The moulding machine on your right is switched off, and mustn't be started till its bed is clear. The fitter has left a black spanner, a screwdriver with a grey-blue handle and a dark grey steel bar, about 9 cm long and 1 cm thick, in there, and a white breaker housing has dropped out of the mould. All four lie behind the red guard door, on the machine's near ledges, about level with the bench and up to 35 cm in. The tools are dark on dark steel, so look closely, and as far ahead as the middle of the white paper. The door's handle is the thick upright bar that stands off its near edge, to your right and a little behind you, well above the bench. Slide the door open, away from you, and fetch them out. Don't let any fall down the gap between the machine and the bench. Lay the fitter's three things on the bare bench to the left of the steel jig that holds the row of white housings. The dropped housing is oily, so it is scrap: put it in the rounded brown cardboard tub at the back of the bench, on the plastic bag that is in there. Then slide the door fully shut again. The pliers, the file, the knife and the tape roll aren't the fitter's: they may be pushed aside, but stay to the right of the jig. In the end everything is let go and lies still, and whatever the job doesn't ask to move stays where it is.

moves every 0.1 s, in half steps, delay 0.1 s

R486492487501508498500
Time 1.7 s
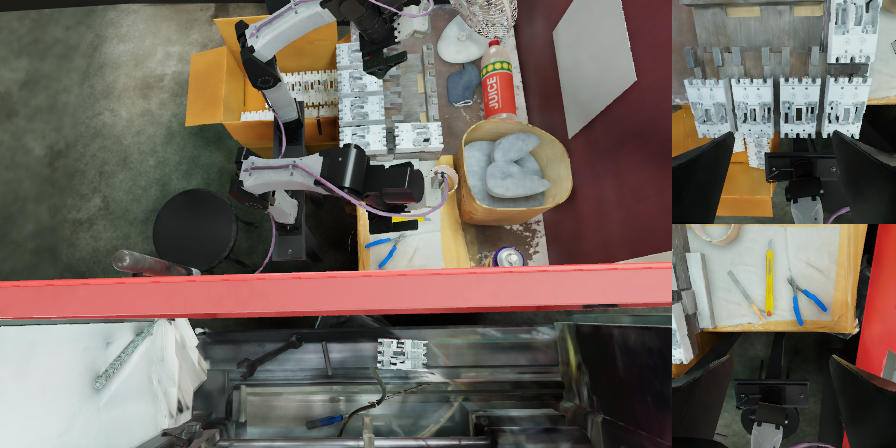C577 R518731306547588501501500400087 L516733398544590502502501400087

R474486472502516494500
R433468441501540484494
R397450423500560475494
R365438420496578467492
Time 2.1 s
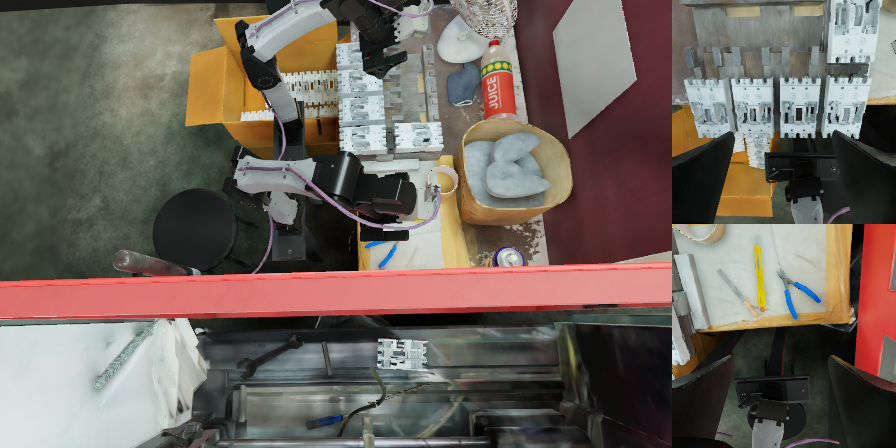C577 R512730299548588495488500401083 L516733398544590502502501400087

R352440426495586465495
R343454434491596470492
R340462441488602473495
R340466448481608483495
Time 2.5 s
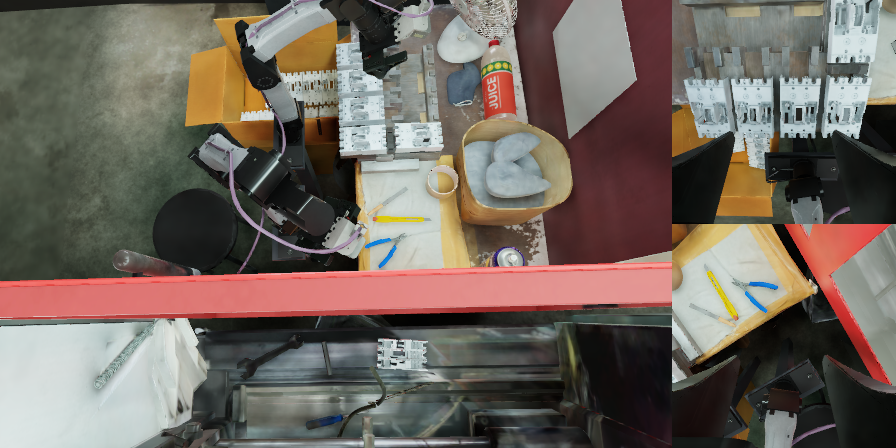C577 R486720286553576463442502419074 L516733398544590502502501400087

R340466450476612490500
R333462451474614502500
R329458450477614511500
R327442469474612514500
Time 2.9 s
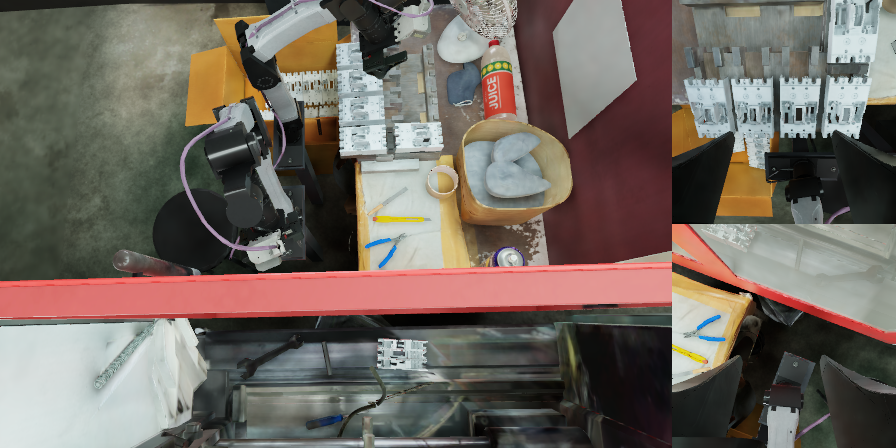C577 R458715278520567429404499472070 L516733398544590502502501400087

R326428483470612515500
R329418505466610514500
R334414524463610511500
R349420529465594509500
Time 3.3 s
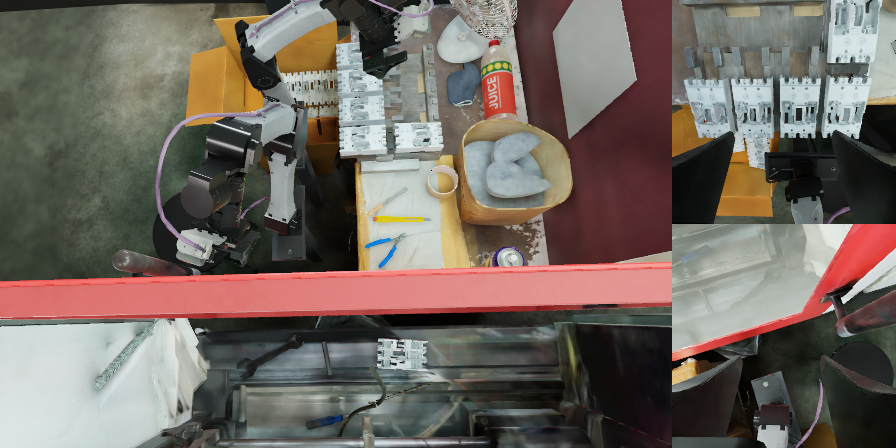C577 R429706275465555424408494538070 L516733398544590502502501400087

R367428524468580508500
R404450503477548505500
R431468485485526501500
R462478487491512501500
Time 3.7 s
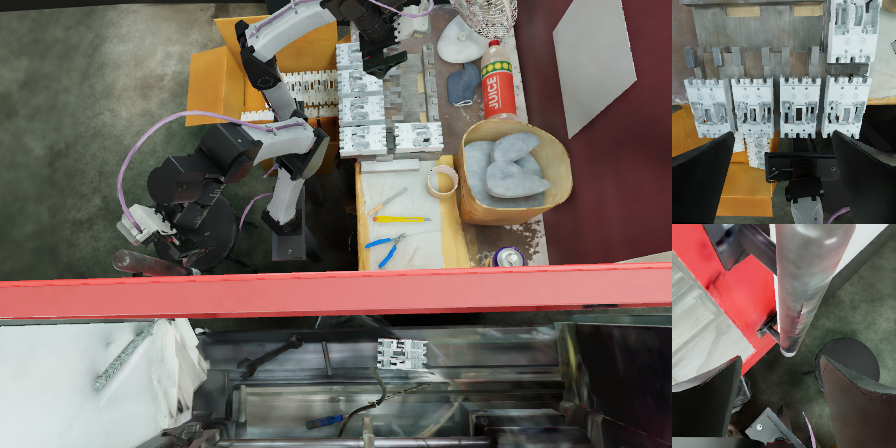C577 R408697277435544438430498572070 L516733398544590502502501400087

R483478494490506503500
R497474503490506505500
R501472504490504505500
R501474504490504505500
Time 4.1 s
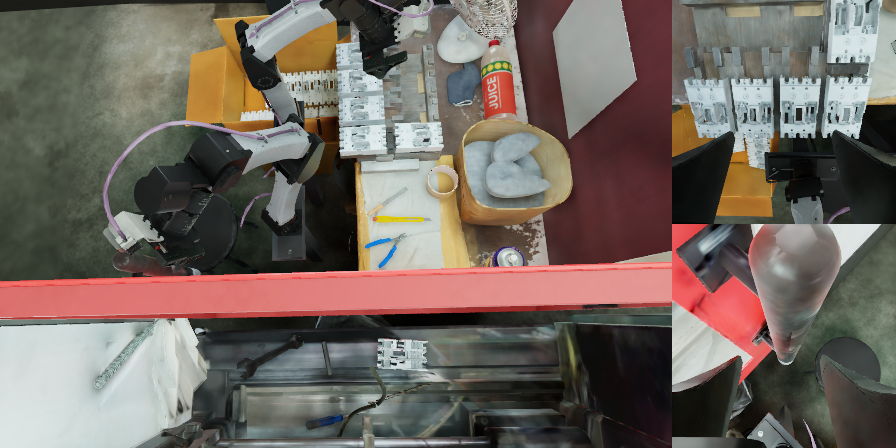C577 R404698275434545440432499574070 L516733398544590502502501400087

R502474505492504506500
R501480504492504504500
R501486504495502502500
R499492504
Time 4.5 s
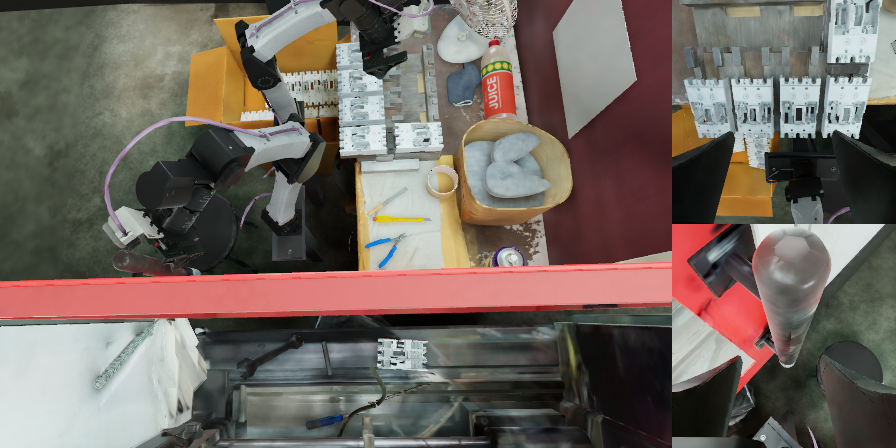C577 R405695276433542439433500574070 L516733398544590502502501400087

hold
hold
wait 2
R489502490
R477504482500500500500
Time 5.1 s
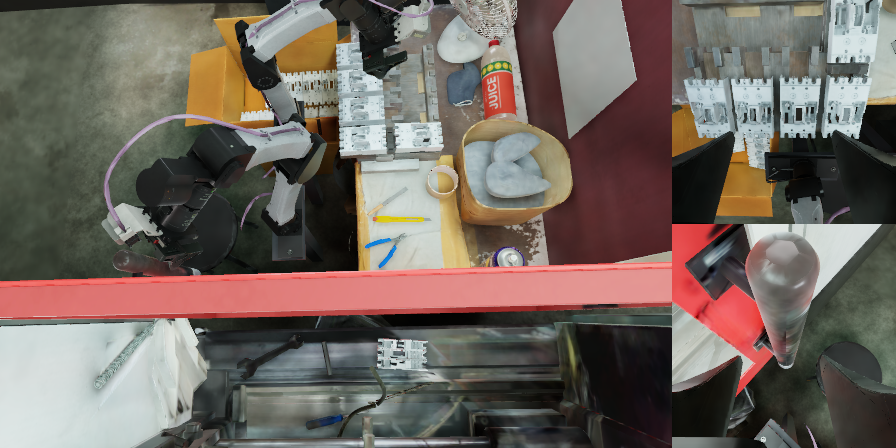C577 R404694276431541440434500575070 L516733398544590502502501400087

R464512471503502499495
R452522460505502498495
R450530460506502494495
R455536466507502492500
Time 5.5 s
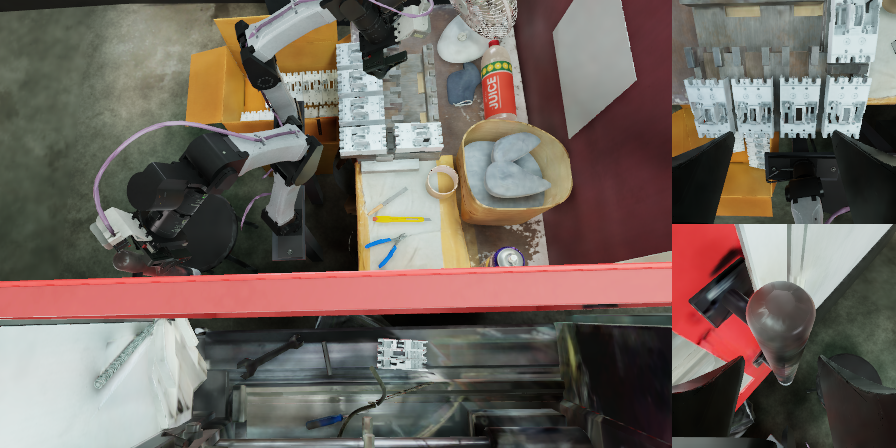C577 R399692272430536439434500575065 L516733398544590502502501400087

R472532478507502492488
R485528489506502494489
R491526495506502494493
R494522498506502496500
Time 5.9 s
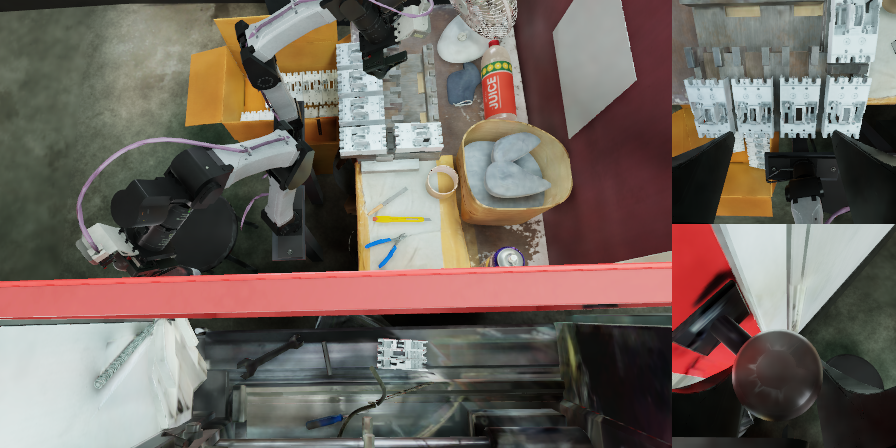C577 R394694268431539440434500576053 L516733398544590502502501400087

R496522499506502496500
R496522499506502496500
R496516499504500495470
R498510499503500497470
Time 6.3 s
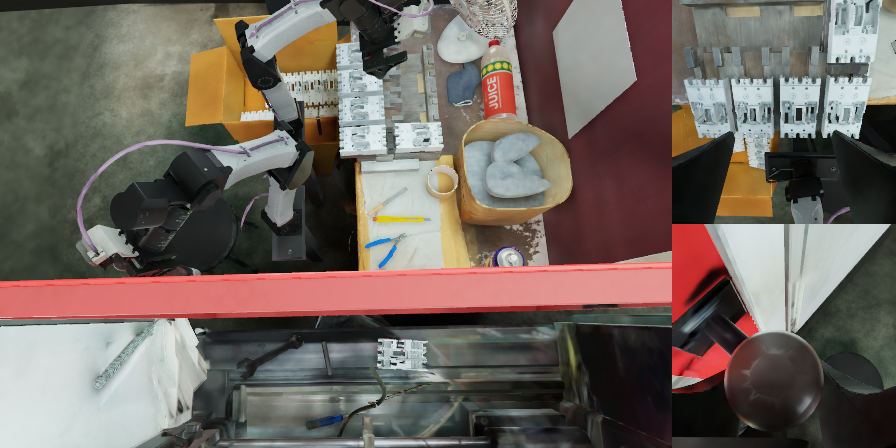C577 R394696268431541440434500575047 L516733398544590502502501400087

R495506502503502499482
R495506502499506496483
R495506502499506496483
R495506502499504496483
R530500491491490490490
R566492480484476486490
R581494479484470486490
R591492482484468486490
R614492482482460485490
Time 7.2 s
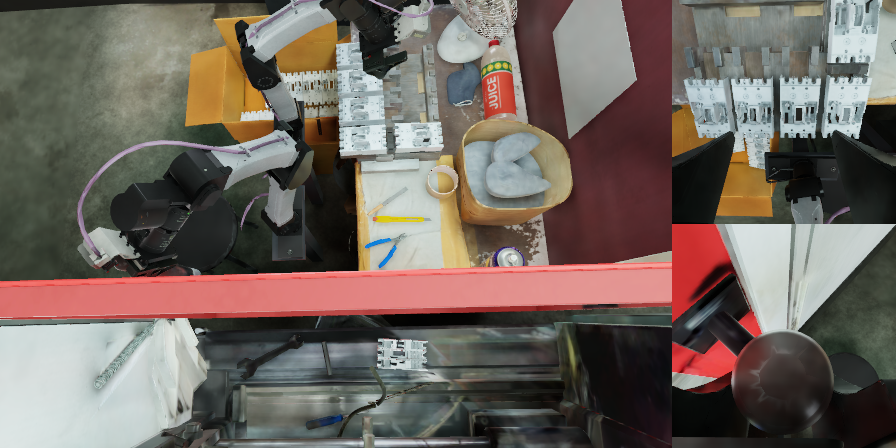C577 R395696268432541439433498574040 L516733398544590502502501400087

R635490483481452483490
R663490481481440483490
R684490480479430480490
R707490482478416478490
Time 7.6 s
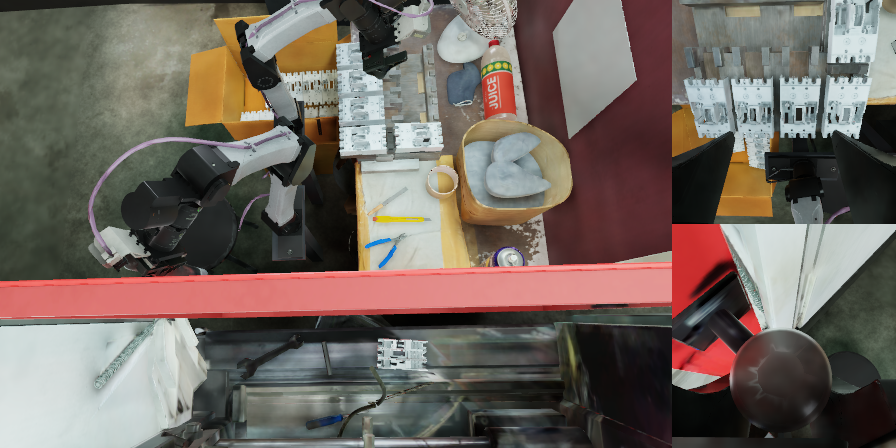C577 R400696268434541437431498572038 L516733398544590502502501400087

R724490481479404474486
R740492484480388472488
R749492488482376471488
R756492492487364470488
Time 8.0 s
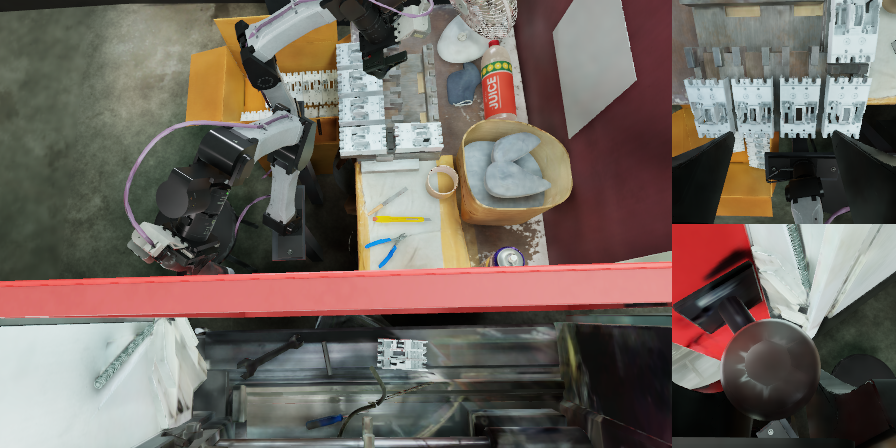C577 R419696269450541424416501555036 L516733398544590502502501400087

R759496497493356472490
R759492508495352471490
R755494515500352470490
R750498517505360472490
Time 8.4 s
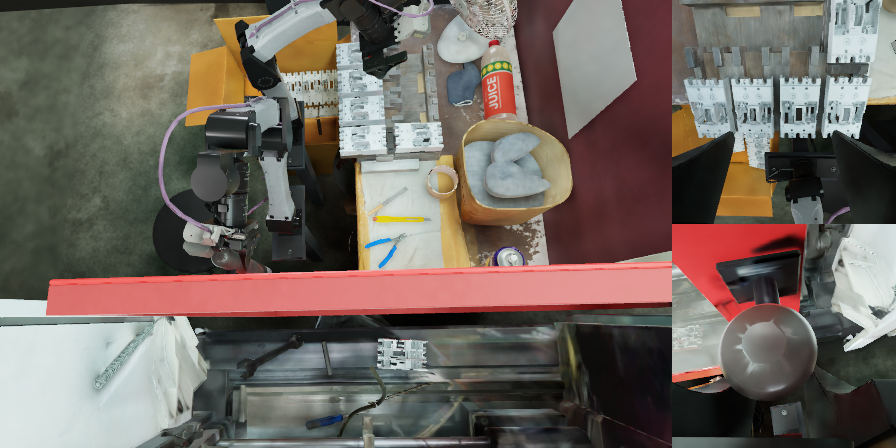C577 R445697269492541409401502510036 L516733398544590502502501400087

R743502524510370476490
R736508526516390478490
R729512527518406483490
R721516529520426486490
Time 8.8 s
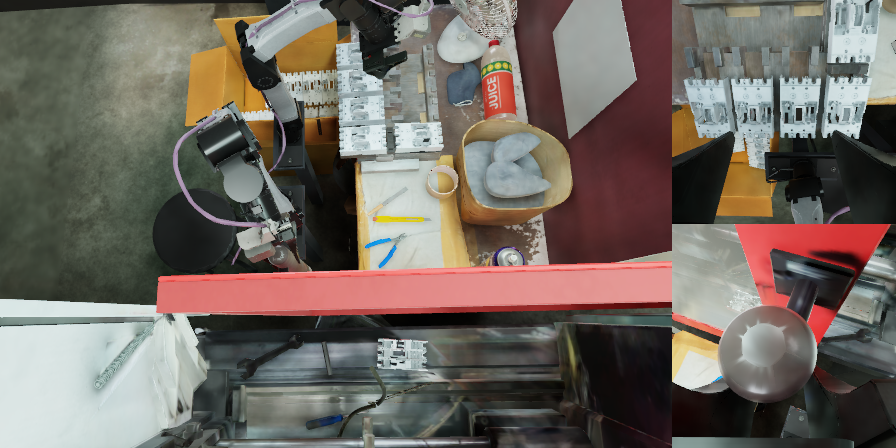C577 R471697270536541416408502461036 L516733398544590502502501400087

R713520532520442490490
R700520532518456491490
R690522533517466493490
R671522531515472494490
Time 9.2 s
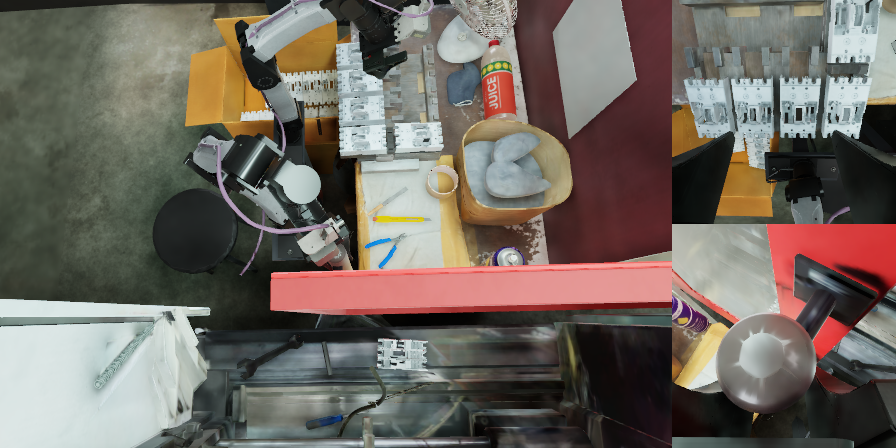C577 R496697270552541425417502444036 L516733398544590502502501400087

R657520528514478496490
R635520527513482498490
R617518523511484499490
R596516522509486499490
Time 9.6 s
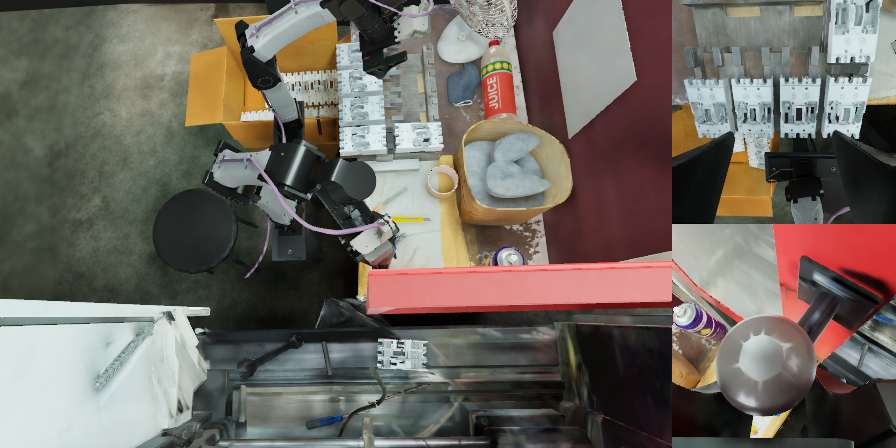C577 R515697270554541427419502441036 L516733398544590502502501400087

R578516520509488499490
R561518519508488501490
R555518519509488499490
R569522528513482498490
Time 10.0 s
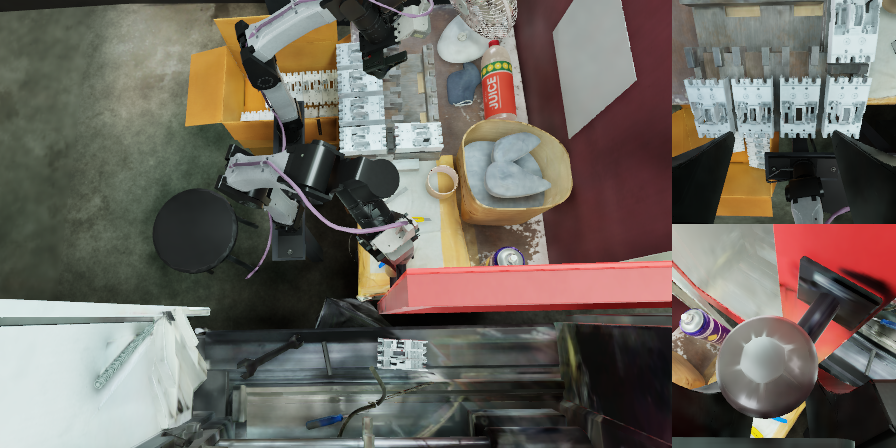C577 R521697270554541427419501441036 L516733398544590502502501400087

R581528536516476495490
R534512518506490500490
R486496497495504502490
R489494496495504502490
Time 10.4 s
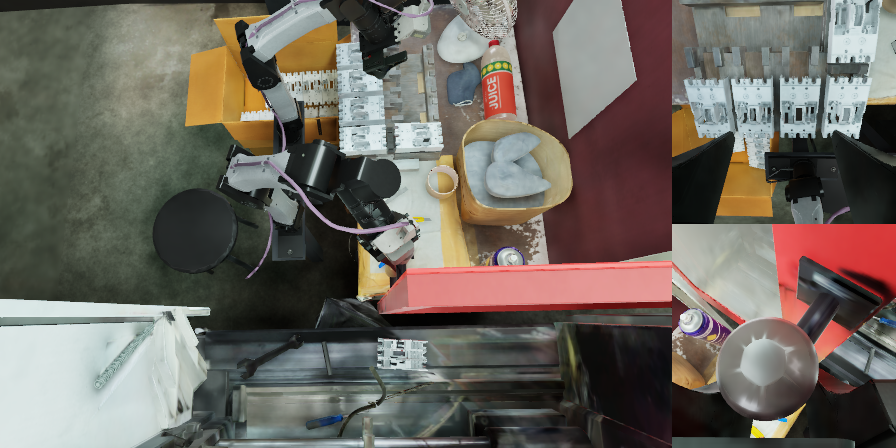C577 R521697270553542426419501442036 L516733398544590502502501400087

R499502497496502505490
hold
hold
hold
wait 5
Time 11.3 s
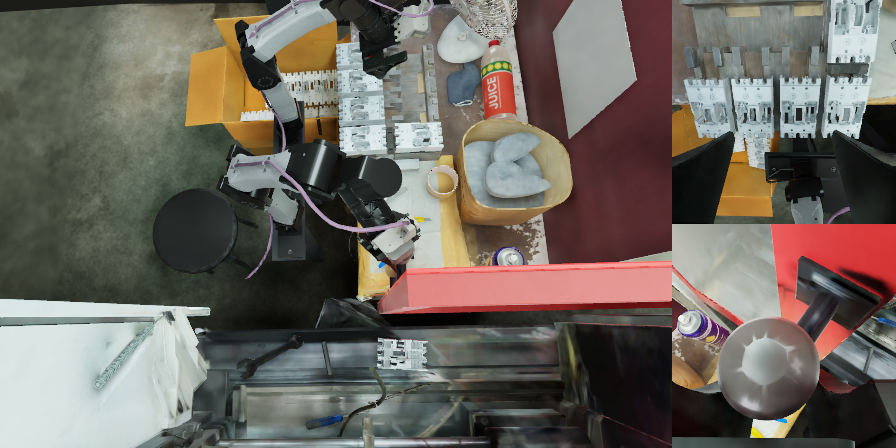C577 R521697270552542425418501443036 L516733398544590502502501400087

hold
R500502500499498504521
R499502502499498504521
R492500523500496500519
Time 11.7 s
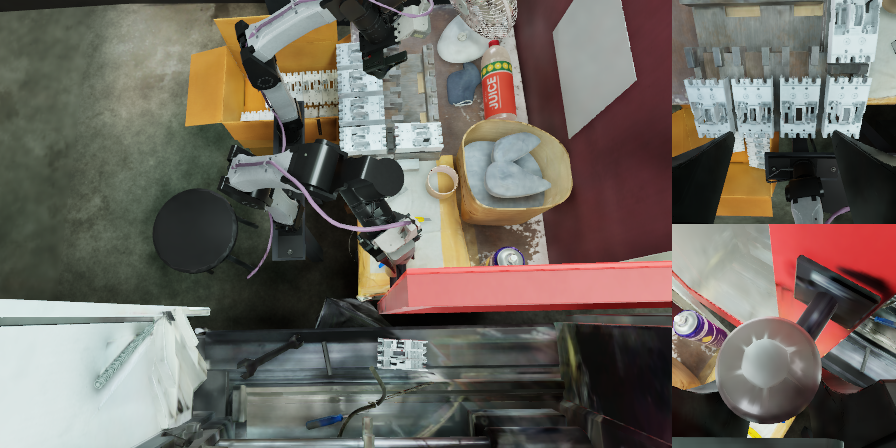C577 R521698269550542424417498444048 L516733398544590502502501400087

R481492542501494496500
R457492570504494495509
R437490584503498491508
R409510549508498494516
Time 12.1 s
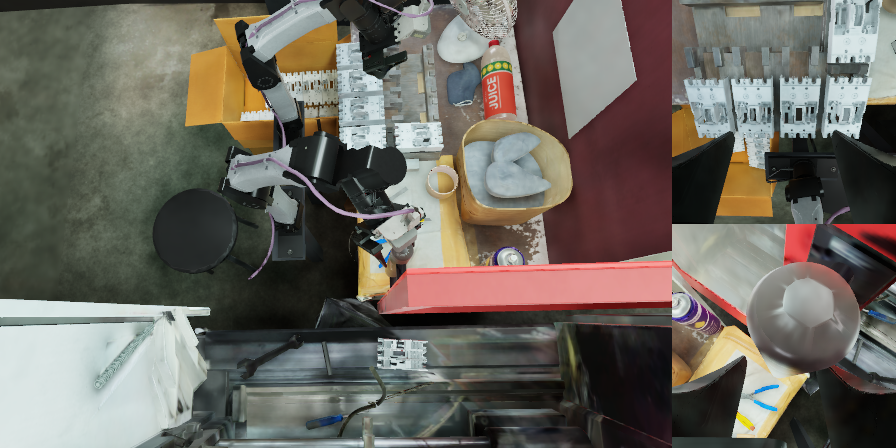C577 R518700276550545426419492441064 L516733398544590502502501400087

R387532504514498503512
R385570465520490515514
R401598456524476523508
R431622455526462528506
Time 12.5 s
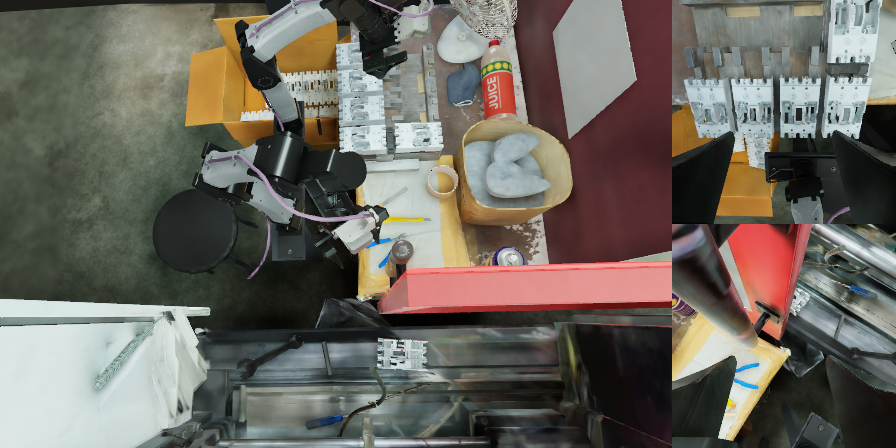C577 R498706273542551425416491447083 L516733398544590502502501400087

R452634460528450529500
R473636455528438522500
R485632451527430513500
R504626444523420501500
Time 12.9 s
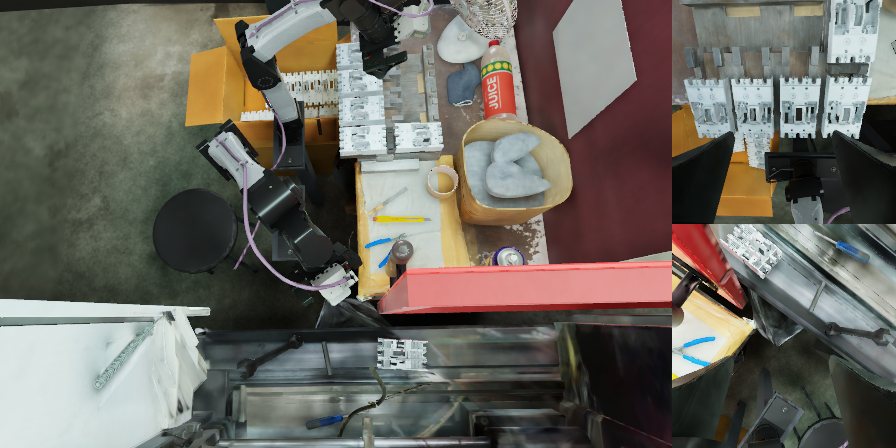C577 R483729260535569437421485440086 L516733398544590502502501400087

R521626438522412493500
R531628434517408481500
R535626434511408468500
R538622437503412454500
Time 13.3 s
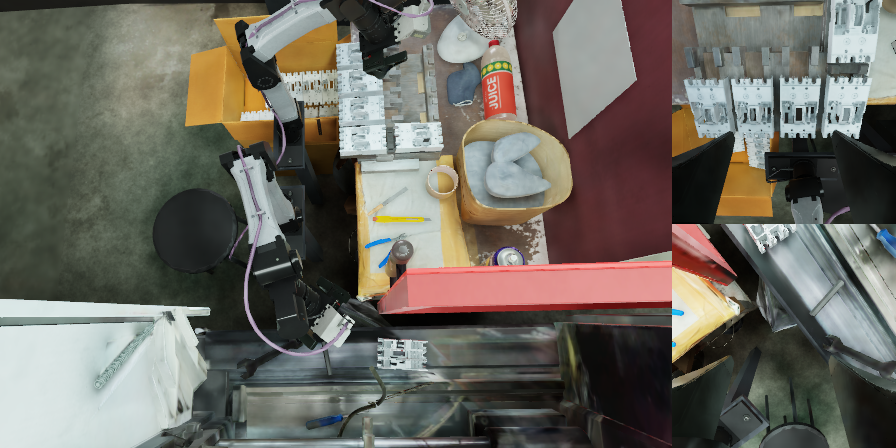C577 R479753245548579462443495418086 L516733398544590502502501400087

R540618440496416444500
R538618445487428432500
R534614448480440423500
R559592457476456428500
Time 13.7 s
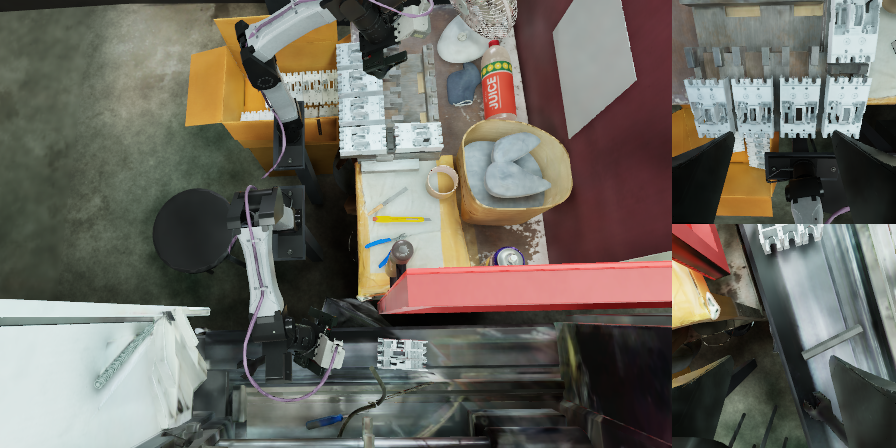C577 R479780233571569487474509404086 L516733398544590502502501400087

R584568459474468434500
R612524475482480447500
R628498495497486459500
R618478519511492468500
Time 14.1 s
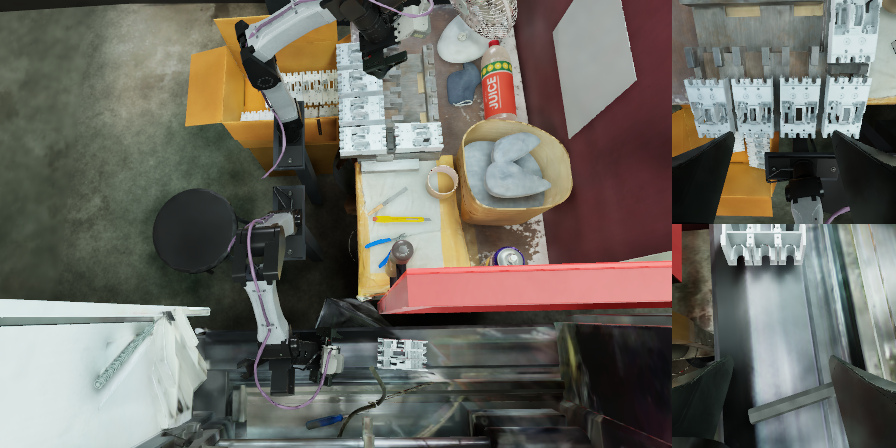C577 R489796221586550488490494401086 L516733398544590502502501400087

R593478530521496475500
R552484533525498481500
R527486526520498484500
R516486522515498486500
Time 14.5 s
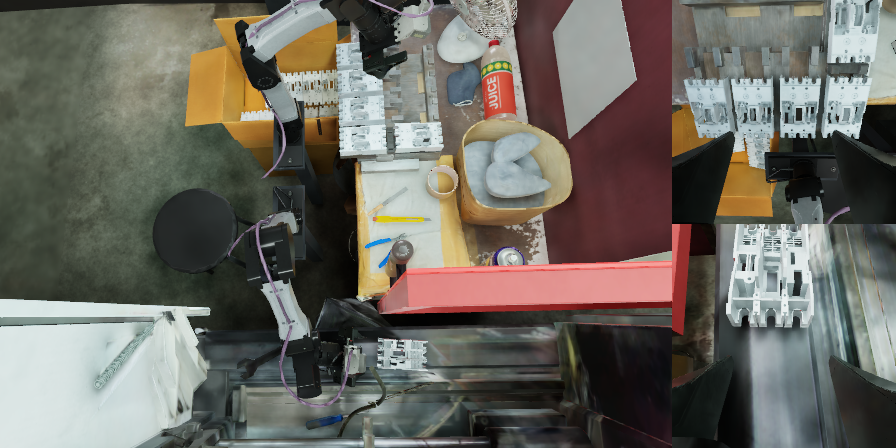C577 R502795221589544491491496400086 L516733398544590502502501400087

R514486520511496485500
R513486519509494486500
R513486519507494485500
R513488517506494487500
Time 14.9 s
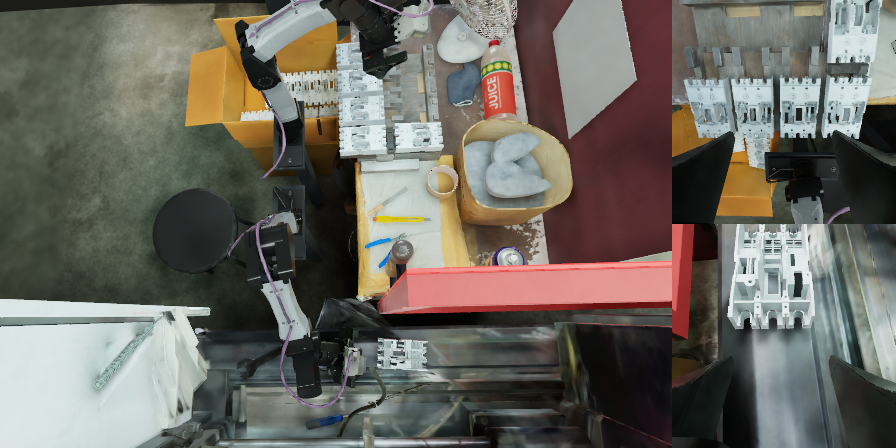C577 R502794222590544491490499400086 L516733398544590502502501400087

R510490514504496489500
R508490507503496492500
R504494506
R501496503
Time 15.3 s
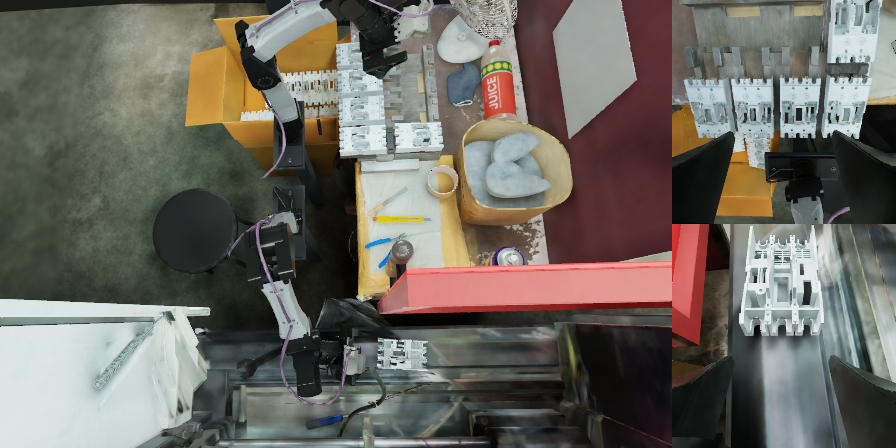C577 R504793224592539494492502400086 L516733398544590502502501400087

hold
hold
hold
R499498496
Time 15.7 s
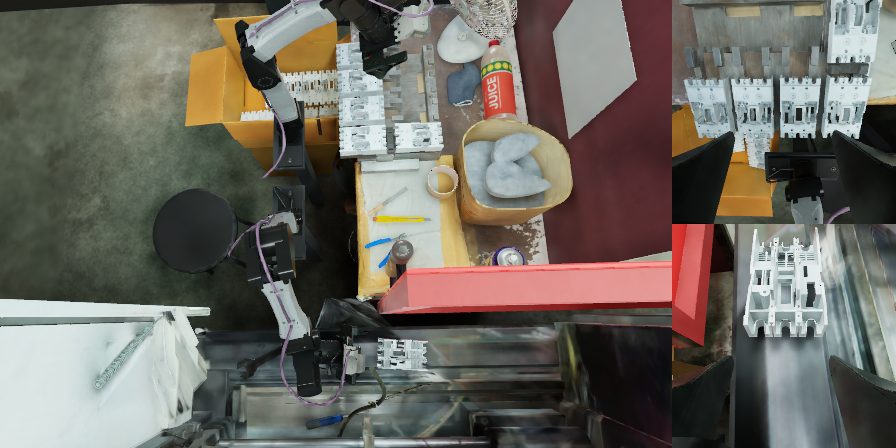C577 R504793224592539495493503400086 L516733398544590502502501400087

R499498496
R500498494
R500498494
R500498494
R500498494
R499498496
R499498496
R499498496
R499498496
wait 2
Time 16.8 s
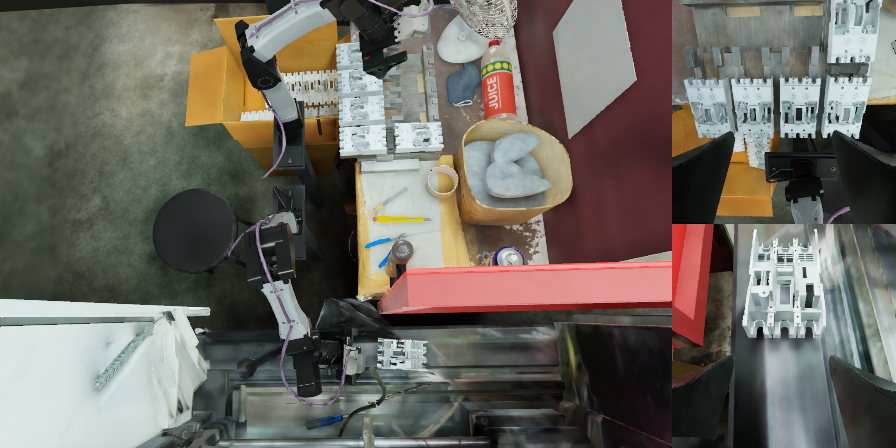C577 R504793224592539494493503400086 L516733398544590502502501400087

hold
R510502497
R518504496
R526506492499502497500
R534508495
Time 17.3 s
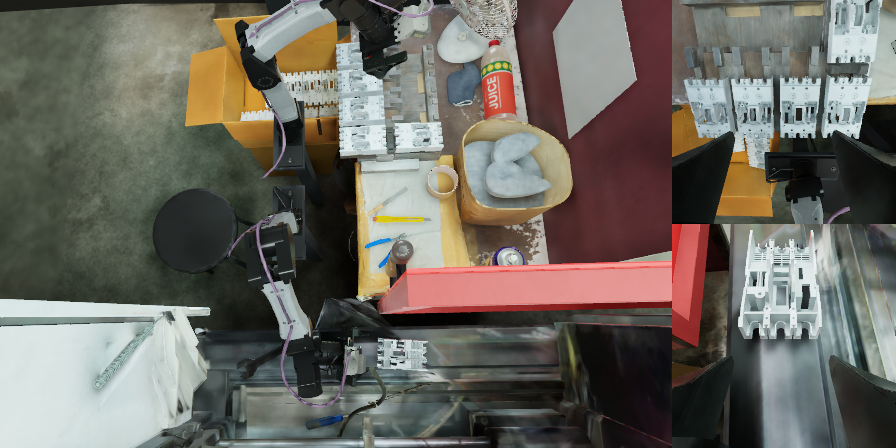C577 R505793223592538493493500400086 L516733398544590502502501400087

R539514503508502496500
R540522507512502496500
R540524512514502496500
R540526514516504497500
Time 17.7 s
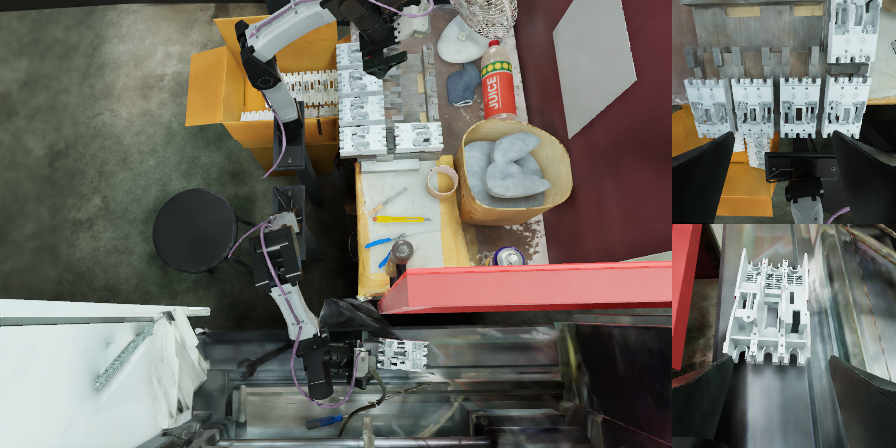C577 R512793220593535492493496400086 L516733398544590502502501400087

R539528515513504498500
R538530517515504499500
R534534518517504499500
R530536519517504499500
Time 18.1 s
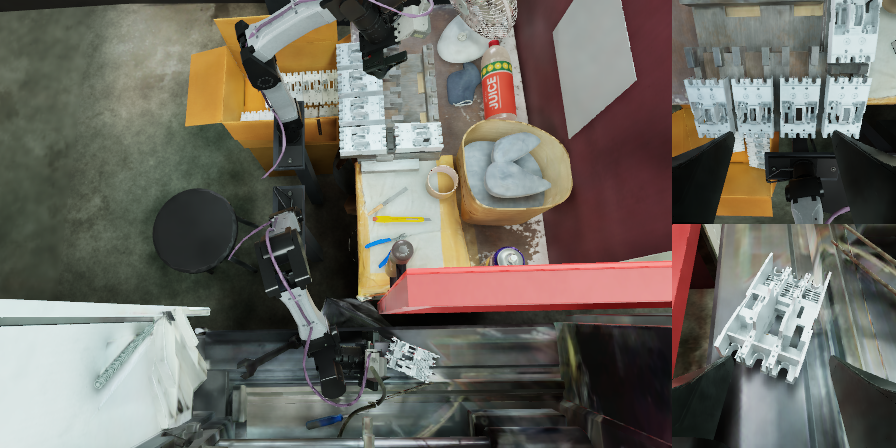C577 R519793219594532492494495400086 L516733398544590502502501400087

R516530516515504501500
R505524516514504503500
R499520515510504501470
R498518512508502501470
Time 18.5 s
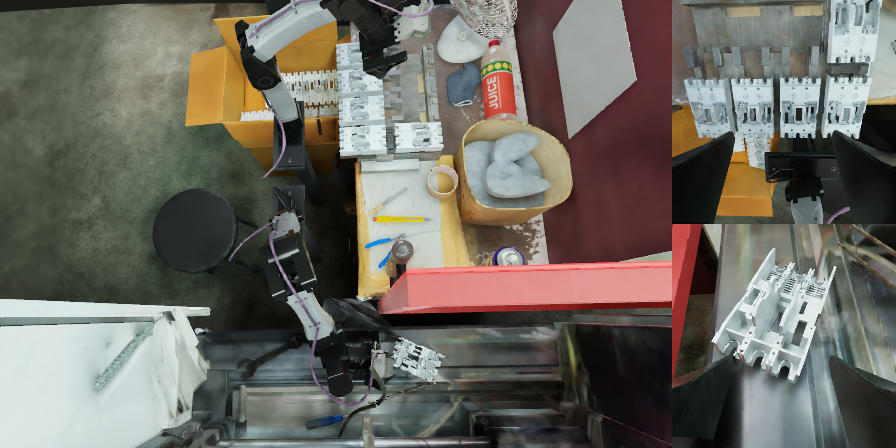C577 R522795220595532493493498400080 L516733398544590502502501400087

R497520514509502503483
R497522516509502503500
R497520516508502503500
R498514512506500502500
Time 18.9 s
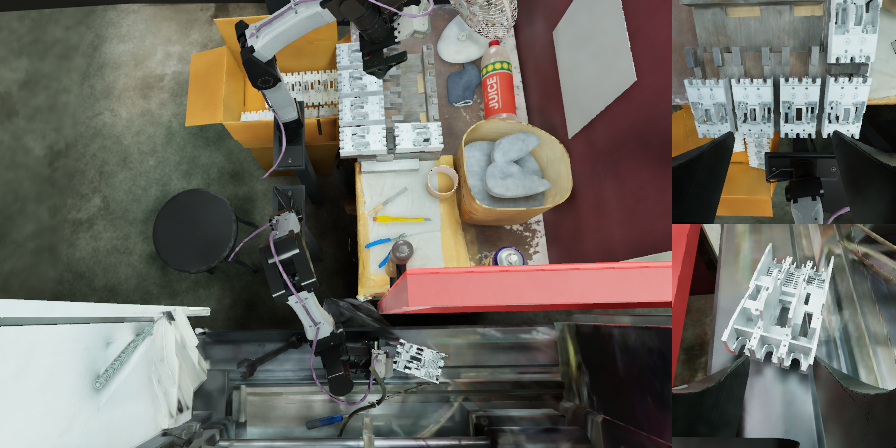C577 R522796220594532493492500400057 L516733398544590502502501400087

R499494504500500500500
R498476499494500498500
R476466502496500499500
R456458506
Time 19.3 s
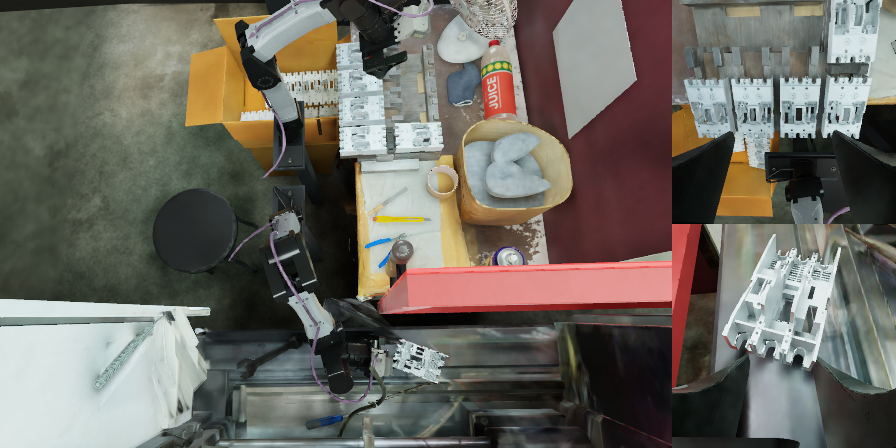C577 R522798222594533493492503400057 L516733398544590502502501400087

R452448505494498498500
R451440496489498494500
R470446494485496493500
R485454493484496492500
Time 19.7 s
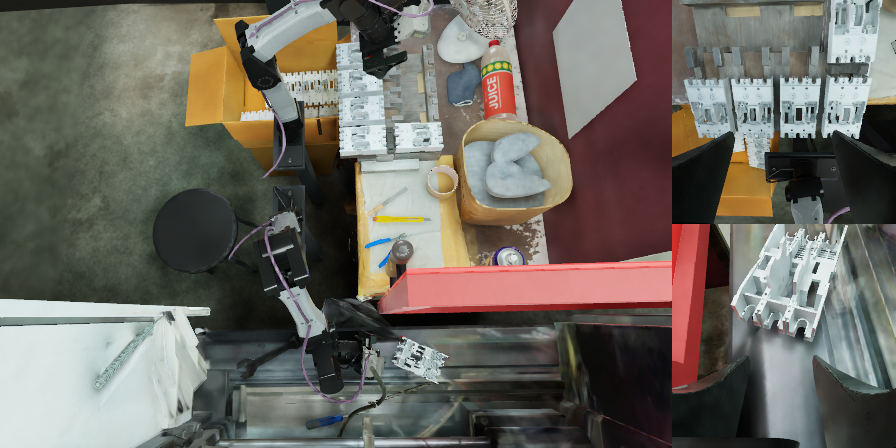C577 R515796224593536494490509401057 L516733398544590502502501400087

R494460494485496493500
R493464496487496494500
R494462494487496494500
R494462494487498494500
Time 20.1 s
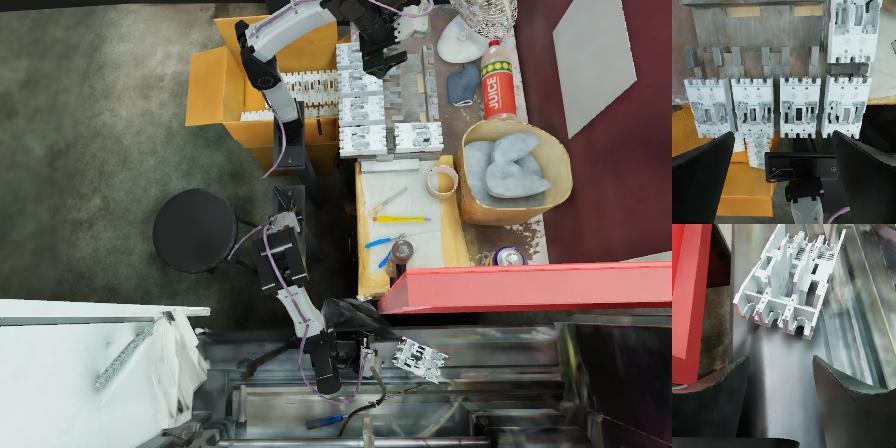C577 R515795224593536494491507401057 L516733398544590502502501400087

R496468494489498494500
R497480497495498496500
R498494499
hold
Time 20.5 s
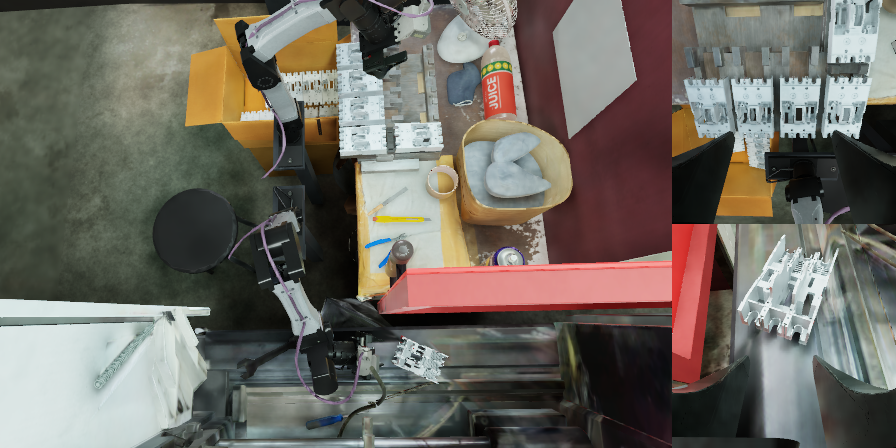C577 R514791224594533494493503400057 L516733398544590502502501400087

hold
hold
hold
R510486495499506496520
R520472492498510489520
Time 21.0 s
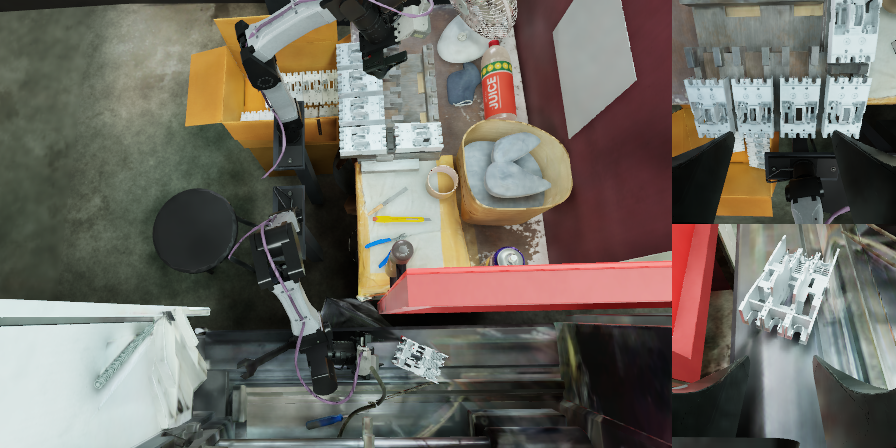C577 R514791223595532494493501400061 L516733398544590502502501400087

R539474496502520488519
R556486502510528491508
R570504507514536496507
R573516502515542499500
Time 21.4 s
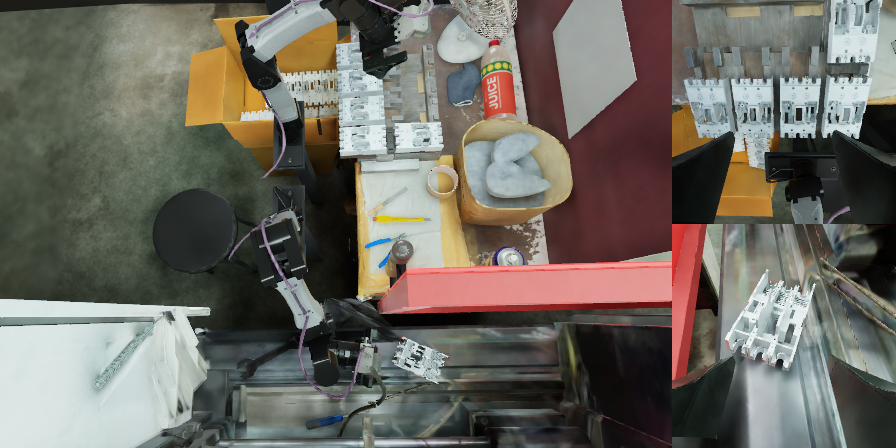C577 R520785220596523484485492401084 L516733398544590502502501400087

R562518492515544501500
R550518483512544502500
R527524484512536502500
R509526486511526504500
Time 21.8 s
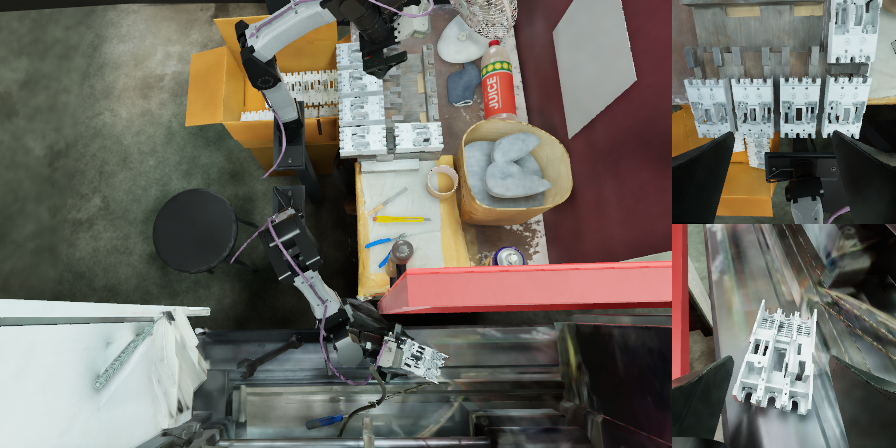C577 R531783221593521470471493404086 L516733398544590502502501400087

R499528491509518503500
R498526493508512503500
R499526497508508503500
R503524499508506503500
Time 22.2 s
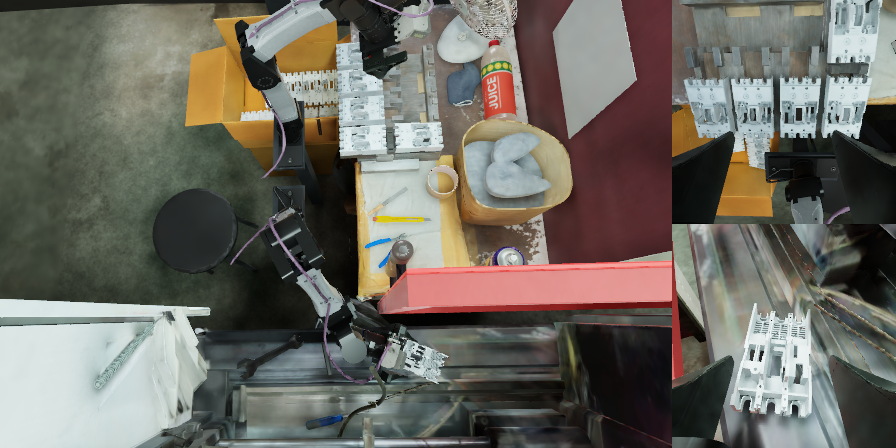C577 R532784220591522465465494406086 L516733398544590502502501400087

R502524501508506503500
R501520503506504502500
R503514503
R502506501
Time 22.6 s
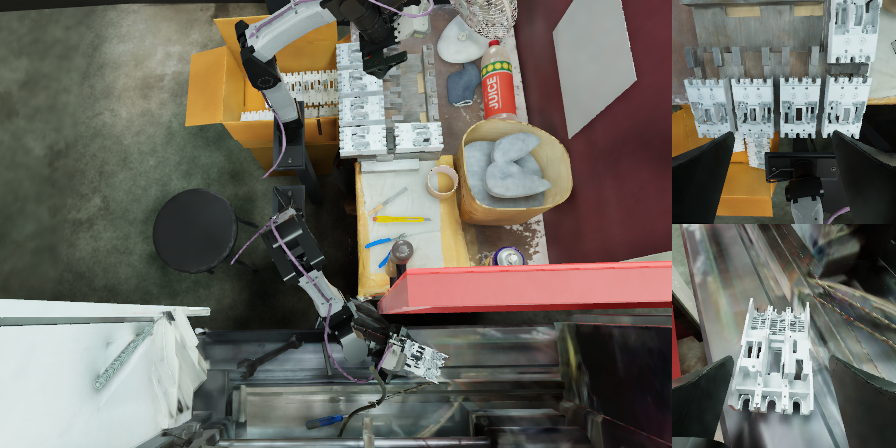C577 R531786220590524463462497407086 L516733398544590502502501400087

hold
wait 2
R506498506498496499500
R509498510
R508500507
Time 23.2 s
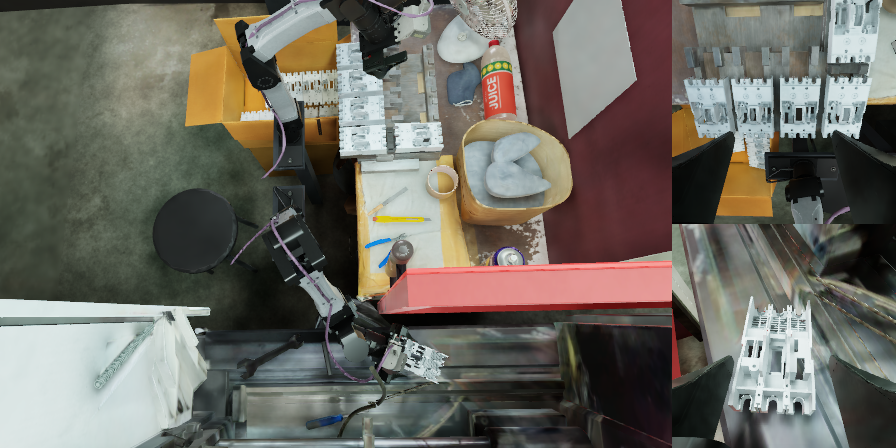C577 R532787220590524463462497407086 L516733398544590502502501400087

R504502506
hold
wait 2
R497514501503500503500
R497526501505500504500
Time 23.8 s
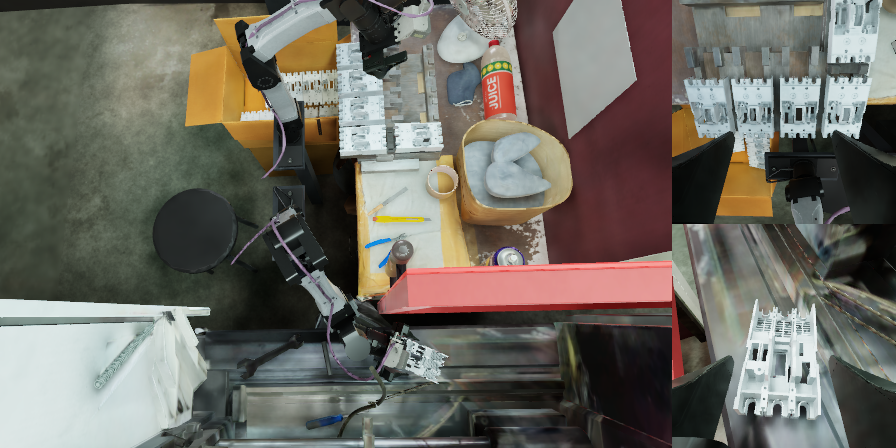C577 R533787221590524464463497407086 L516733398544590502502501400087

R497538503509500505500
R496544505508498507500
R496542505508500507500
R496540505508500507500
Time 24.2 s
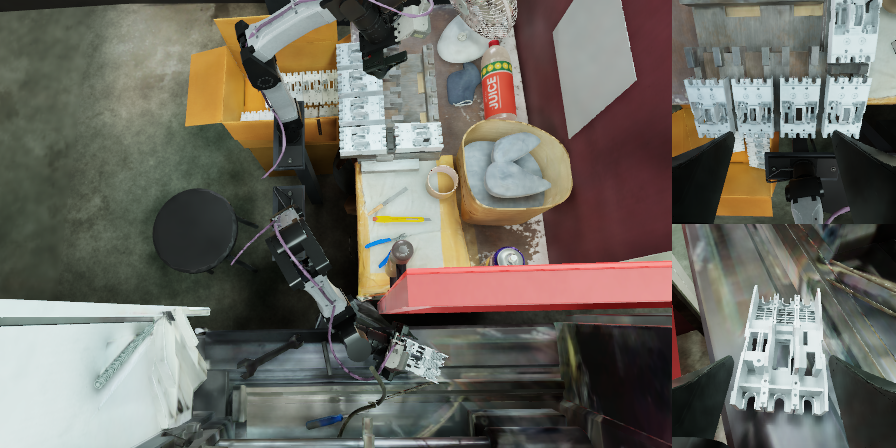C577 R532793221589528465463500407086 L516733398544590502502501400087

R497528503505500504500
R497516501
R500506500501498503471
R500500500500498500471
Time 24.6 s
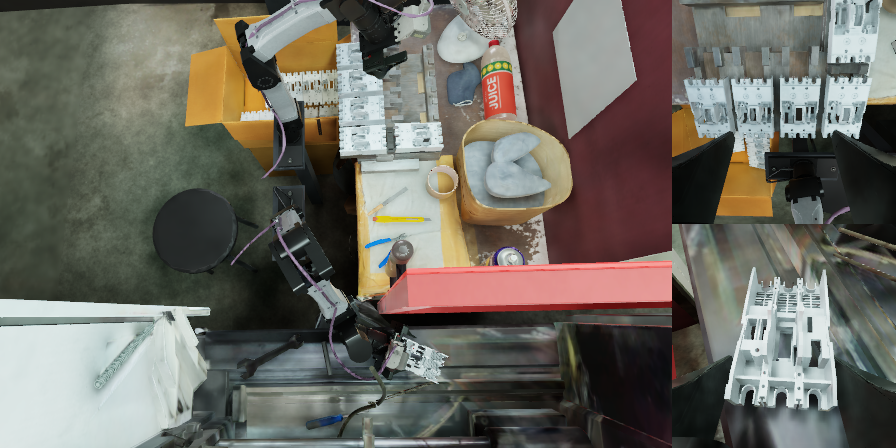C577 R532797222589531465463502407080 L516733398544590502502501400087

R500498500500498500483
R500498500500498500483
R500498500500498500483
R501486498496498499490
R503472497494498498490
R485468499494488500490
R466464499493480502490
R448462503494470500490
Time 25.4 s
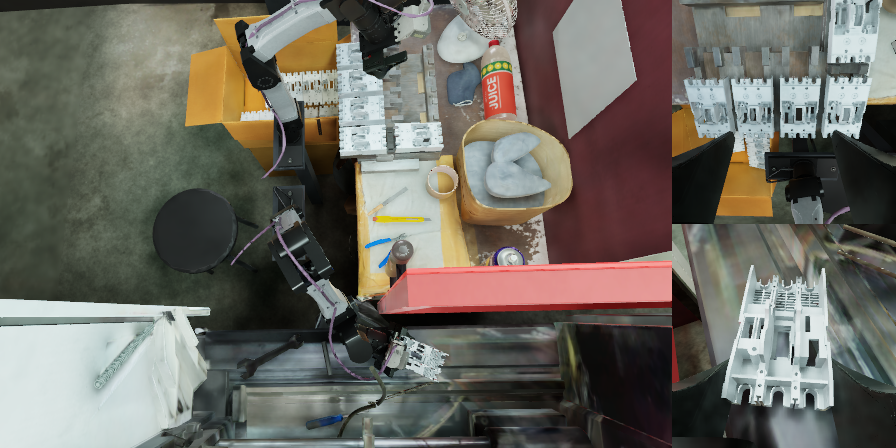C577 R531797223589533468466502406074 L516733398544590502502501400087

R436460501493464496490
R444456502492466491490
R458450505487470487490
R480450502485478489490
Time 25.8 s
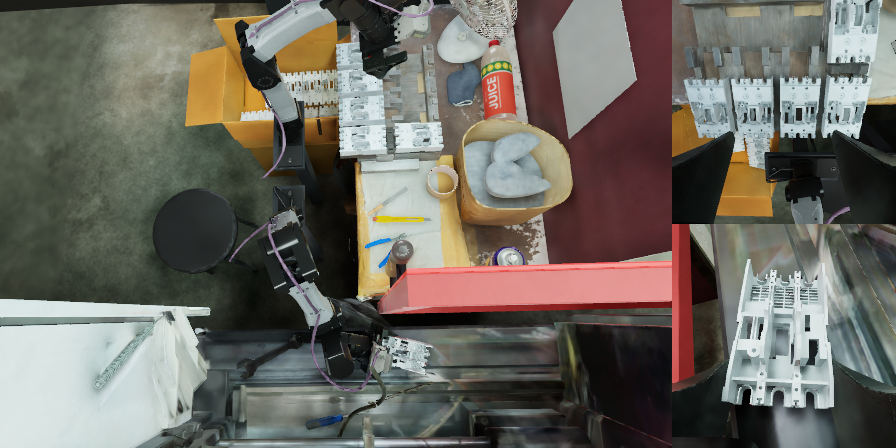C577 R521798225592535483479508403074 L516733398544590502502501400087

R495450496484486490490
R504450489484492490490
R503450484484496490490
R503450484486496491490
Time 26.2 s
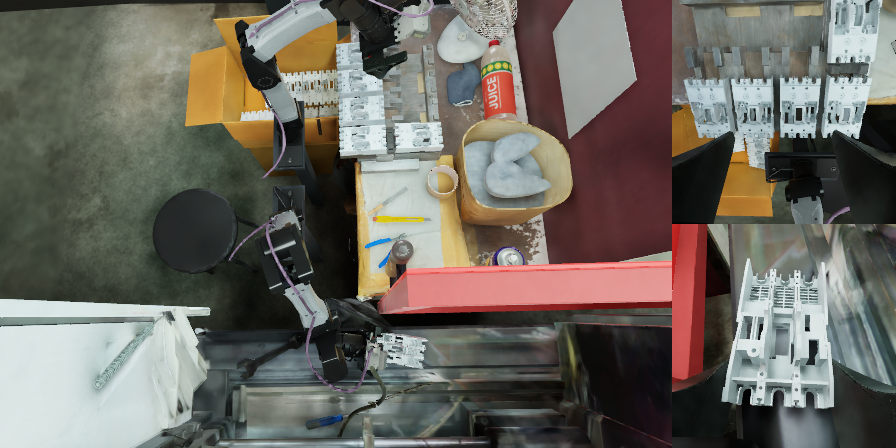C577 R519798227593534488485508402074 L516733398544590502502501400087

R503450484485496493490
R503454484487498494490
R503464486489498494490
R501482492
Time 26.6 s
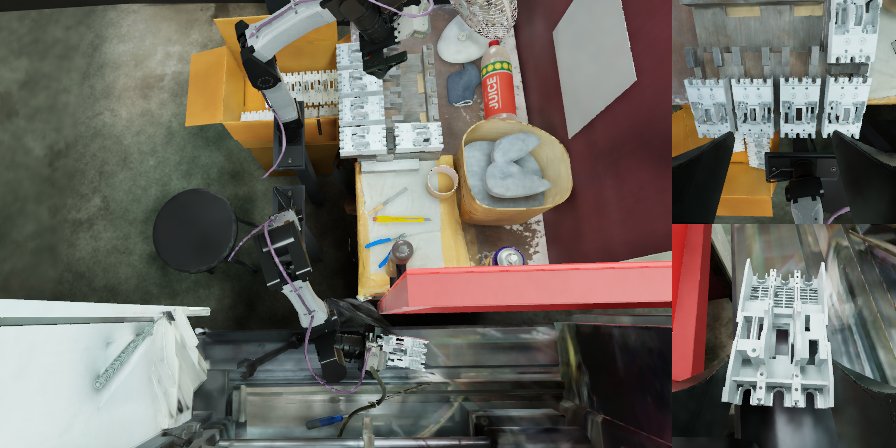C577 R519793225594531488486504401074 L516733398544590502502501400087

R499496496
hold
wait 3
R480502502
R459502503501500503490
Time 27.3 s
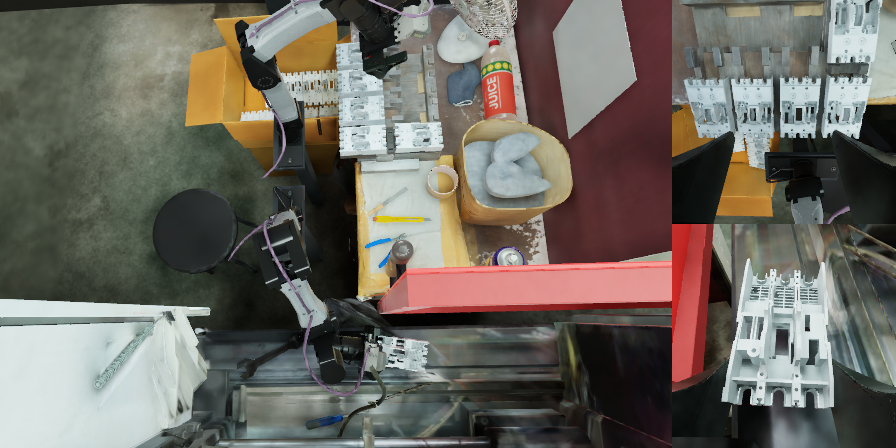C577 R519791225595529488487502401074 L516733398544590502502501400087

R411492514502504505490
R375478525502504507490
R363446542505518516490
R371430555507528528490
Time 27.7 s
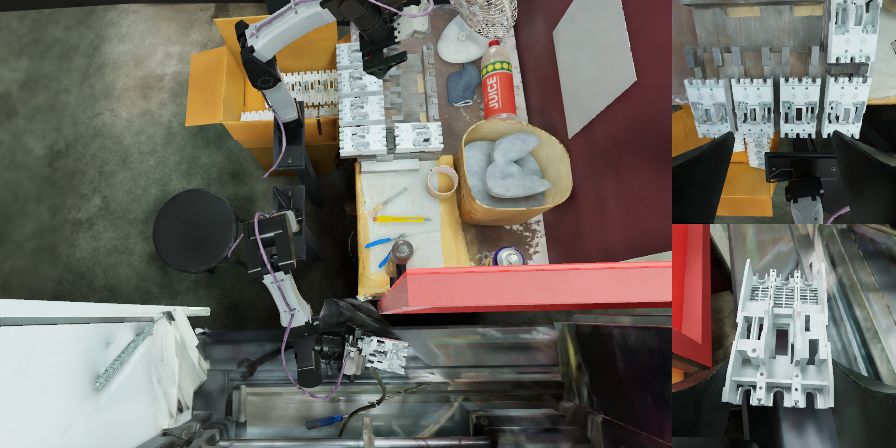C577 R503788226592535485480509402074 L516733398544590502502501400087

R388418576513542542490
R390424587520556553490
R404442607525558557490
R419456620530558555490
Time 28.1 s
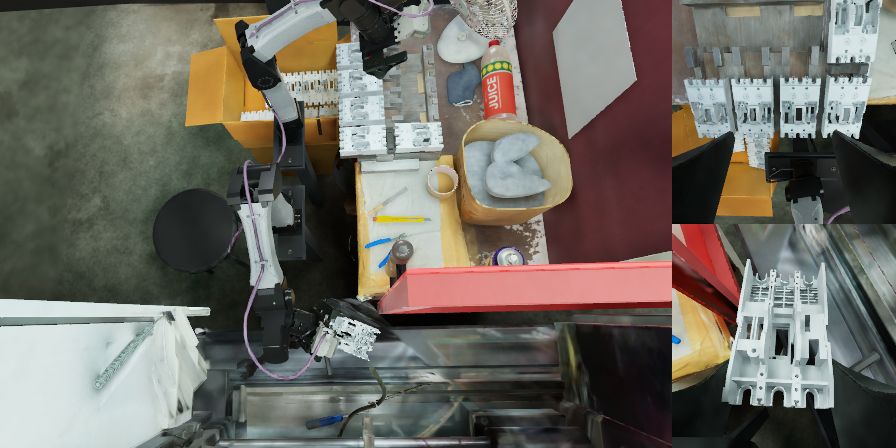C577 R485770241579554471459511409074 L516733398544590502502501400087

R456464631528544550490
R487460637522530541490
R516462639515508530490
R531464639512496521490
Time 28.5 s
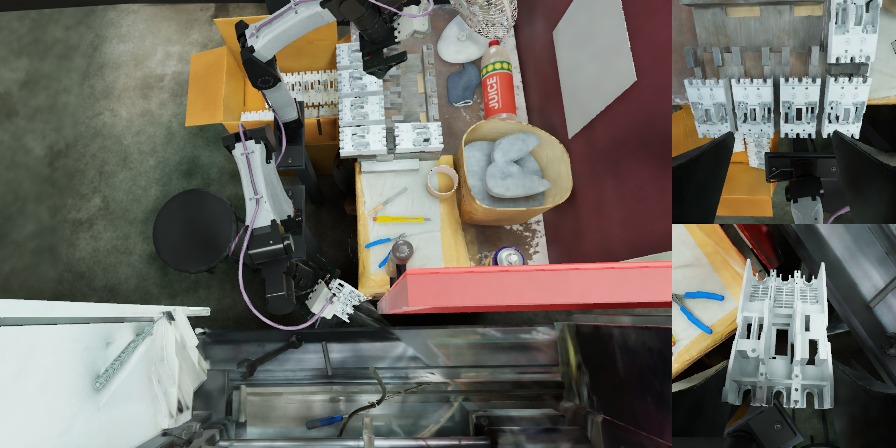C577 R480760267560574469444510418074 L516733398544590502502501400087

R546468638513478513490
R552468640515468507490
R571460628511462499490
R585452618506458494490
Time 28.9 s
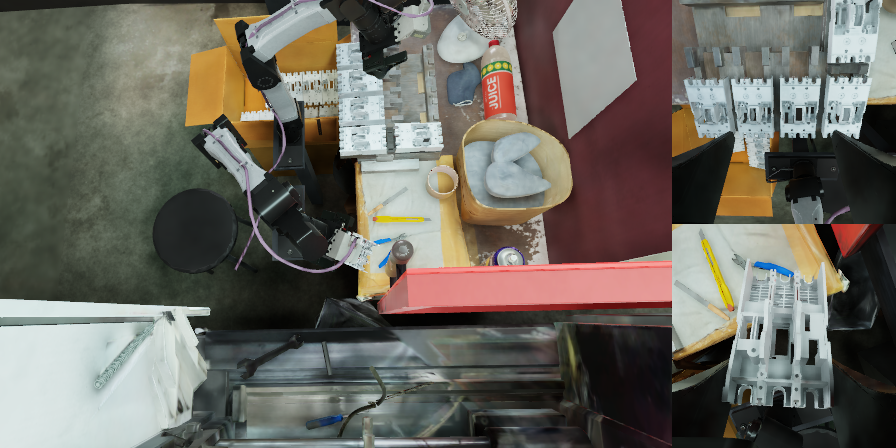C577 R490752293563576485466510407074 L516733398544590502502501400087

R611452591502466488490
R633456569500474487490
R648468550498484489490
R654478544496488488490
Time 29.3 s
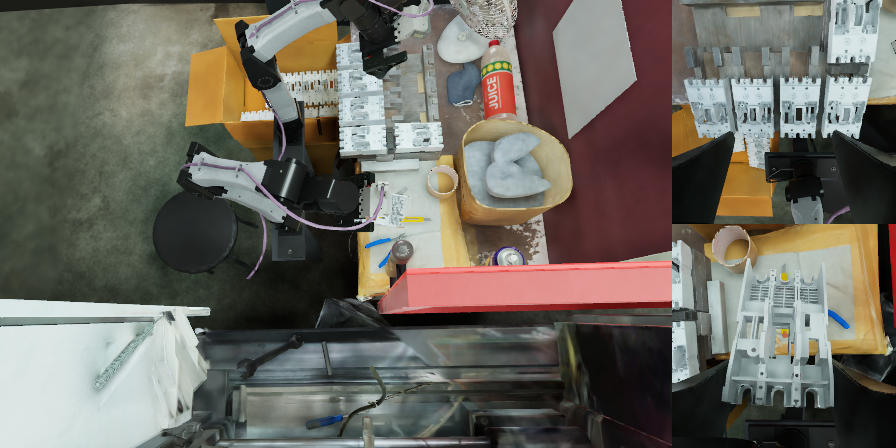C577 R510740310575566505497512401074 L516733398544590502502501400087

R659488537493492485490
R661494536491494482490
R662498538492496480490
R663506543492498480490
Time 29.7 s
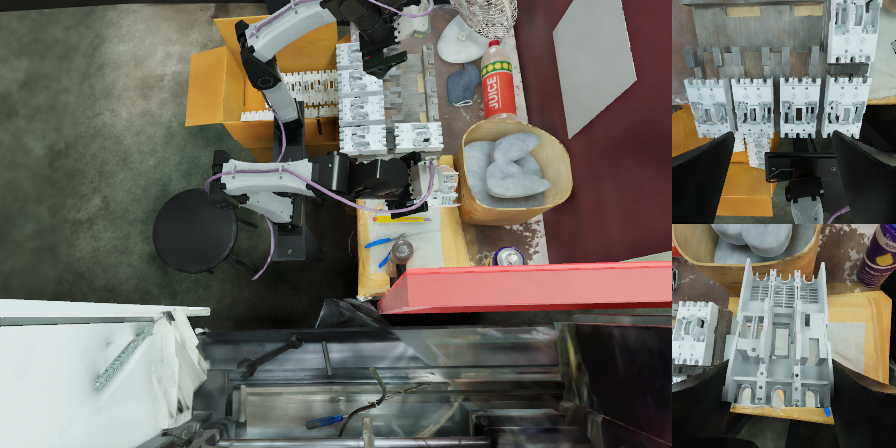C577 R539736318582555513509509401074 L516733398544590502502501400087

R659518554494498481490
R656526564494498481490
R647540571495498484490
R639552575494500485490
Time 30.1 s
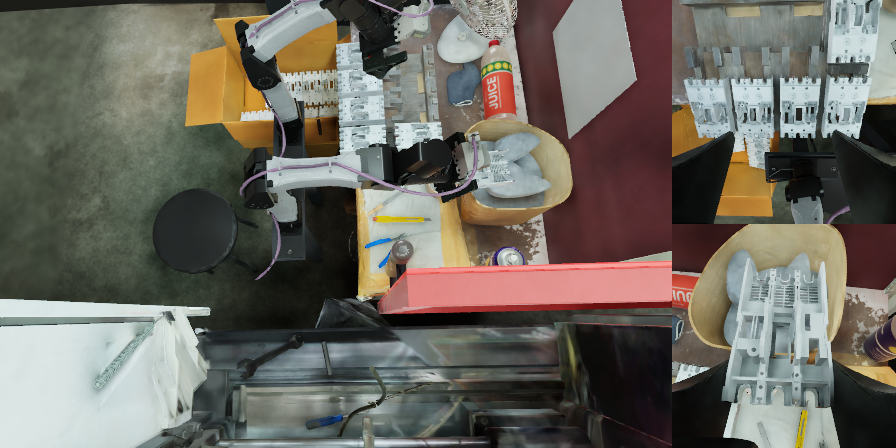C577 R567735328590540517517504402074 L516733398544590502502501400087

R615580560495502496490
R595600545494504506490
R569614521493506515490
R556616510494508517490
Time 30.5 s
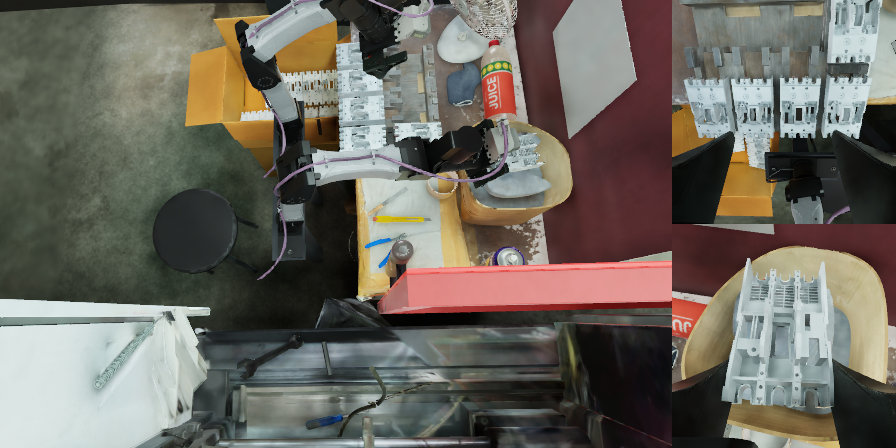C577 R585745338591537520521502402074 L516733398544590502502501400087

R534596505494508517490
R520576503494506513490
R511556504495506509490
R508552503495506509490
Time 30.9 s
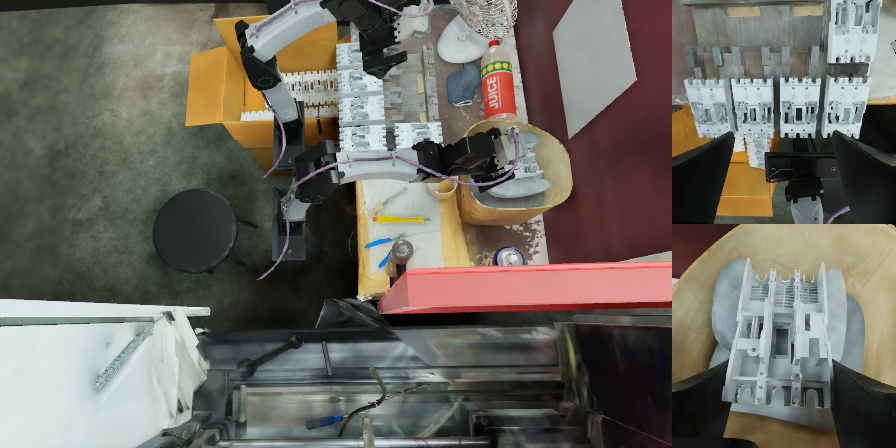C577 R590758339588544519520502402074 L516733398544590502502501400087

R506550502495506509490
R505548504495506509490
R505540504496506507490
R503538503496506507490
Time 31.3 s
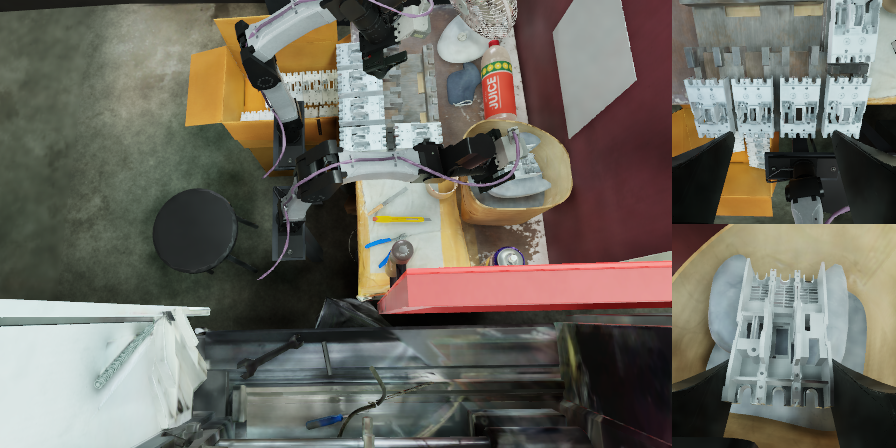C577 R590760339587545519520502402074 L516733398544590502502501400087

R503536503496506507490
R503536503496506507490
R503532503496504505490
R502520501
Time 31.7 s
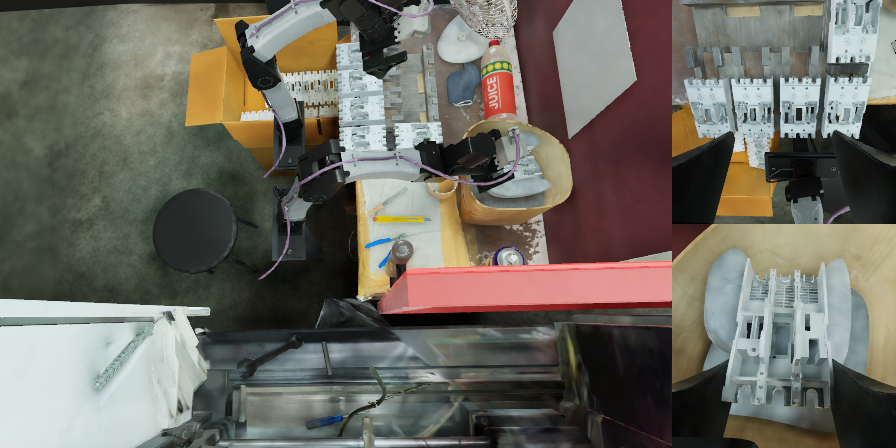C577 R590762339587546517519500402074 L516733398544590502502501400087

R501514498
R499512497
R499510497
R498510499
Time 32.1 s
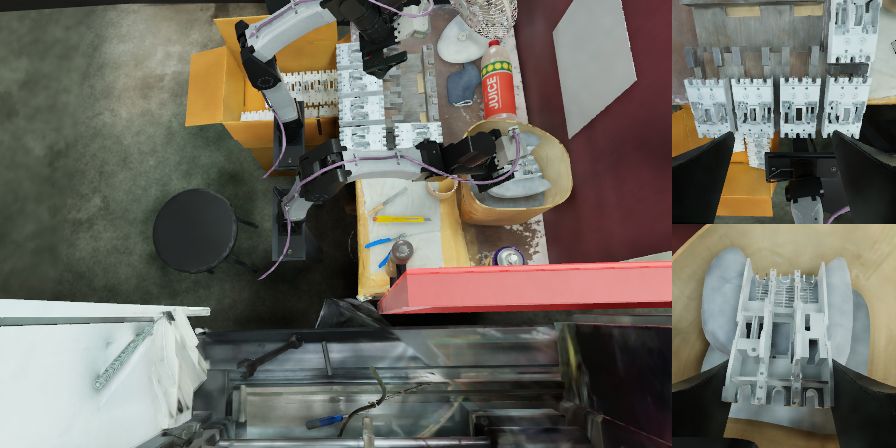C577 R591763339587546516518500402074 L516733398544590502502501400087

R498510499
R499508497
R498508499
R498508499
R498508499
R498508499
R498506499
R498506499
R498506499
R498506499
R498506499
R498506499
R498506499
R498506499499500502514
R498504499499500502514
R498504499499500502512
R497494501
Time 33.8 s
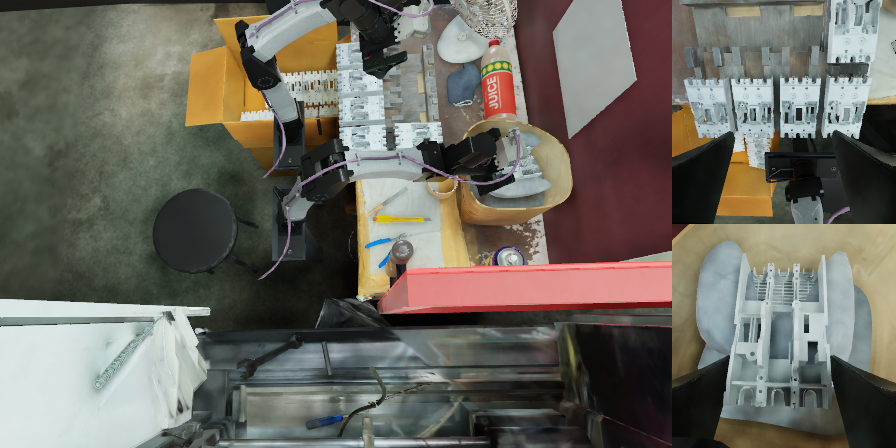C577 R591765339586548515518500402086 L516733398544590502502501400087

R497490501
R498490499
R494474500501500496500
R492456499502500494500
R484430499503500491500
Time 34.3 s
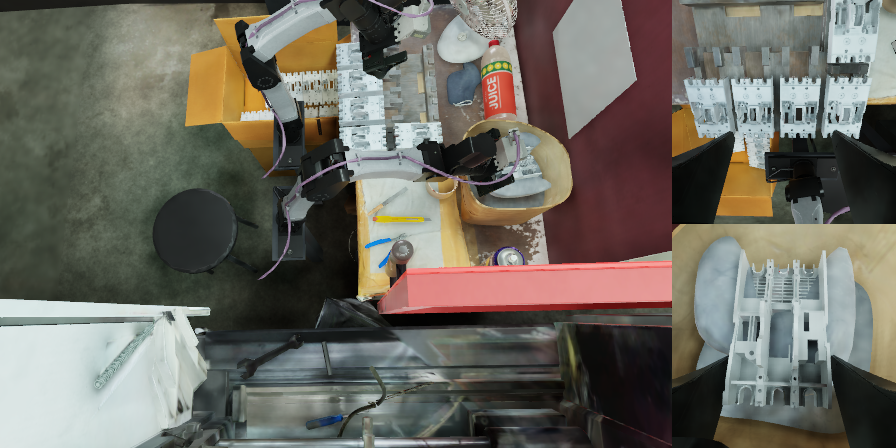C577 R590766339586549515518500402087 L516733398544590502502501400087

R478402497503500484500
R438374489504500482500
R400366483505502485500
R366382459510518491500
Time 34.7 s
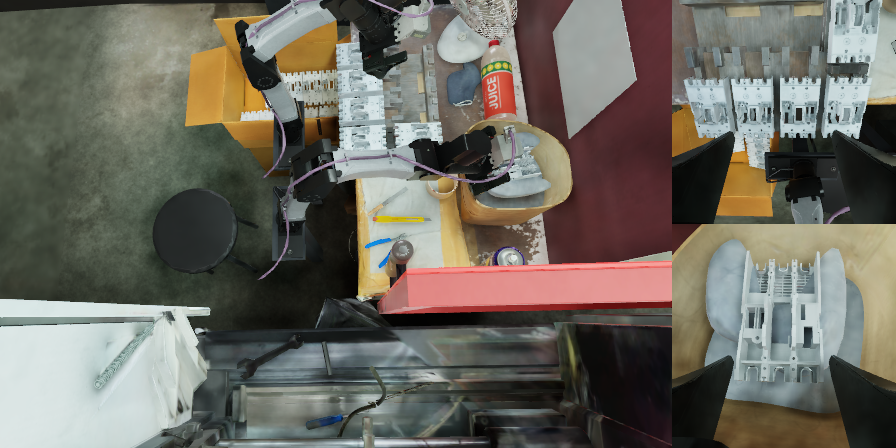C577 R584758338586549515517500401087 L516733398544590502502501400087

R356402438514532496500
R350438419518550502494
R356460409522562503494
R355478398523572501492
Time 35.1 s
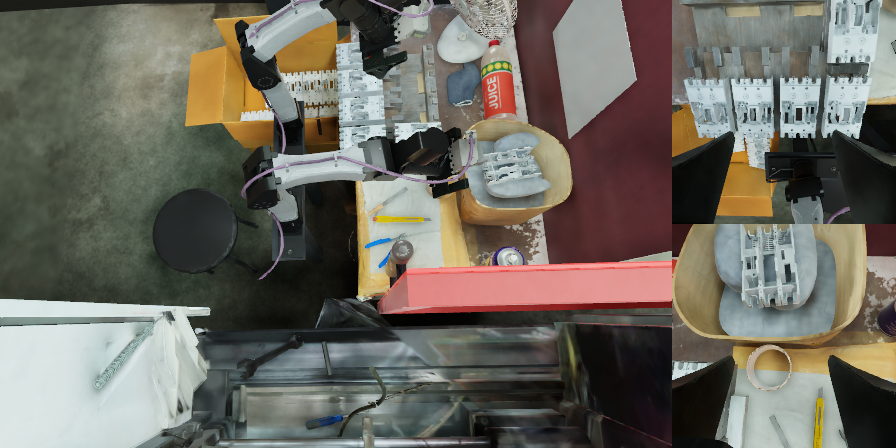C577 R558746330586551505503505400083 L516733398544590502502501400087

R355486392523576500500
R357496388520580496494
R362502385520582492500
R368514379515586493495
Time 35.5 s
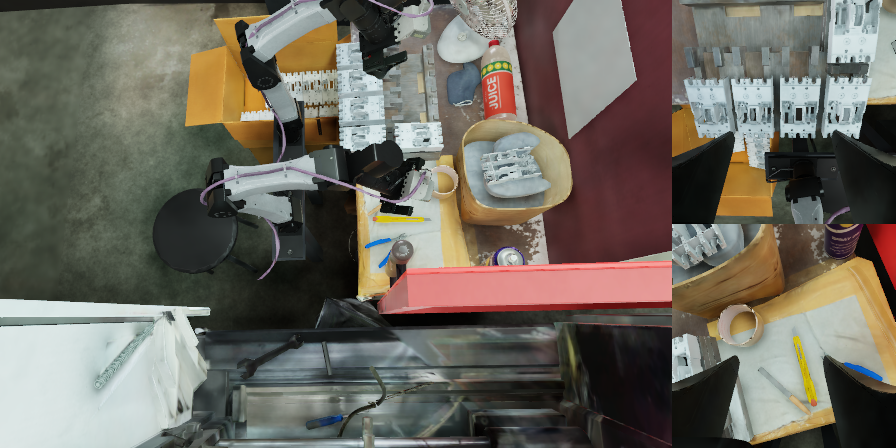C577 R532747315580556479466513407075 L516733398544590502502501400087

R372524374513588492500
R378530368510594495500
R381534365507596498500
R384532363506598502500
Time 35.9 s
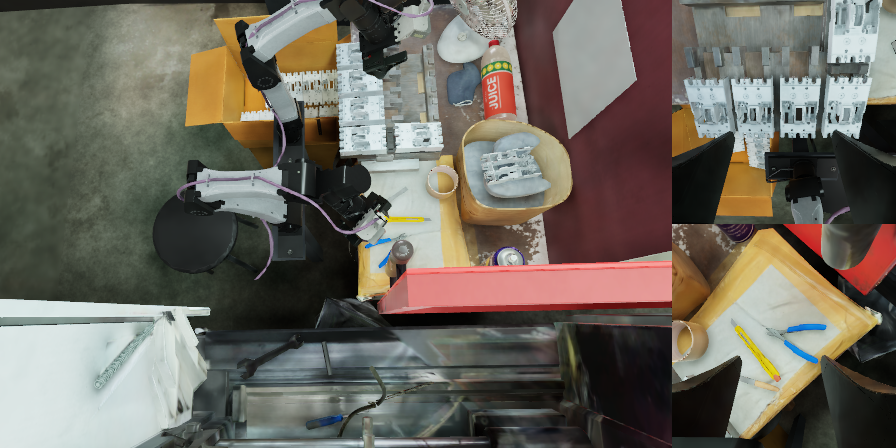C577 R509754295562560449428517433071 L516733398544590502502501400087

R382532363507598504500
R379528366510600508500
R375528371513600511500
R376526375517598512500
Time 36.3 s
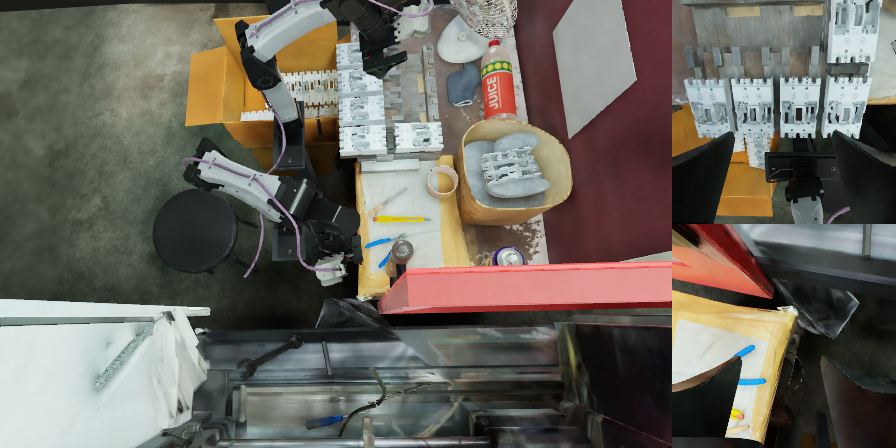C577 R488760272521566428402514484071 L516733398544590502502501400087

R377516376516598510500
R383500371509594503500
R386498368506592502500
R387502366502586501500
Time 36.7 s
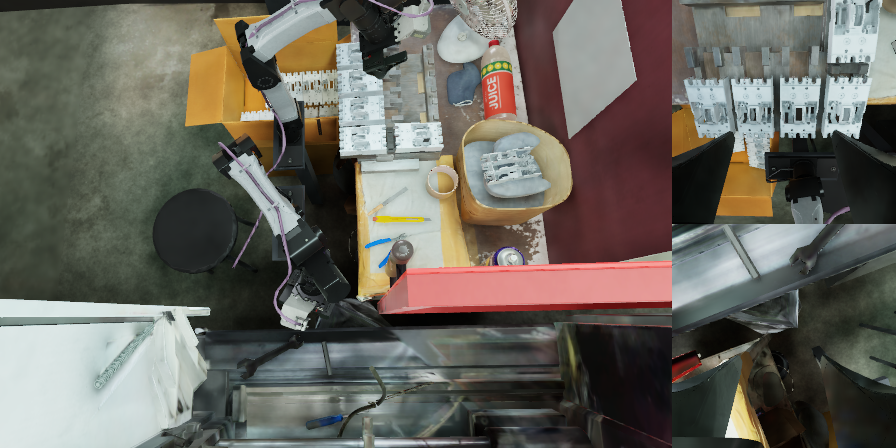C577 R467769253475576441408501540071 L516733398544590502502501400087

R390512363499582502500
R389526373497572503500
R390538382494566504500
R403554406492552504500
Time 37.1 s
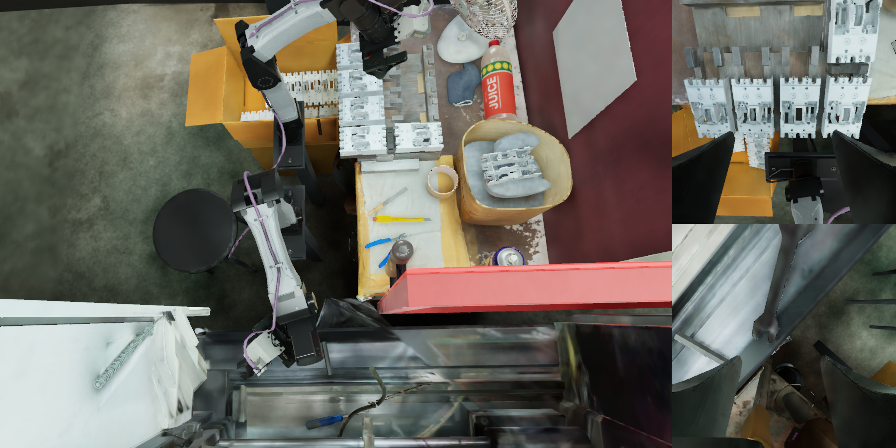C577 R449777233450579464435493575071 L516733398544590502502501400087

R418568419490542503500
R449558445490526503500
R471546461492514504500
R486516474492506504500
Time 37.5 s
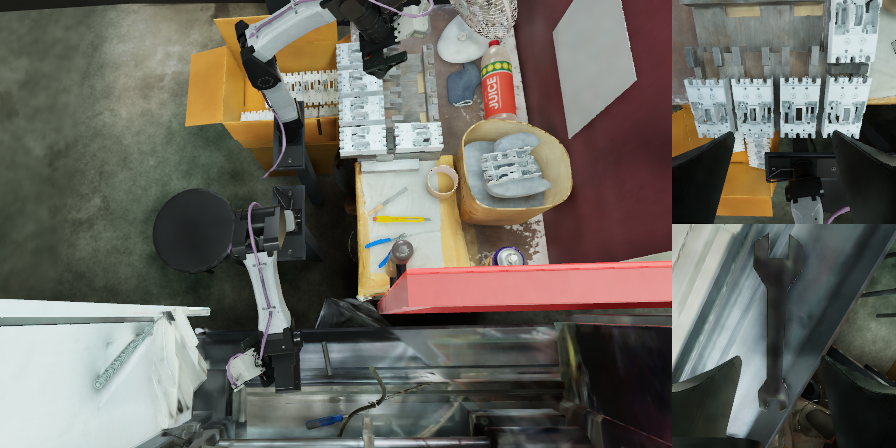C577 R438790223444579475451493587071 L516733398544590502502501400087

R487504489494504504500
R487498495497504503500
R486496497499504504500
R486496497499504504500
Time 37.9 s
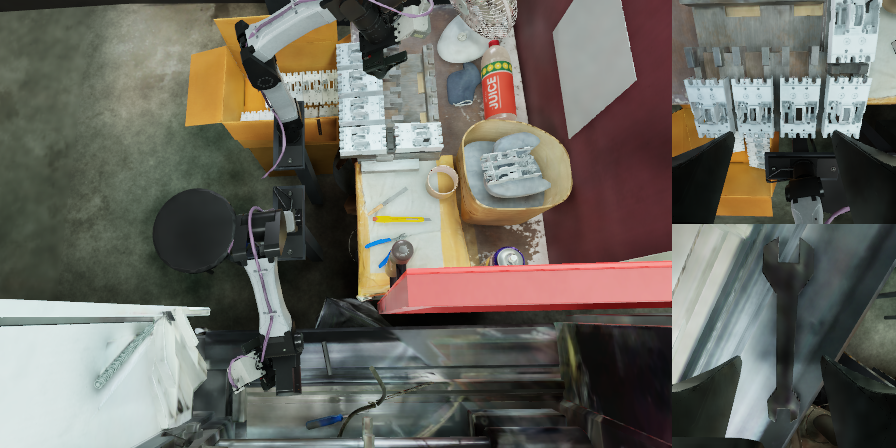C577 R438792221444578474452495588071 L516733398544590502502501400087

R487496495499504504500
R489496496
R493496496
R497496497
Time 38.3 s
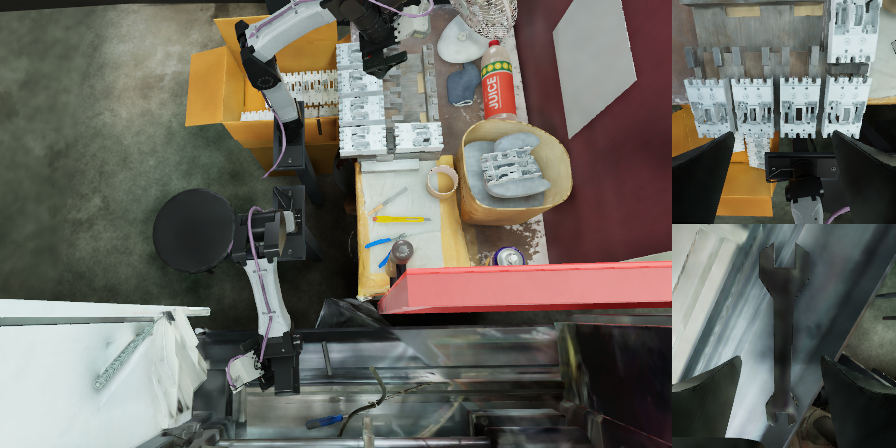C577 R436792221442577474453494588071 L516733398544590502502501400087

R499496496
R499496496
R499496496
R499496496
R502496494
R502496494
R501496496
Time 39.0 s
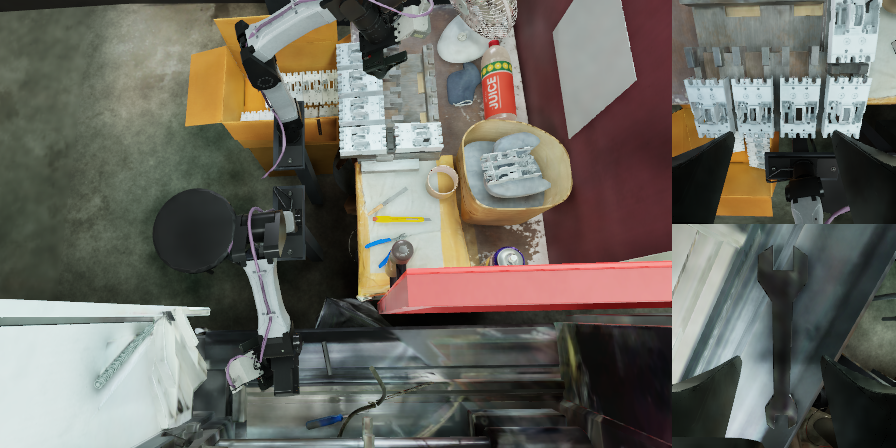C577 R436792221442577475454494588071 L516733398544590502502501400087

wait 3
R499508502
R498518506498502499500
R497532509
R494546519
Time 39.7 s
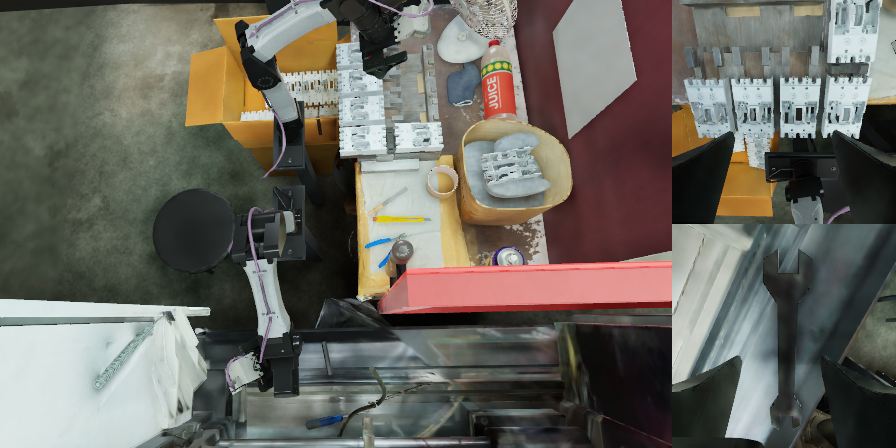C577 R436792219442577472454497589071 L516733398544590502502501400087

R493552527508504501500
R494552525508502501500
R497546520506502500500
R497544522506502500500
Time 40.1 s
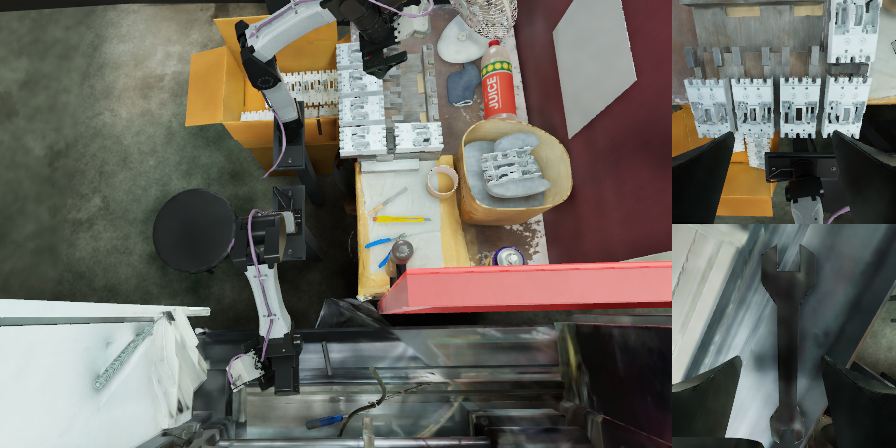C577 R436797220442577473455497589071 L516733398544590502502501400087

R497538522
R497536520
R497526520
R497520520
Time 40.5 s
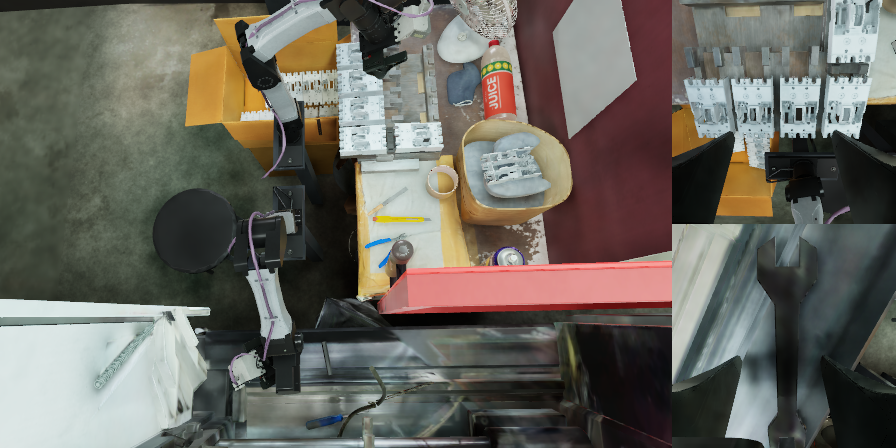C577 R436800220442577473455497589071 L516733398544590502502501400087

R495518520504500501460
R495518520504500501460
R497516520506500502460
R497516520506500500465
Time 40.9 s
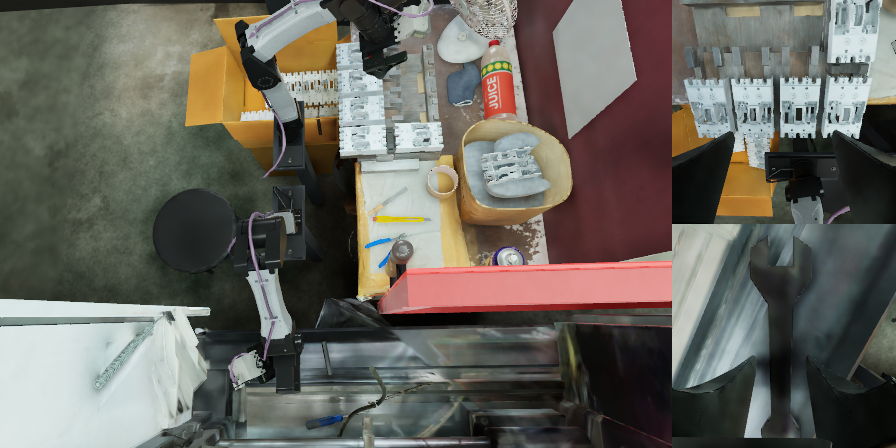C577 R435800220441576473455497589045 L516733398544590502502501400087

R498516518504500499465
R498516518504500499464
R499496515500500500490
R499478508494500500490
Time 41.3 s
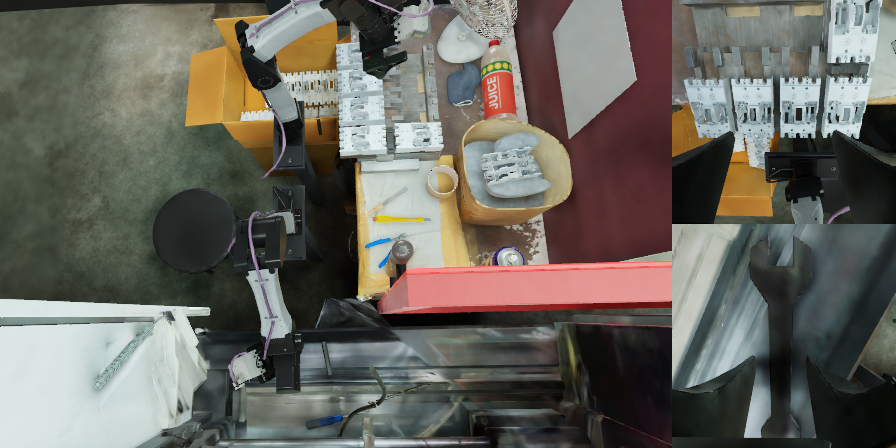C577 R435800220441576473455497589045 L516733398544590502502501400087

R501460504488500498490
R501442498482500498490
R501442492482500498490
R499448489484500499490
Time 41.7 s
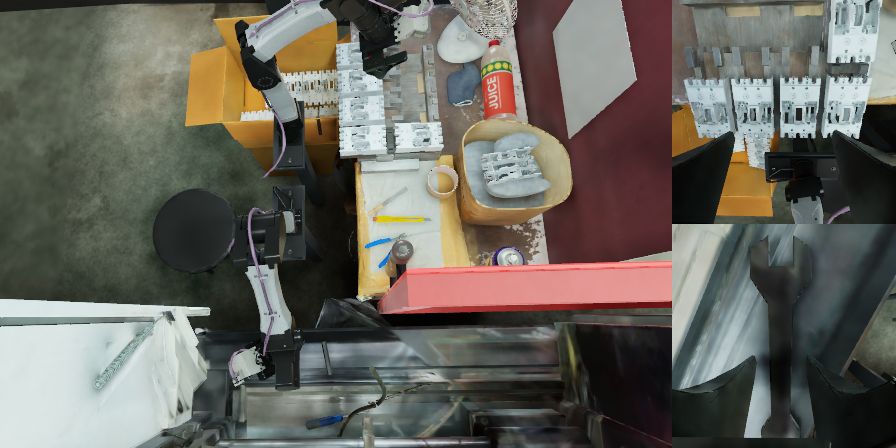C577 R435798222442576472455499589045 L516733398544590502502501400087

R499462489487500500490
R499468491489500501490
R499468491489500501490
R498468493491500501490
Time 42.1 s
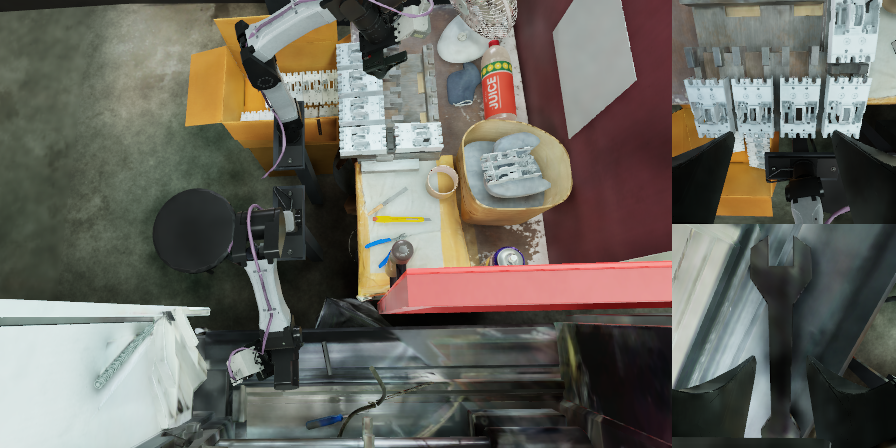C577 R436797221442576470455501589045 L516733398544590502502501400087

R498472493491500501490
R498480495494500500490
R497490497
R499496497
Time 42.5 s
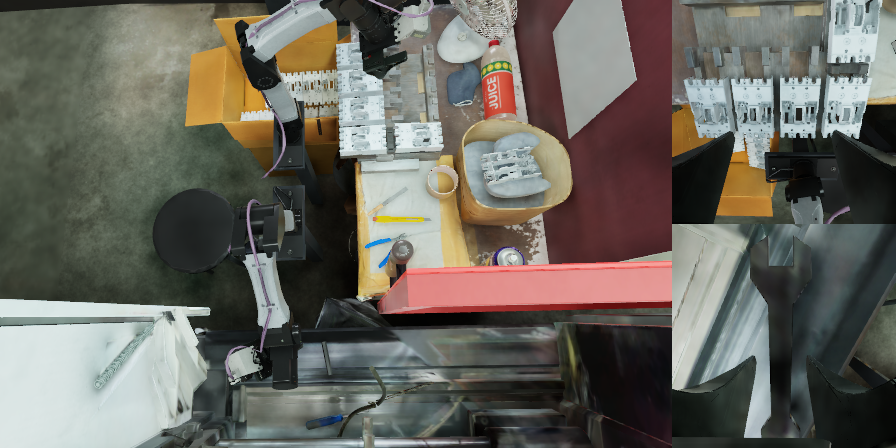C577 R436793220442575467455504589045 L516733398544590502502501400087

hold
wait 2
R502478501 L516506497495496496500
R502458505 L534512493489492490500
R529422527499488491490 L558522486480486485500
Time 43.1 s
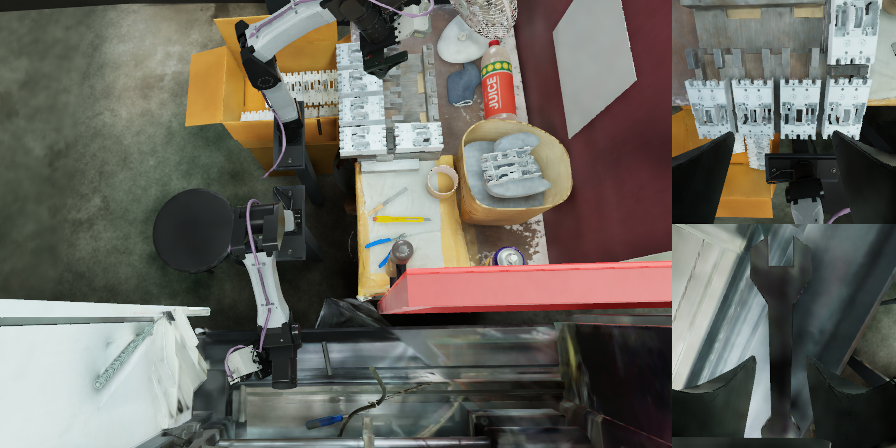C577 R435793222442575469455503589045 L518733399546589502502501400087

R557388536495476484490 L566528480470480483500
R598390559493456470490 L584536471456474479500
R629412574495440460490 L599542464447470476500
R640452603501428454490 L599546458436470476500
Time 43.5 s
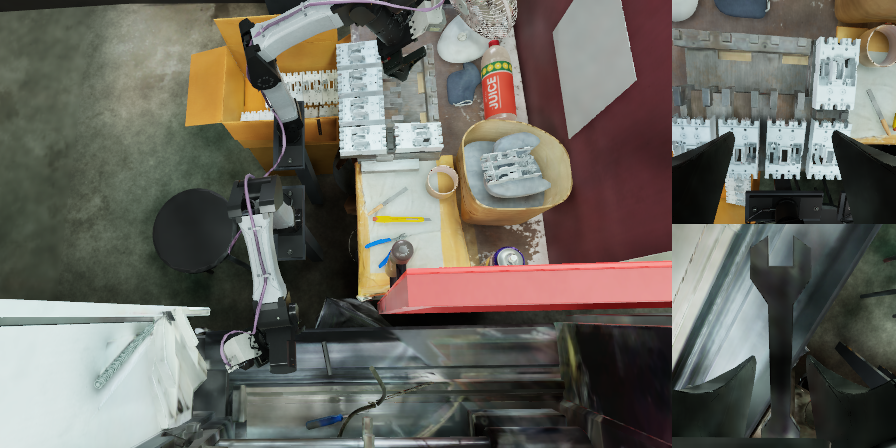C577 R442777232452579462446507584045 L532736397560580497510488401087

R639488632514424454490 L595548452432472477500
R639506644516418453490 L583546450426476481495
R641506643512414451490 L571542448424482482495
R645506646509408450490 L556538447422486486500
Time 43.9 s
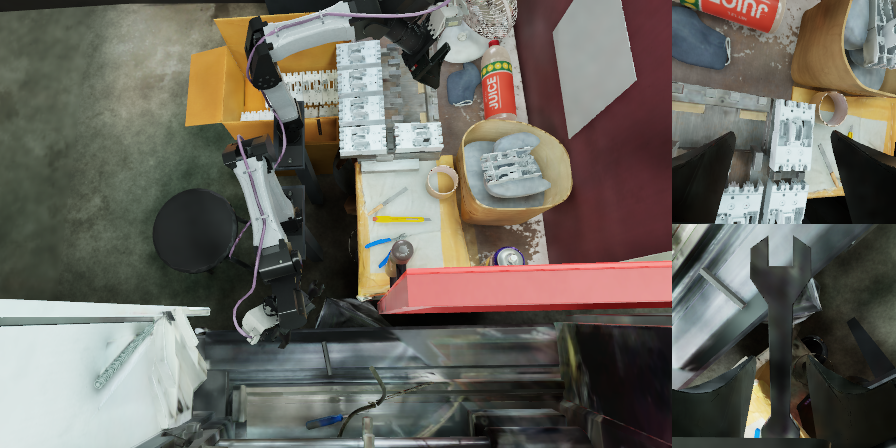C577 R461770252486585450422522559045 L550741392576563484516458411084

R646506649507404449490 L543538447421492490500
R647508651505398449490 L527536446422498493500
R645506657504396446490 L516534446424502495500
R641498662502394444490 L497532446424508500500
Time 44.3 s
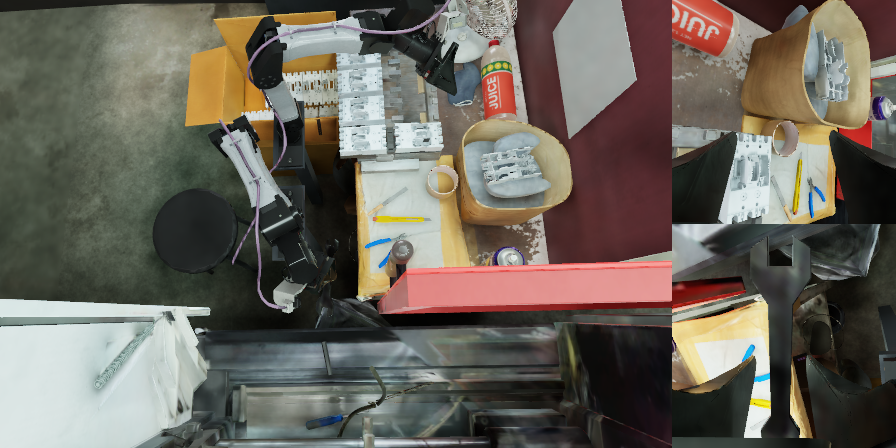C577 R480770274530581449411543516045 L560744385585542469510429431083

R634490670504392444490 L486530447425512502500
R620480680510394444490 L467530447428518507495
R606472686516396446490 L455530447429522510495
R589464691528402448490 L440530448434526513495
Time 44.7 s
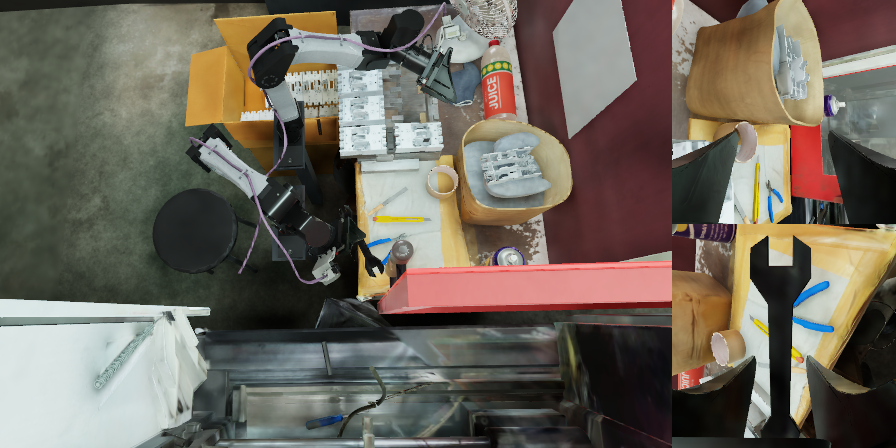C577 R501766297575561472433566465045 L560747378586522454499410456079

R578452693540404450490 L428530450437528517500
R565446683554412459490 L423528455443530519500
R556446671562414473490 L421528458449530519500
R549460641567422489490 L431526466459528522500
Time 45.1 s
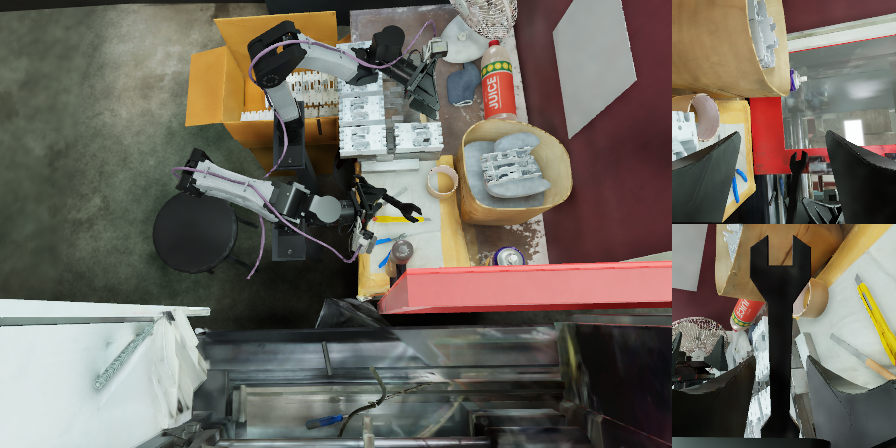C577 R518755321594531516481585451045 L550748371580505440493402482076

R542472618568428500490 L440524471467524523500
R533490596564432509490 L461516485479516518500
R526506585562432517490 L477512492487510514500
R510522590556430521490 L490508499492504510500
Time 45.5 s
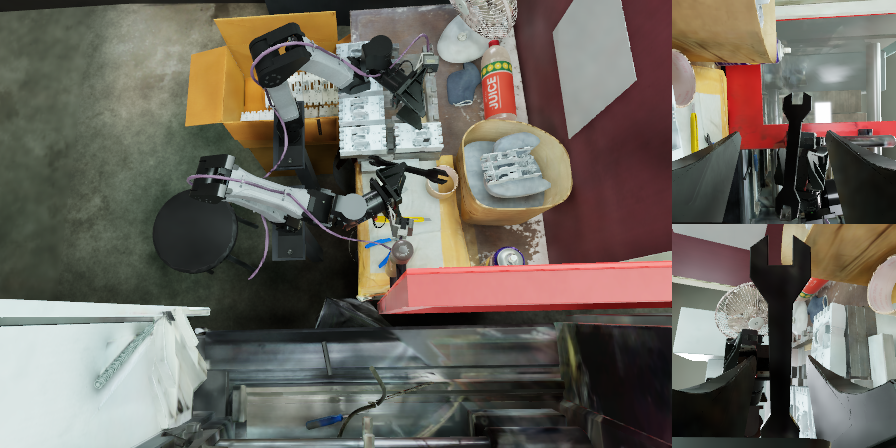C577 R531749335587510549504596472045 L542750367573501431498400497076

R498534599550430528490 L494508500496502507500
R483532600537444527490 L494508500496502505500
R477522592525460525490 L494508500496502505500
R479506561515474518490 L496508501
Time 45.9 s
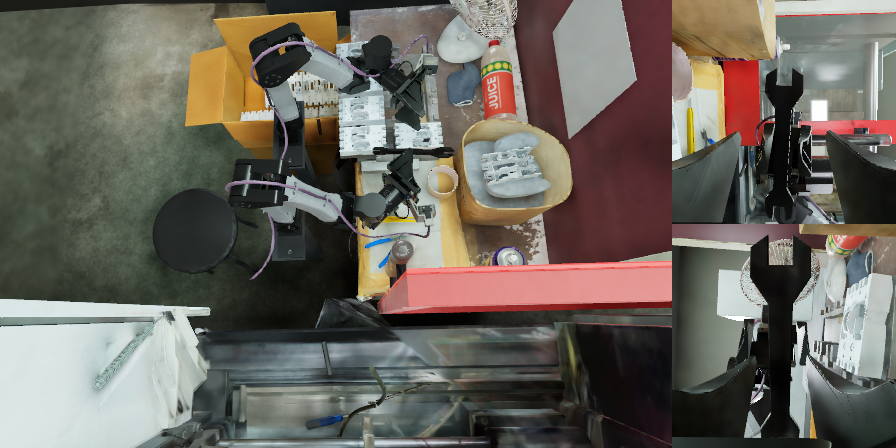C577 R533752347571501571504600494045 L541751367572501431500400499076

R487506533509484511490 L497506501
R492510516505488510490
R494510513504490508490
R494510513504490508490
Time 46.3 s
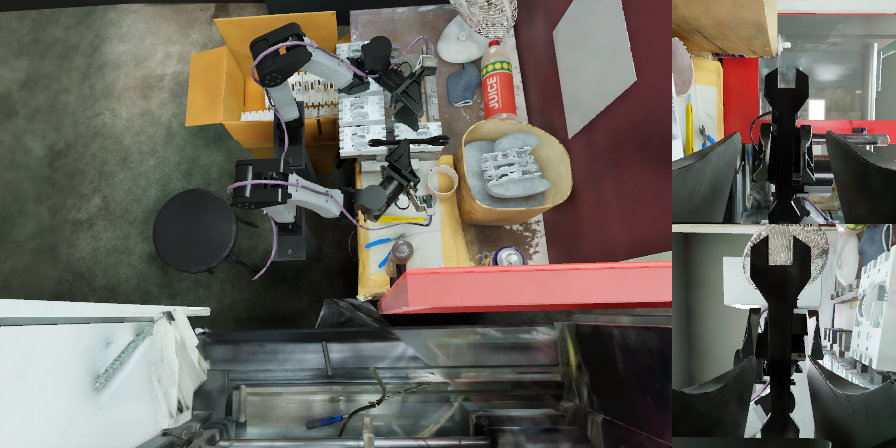C577 R532752352566501575501600498045 L541751367572501430502400500076

R494510513504490508490
R494508511502492505490
R495504509501492503490
R495500509502494501490
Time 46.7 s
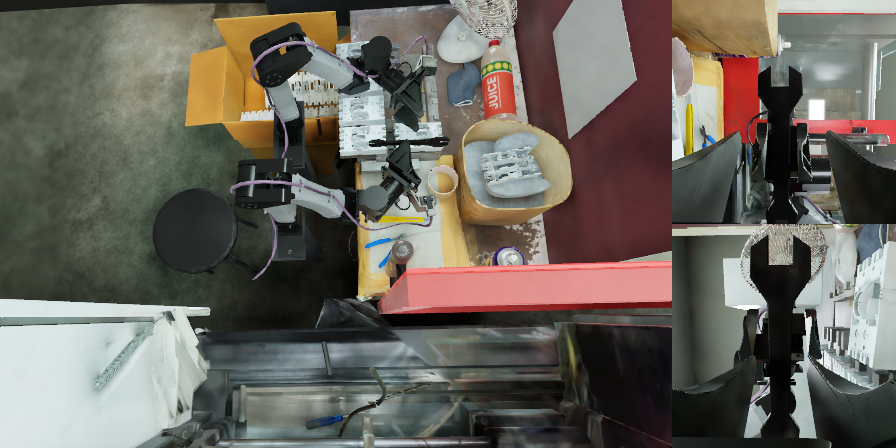C577 R532753352566502575498600499045 L541751367571501430501400500076

R496498505
R499496504
R500498500
hold
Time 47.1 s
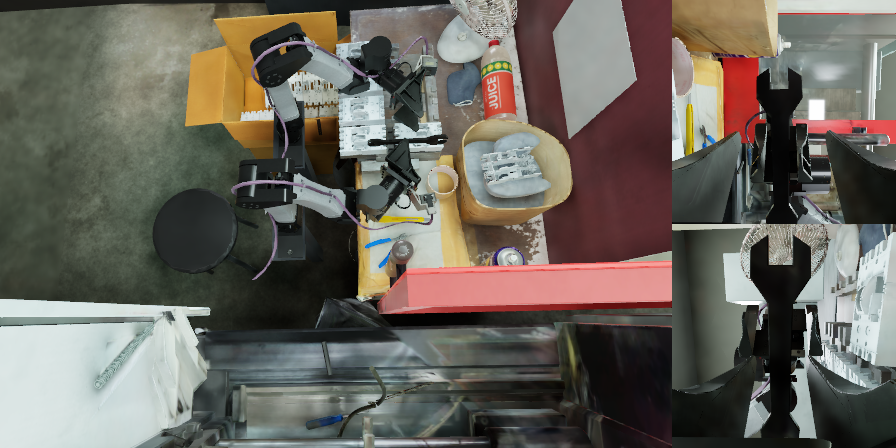C577 R531753353564502577498600500045 L541751367571501430501400500076

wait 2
L500500487
L501502473
L503504453
L503504436
L505502441
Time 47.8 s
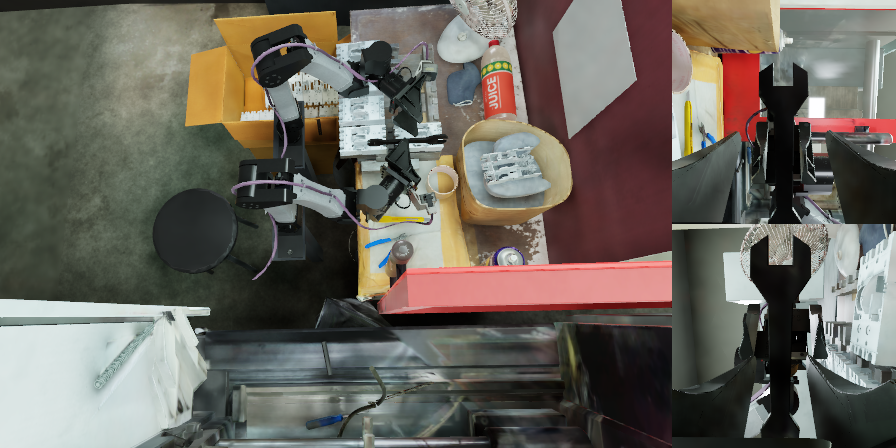C577 R531753353564502577498600500045 L540753362570502429502400500076

L508498452
L508492475501494498500
L508490488501494496500
L506490496501494496460
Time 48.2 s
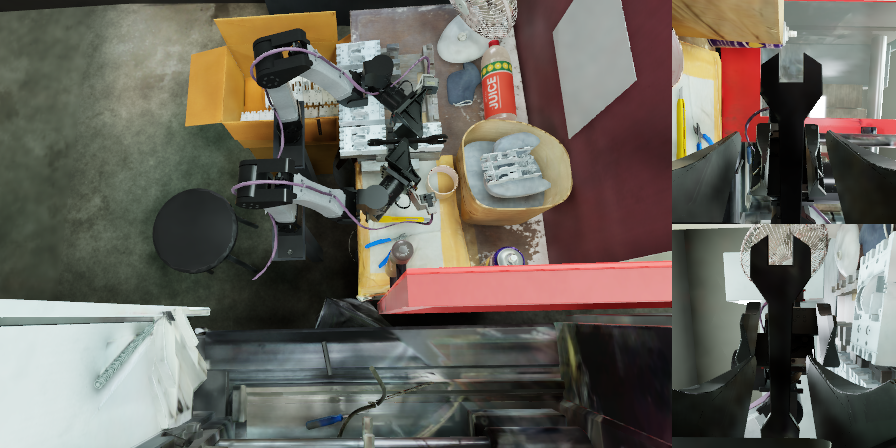C577 R531753353564502577498600500045 L540754355570502429503400500076

L504490495501496496460
L500492494501498498460
R500494500 L501496492500500500461
R500494500 L500496494501500498461
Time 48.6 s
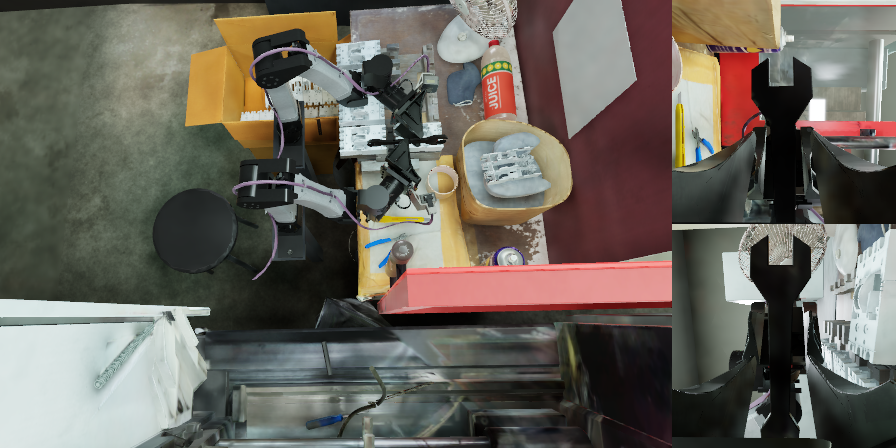C577 R531754353563502577497600500045 L541753356571501430502400500049

R500494500 L500496494501500498461
R500494500 L498498495
R500494500 L498498495
R497496501 L498498495
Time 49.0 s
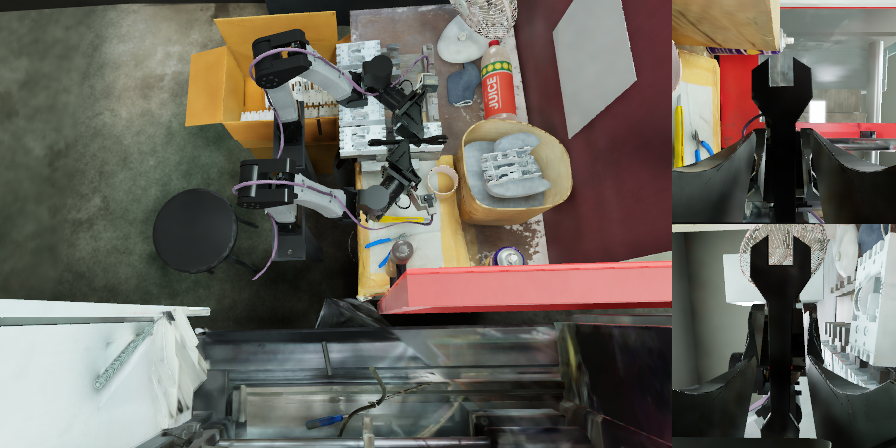C577 R532754353564502577497600500045 L541753355572501431501400500049

R497496501 L497498497
R497496501 L497498497
R497496501
R497496501
R497496501
R497496501498498499524
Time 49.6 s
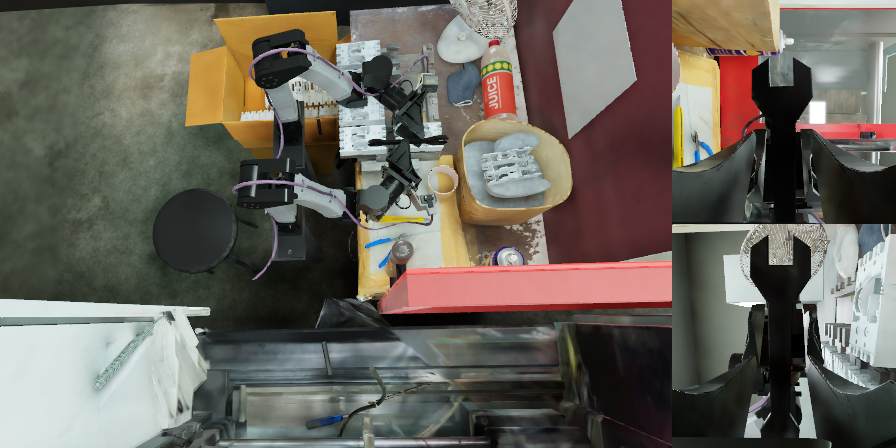C577 R532753353564502576497600500045 L542753355572501431501400500049

R497498501498498499524
R497498501498498499521
R500514500 L501496503
R500514500500500506500 L501496503
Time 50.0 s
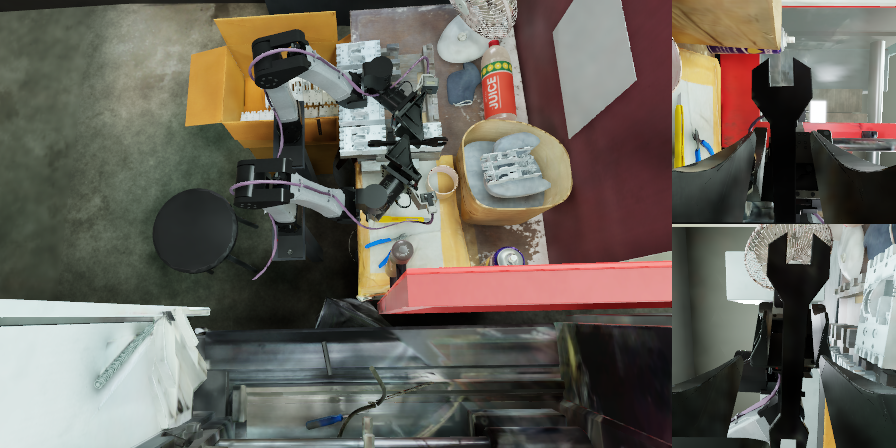C577 R531751353564500577501600499069 L541753355572502430502400499049

R500514500 L501496503
R500514500 L501496503
R501514479500502506500 L502498524
R499514460500502506500 L504498544
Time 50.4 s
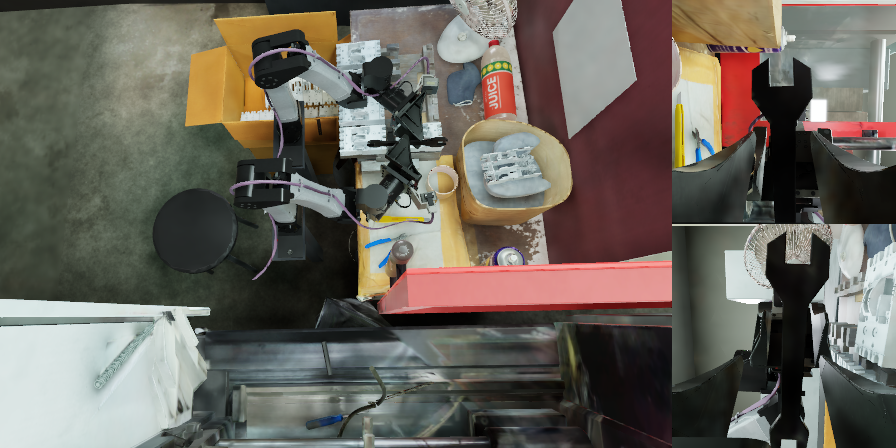C577 R531751353563501577500600499069 L541753354571502430502400499049

R490520435502512524494 L507500591510492497490
R483528420505520542494 L513502629519484494490
R466532431507526549490 L511496660539476486490
R459536448505530548494 L505476671556472473490
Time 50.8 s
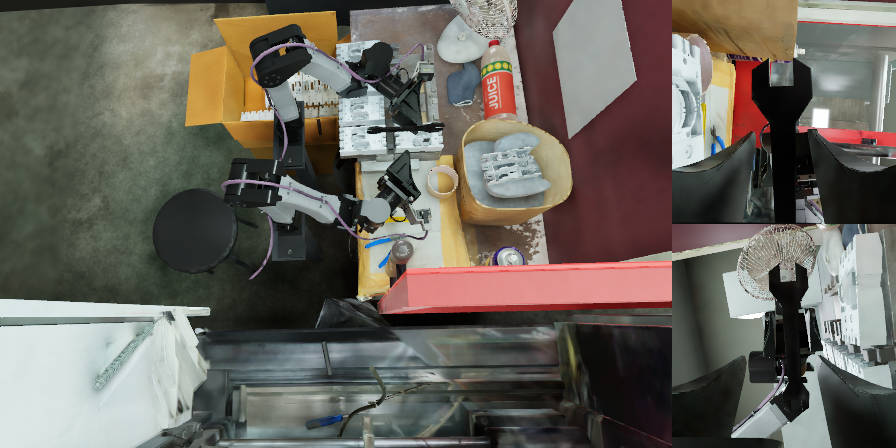C577 R530755343568512572480598503062 L541758369576509435509400497049

R449552457502532549491 L495462676571472465490
R446568454497538552494 L493452677582474463490
R449580434487546551491 L490454678588478471490
R450584417478550547494 L489458682589478480490
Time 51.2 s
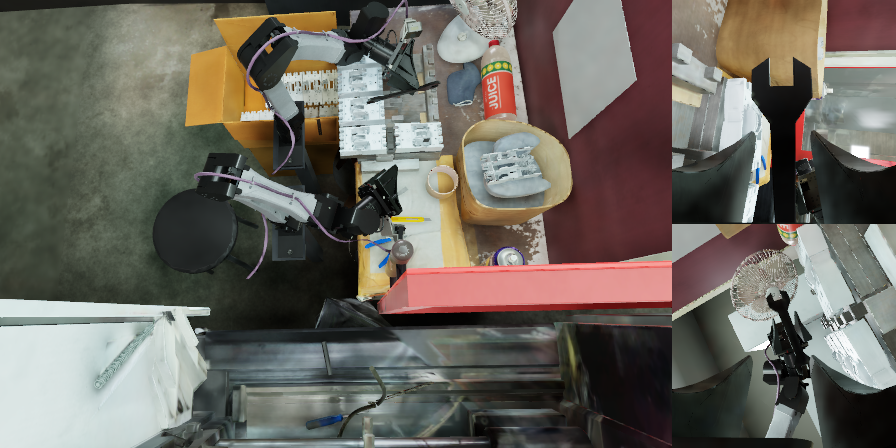C577 R520760337571532562450586512050 L540759398586523455512404474049

R455580379457558538493 L483462686594480490490
R459570349438560532500 L479472692596482499490
R463544323422554524500 L475494697596492509490
R463526310413546521500 L470510699595500520490
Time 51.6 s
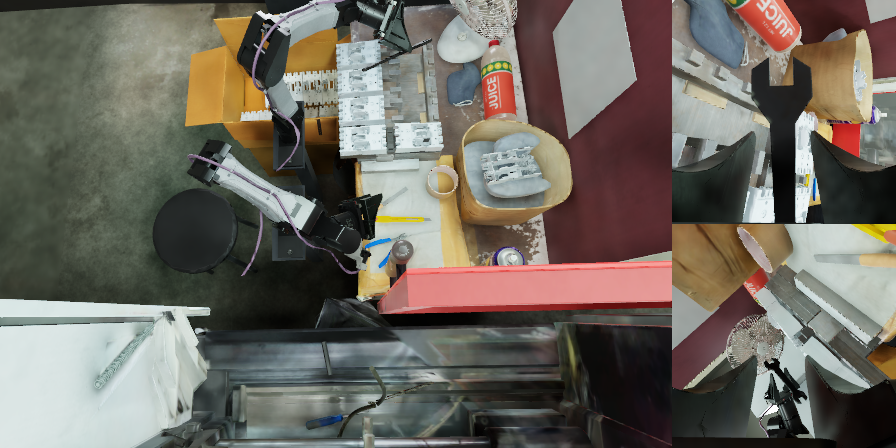C577 R510771320574559533434572519043 L535756426589539477520421442049

R449520307410536529500 L475526698594514521490
R433522312413530538500 L481536698596524522490
R421522317419522546500 L492554692592536523490
R409526319426518555500 L495570682586542525490
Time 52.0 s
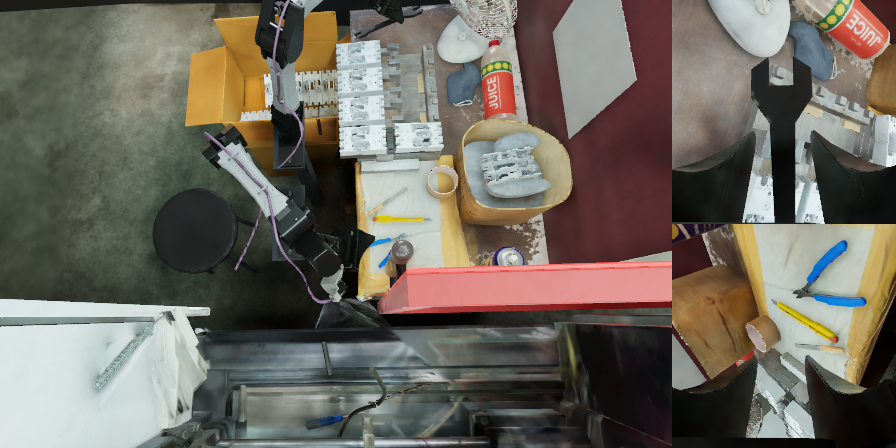C577 R504770291569571487429570504043 L532763455581558493526453416049

R404530324433512560500 L500586661577546522490
R403530325438508563500 L502594644569544521490
R410534324442502565500 L508600602552536516490
R415536323446500566500 L516600571537526510490
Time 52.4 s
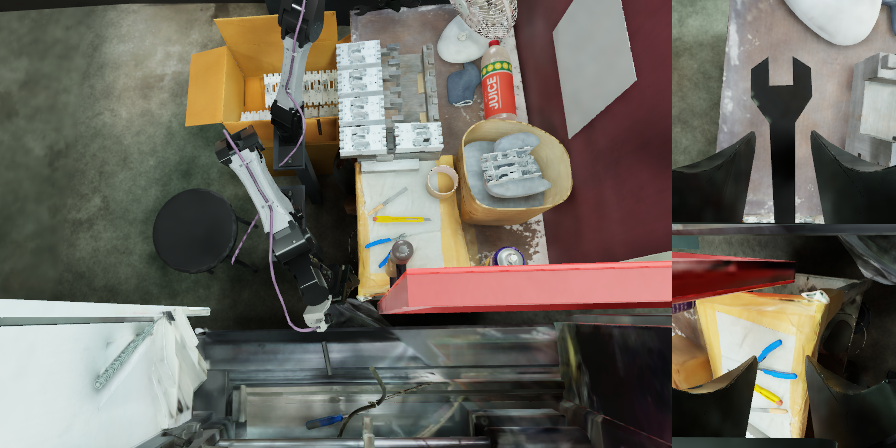C577 R492773263548577458414550491043 L533780478571570497510486402049

R416546330451500568500 L521592539524516504490
R413556339458500568500 L523586520515508501490
R419578367469502559500 L515572501504504501490
R425594392480502552500 L507562492
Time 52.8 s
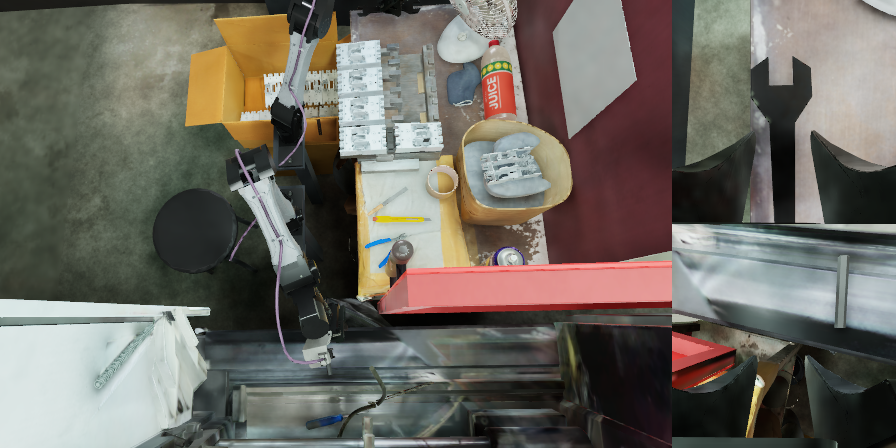C577 R483779234529572437404520480043 L535795485569572502503500400049

R442596440492504537500 L499550496
R455594476502504526500 L496540501
R463572504507504517500 L497526501
R468556514508506513500 L496518501
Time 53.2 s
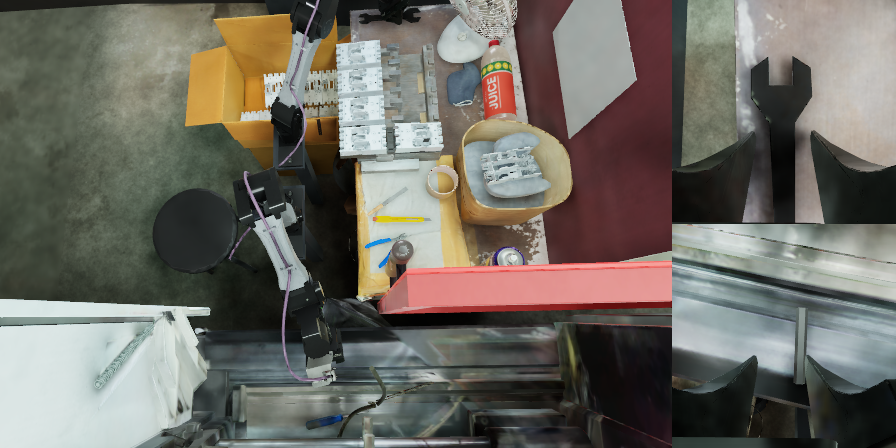C577 R479788221519568430403504477043 L536802484569572501502499400049

R471544516507506511500 L497512503
R474538514508506509500 L499510504
R475540517510506508500 L497510503
R476538515510506508500 L499510504
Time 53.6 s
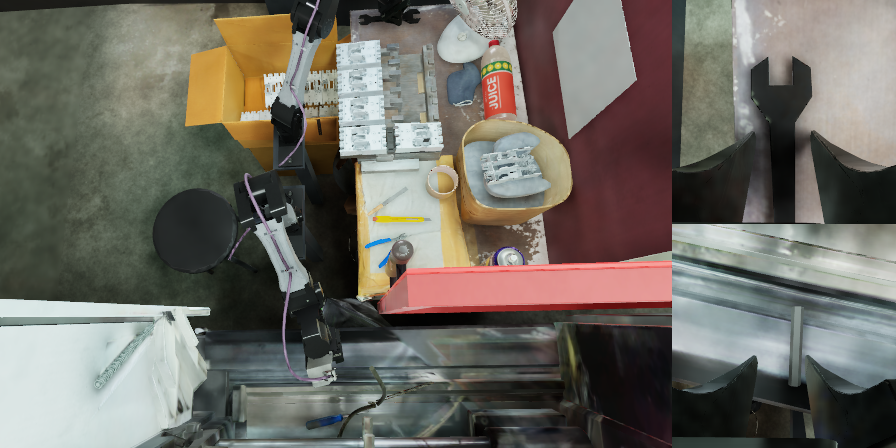C577 R478790221518569430403502477043 L536803484569573501502499400049

R481532513508506507500 L499510504
R487520508505504504500 L499506504
R492510504 L497506501
R497504501 L497506501
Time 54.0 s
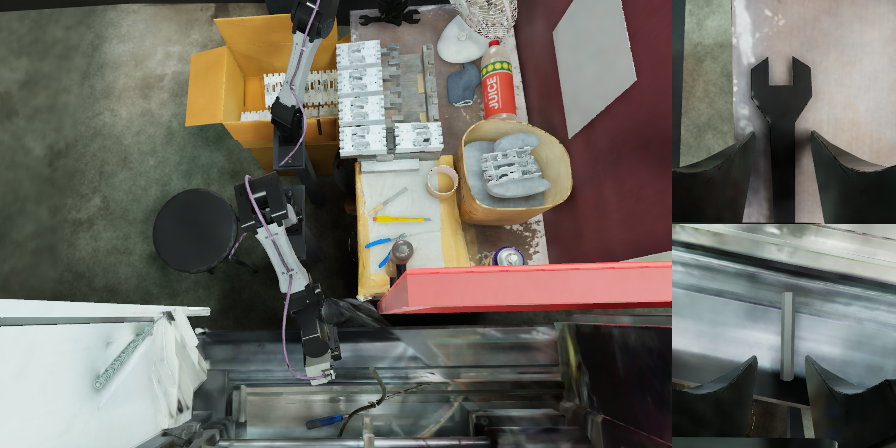C577 R475794223514572432402500479043 L536804484569573501502499400049

L500506500
L501506498
L501506498
L500504500
L498504499
L498504499
L500504500
L501504498
L498504499
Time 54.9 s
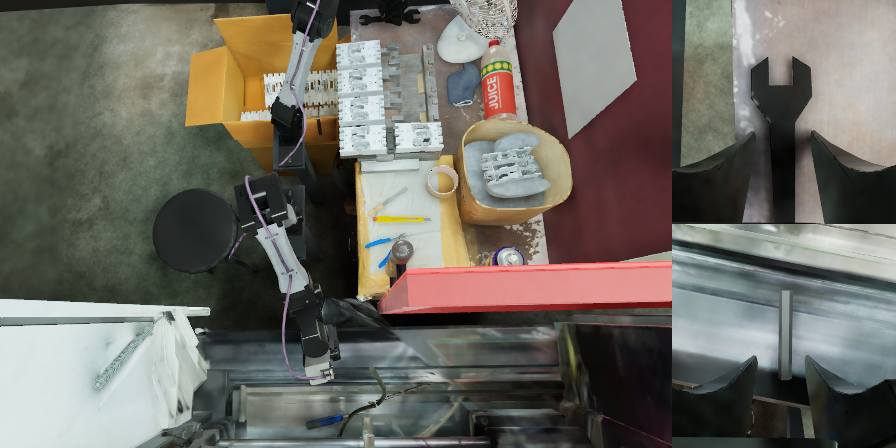C577 R475794223514572432402500480042 L536804484569572501502499400049

L498504499
L498504499
L498504499
L498504499
L498504499
L498504499
R497506503 L498504499500500500523
R494512506500502500500 L498504499500500500523
R491520508 L498504499500500500520
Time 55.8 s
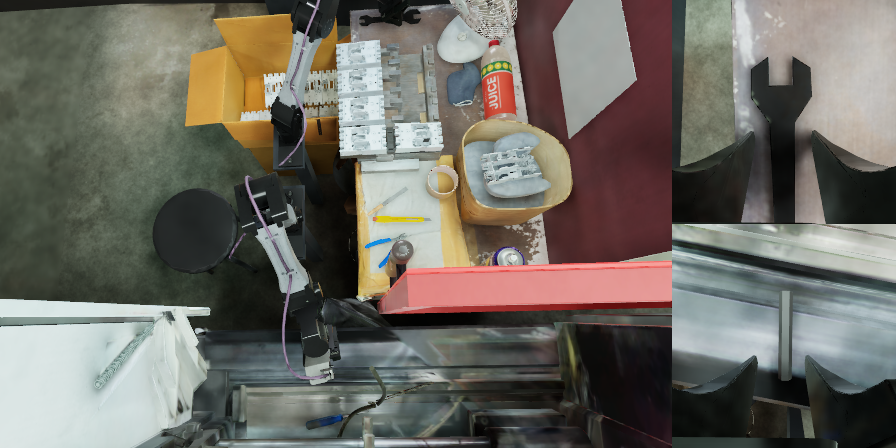C577 R475795223514572432402500480042 L536803484570572500501499400060

R491522508500504500500 L496504501
R492524504 L496504501
R493524502 L496504501
R494522500 L497492501504500501500
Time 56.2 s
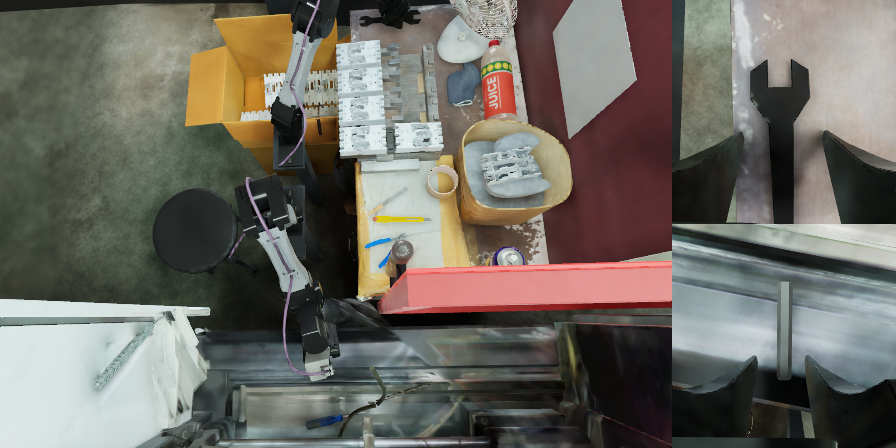C577 R474799224514572432402500480042 L537803484570571500501499400070

R494520500 L499480504504500499500
R494516500 L502458507510500497500
R492518504 L503436510515498494500
R492516506 L504412512518498491500
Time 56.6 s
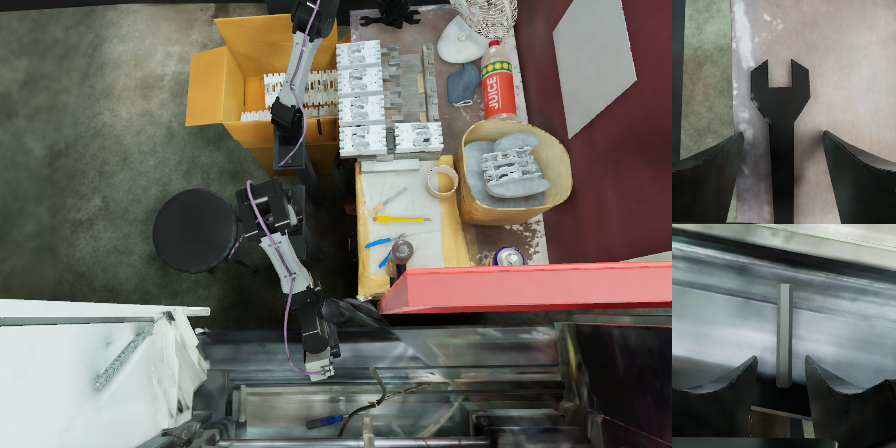C577 R475800223514570430402500480042 L537803484570571500501499400070

R493514508506504502500 L504392514521498488500
R492514510506504502460 L506380513522500486500
R492514510506504502460 L507378511522500486500
R494494504500502500478 L506398508519502487500
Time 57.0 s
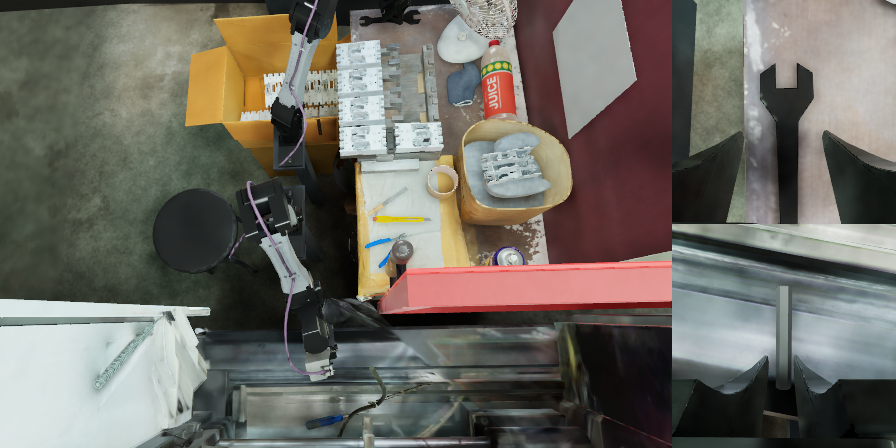C577 R474800223514570430402500480018 L537798485571571504502503400070

R496476501494502498487 L504418506514500490500
R497456497489502496487 L505430504511502491500
R498438493483502494487 L505432504511502491500
R500438487483502494490 L505432504511502491500
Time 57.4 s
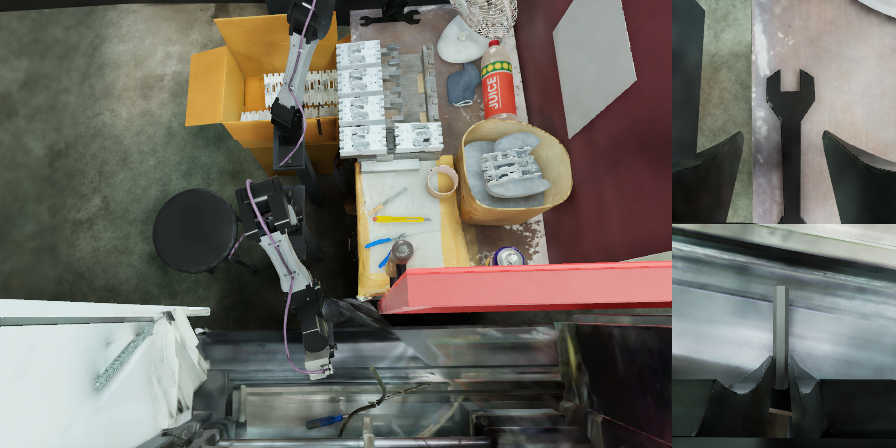C577 R474799224514569429402500481014 L537795486572570505502505400070

R500450487487502495490 L505432504511502491500
R499466489491502497490 L505434504511502491500
R499470491492502497490 L504446501509502492500
R499470491492502497490 L503470499506500496500
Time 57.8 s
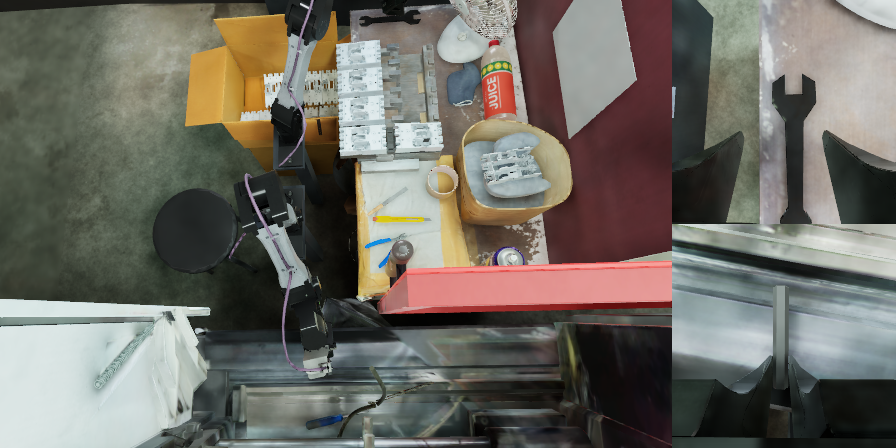C577 R474796223514567427402500481014 L537789486573568508502509400070

R499470489492502497490 L503492499
R499472489492502497490 L501506498
R501478490494502498490 L501508498
R501484492 L501508498
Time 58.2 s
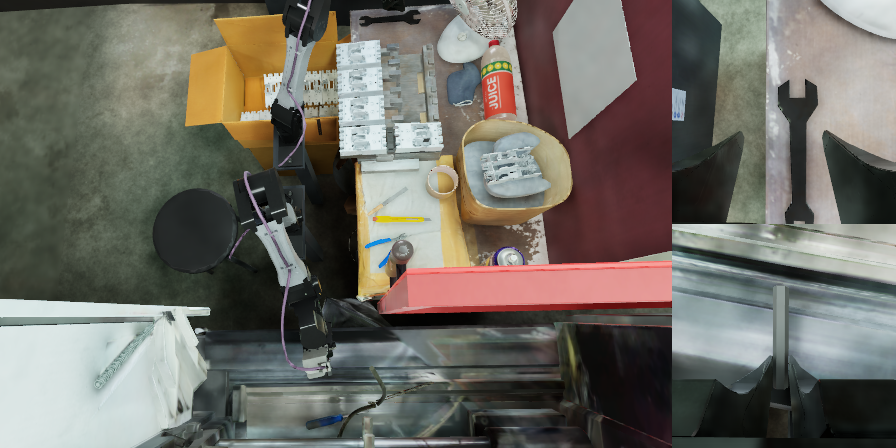C577 R474794223515566426402500481014 L537786487574566509502512401070

R501488492 L501508498
R501490492 L498508499
R501488492 L498508499
R501490492 L499508497
R503490492 L501506498
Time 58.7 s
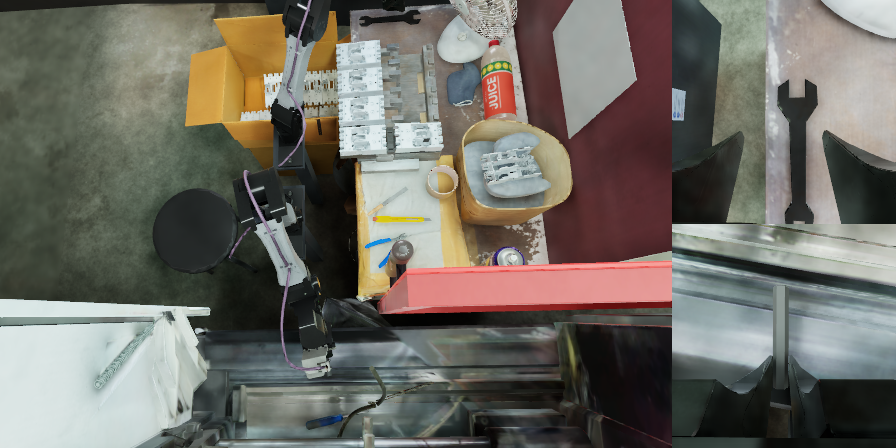C577 R474793223514565426402500481014 L537786487574566509502512401070

R501496496 L500506500
hold
hold
hold
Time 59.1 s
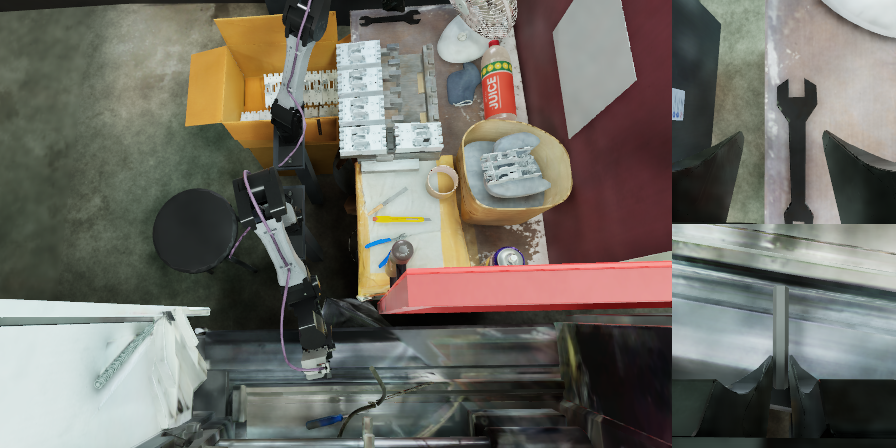C577 R474793222514564425402500482014 L537786486574566509502511401070

R501482503 L503498491494498498500
R502466505 L507492479489498494500
R514430534501494492490 L514476452477494486491
R526406562503488486490 L523456427469490479491
R546416602508476477490 L531428396459488471487
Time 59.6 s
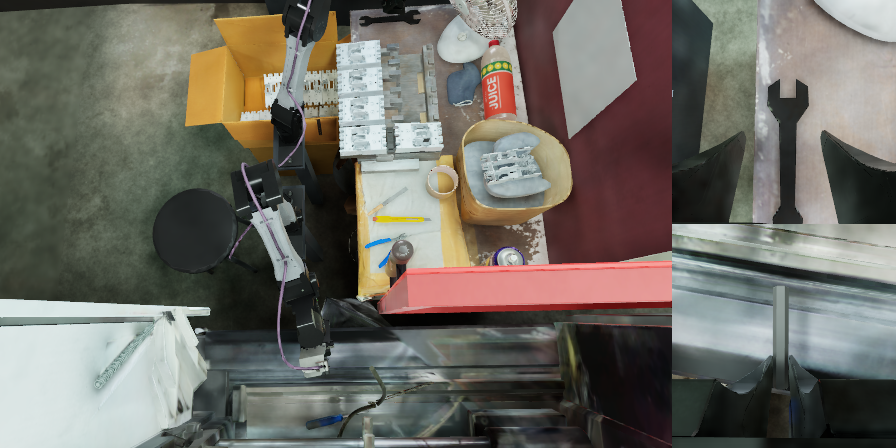C577 R473787227514567427402501482014 L538788483576565507505504400065

R563436625511468468490 L537408378452488467492
R572470649520460465490 L535406366444490466489
R570498666527458463490 L530414362439492469493
R573522675534454463490 L524424360435496474491
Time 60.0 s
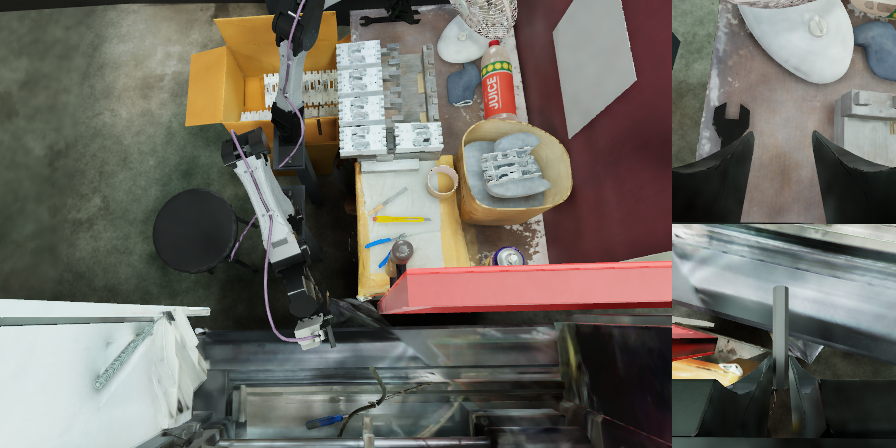C577 R479772246531566432405514471014 L543777466586552500510483402050

R579524677534450461490 L519428357432498477495
R591512673532444456490 L515428357433502479494
R598504671533440454490 L511428356432504483500
R598496671533436454490 L509430357433508486500
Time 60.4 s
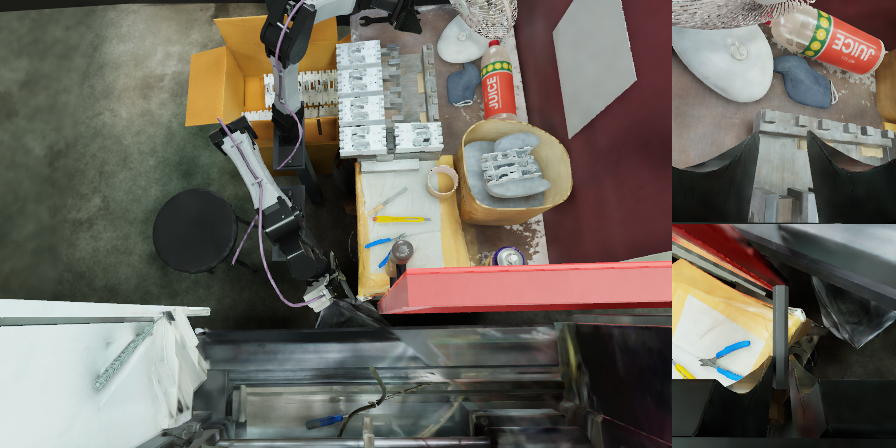C577 R490769271559561448420535451014 L547766445592537487506455411041

R594490671534432455490 L504432358432512489500
R586478671536432457490 L500440356432516494500
R575472669539430460490 L497446355431518498500
R564466672548430466490 L495458354430520506500
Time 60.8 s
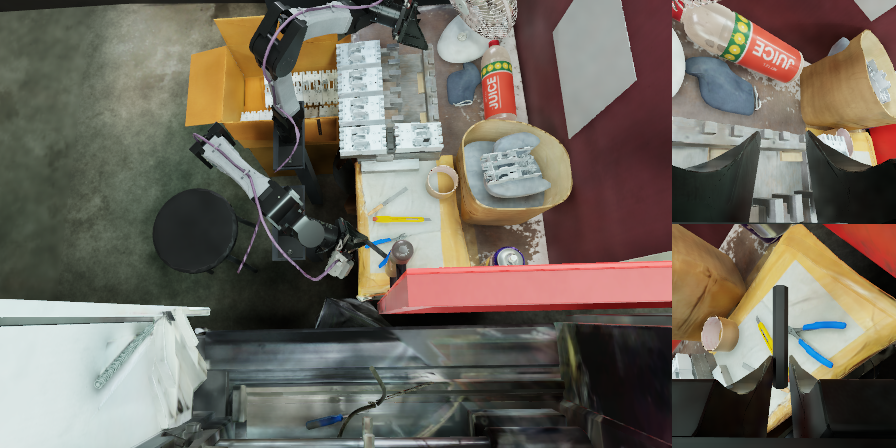C577 R506761295588542478456557431014 L548756423593522472494431428040

R556466671554430472490 L493468354430524512500
R551472665567428483490 L490478357431526517500
R548480656576428494490 L487484358432526521500
R547508630581434515490 L483492359433528528500
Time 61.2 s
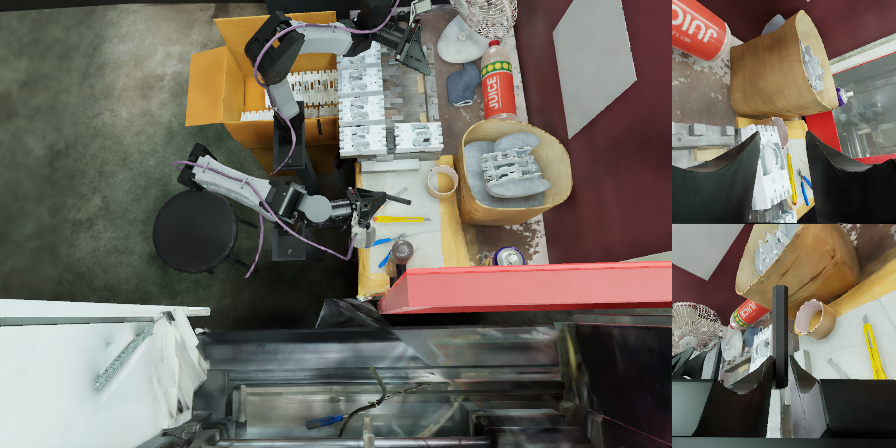C577 R518746319597516519501575434014 L548752399588511453485413453040

R544526612581438528490 L482496361434528532500
R539546591578444537490 L479498377440526532500
R530560584574446542490 L480504390446524534500
R515574594568448549490 L486510423457518532500
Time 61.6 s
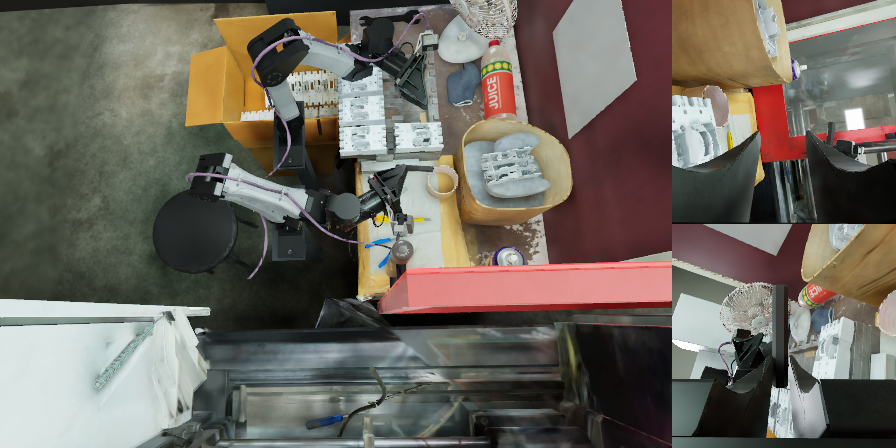C577 R530743334587502550517593466014 L545750376577502436488402482040

R503576609561448550490 L494514449467512529500
R489570600543460546490 L501514479480504523500
R483558581527476539490 L503512491488500517500
R481540549514488526490 L505510498492498510500
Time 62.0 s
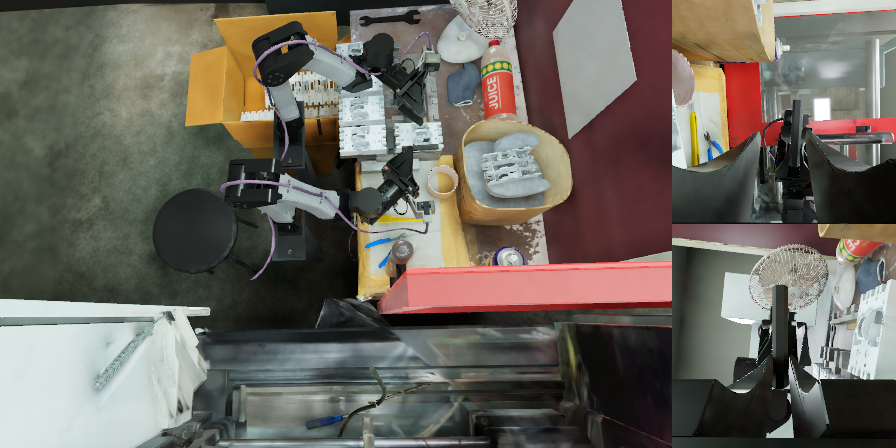C577 R534748349573498569507600495014 L543750368572500430497400497040

R487534525507494517490 L505512498496498507500
R490538509503498516490 L505512498497498508500
R491540508502498513490 L507512498498498506500
R491540508500498513490 L507510498
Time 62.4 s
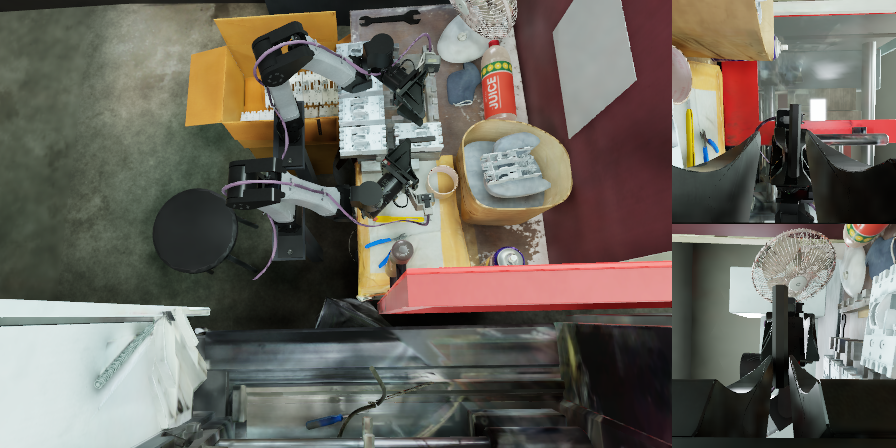C577 R533748352571498571503600499014 L542750368571500430499400499040

R491540508500498513490 L506508500
R491534508499498510490 L504504501
R494522506500498506490 L504502501
R497512503
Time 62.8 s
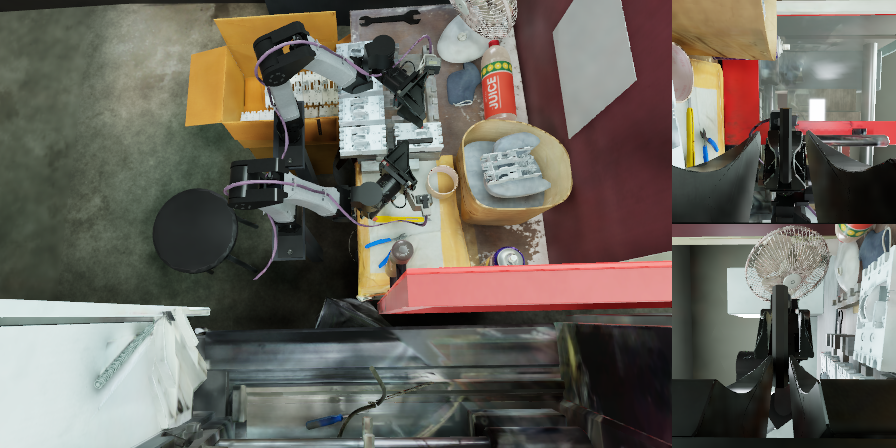C577 R532752353570501571499600500014 L543751367571501430501400500040

R499506502
hold
hold
hold
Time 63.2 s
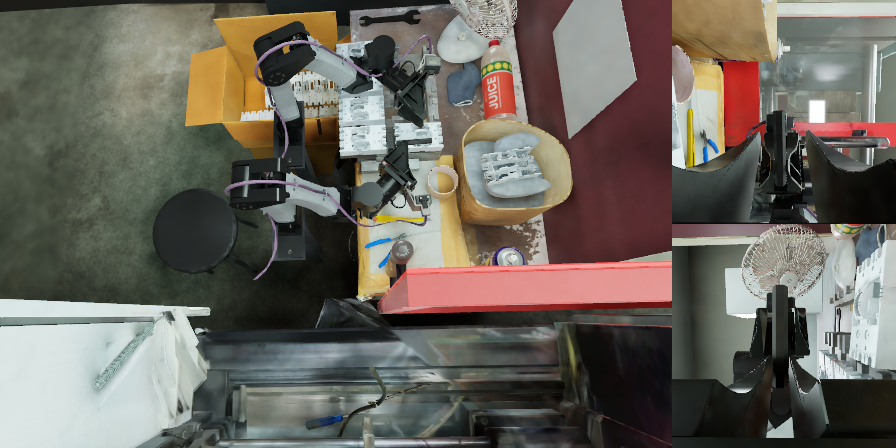C577 R531753353570502571498600500014 L543751367572501430501400500040

hold
hold
hold
L500502487
L501502473
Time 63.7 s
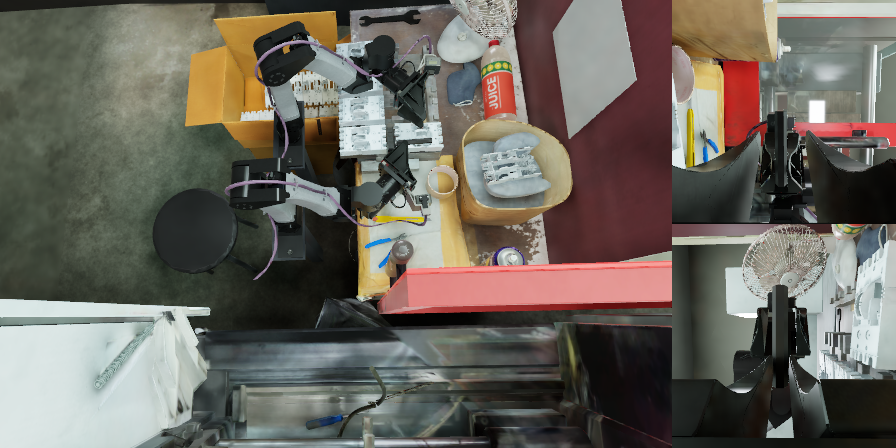C577 R531753353570502572498600500014 L543751367572501430501400500040

L502504452
L503504442
L504500446
L506496458502494494500
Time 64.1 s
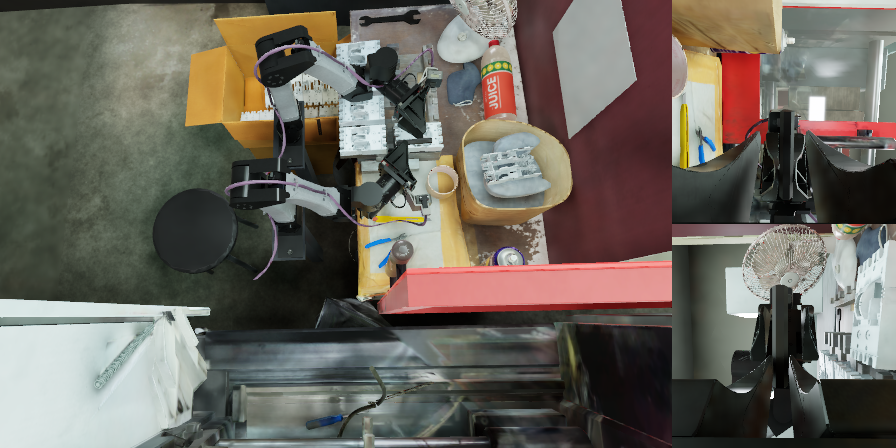C577 R531753353570502572498600500014 L543753358570503428504400500040

L506490481502492494500
L506486496500494494500
L505486504501494492460
L501486503501496492460
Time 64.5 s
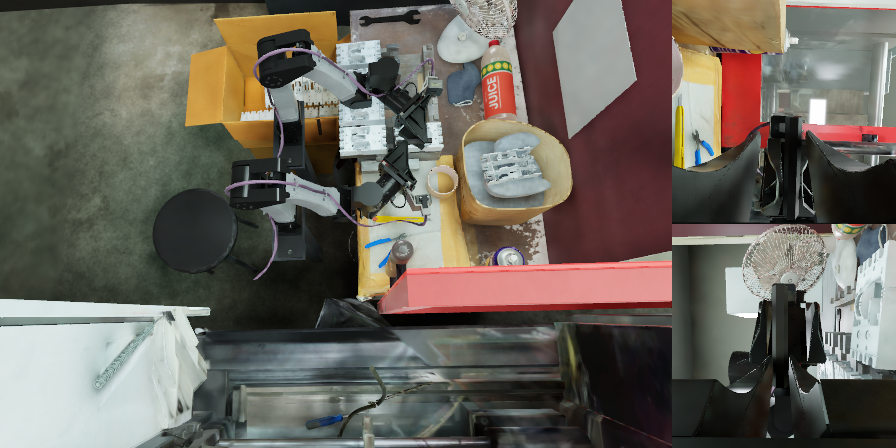C577 R531753353570502572498600500014 L544754354571503429504400500029

R500494500 L499490502501498496482
R500490500 L499492502501498496487
R500492500 L499492502501498496487
R500492500 L499492502501498496487
R500492500 L499492502
R501492498 L499494502
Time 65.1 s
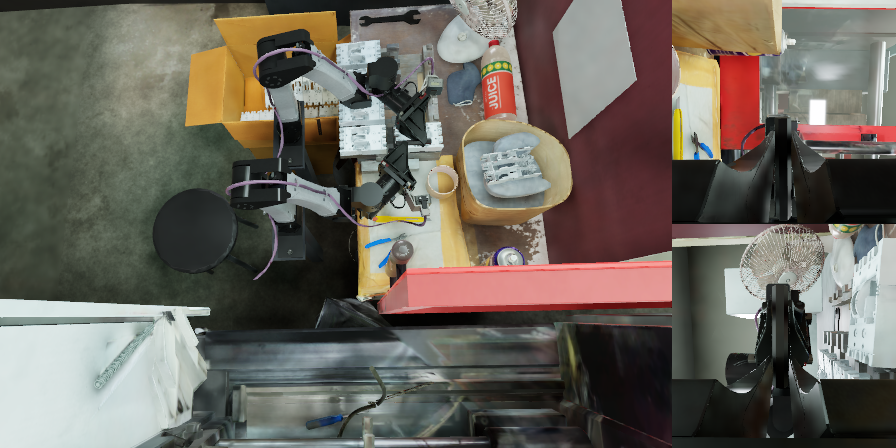C577 R531754353570502572497600500014 L544753354571502430503400500014

R501492498 L499494502
R503492499 L499494502
R503494499 L500494500
R503494499 L502496501
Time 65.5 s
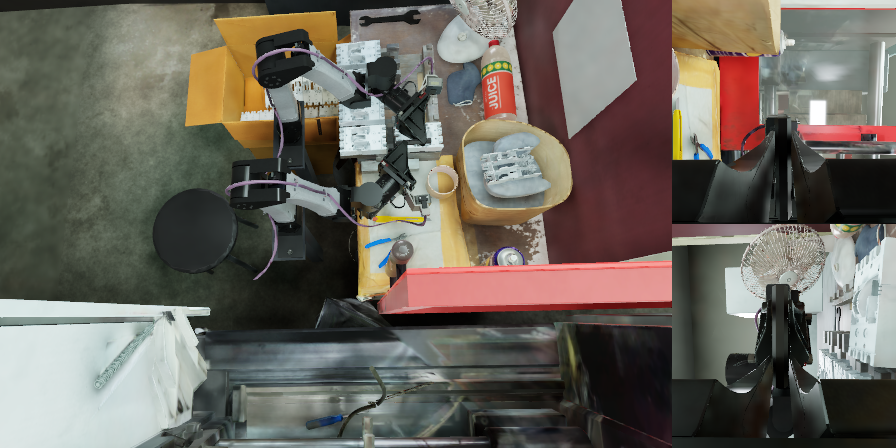C577 R531754353570502572497600500014 L543753354572502430502400500014

R503496499
R503496499
R502496501498500499529
R502496501498500499529
R502498501498500499523
R500508500
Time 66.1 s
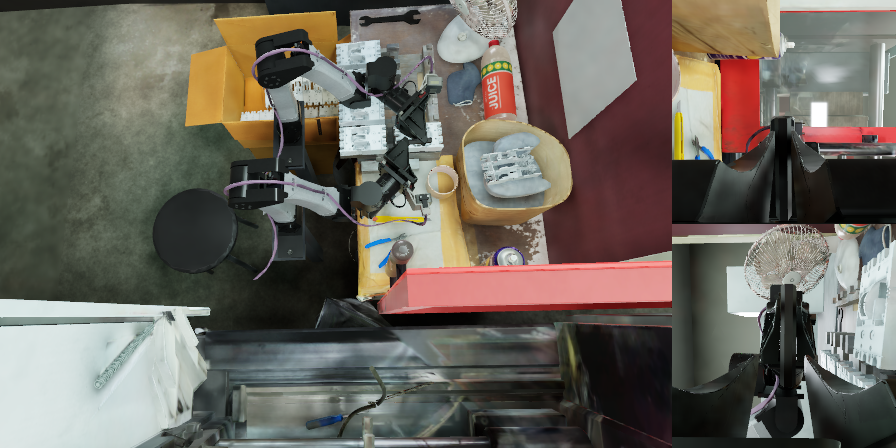C577 R531752353570501572499600500042 L544753354573502431501400499014

R500512500 L496498499
R500510500
R498508480 L498498518
R498506463500502500500 L500498538
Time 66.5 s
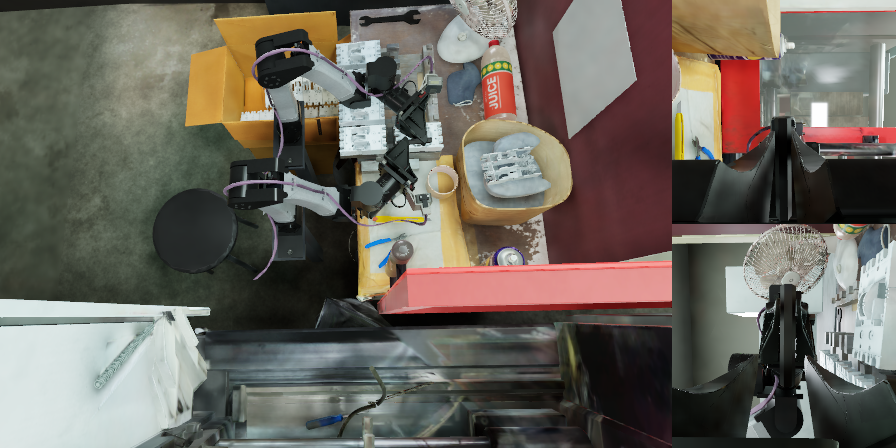C577 R531752353570501572499600499042 L544753354573502431501400499014

R488490430480514485500 L501504585512494496490
R475476407461522472500 L503508621522488493490
R455460409436530453500 L500506650545478479490
R447458421418532443500 L495496659566476468490
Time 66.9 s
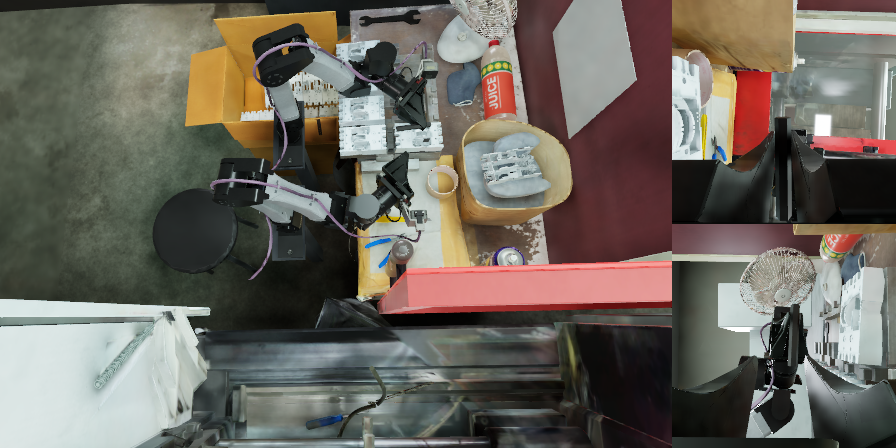C577 R530751341578506563500599489042 L545757370578509438507400495014

R445474420402534446500 L493488664584476463490
R451488407395540449500 L500484669595478463490
R462508383390544463500 L502480674603482465490
R469522363388546476500 L505476679606482473490
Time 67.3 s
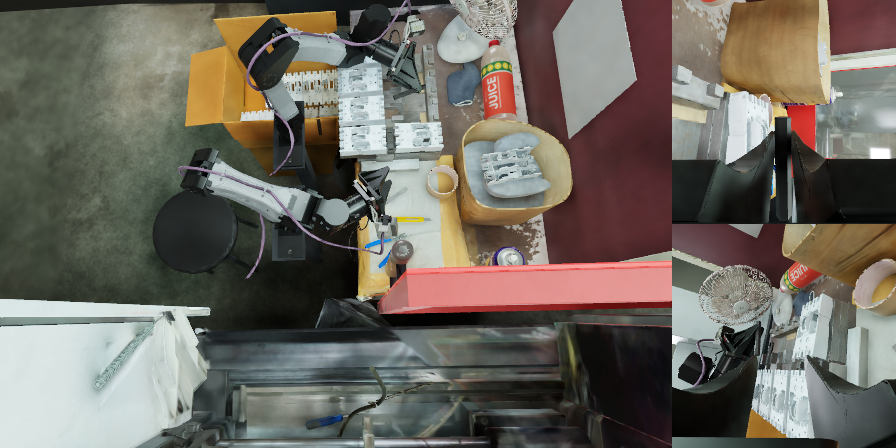C577 R519748328589513543514584447042 L543759398588522458506407464014

R471534342394544494500 L501476684610486482490
R471544332403542507500 L497478689611488491490
R468544328418536518500 L485496692610494506490
R464546332432532525500 L473516691607498520490
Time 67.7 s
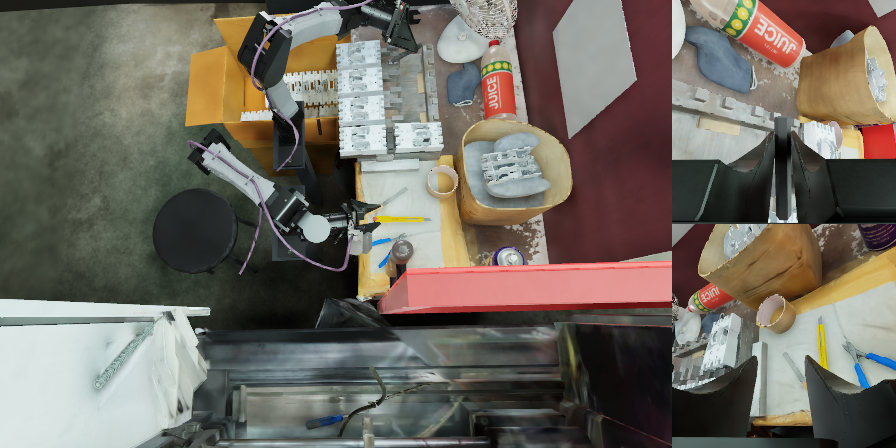C577 R512754304596526508494549413042 L541756426592535481509434425014

R456548333443526531500 L463554677601512532490
R445546338450522534500 L460580666595522543490
R438536340452514534500 L469616633577532545490
R434530340452508534500 L478638607562536547490
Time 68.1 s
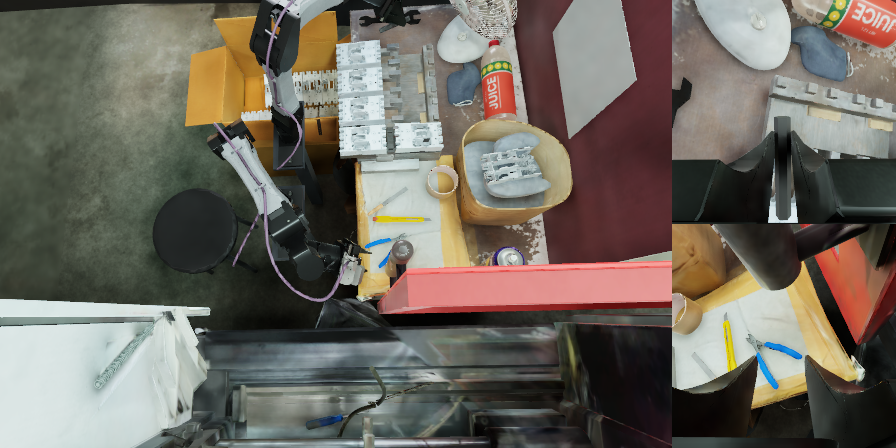C577 R504762276589542482470523408042 L534765451582557498516474405014

R431524341452498534500 L498640569543530534490
R431524343452492536500 L512634546530524523490
R438524341450482536500 L521616524520514511490
R443524339447476537500 L523618495506510508490
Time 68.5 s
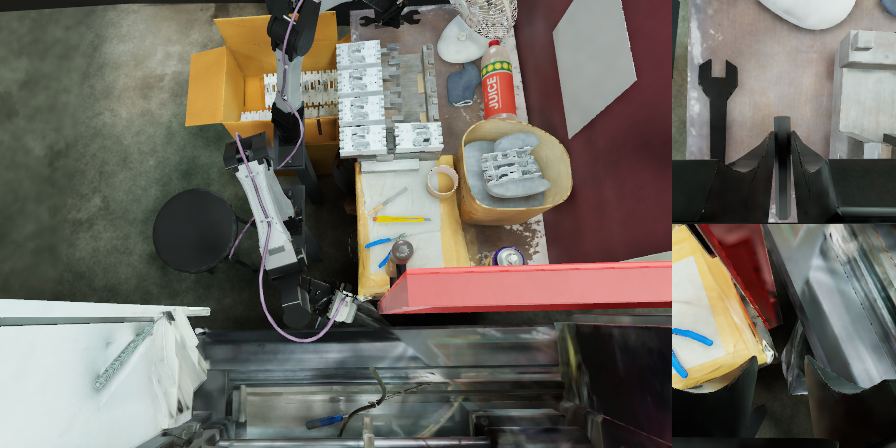C577 R493767250579554469464498407042 L533785463571570503506499400014

R449534341449472538500 L513604481497508508490
R450542342449468538500 L504586482494504506490
R453552347454468535500 L498566489495502502490
R452558349457468532500 L499556491
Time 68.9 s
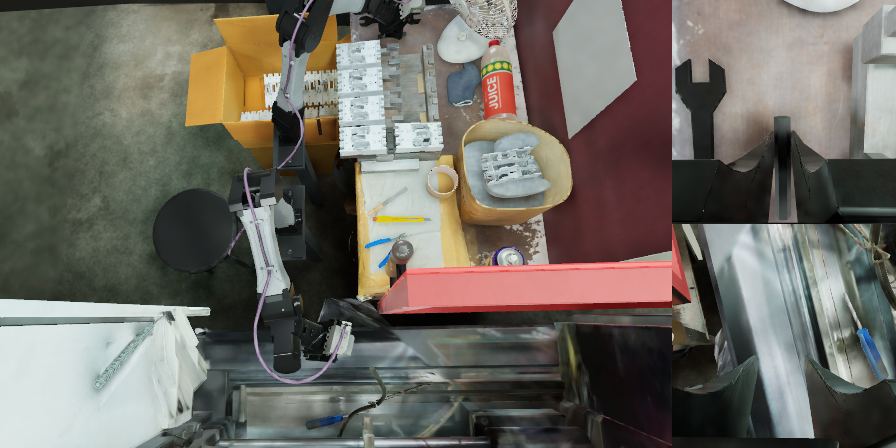C577 R486772223572560465479471407042 L536798463570572504503502400014

R460562362466472526500 L498548487493504502490
R466564370472478520500 L498540487492504504490
R478568385481484513500 L499530489493504502490
R485572396489490509500 L499526489493502502490
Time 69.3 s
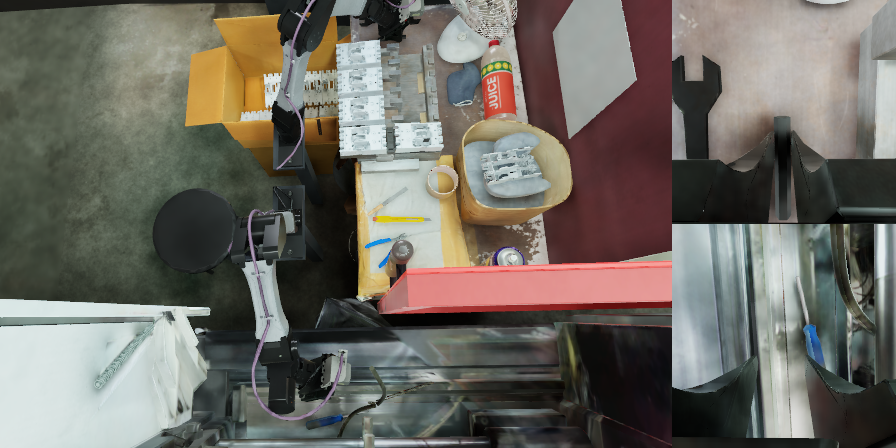C577 R480782200568563464497453412042 L536801463570572504503502400014

R489564420494494504500 L499526489493502502490
R493554441 L499526489495502502490
R492534468 L499522489495502502490
R493520483 L501514492
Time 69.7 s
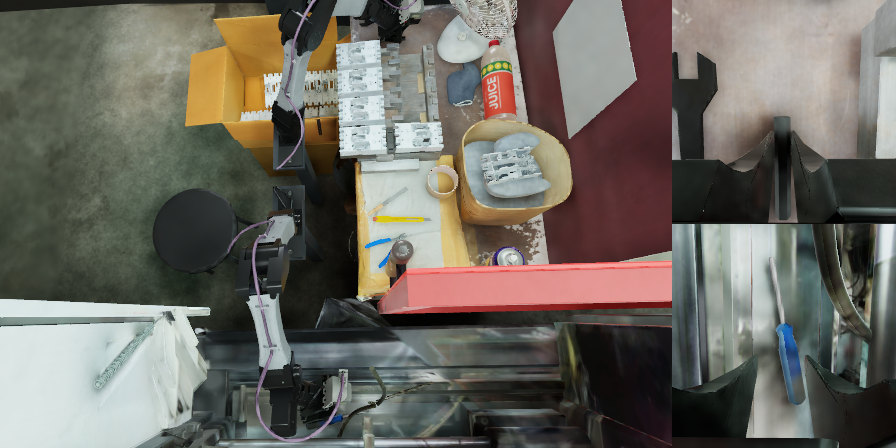C577 R479790187568564464502449414042 L535803462569573503503501400014

R492516493 L504506495
R491516495 L504502495
R493518496506502496500 L503502497
R493518496506504496500 L501502496
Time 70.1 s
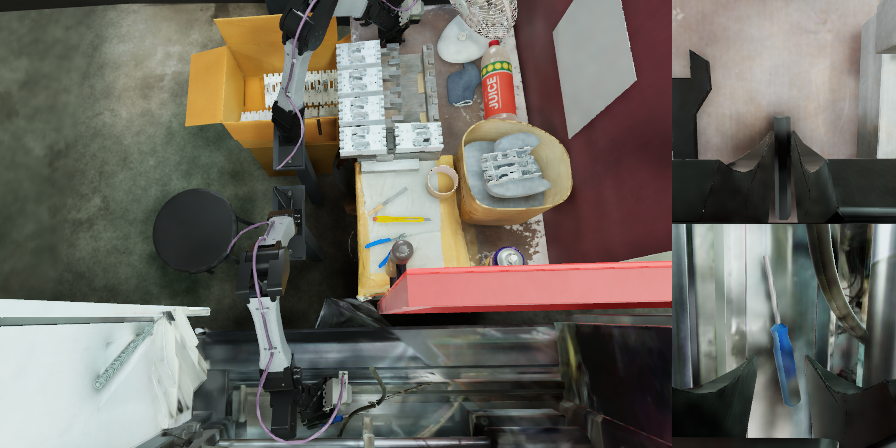C577 R479791186567564463503448414042 L535804462569573502503500400014

R494516498506502496500
R499510502
R503504503
R503500503
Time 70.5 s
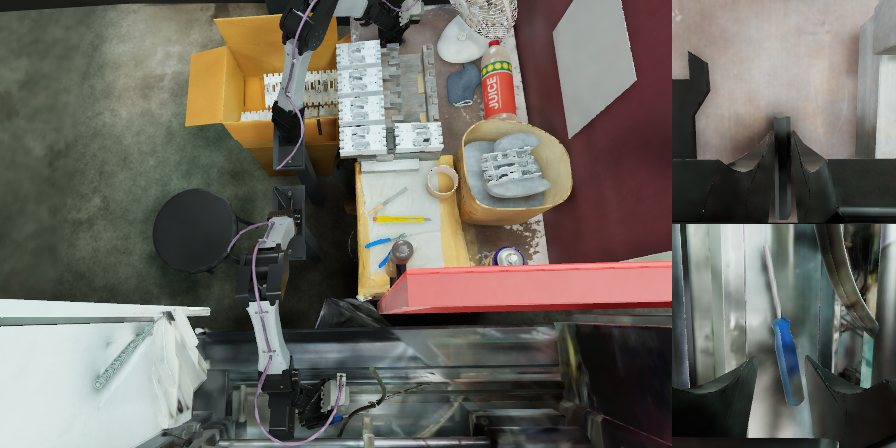C577 R478793185567564464501449414042 L535804462569573502503500400014

R503498503
hold
hold
hold
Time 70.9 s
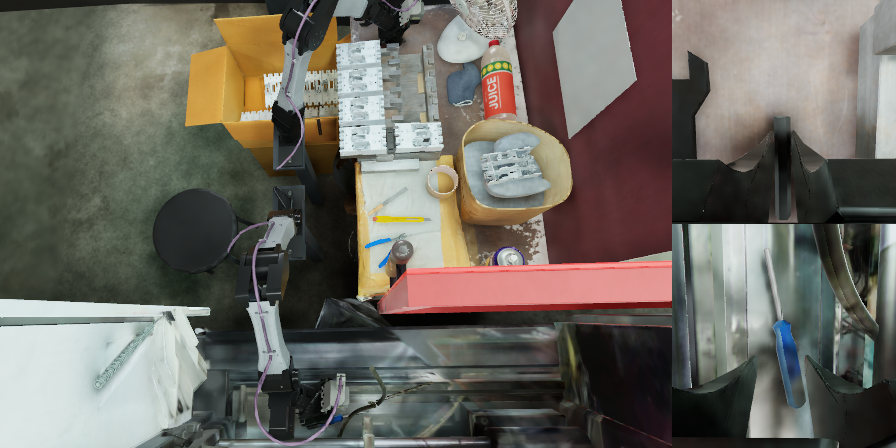C577 R478793186568564464501450413042 L535804462569573502503500400014

hold
R495506496499502502500 L500502500500502500518
R490510492499504502500 L500502500500502500518
R489518488 L500502500500500500515
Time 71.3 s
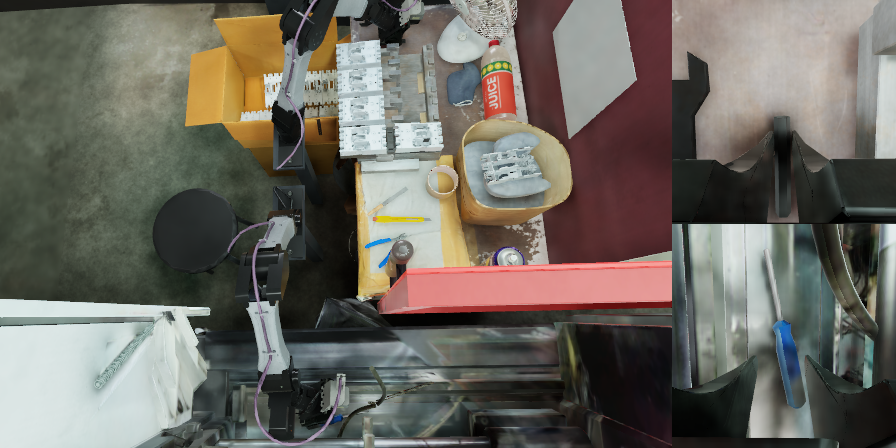C577 R478793186568563464501450413042 L536804461569572501502500400023

R489524483 L497502503
R493526483 L498490506503498499500
R495524484 L500478506505498498500
R497520484 L503456510509498492500
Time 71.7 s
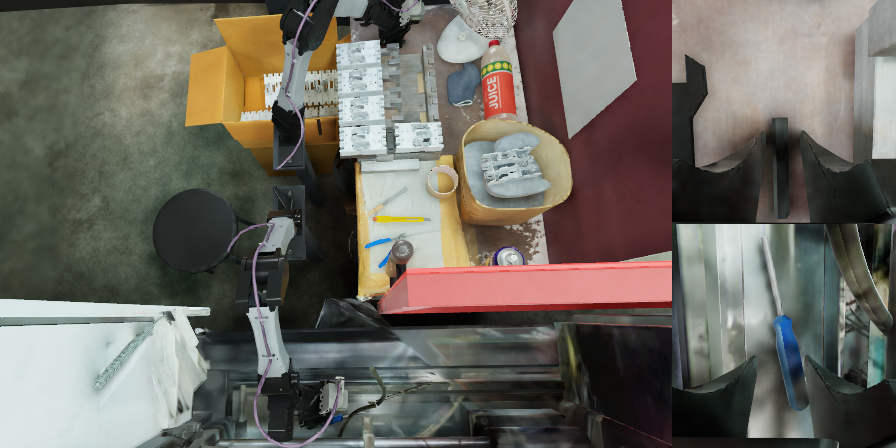C577 R477796184568564464499451413042 L536804461569572501502499400031

R497518484 L506432515514498490500
R498520482 L506410515517498487500
R498528482 L507390517520498484500
R497526490 L506396515520498484500
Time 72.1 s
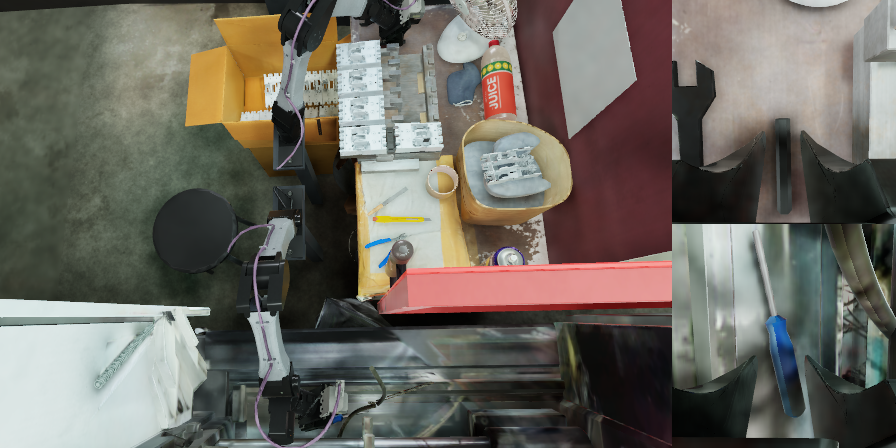C577 R477798181568563463499450414042 L537799462571570503502503400031

R496526501 L504412512517498487500
R496526505503502503464 L501438509511498491500
R496526505503502503464 L500454506509498492500
R496522505503502503481 L500458506508498494500
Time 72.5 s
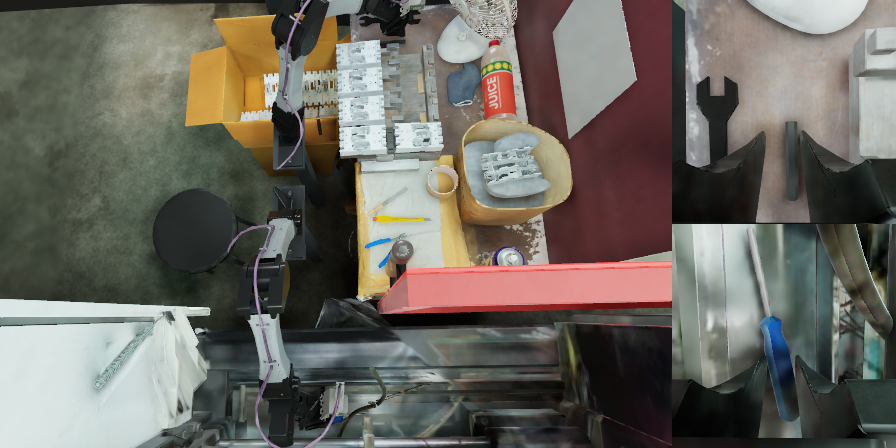C577 R478798180569562462499449414023 L537792463574567507502508400031

R496520507503502503485 L498460506508498494500
R496520507503502503485 L498458506508498494500
R496520507505502504485 L498458506508498494500
R495510513505502504490 L500464506506498496500
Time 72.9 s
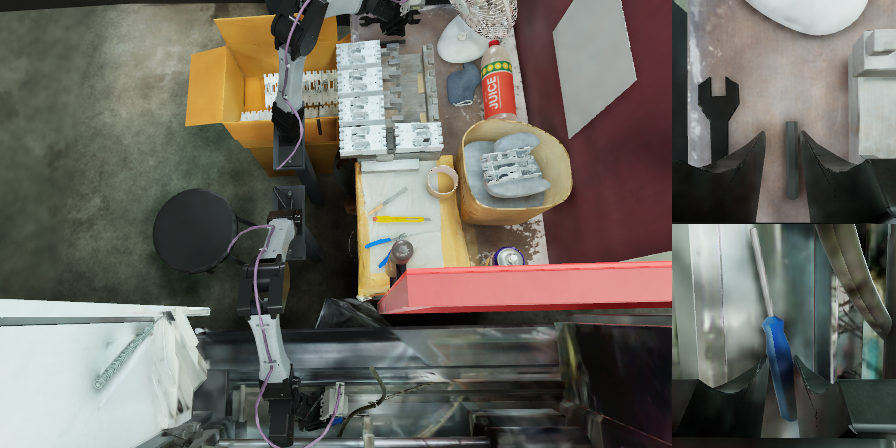C577 R478798179569562462499448415022 L538790463575566507502509400031

R496500518 L498480506
R495482528 L499496504
R495462539 L499500504
R496452537 L499500504
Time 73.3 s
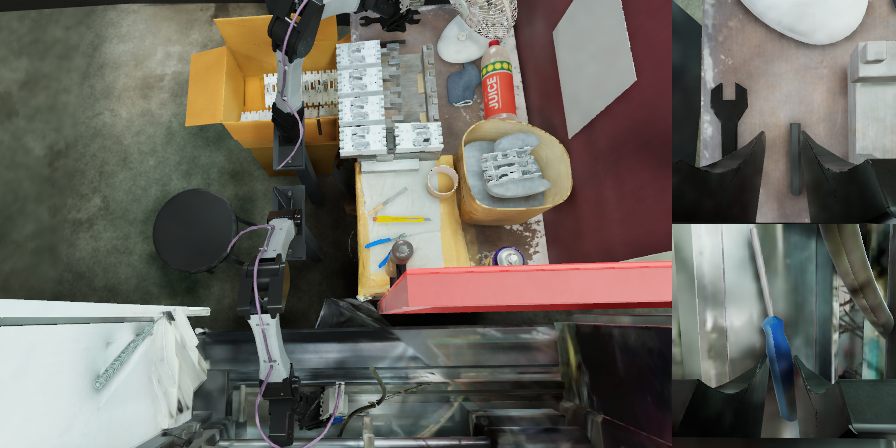C577 R477798181568563462499449414022 L538786464576564509502511401031

R497444528 L499500504
R500446513494500500490 L499498504
R502446505492500499490 L501498504
R504446501490498499490 L501498503
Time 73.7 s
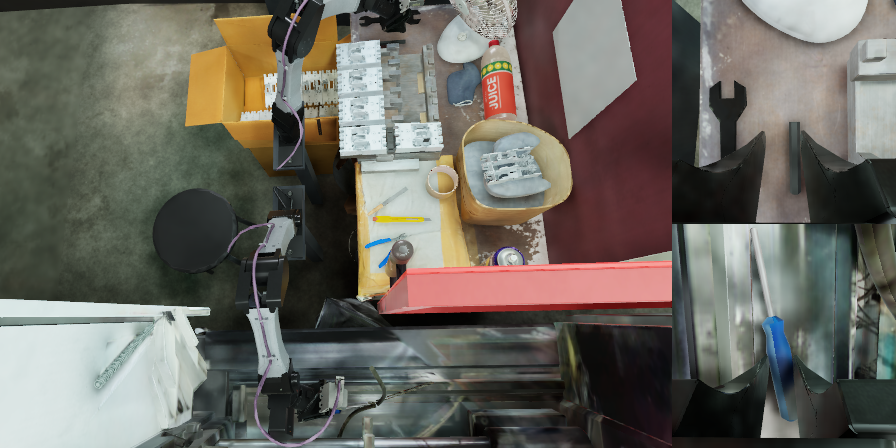C577 R476798185567566465499454411022 L537787463576565509502511401031

R504446499490498499490 L501498503
R504446499490498499490 L501498503
R504446499490498499490 L503498503
R505450498488498498490 L503496503
R505466498492498499490
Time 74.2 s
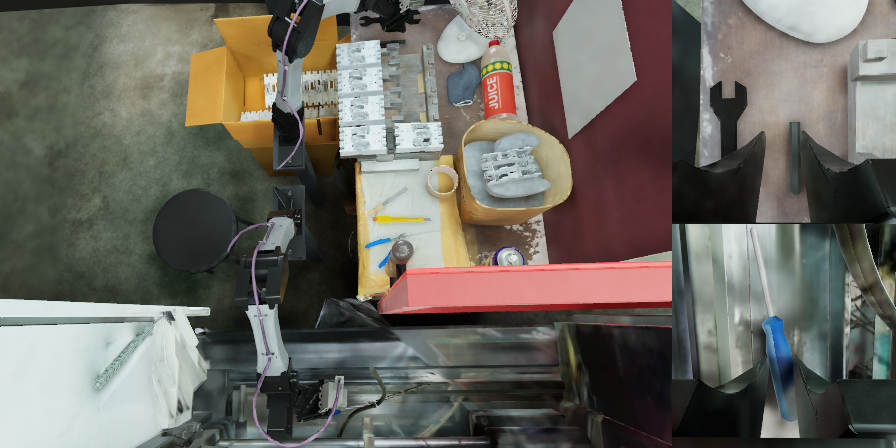C577 R476794186567565464499452412022 L538786464576565509502511401031

R504488501
R504502501
R504504501
R504504501
R504504501
R504504501
R504504501
R502504501
R502504501
R502504501
R502504501
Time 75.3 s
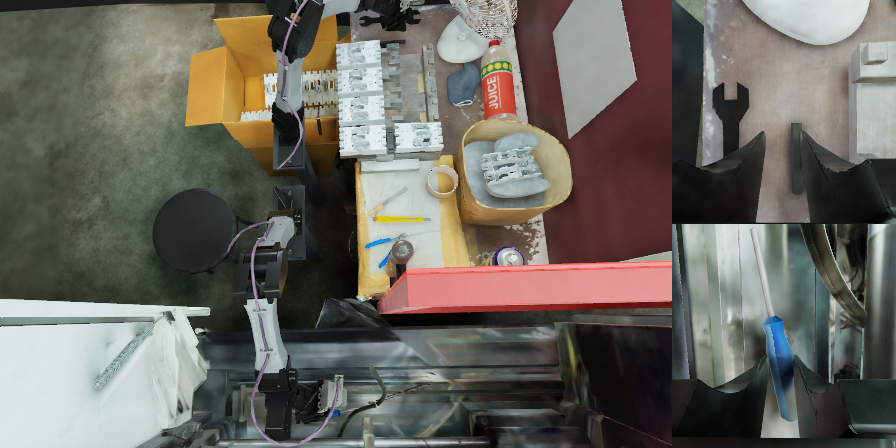C577 R476791185567564462499450414022 L538786464576565509502511401031

R500504500
R500504500
R500504500
R500504500
R500504500
R500504500
R501492515 L499496497497498497500
R500480532 L499486496494496494500
R498448575504504499490 L498464489487492483506
R498406605502506501490 L498440482479490474506
R498386630508518501490 L496414463466486463509
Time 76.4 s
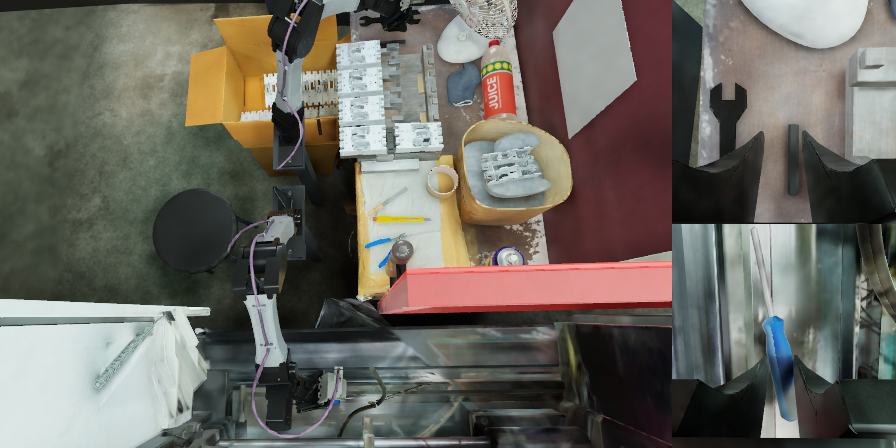C577 R476792195567566467499456410022 L538785464577563509505507400035

R497394640518528504490 L495398439455486457506
R491428656535540508490 L497404410443492457507
R481454661545550511490 L499418392435496461500
R471470659546558514490 L498440377431502468500
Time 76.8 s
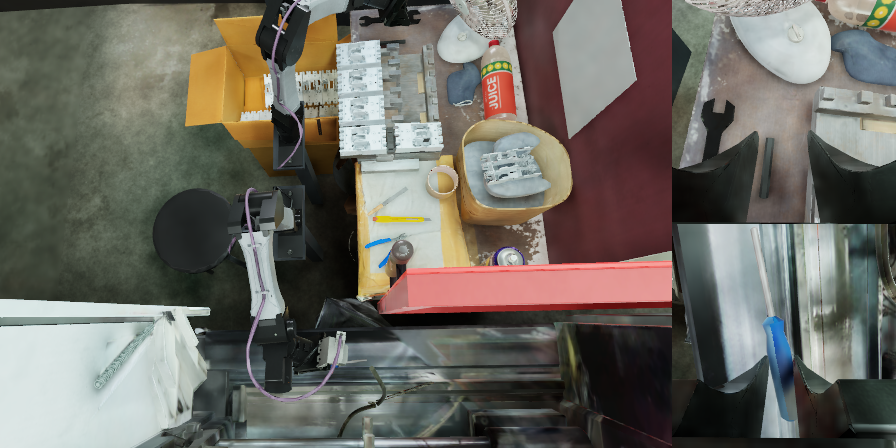C577 R477776221563572469491468406022 L539770457588546506513488402044

R465476659545562515490 L496454370427506473500
R475484660542562512490 L493466365427512479500
R485490662539560509490 L494474356427516486500
R509500659536556500490 L491480353429520491500
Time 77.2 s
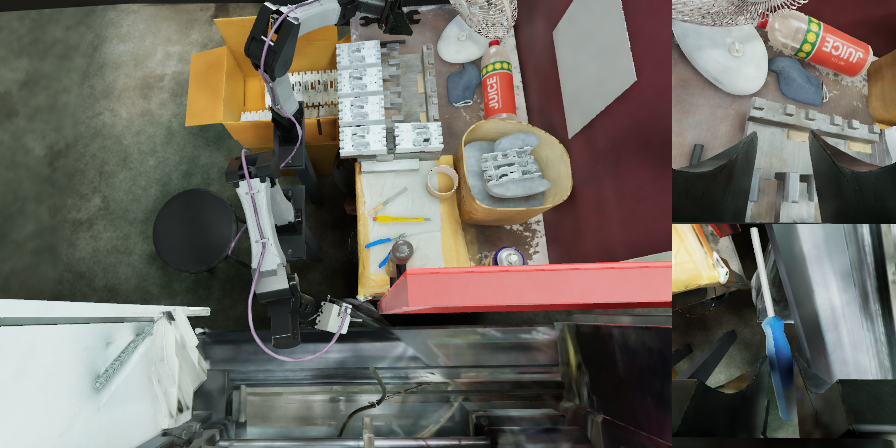C577 R475772251551583476469491405022 L539762441594532493508456411045

R527508657535552491490 L486480356432522494500
R554516652537540477490 L481482358435522499500
R570520648541532467490 L478484359436524501500
R586516645548518459490 L475484363437524504500
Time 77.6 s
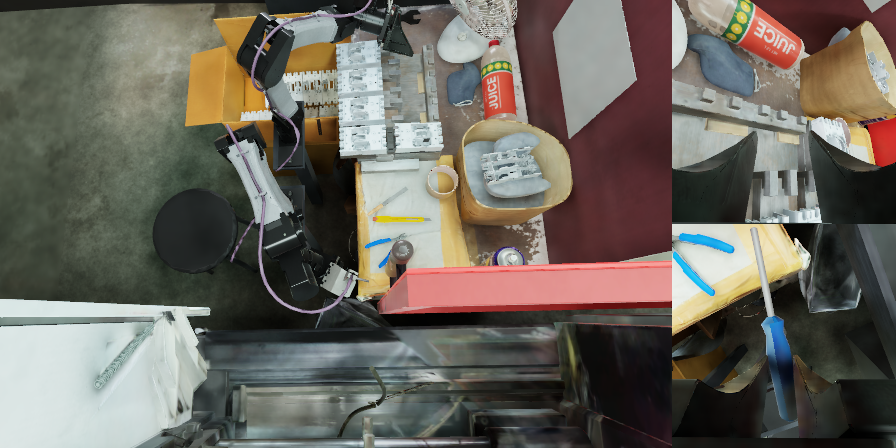C577 R481773278553583482456509411022 L538759421594523475498430428045

R598506647555506451490 L471488363439526507500
R597492656567496451490 L465488366439526511500
R589480666579490455490 L460490368440526515500
R581460667594486466490 L457490371441528518500
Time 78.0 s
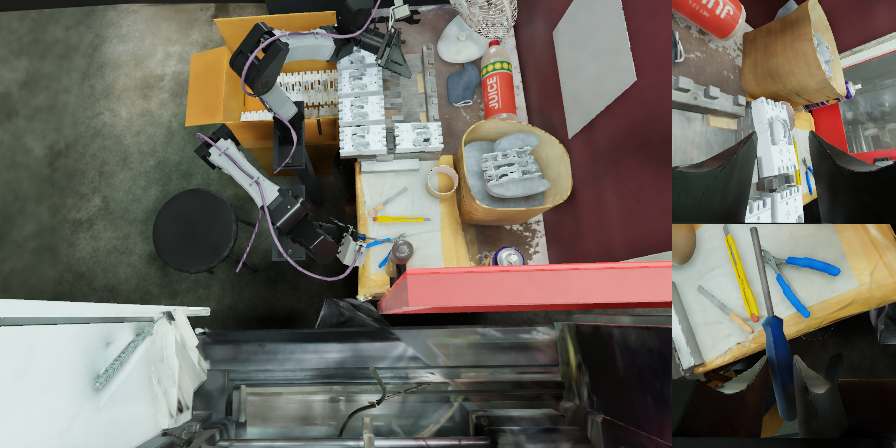C577 R497774302574568502468538413022 L536756401590514458490413451045

R572448668604482479490 L452490374442528520500
R572430649612482494490 L448490379444528523500
R571424634617480510490 L443490383447528526500
R578428605616482527490 L445492401453526526500
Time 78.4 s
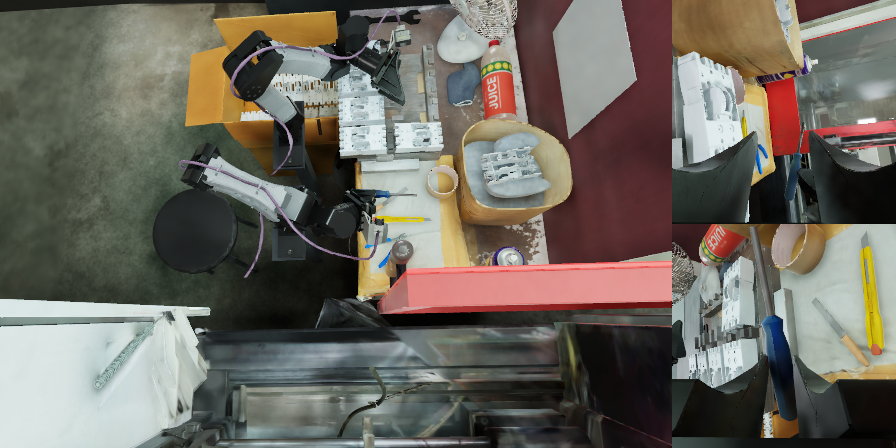C577 R513765326582542540493576435022 L530753382582506442490403476045

R580434587610480537490 L448494417458524524500
R571448590598480546490 L459498442468518521500
R565450600586478546490 L466504457476512519500
R541448592561486533490 L475504475485508512500
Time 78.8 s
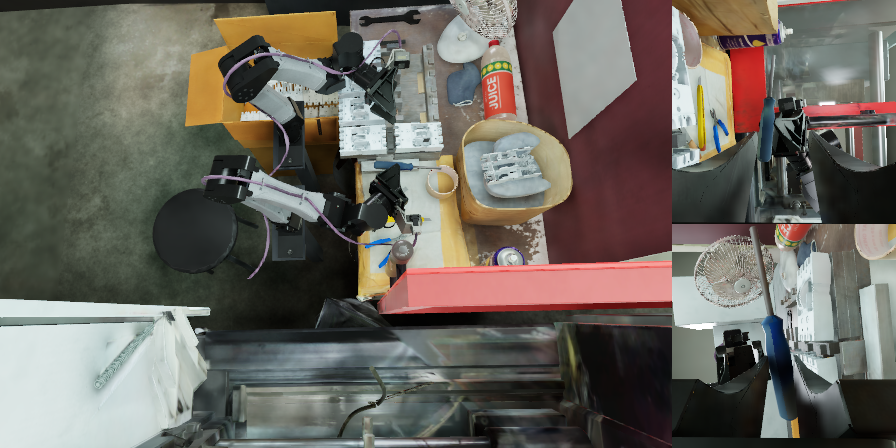C577 R527759342570523568488597479022 L525751370574501433497400495045

R524460572539496528490 L481504483492504506500
R517466536520504515490 L485508489
R522474510510510508490 L485510489
R525478496506512502490 L487510489
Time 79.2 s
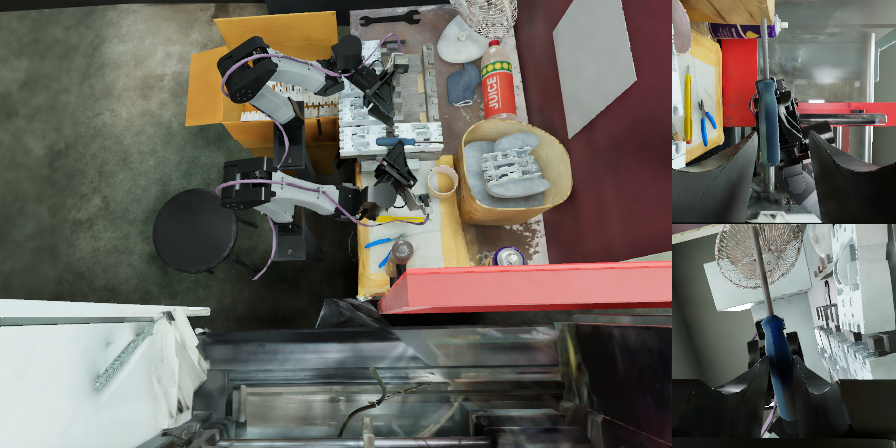C577 R528756354560518578476597497022 L524750368573501432501400500046

R525480496503510499490 L487510489
R523480495501508496490 L490508492
R521480494499508496490 L493502496
R518480496500506494490
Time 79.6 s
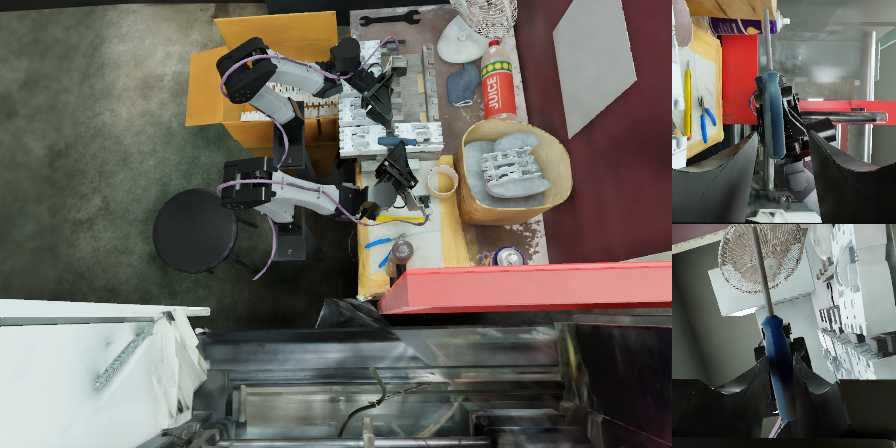C577 R529755354562518576473596499022 L522751367572501431502400501046

R513484498499504496490
R506492500
hold
hold
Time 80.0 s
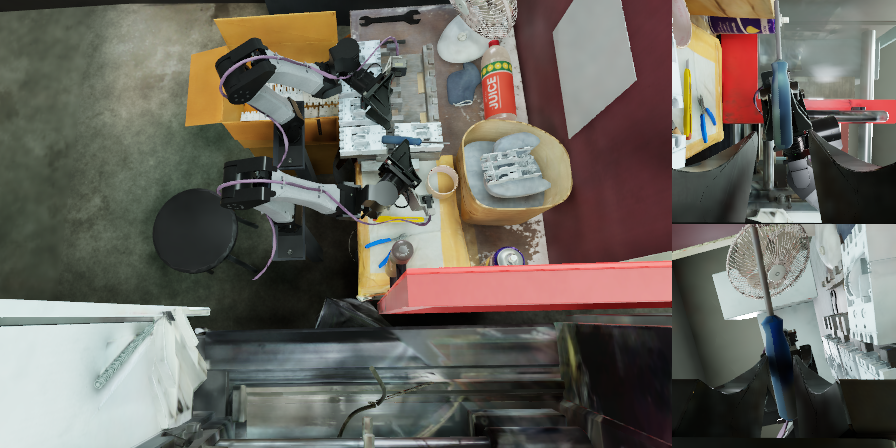C577 R531753353564517575476597499022 L522751367572501431501400501046

hold
L500502487502504501500
L498502474502506501500
L498502457502510501500
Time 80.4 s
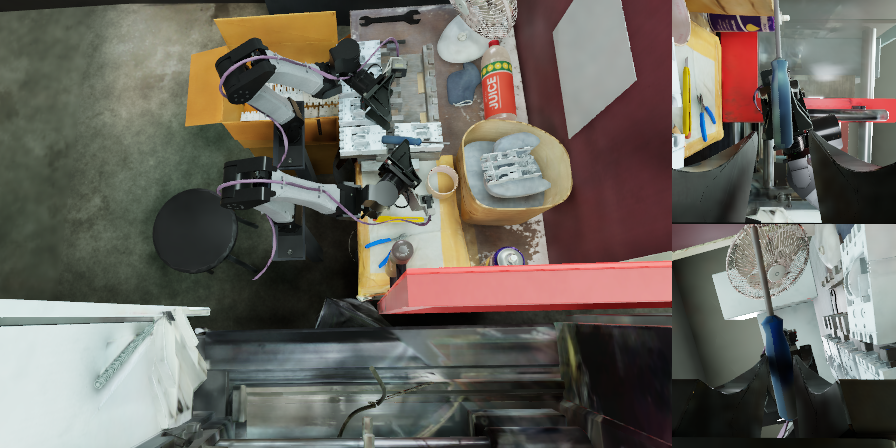C577 R531753353564517575475597499022 L521751366571501429502400501046

L498502449502510501500
L501504454501508503500
L504504463502504501500
L508502482
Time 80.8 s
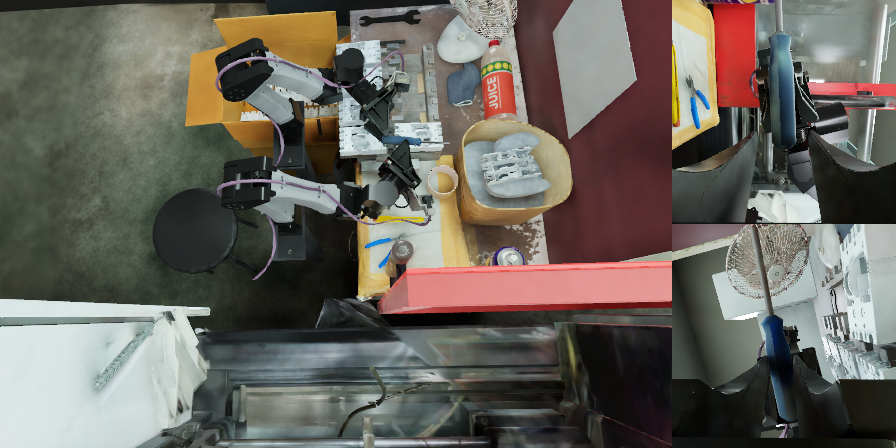C577 R531753353564517575475597499022 L519751356564502423503400501046

L510502495
L509502503503494499461
L509502505503496499461
L507502504503496499479
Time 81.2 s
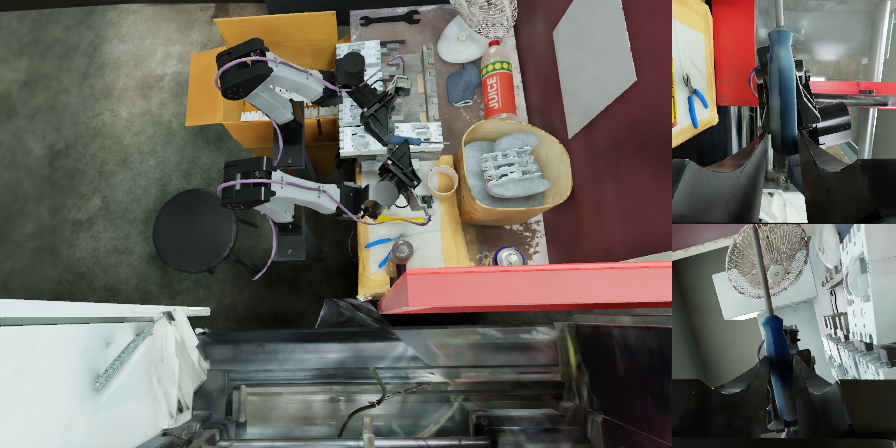C577 R531753353564517575475597499022 L520751354563502422503400501024

L507502504503496499485
L507502504503496499485
L507502504501496498485
L507502504
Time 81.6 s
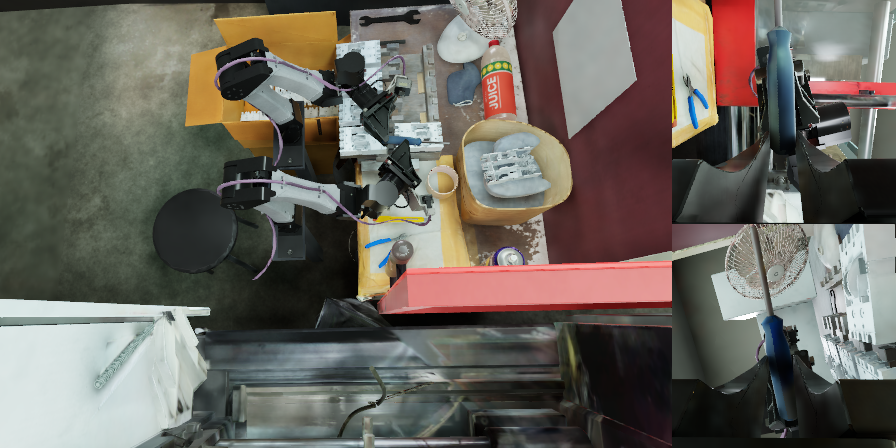C577 R531753353564517575475597499022 L520751354563502423503400501022

L507502504
L505502504
L505502504
L505502504
L505502504
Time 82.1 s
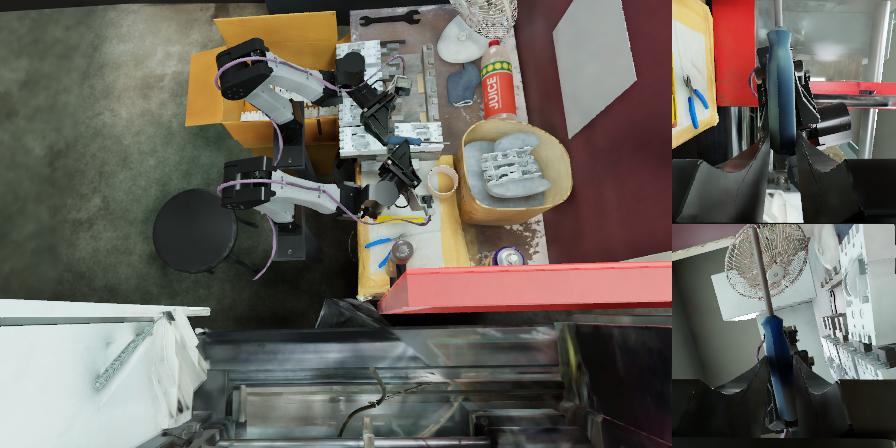C577 R531753353564517575475597499022 L520751354563502423503400500022

L504500501
hold
L504500501
L503500503
L503500503
hold
R498500499502500501523
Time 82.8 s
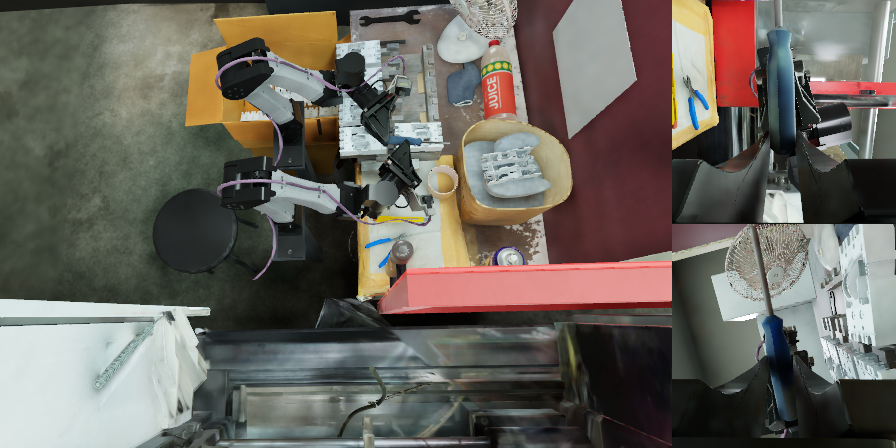C577 R531753353565517574476597498022 L520751354563502423503400500022

R497500501502500501523
R497500501500498500518
R500504500 L490498492499508504490
R501504498 L486498491499512504490
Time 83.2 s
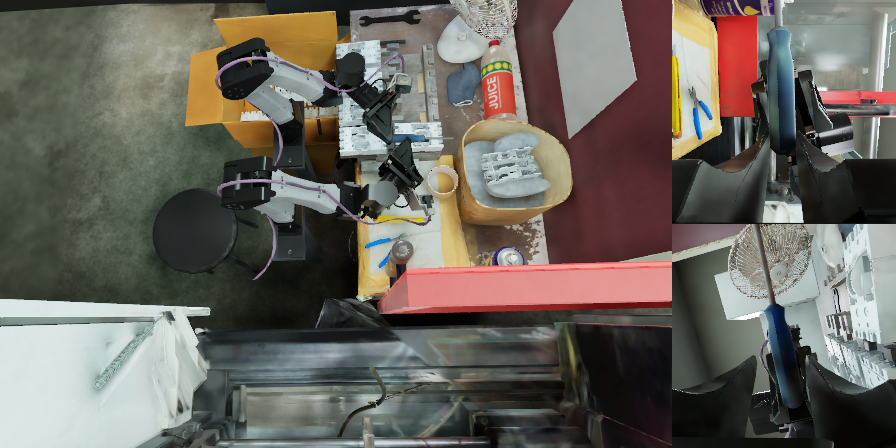C577 R531753354564516575475597500044 L522752356568502426502400499022

R501506498 L486496491499510502490
R501504479497502497500 L490492511498510499490
R501502460495504496500 L493494532501508498490
R514472433480520491510 L501494578510496491490
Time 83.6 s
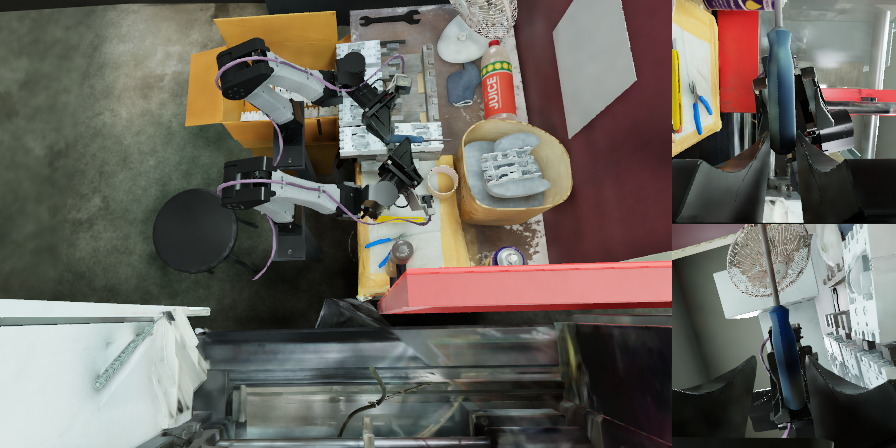C577 R531753352564517575475597500044 L521753356566503425504400500022

R528436417463536483510 L509492611521488482490
R527392414439550467516 L511486635540476469490
R526376412422560461510 L508484638558470459490
R513384401409566469511 L499480639576468452490
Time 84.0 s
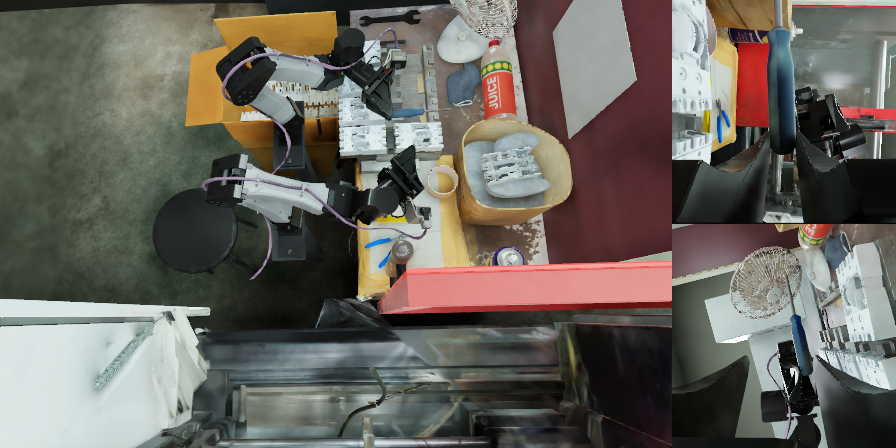C577 R532743342574528561474596488060 L523754377576508436505400493022

R505392386401572479506 L494474642586470451490
R488396369393570493505 L489478644593472458490
R474394354385570503500 L488482646596472465490
R461396337384570513500 L484490647596476478490
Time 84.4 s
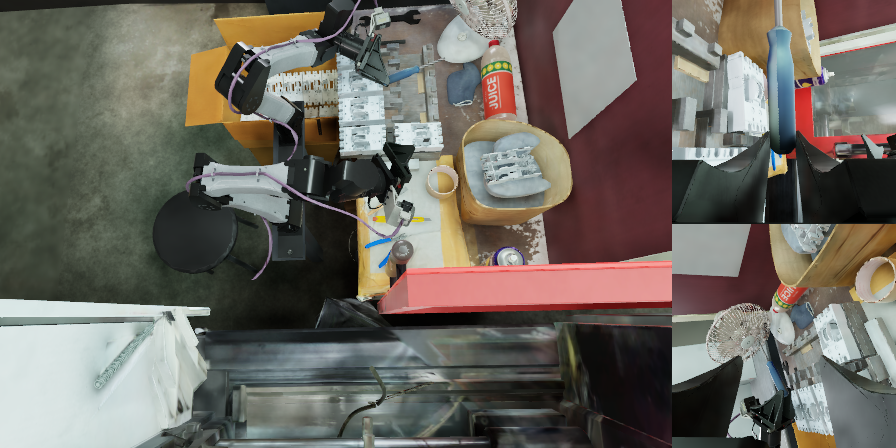C577 R528724329588544521470583453069 L521754401589516458499408461022

R454404326385572522500 L479496654597478489490
R447412315389574534500 L475512660595482501490
R442410311391576541500 L470520663595488511490
R456420320404570541500 L465532665596498522490
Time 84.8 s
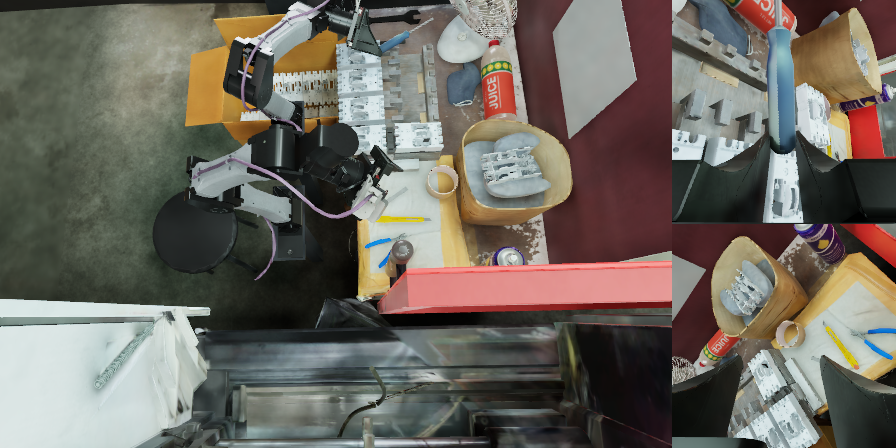C577 R517706308580552469444544430070 L517756424594529480507429430022

R462428333412562540500 L463542671597506531490
R482454367439544530500 L467560672595518539490
R492472392459532520500 L472574670588528545490
R495486433477518511500 L474592650575534547490
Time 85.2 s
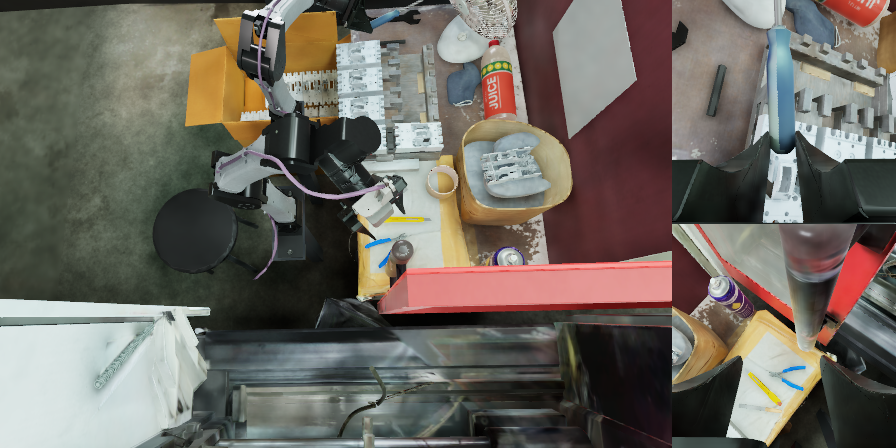C577 R515696286558545432422507438070 L511765449586551494516463409022

R496496463486510510500 L476602633565536545490
R496502480491506508500 L479608592548528533490
R498502482494508506500 L484610560535522522490
R499504483494508504500 L489602526520514511490
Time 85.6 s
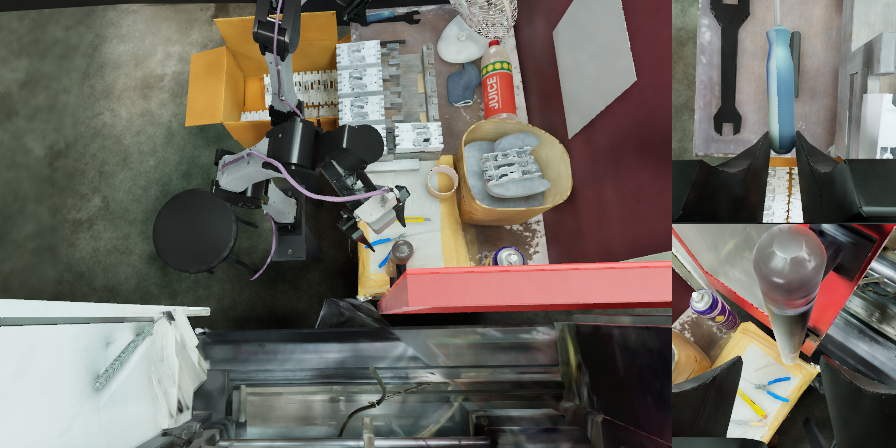C577 R515695282556542428421501439070 L508783468572570500506494400022

R499504485495508502500 L489604496504508506490
R498504487497508503500 L492584487497504503490
R499508491499506504500 L496562488
R500510494 L500542494
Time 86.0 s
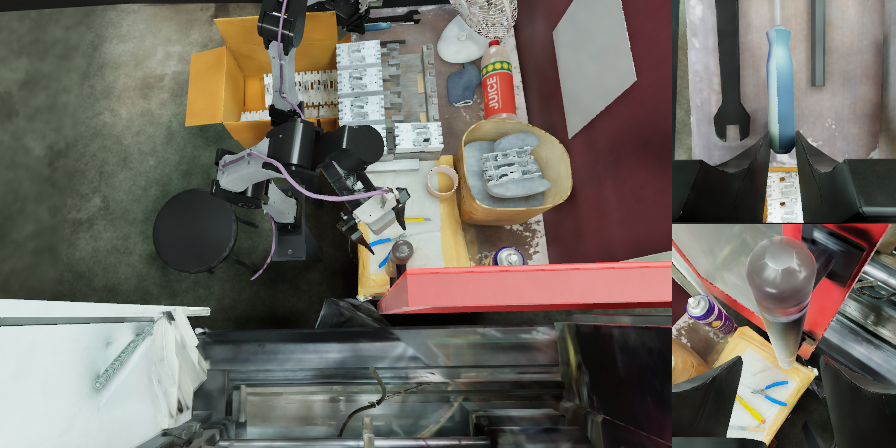C577 R514694280554541426419500441070 L506798470569572502502501400022

R501510498 L500538494
R500508500 L499530489
L499520489494500500490
L501512492
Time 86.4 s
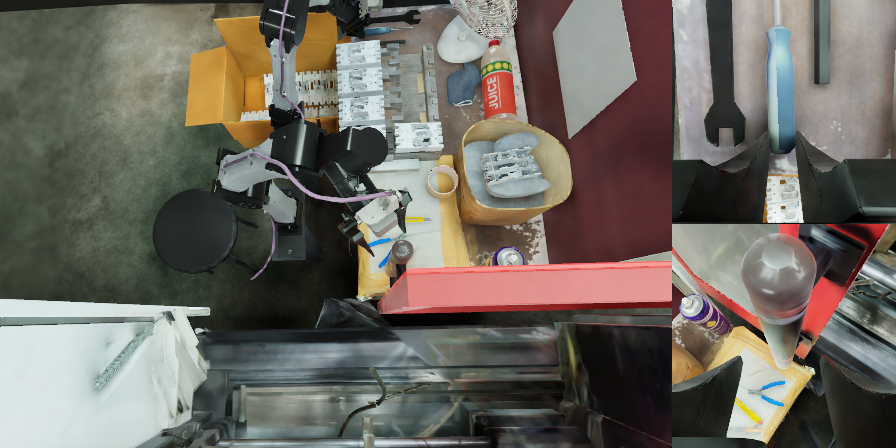C577 R515695279552541425418499442070 L506802470569573502502501400022

L502508494
L502508494
L502508494
L502508494
L502506494
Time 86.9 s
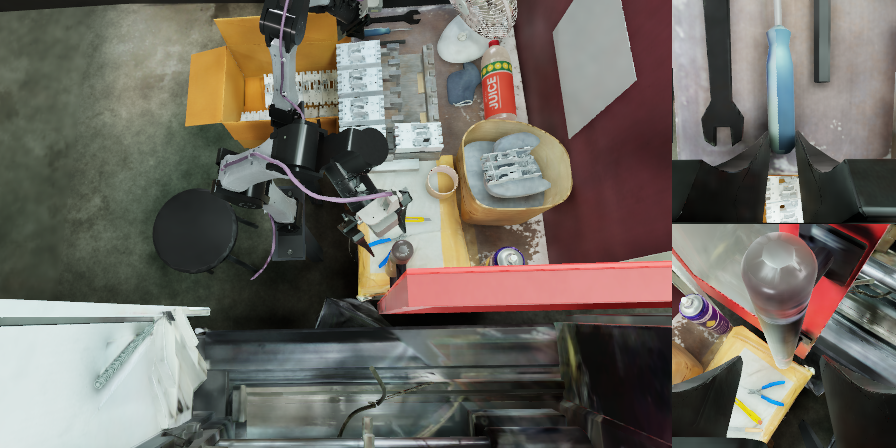C577 R515695279552541425418498442070 L506803470568573502502501400022

L504502495
L503500497
hold
hold
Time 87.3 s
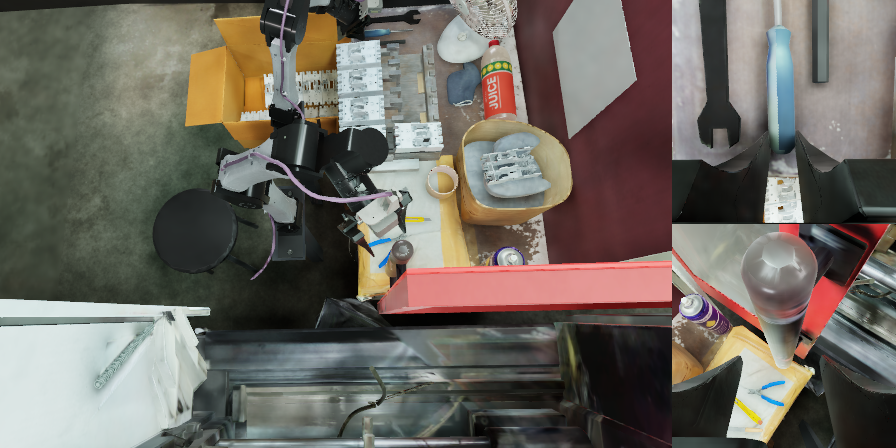C577 R515695279552541425418498442070 L506804469569573501502500400022

hold
hold
hold
R508500490 L500500500500500500519
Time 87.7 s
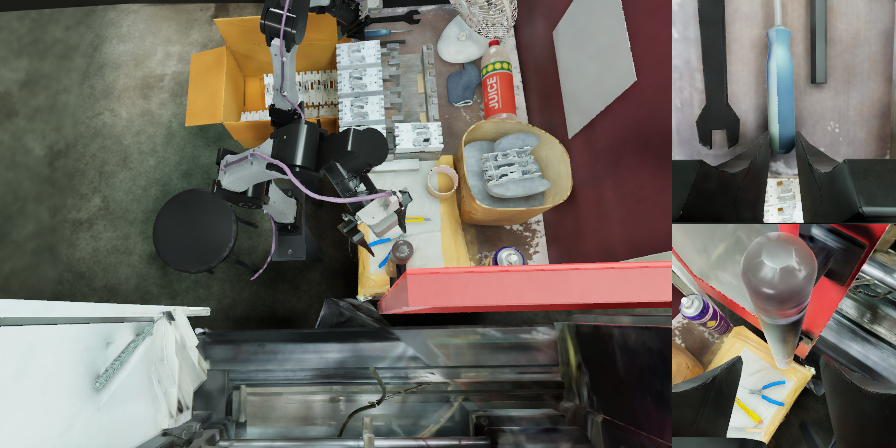C577 R515695279552541425418499442070 L506804469569572501501499400022

R516502478 L500500500500500500519
R527504463500498500495 L500500500500500500516
R536510457501494504495
R541516461499492508495 L499486504504500499500
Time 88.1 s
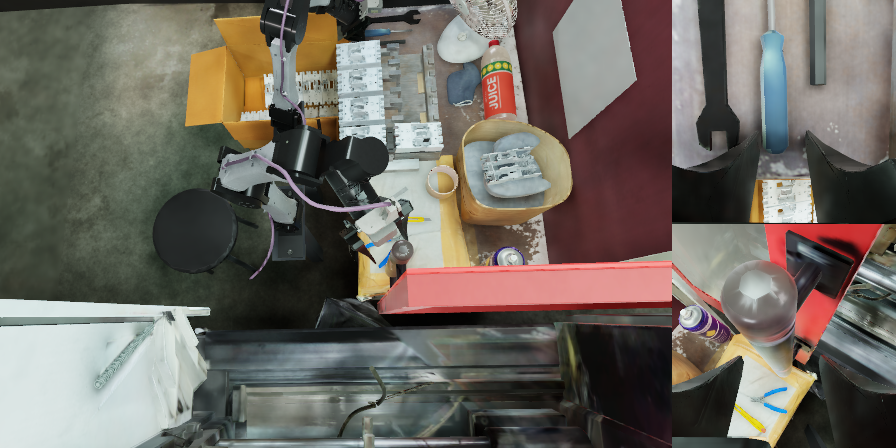C577 R516694274551540423416502446067 L507803469570572500501499400040

R543518466499490508500 L501472509509500499500
R534516482499490508488 L502446511515500494500
R522512493500490506489 L505422516522500493500
R517508499501492504464 L506398519529500489500
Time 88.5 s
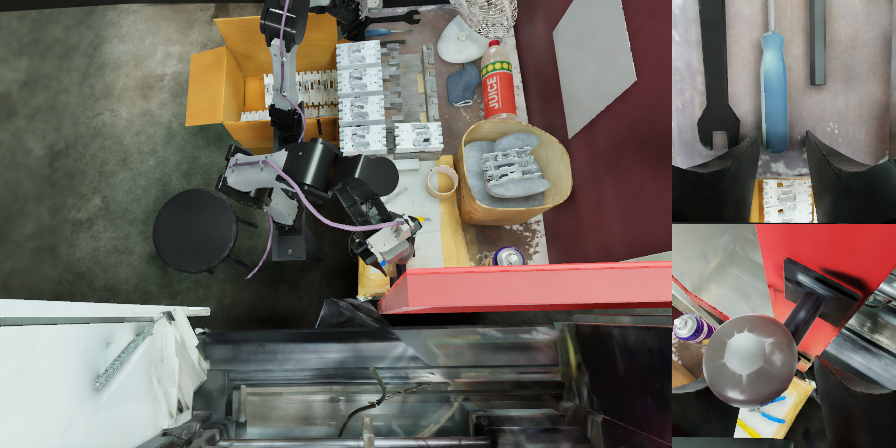C577 R519696269550541424417500445056 L507802469570571501501501400040

R515506499501494504470 L506388519531500489500
R466488482489510509482 L504384514532500488518
R418474462478528514487 L502382511532500488518
R403472461478528514487 L500376506534500488530
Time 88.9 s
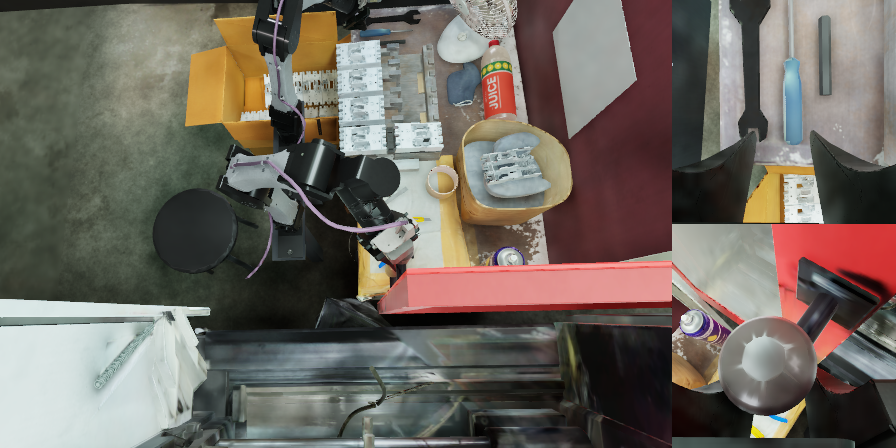C577 R521696270553541426419501442036 L508788472574567511502514401053

R389472460478530514487 L497374501534500488521
R369470462477532513490 L496392499529500489521
R351470460477534513490 L495412496524500491510
R329470461476538515490 L497444497515500494505
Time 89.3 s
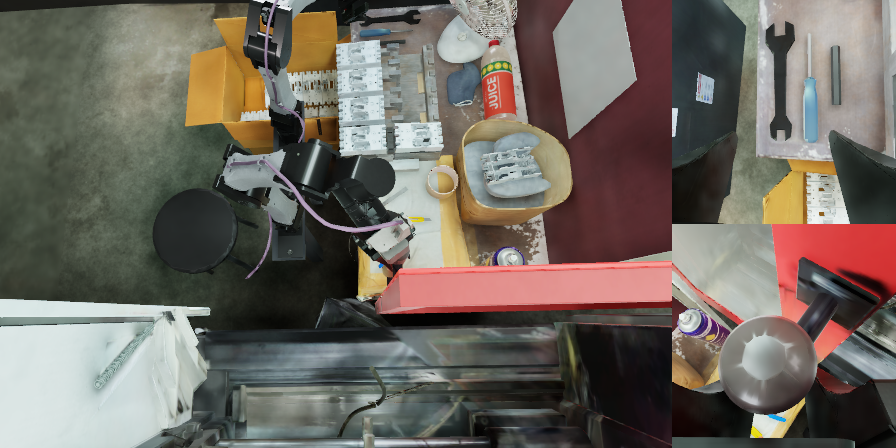C577 R518696270553541426419501442036 L508772472578559520503529404084

R312470461476540515490 L496466499510498497500
R297470463475544517490 L496476501507498498500
R286470465475548517490 L496476501506498500500
R274472468475554519490 L496476501506498500500
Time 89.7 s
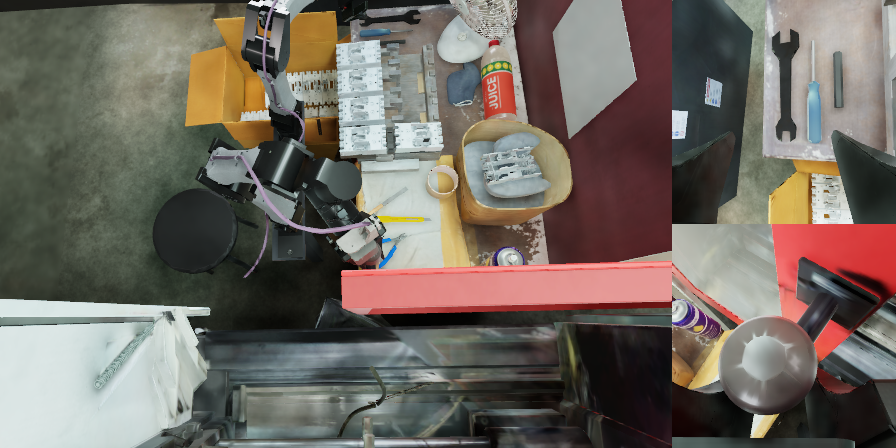C577 R505696270553541426418501442036 L508769472579558521503531405087

R267474469474560521490 L496476501506498500500
R264478473476566521490 L496478501506498500500
R267480478476572526490 L496484501
R268486480480584529490 L496492501
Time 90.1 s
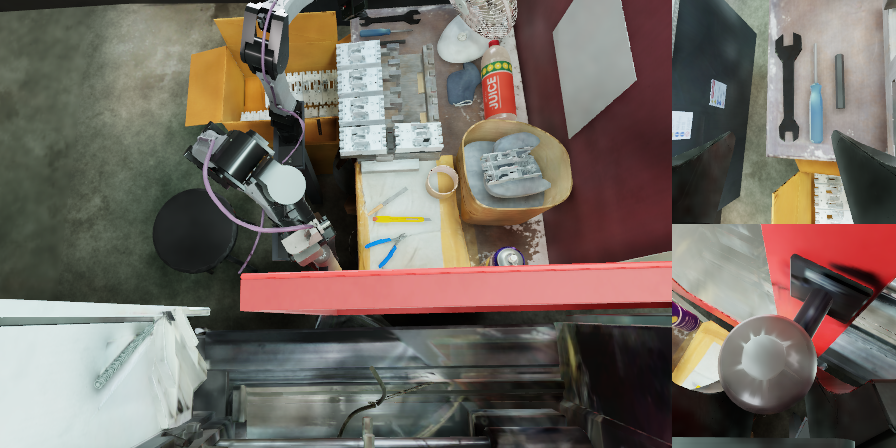C577 R483696270545542422413501451036 L508767472579557523503533406087

R276490481485592533490
R284492483491602533490
R291490494495606532490
R302492498500606530490
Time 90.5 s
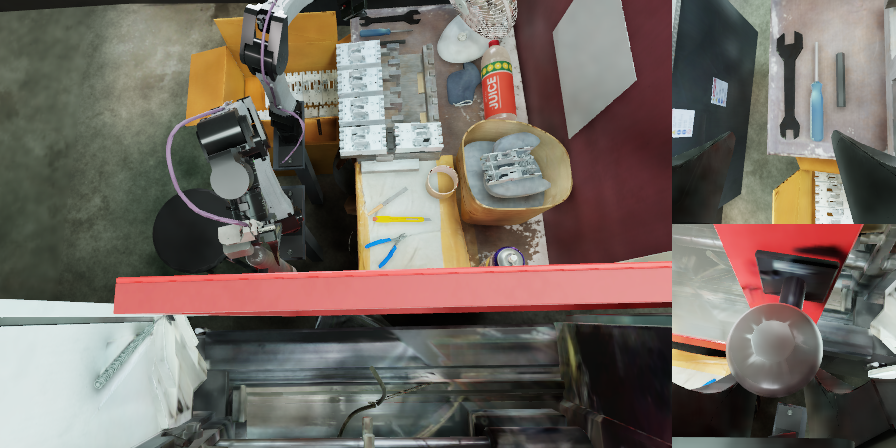C577 R454696270510541409401498488036 L508766472579557523504533406087

R310492507504604527490
R317494511506596525490
R320496515509592522490
R322498515511584518490
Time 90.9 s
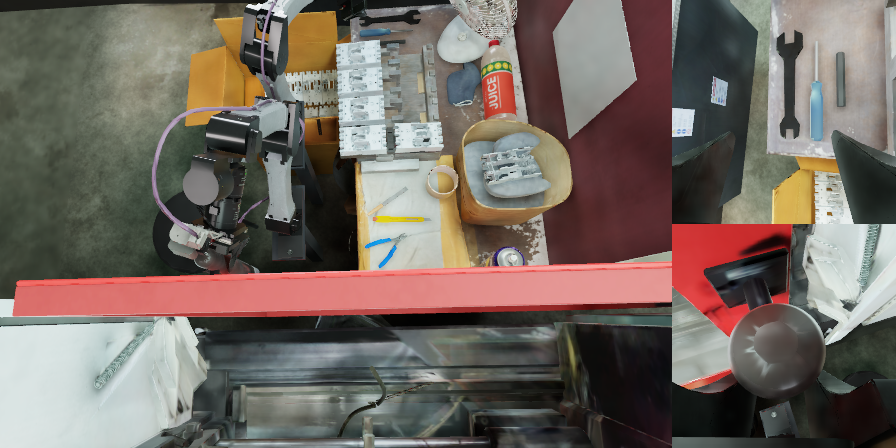C577 R431697270467541415407498536036 L508766472578557523504533406087

R322500515511582517490
R329502513512572515490
R335504513511566510490
R349504514510558508490
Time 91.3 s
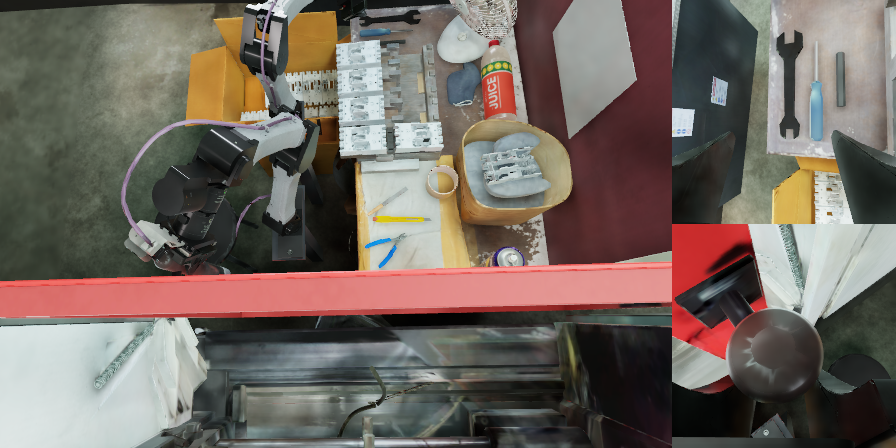C577 R412696270443541429421499562036 L508766472578558523504533406087

R365504513510550508490
R386504512509540505490
R405504512509532505490
R428504512508524503490
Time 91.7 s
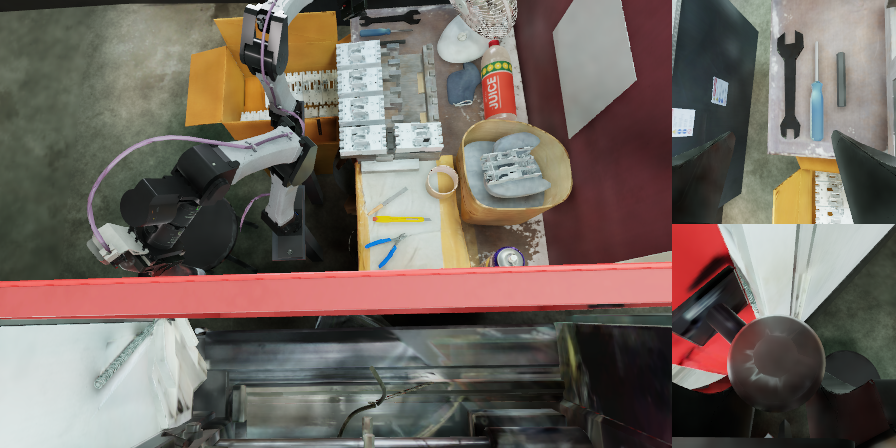C577 R396696269431541440434498575036 L508766472578557524504534406087

R447504512508520503490
R437506517511524506490
R426506524515530507490
R467502510506514502490
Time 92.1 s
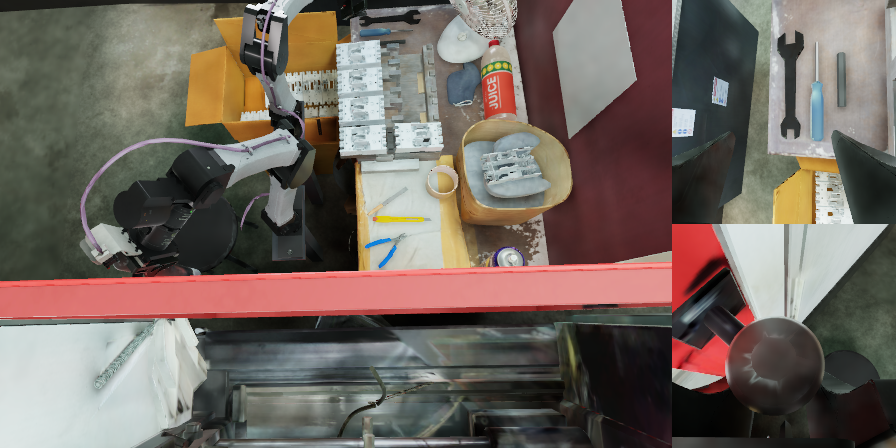C577 R395696269431541441435499576036 L508766472578557524504534406087

R506496496496498499490
R503496497
R501496496
R496502492
R496500492
R496502492
R496502492
R496502492
R496500492
R498498495
R501496496
R501496498
R501496498
R501496498
R501496498
R501496498
R500496500
hold
R501496498
R500496500
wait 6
R502496501498500499521
R504496501500500500521
R519498517504498501522
R535506533509496503507
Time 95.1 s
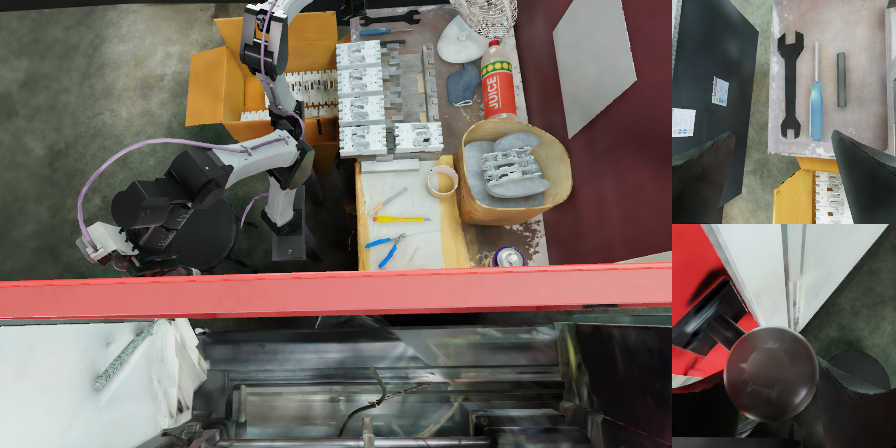C577 R395696268430541441437504577057 L508766472578557524504534406087

R564506560511494506514
R587502580508494507511
R582504576510494508512
R565508562510494508506
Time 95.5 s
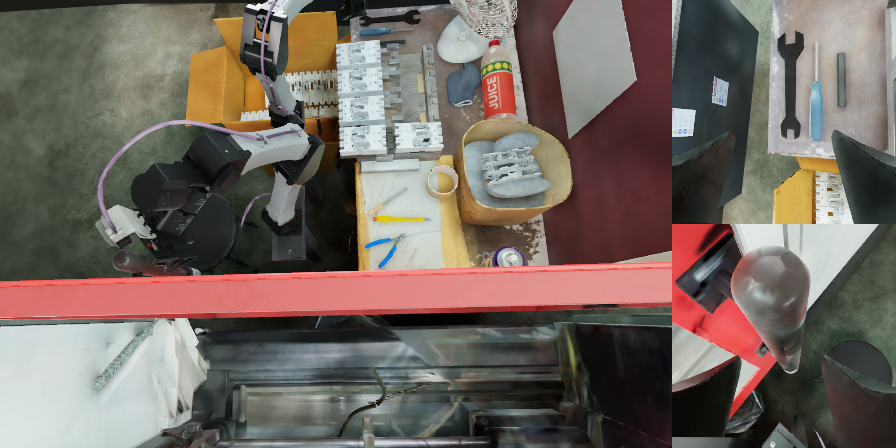C577 R405695277430540441437505578074 L508766472578557524504534406087

R535510535513494506500
R513516517516494503500
R505516510516494503500
R504514508513494505500
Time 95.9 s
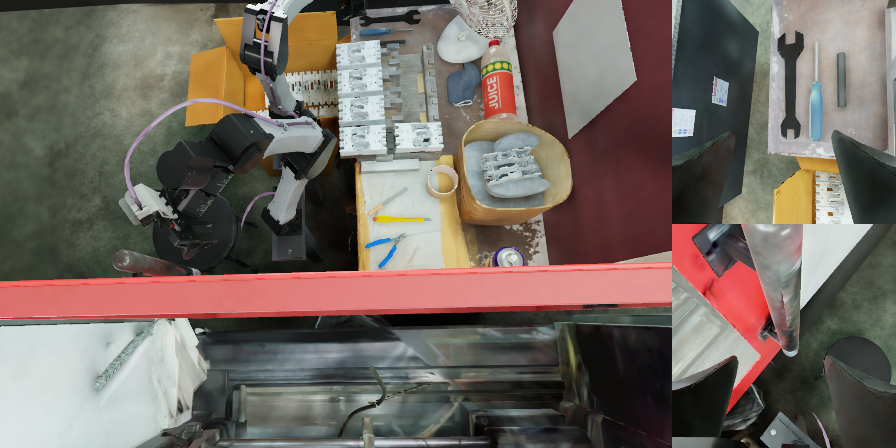C577 R411694282430538440437506577078 L508766472578557524504534406087

R502514507513494505500
R502514507513494505500
R502514507513494505500
R500512506511496504500
R501510504509496503500
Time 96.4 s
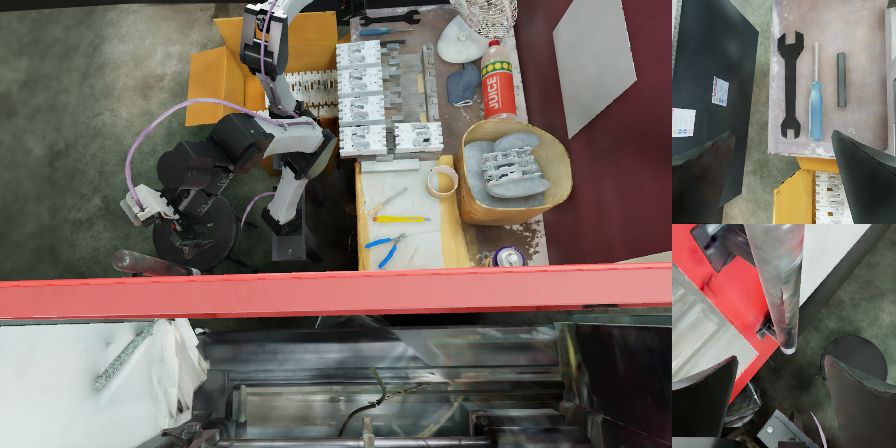C577 R411695283430540440436503577078 L508766472578557524504534406087

R501508503506498502500
R499506502
hold
hold
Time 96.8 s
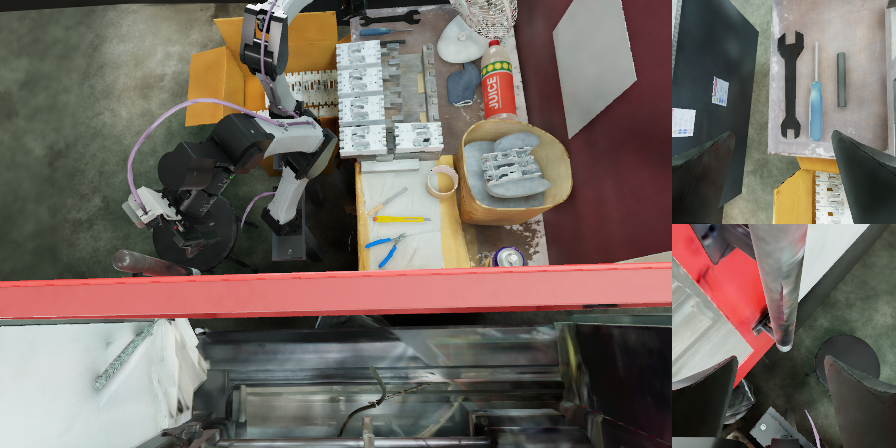C577 R411696283431541441435500576078 L508766472578557524504534406087

hold
hold
hold
hold
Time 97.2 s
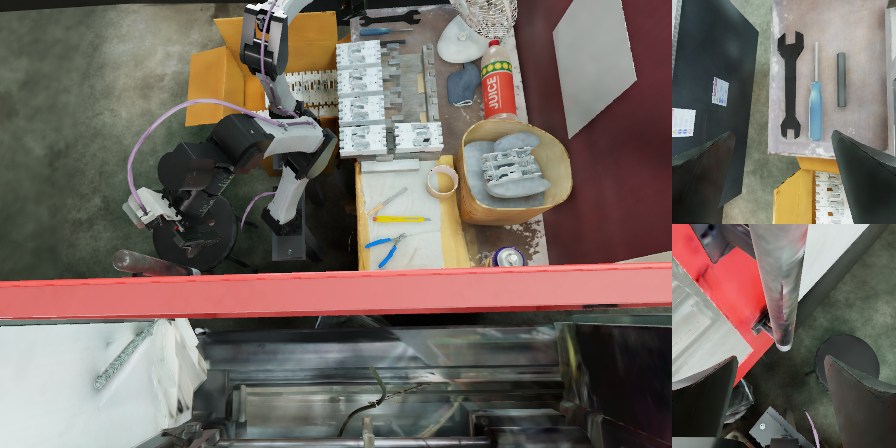C577 R411696283431541441435500576078 L508766472578557524504534406087

hold
hold
hold
hold
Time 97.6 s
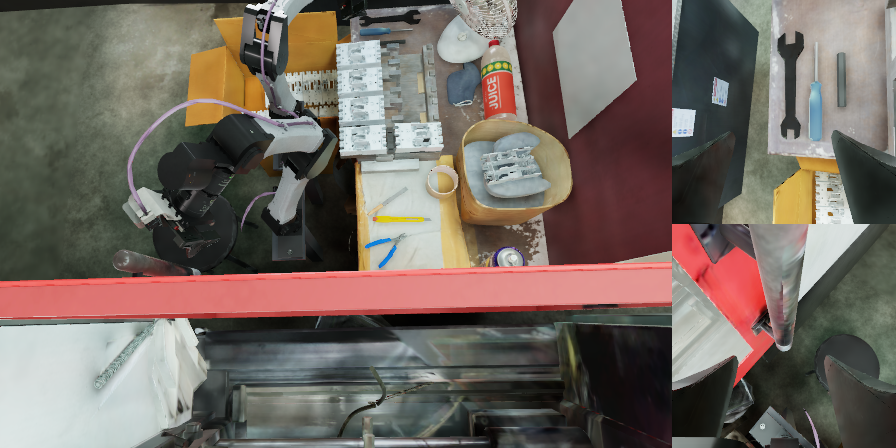C577 R411696283431541441435500576078 L508766472578557524504534406087

hold
hold
hold
hold
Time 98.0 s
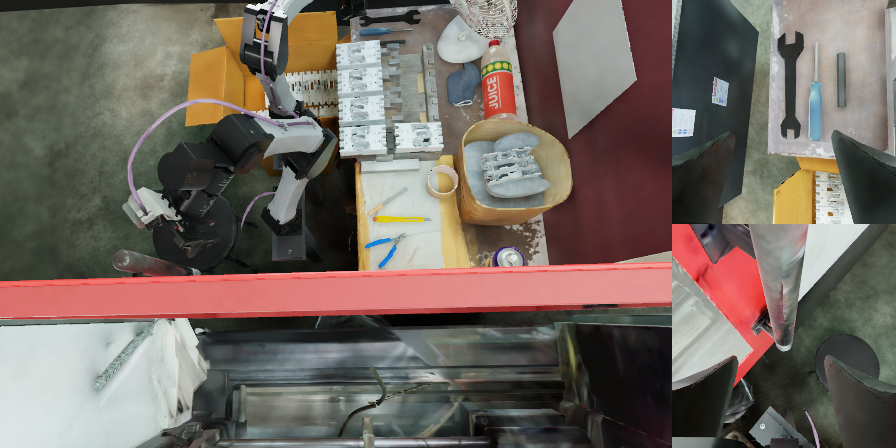C577 R411696283431541441435500576078 L508766472578557524504534406087

done
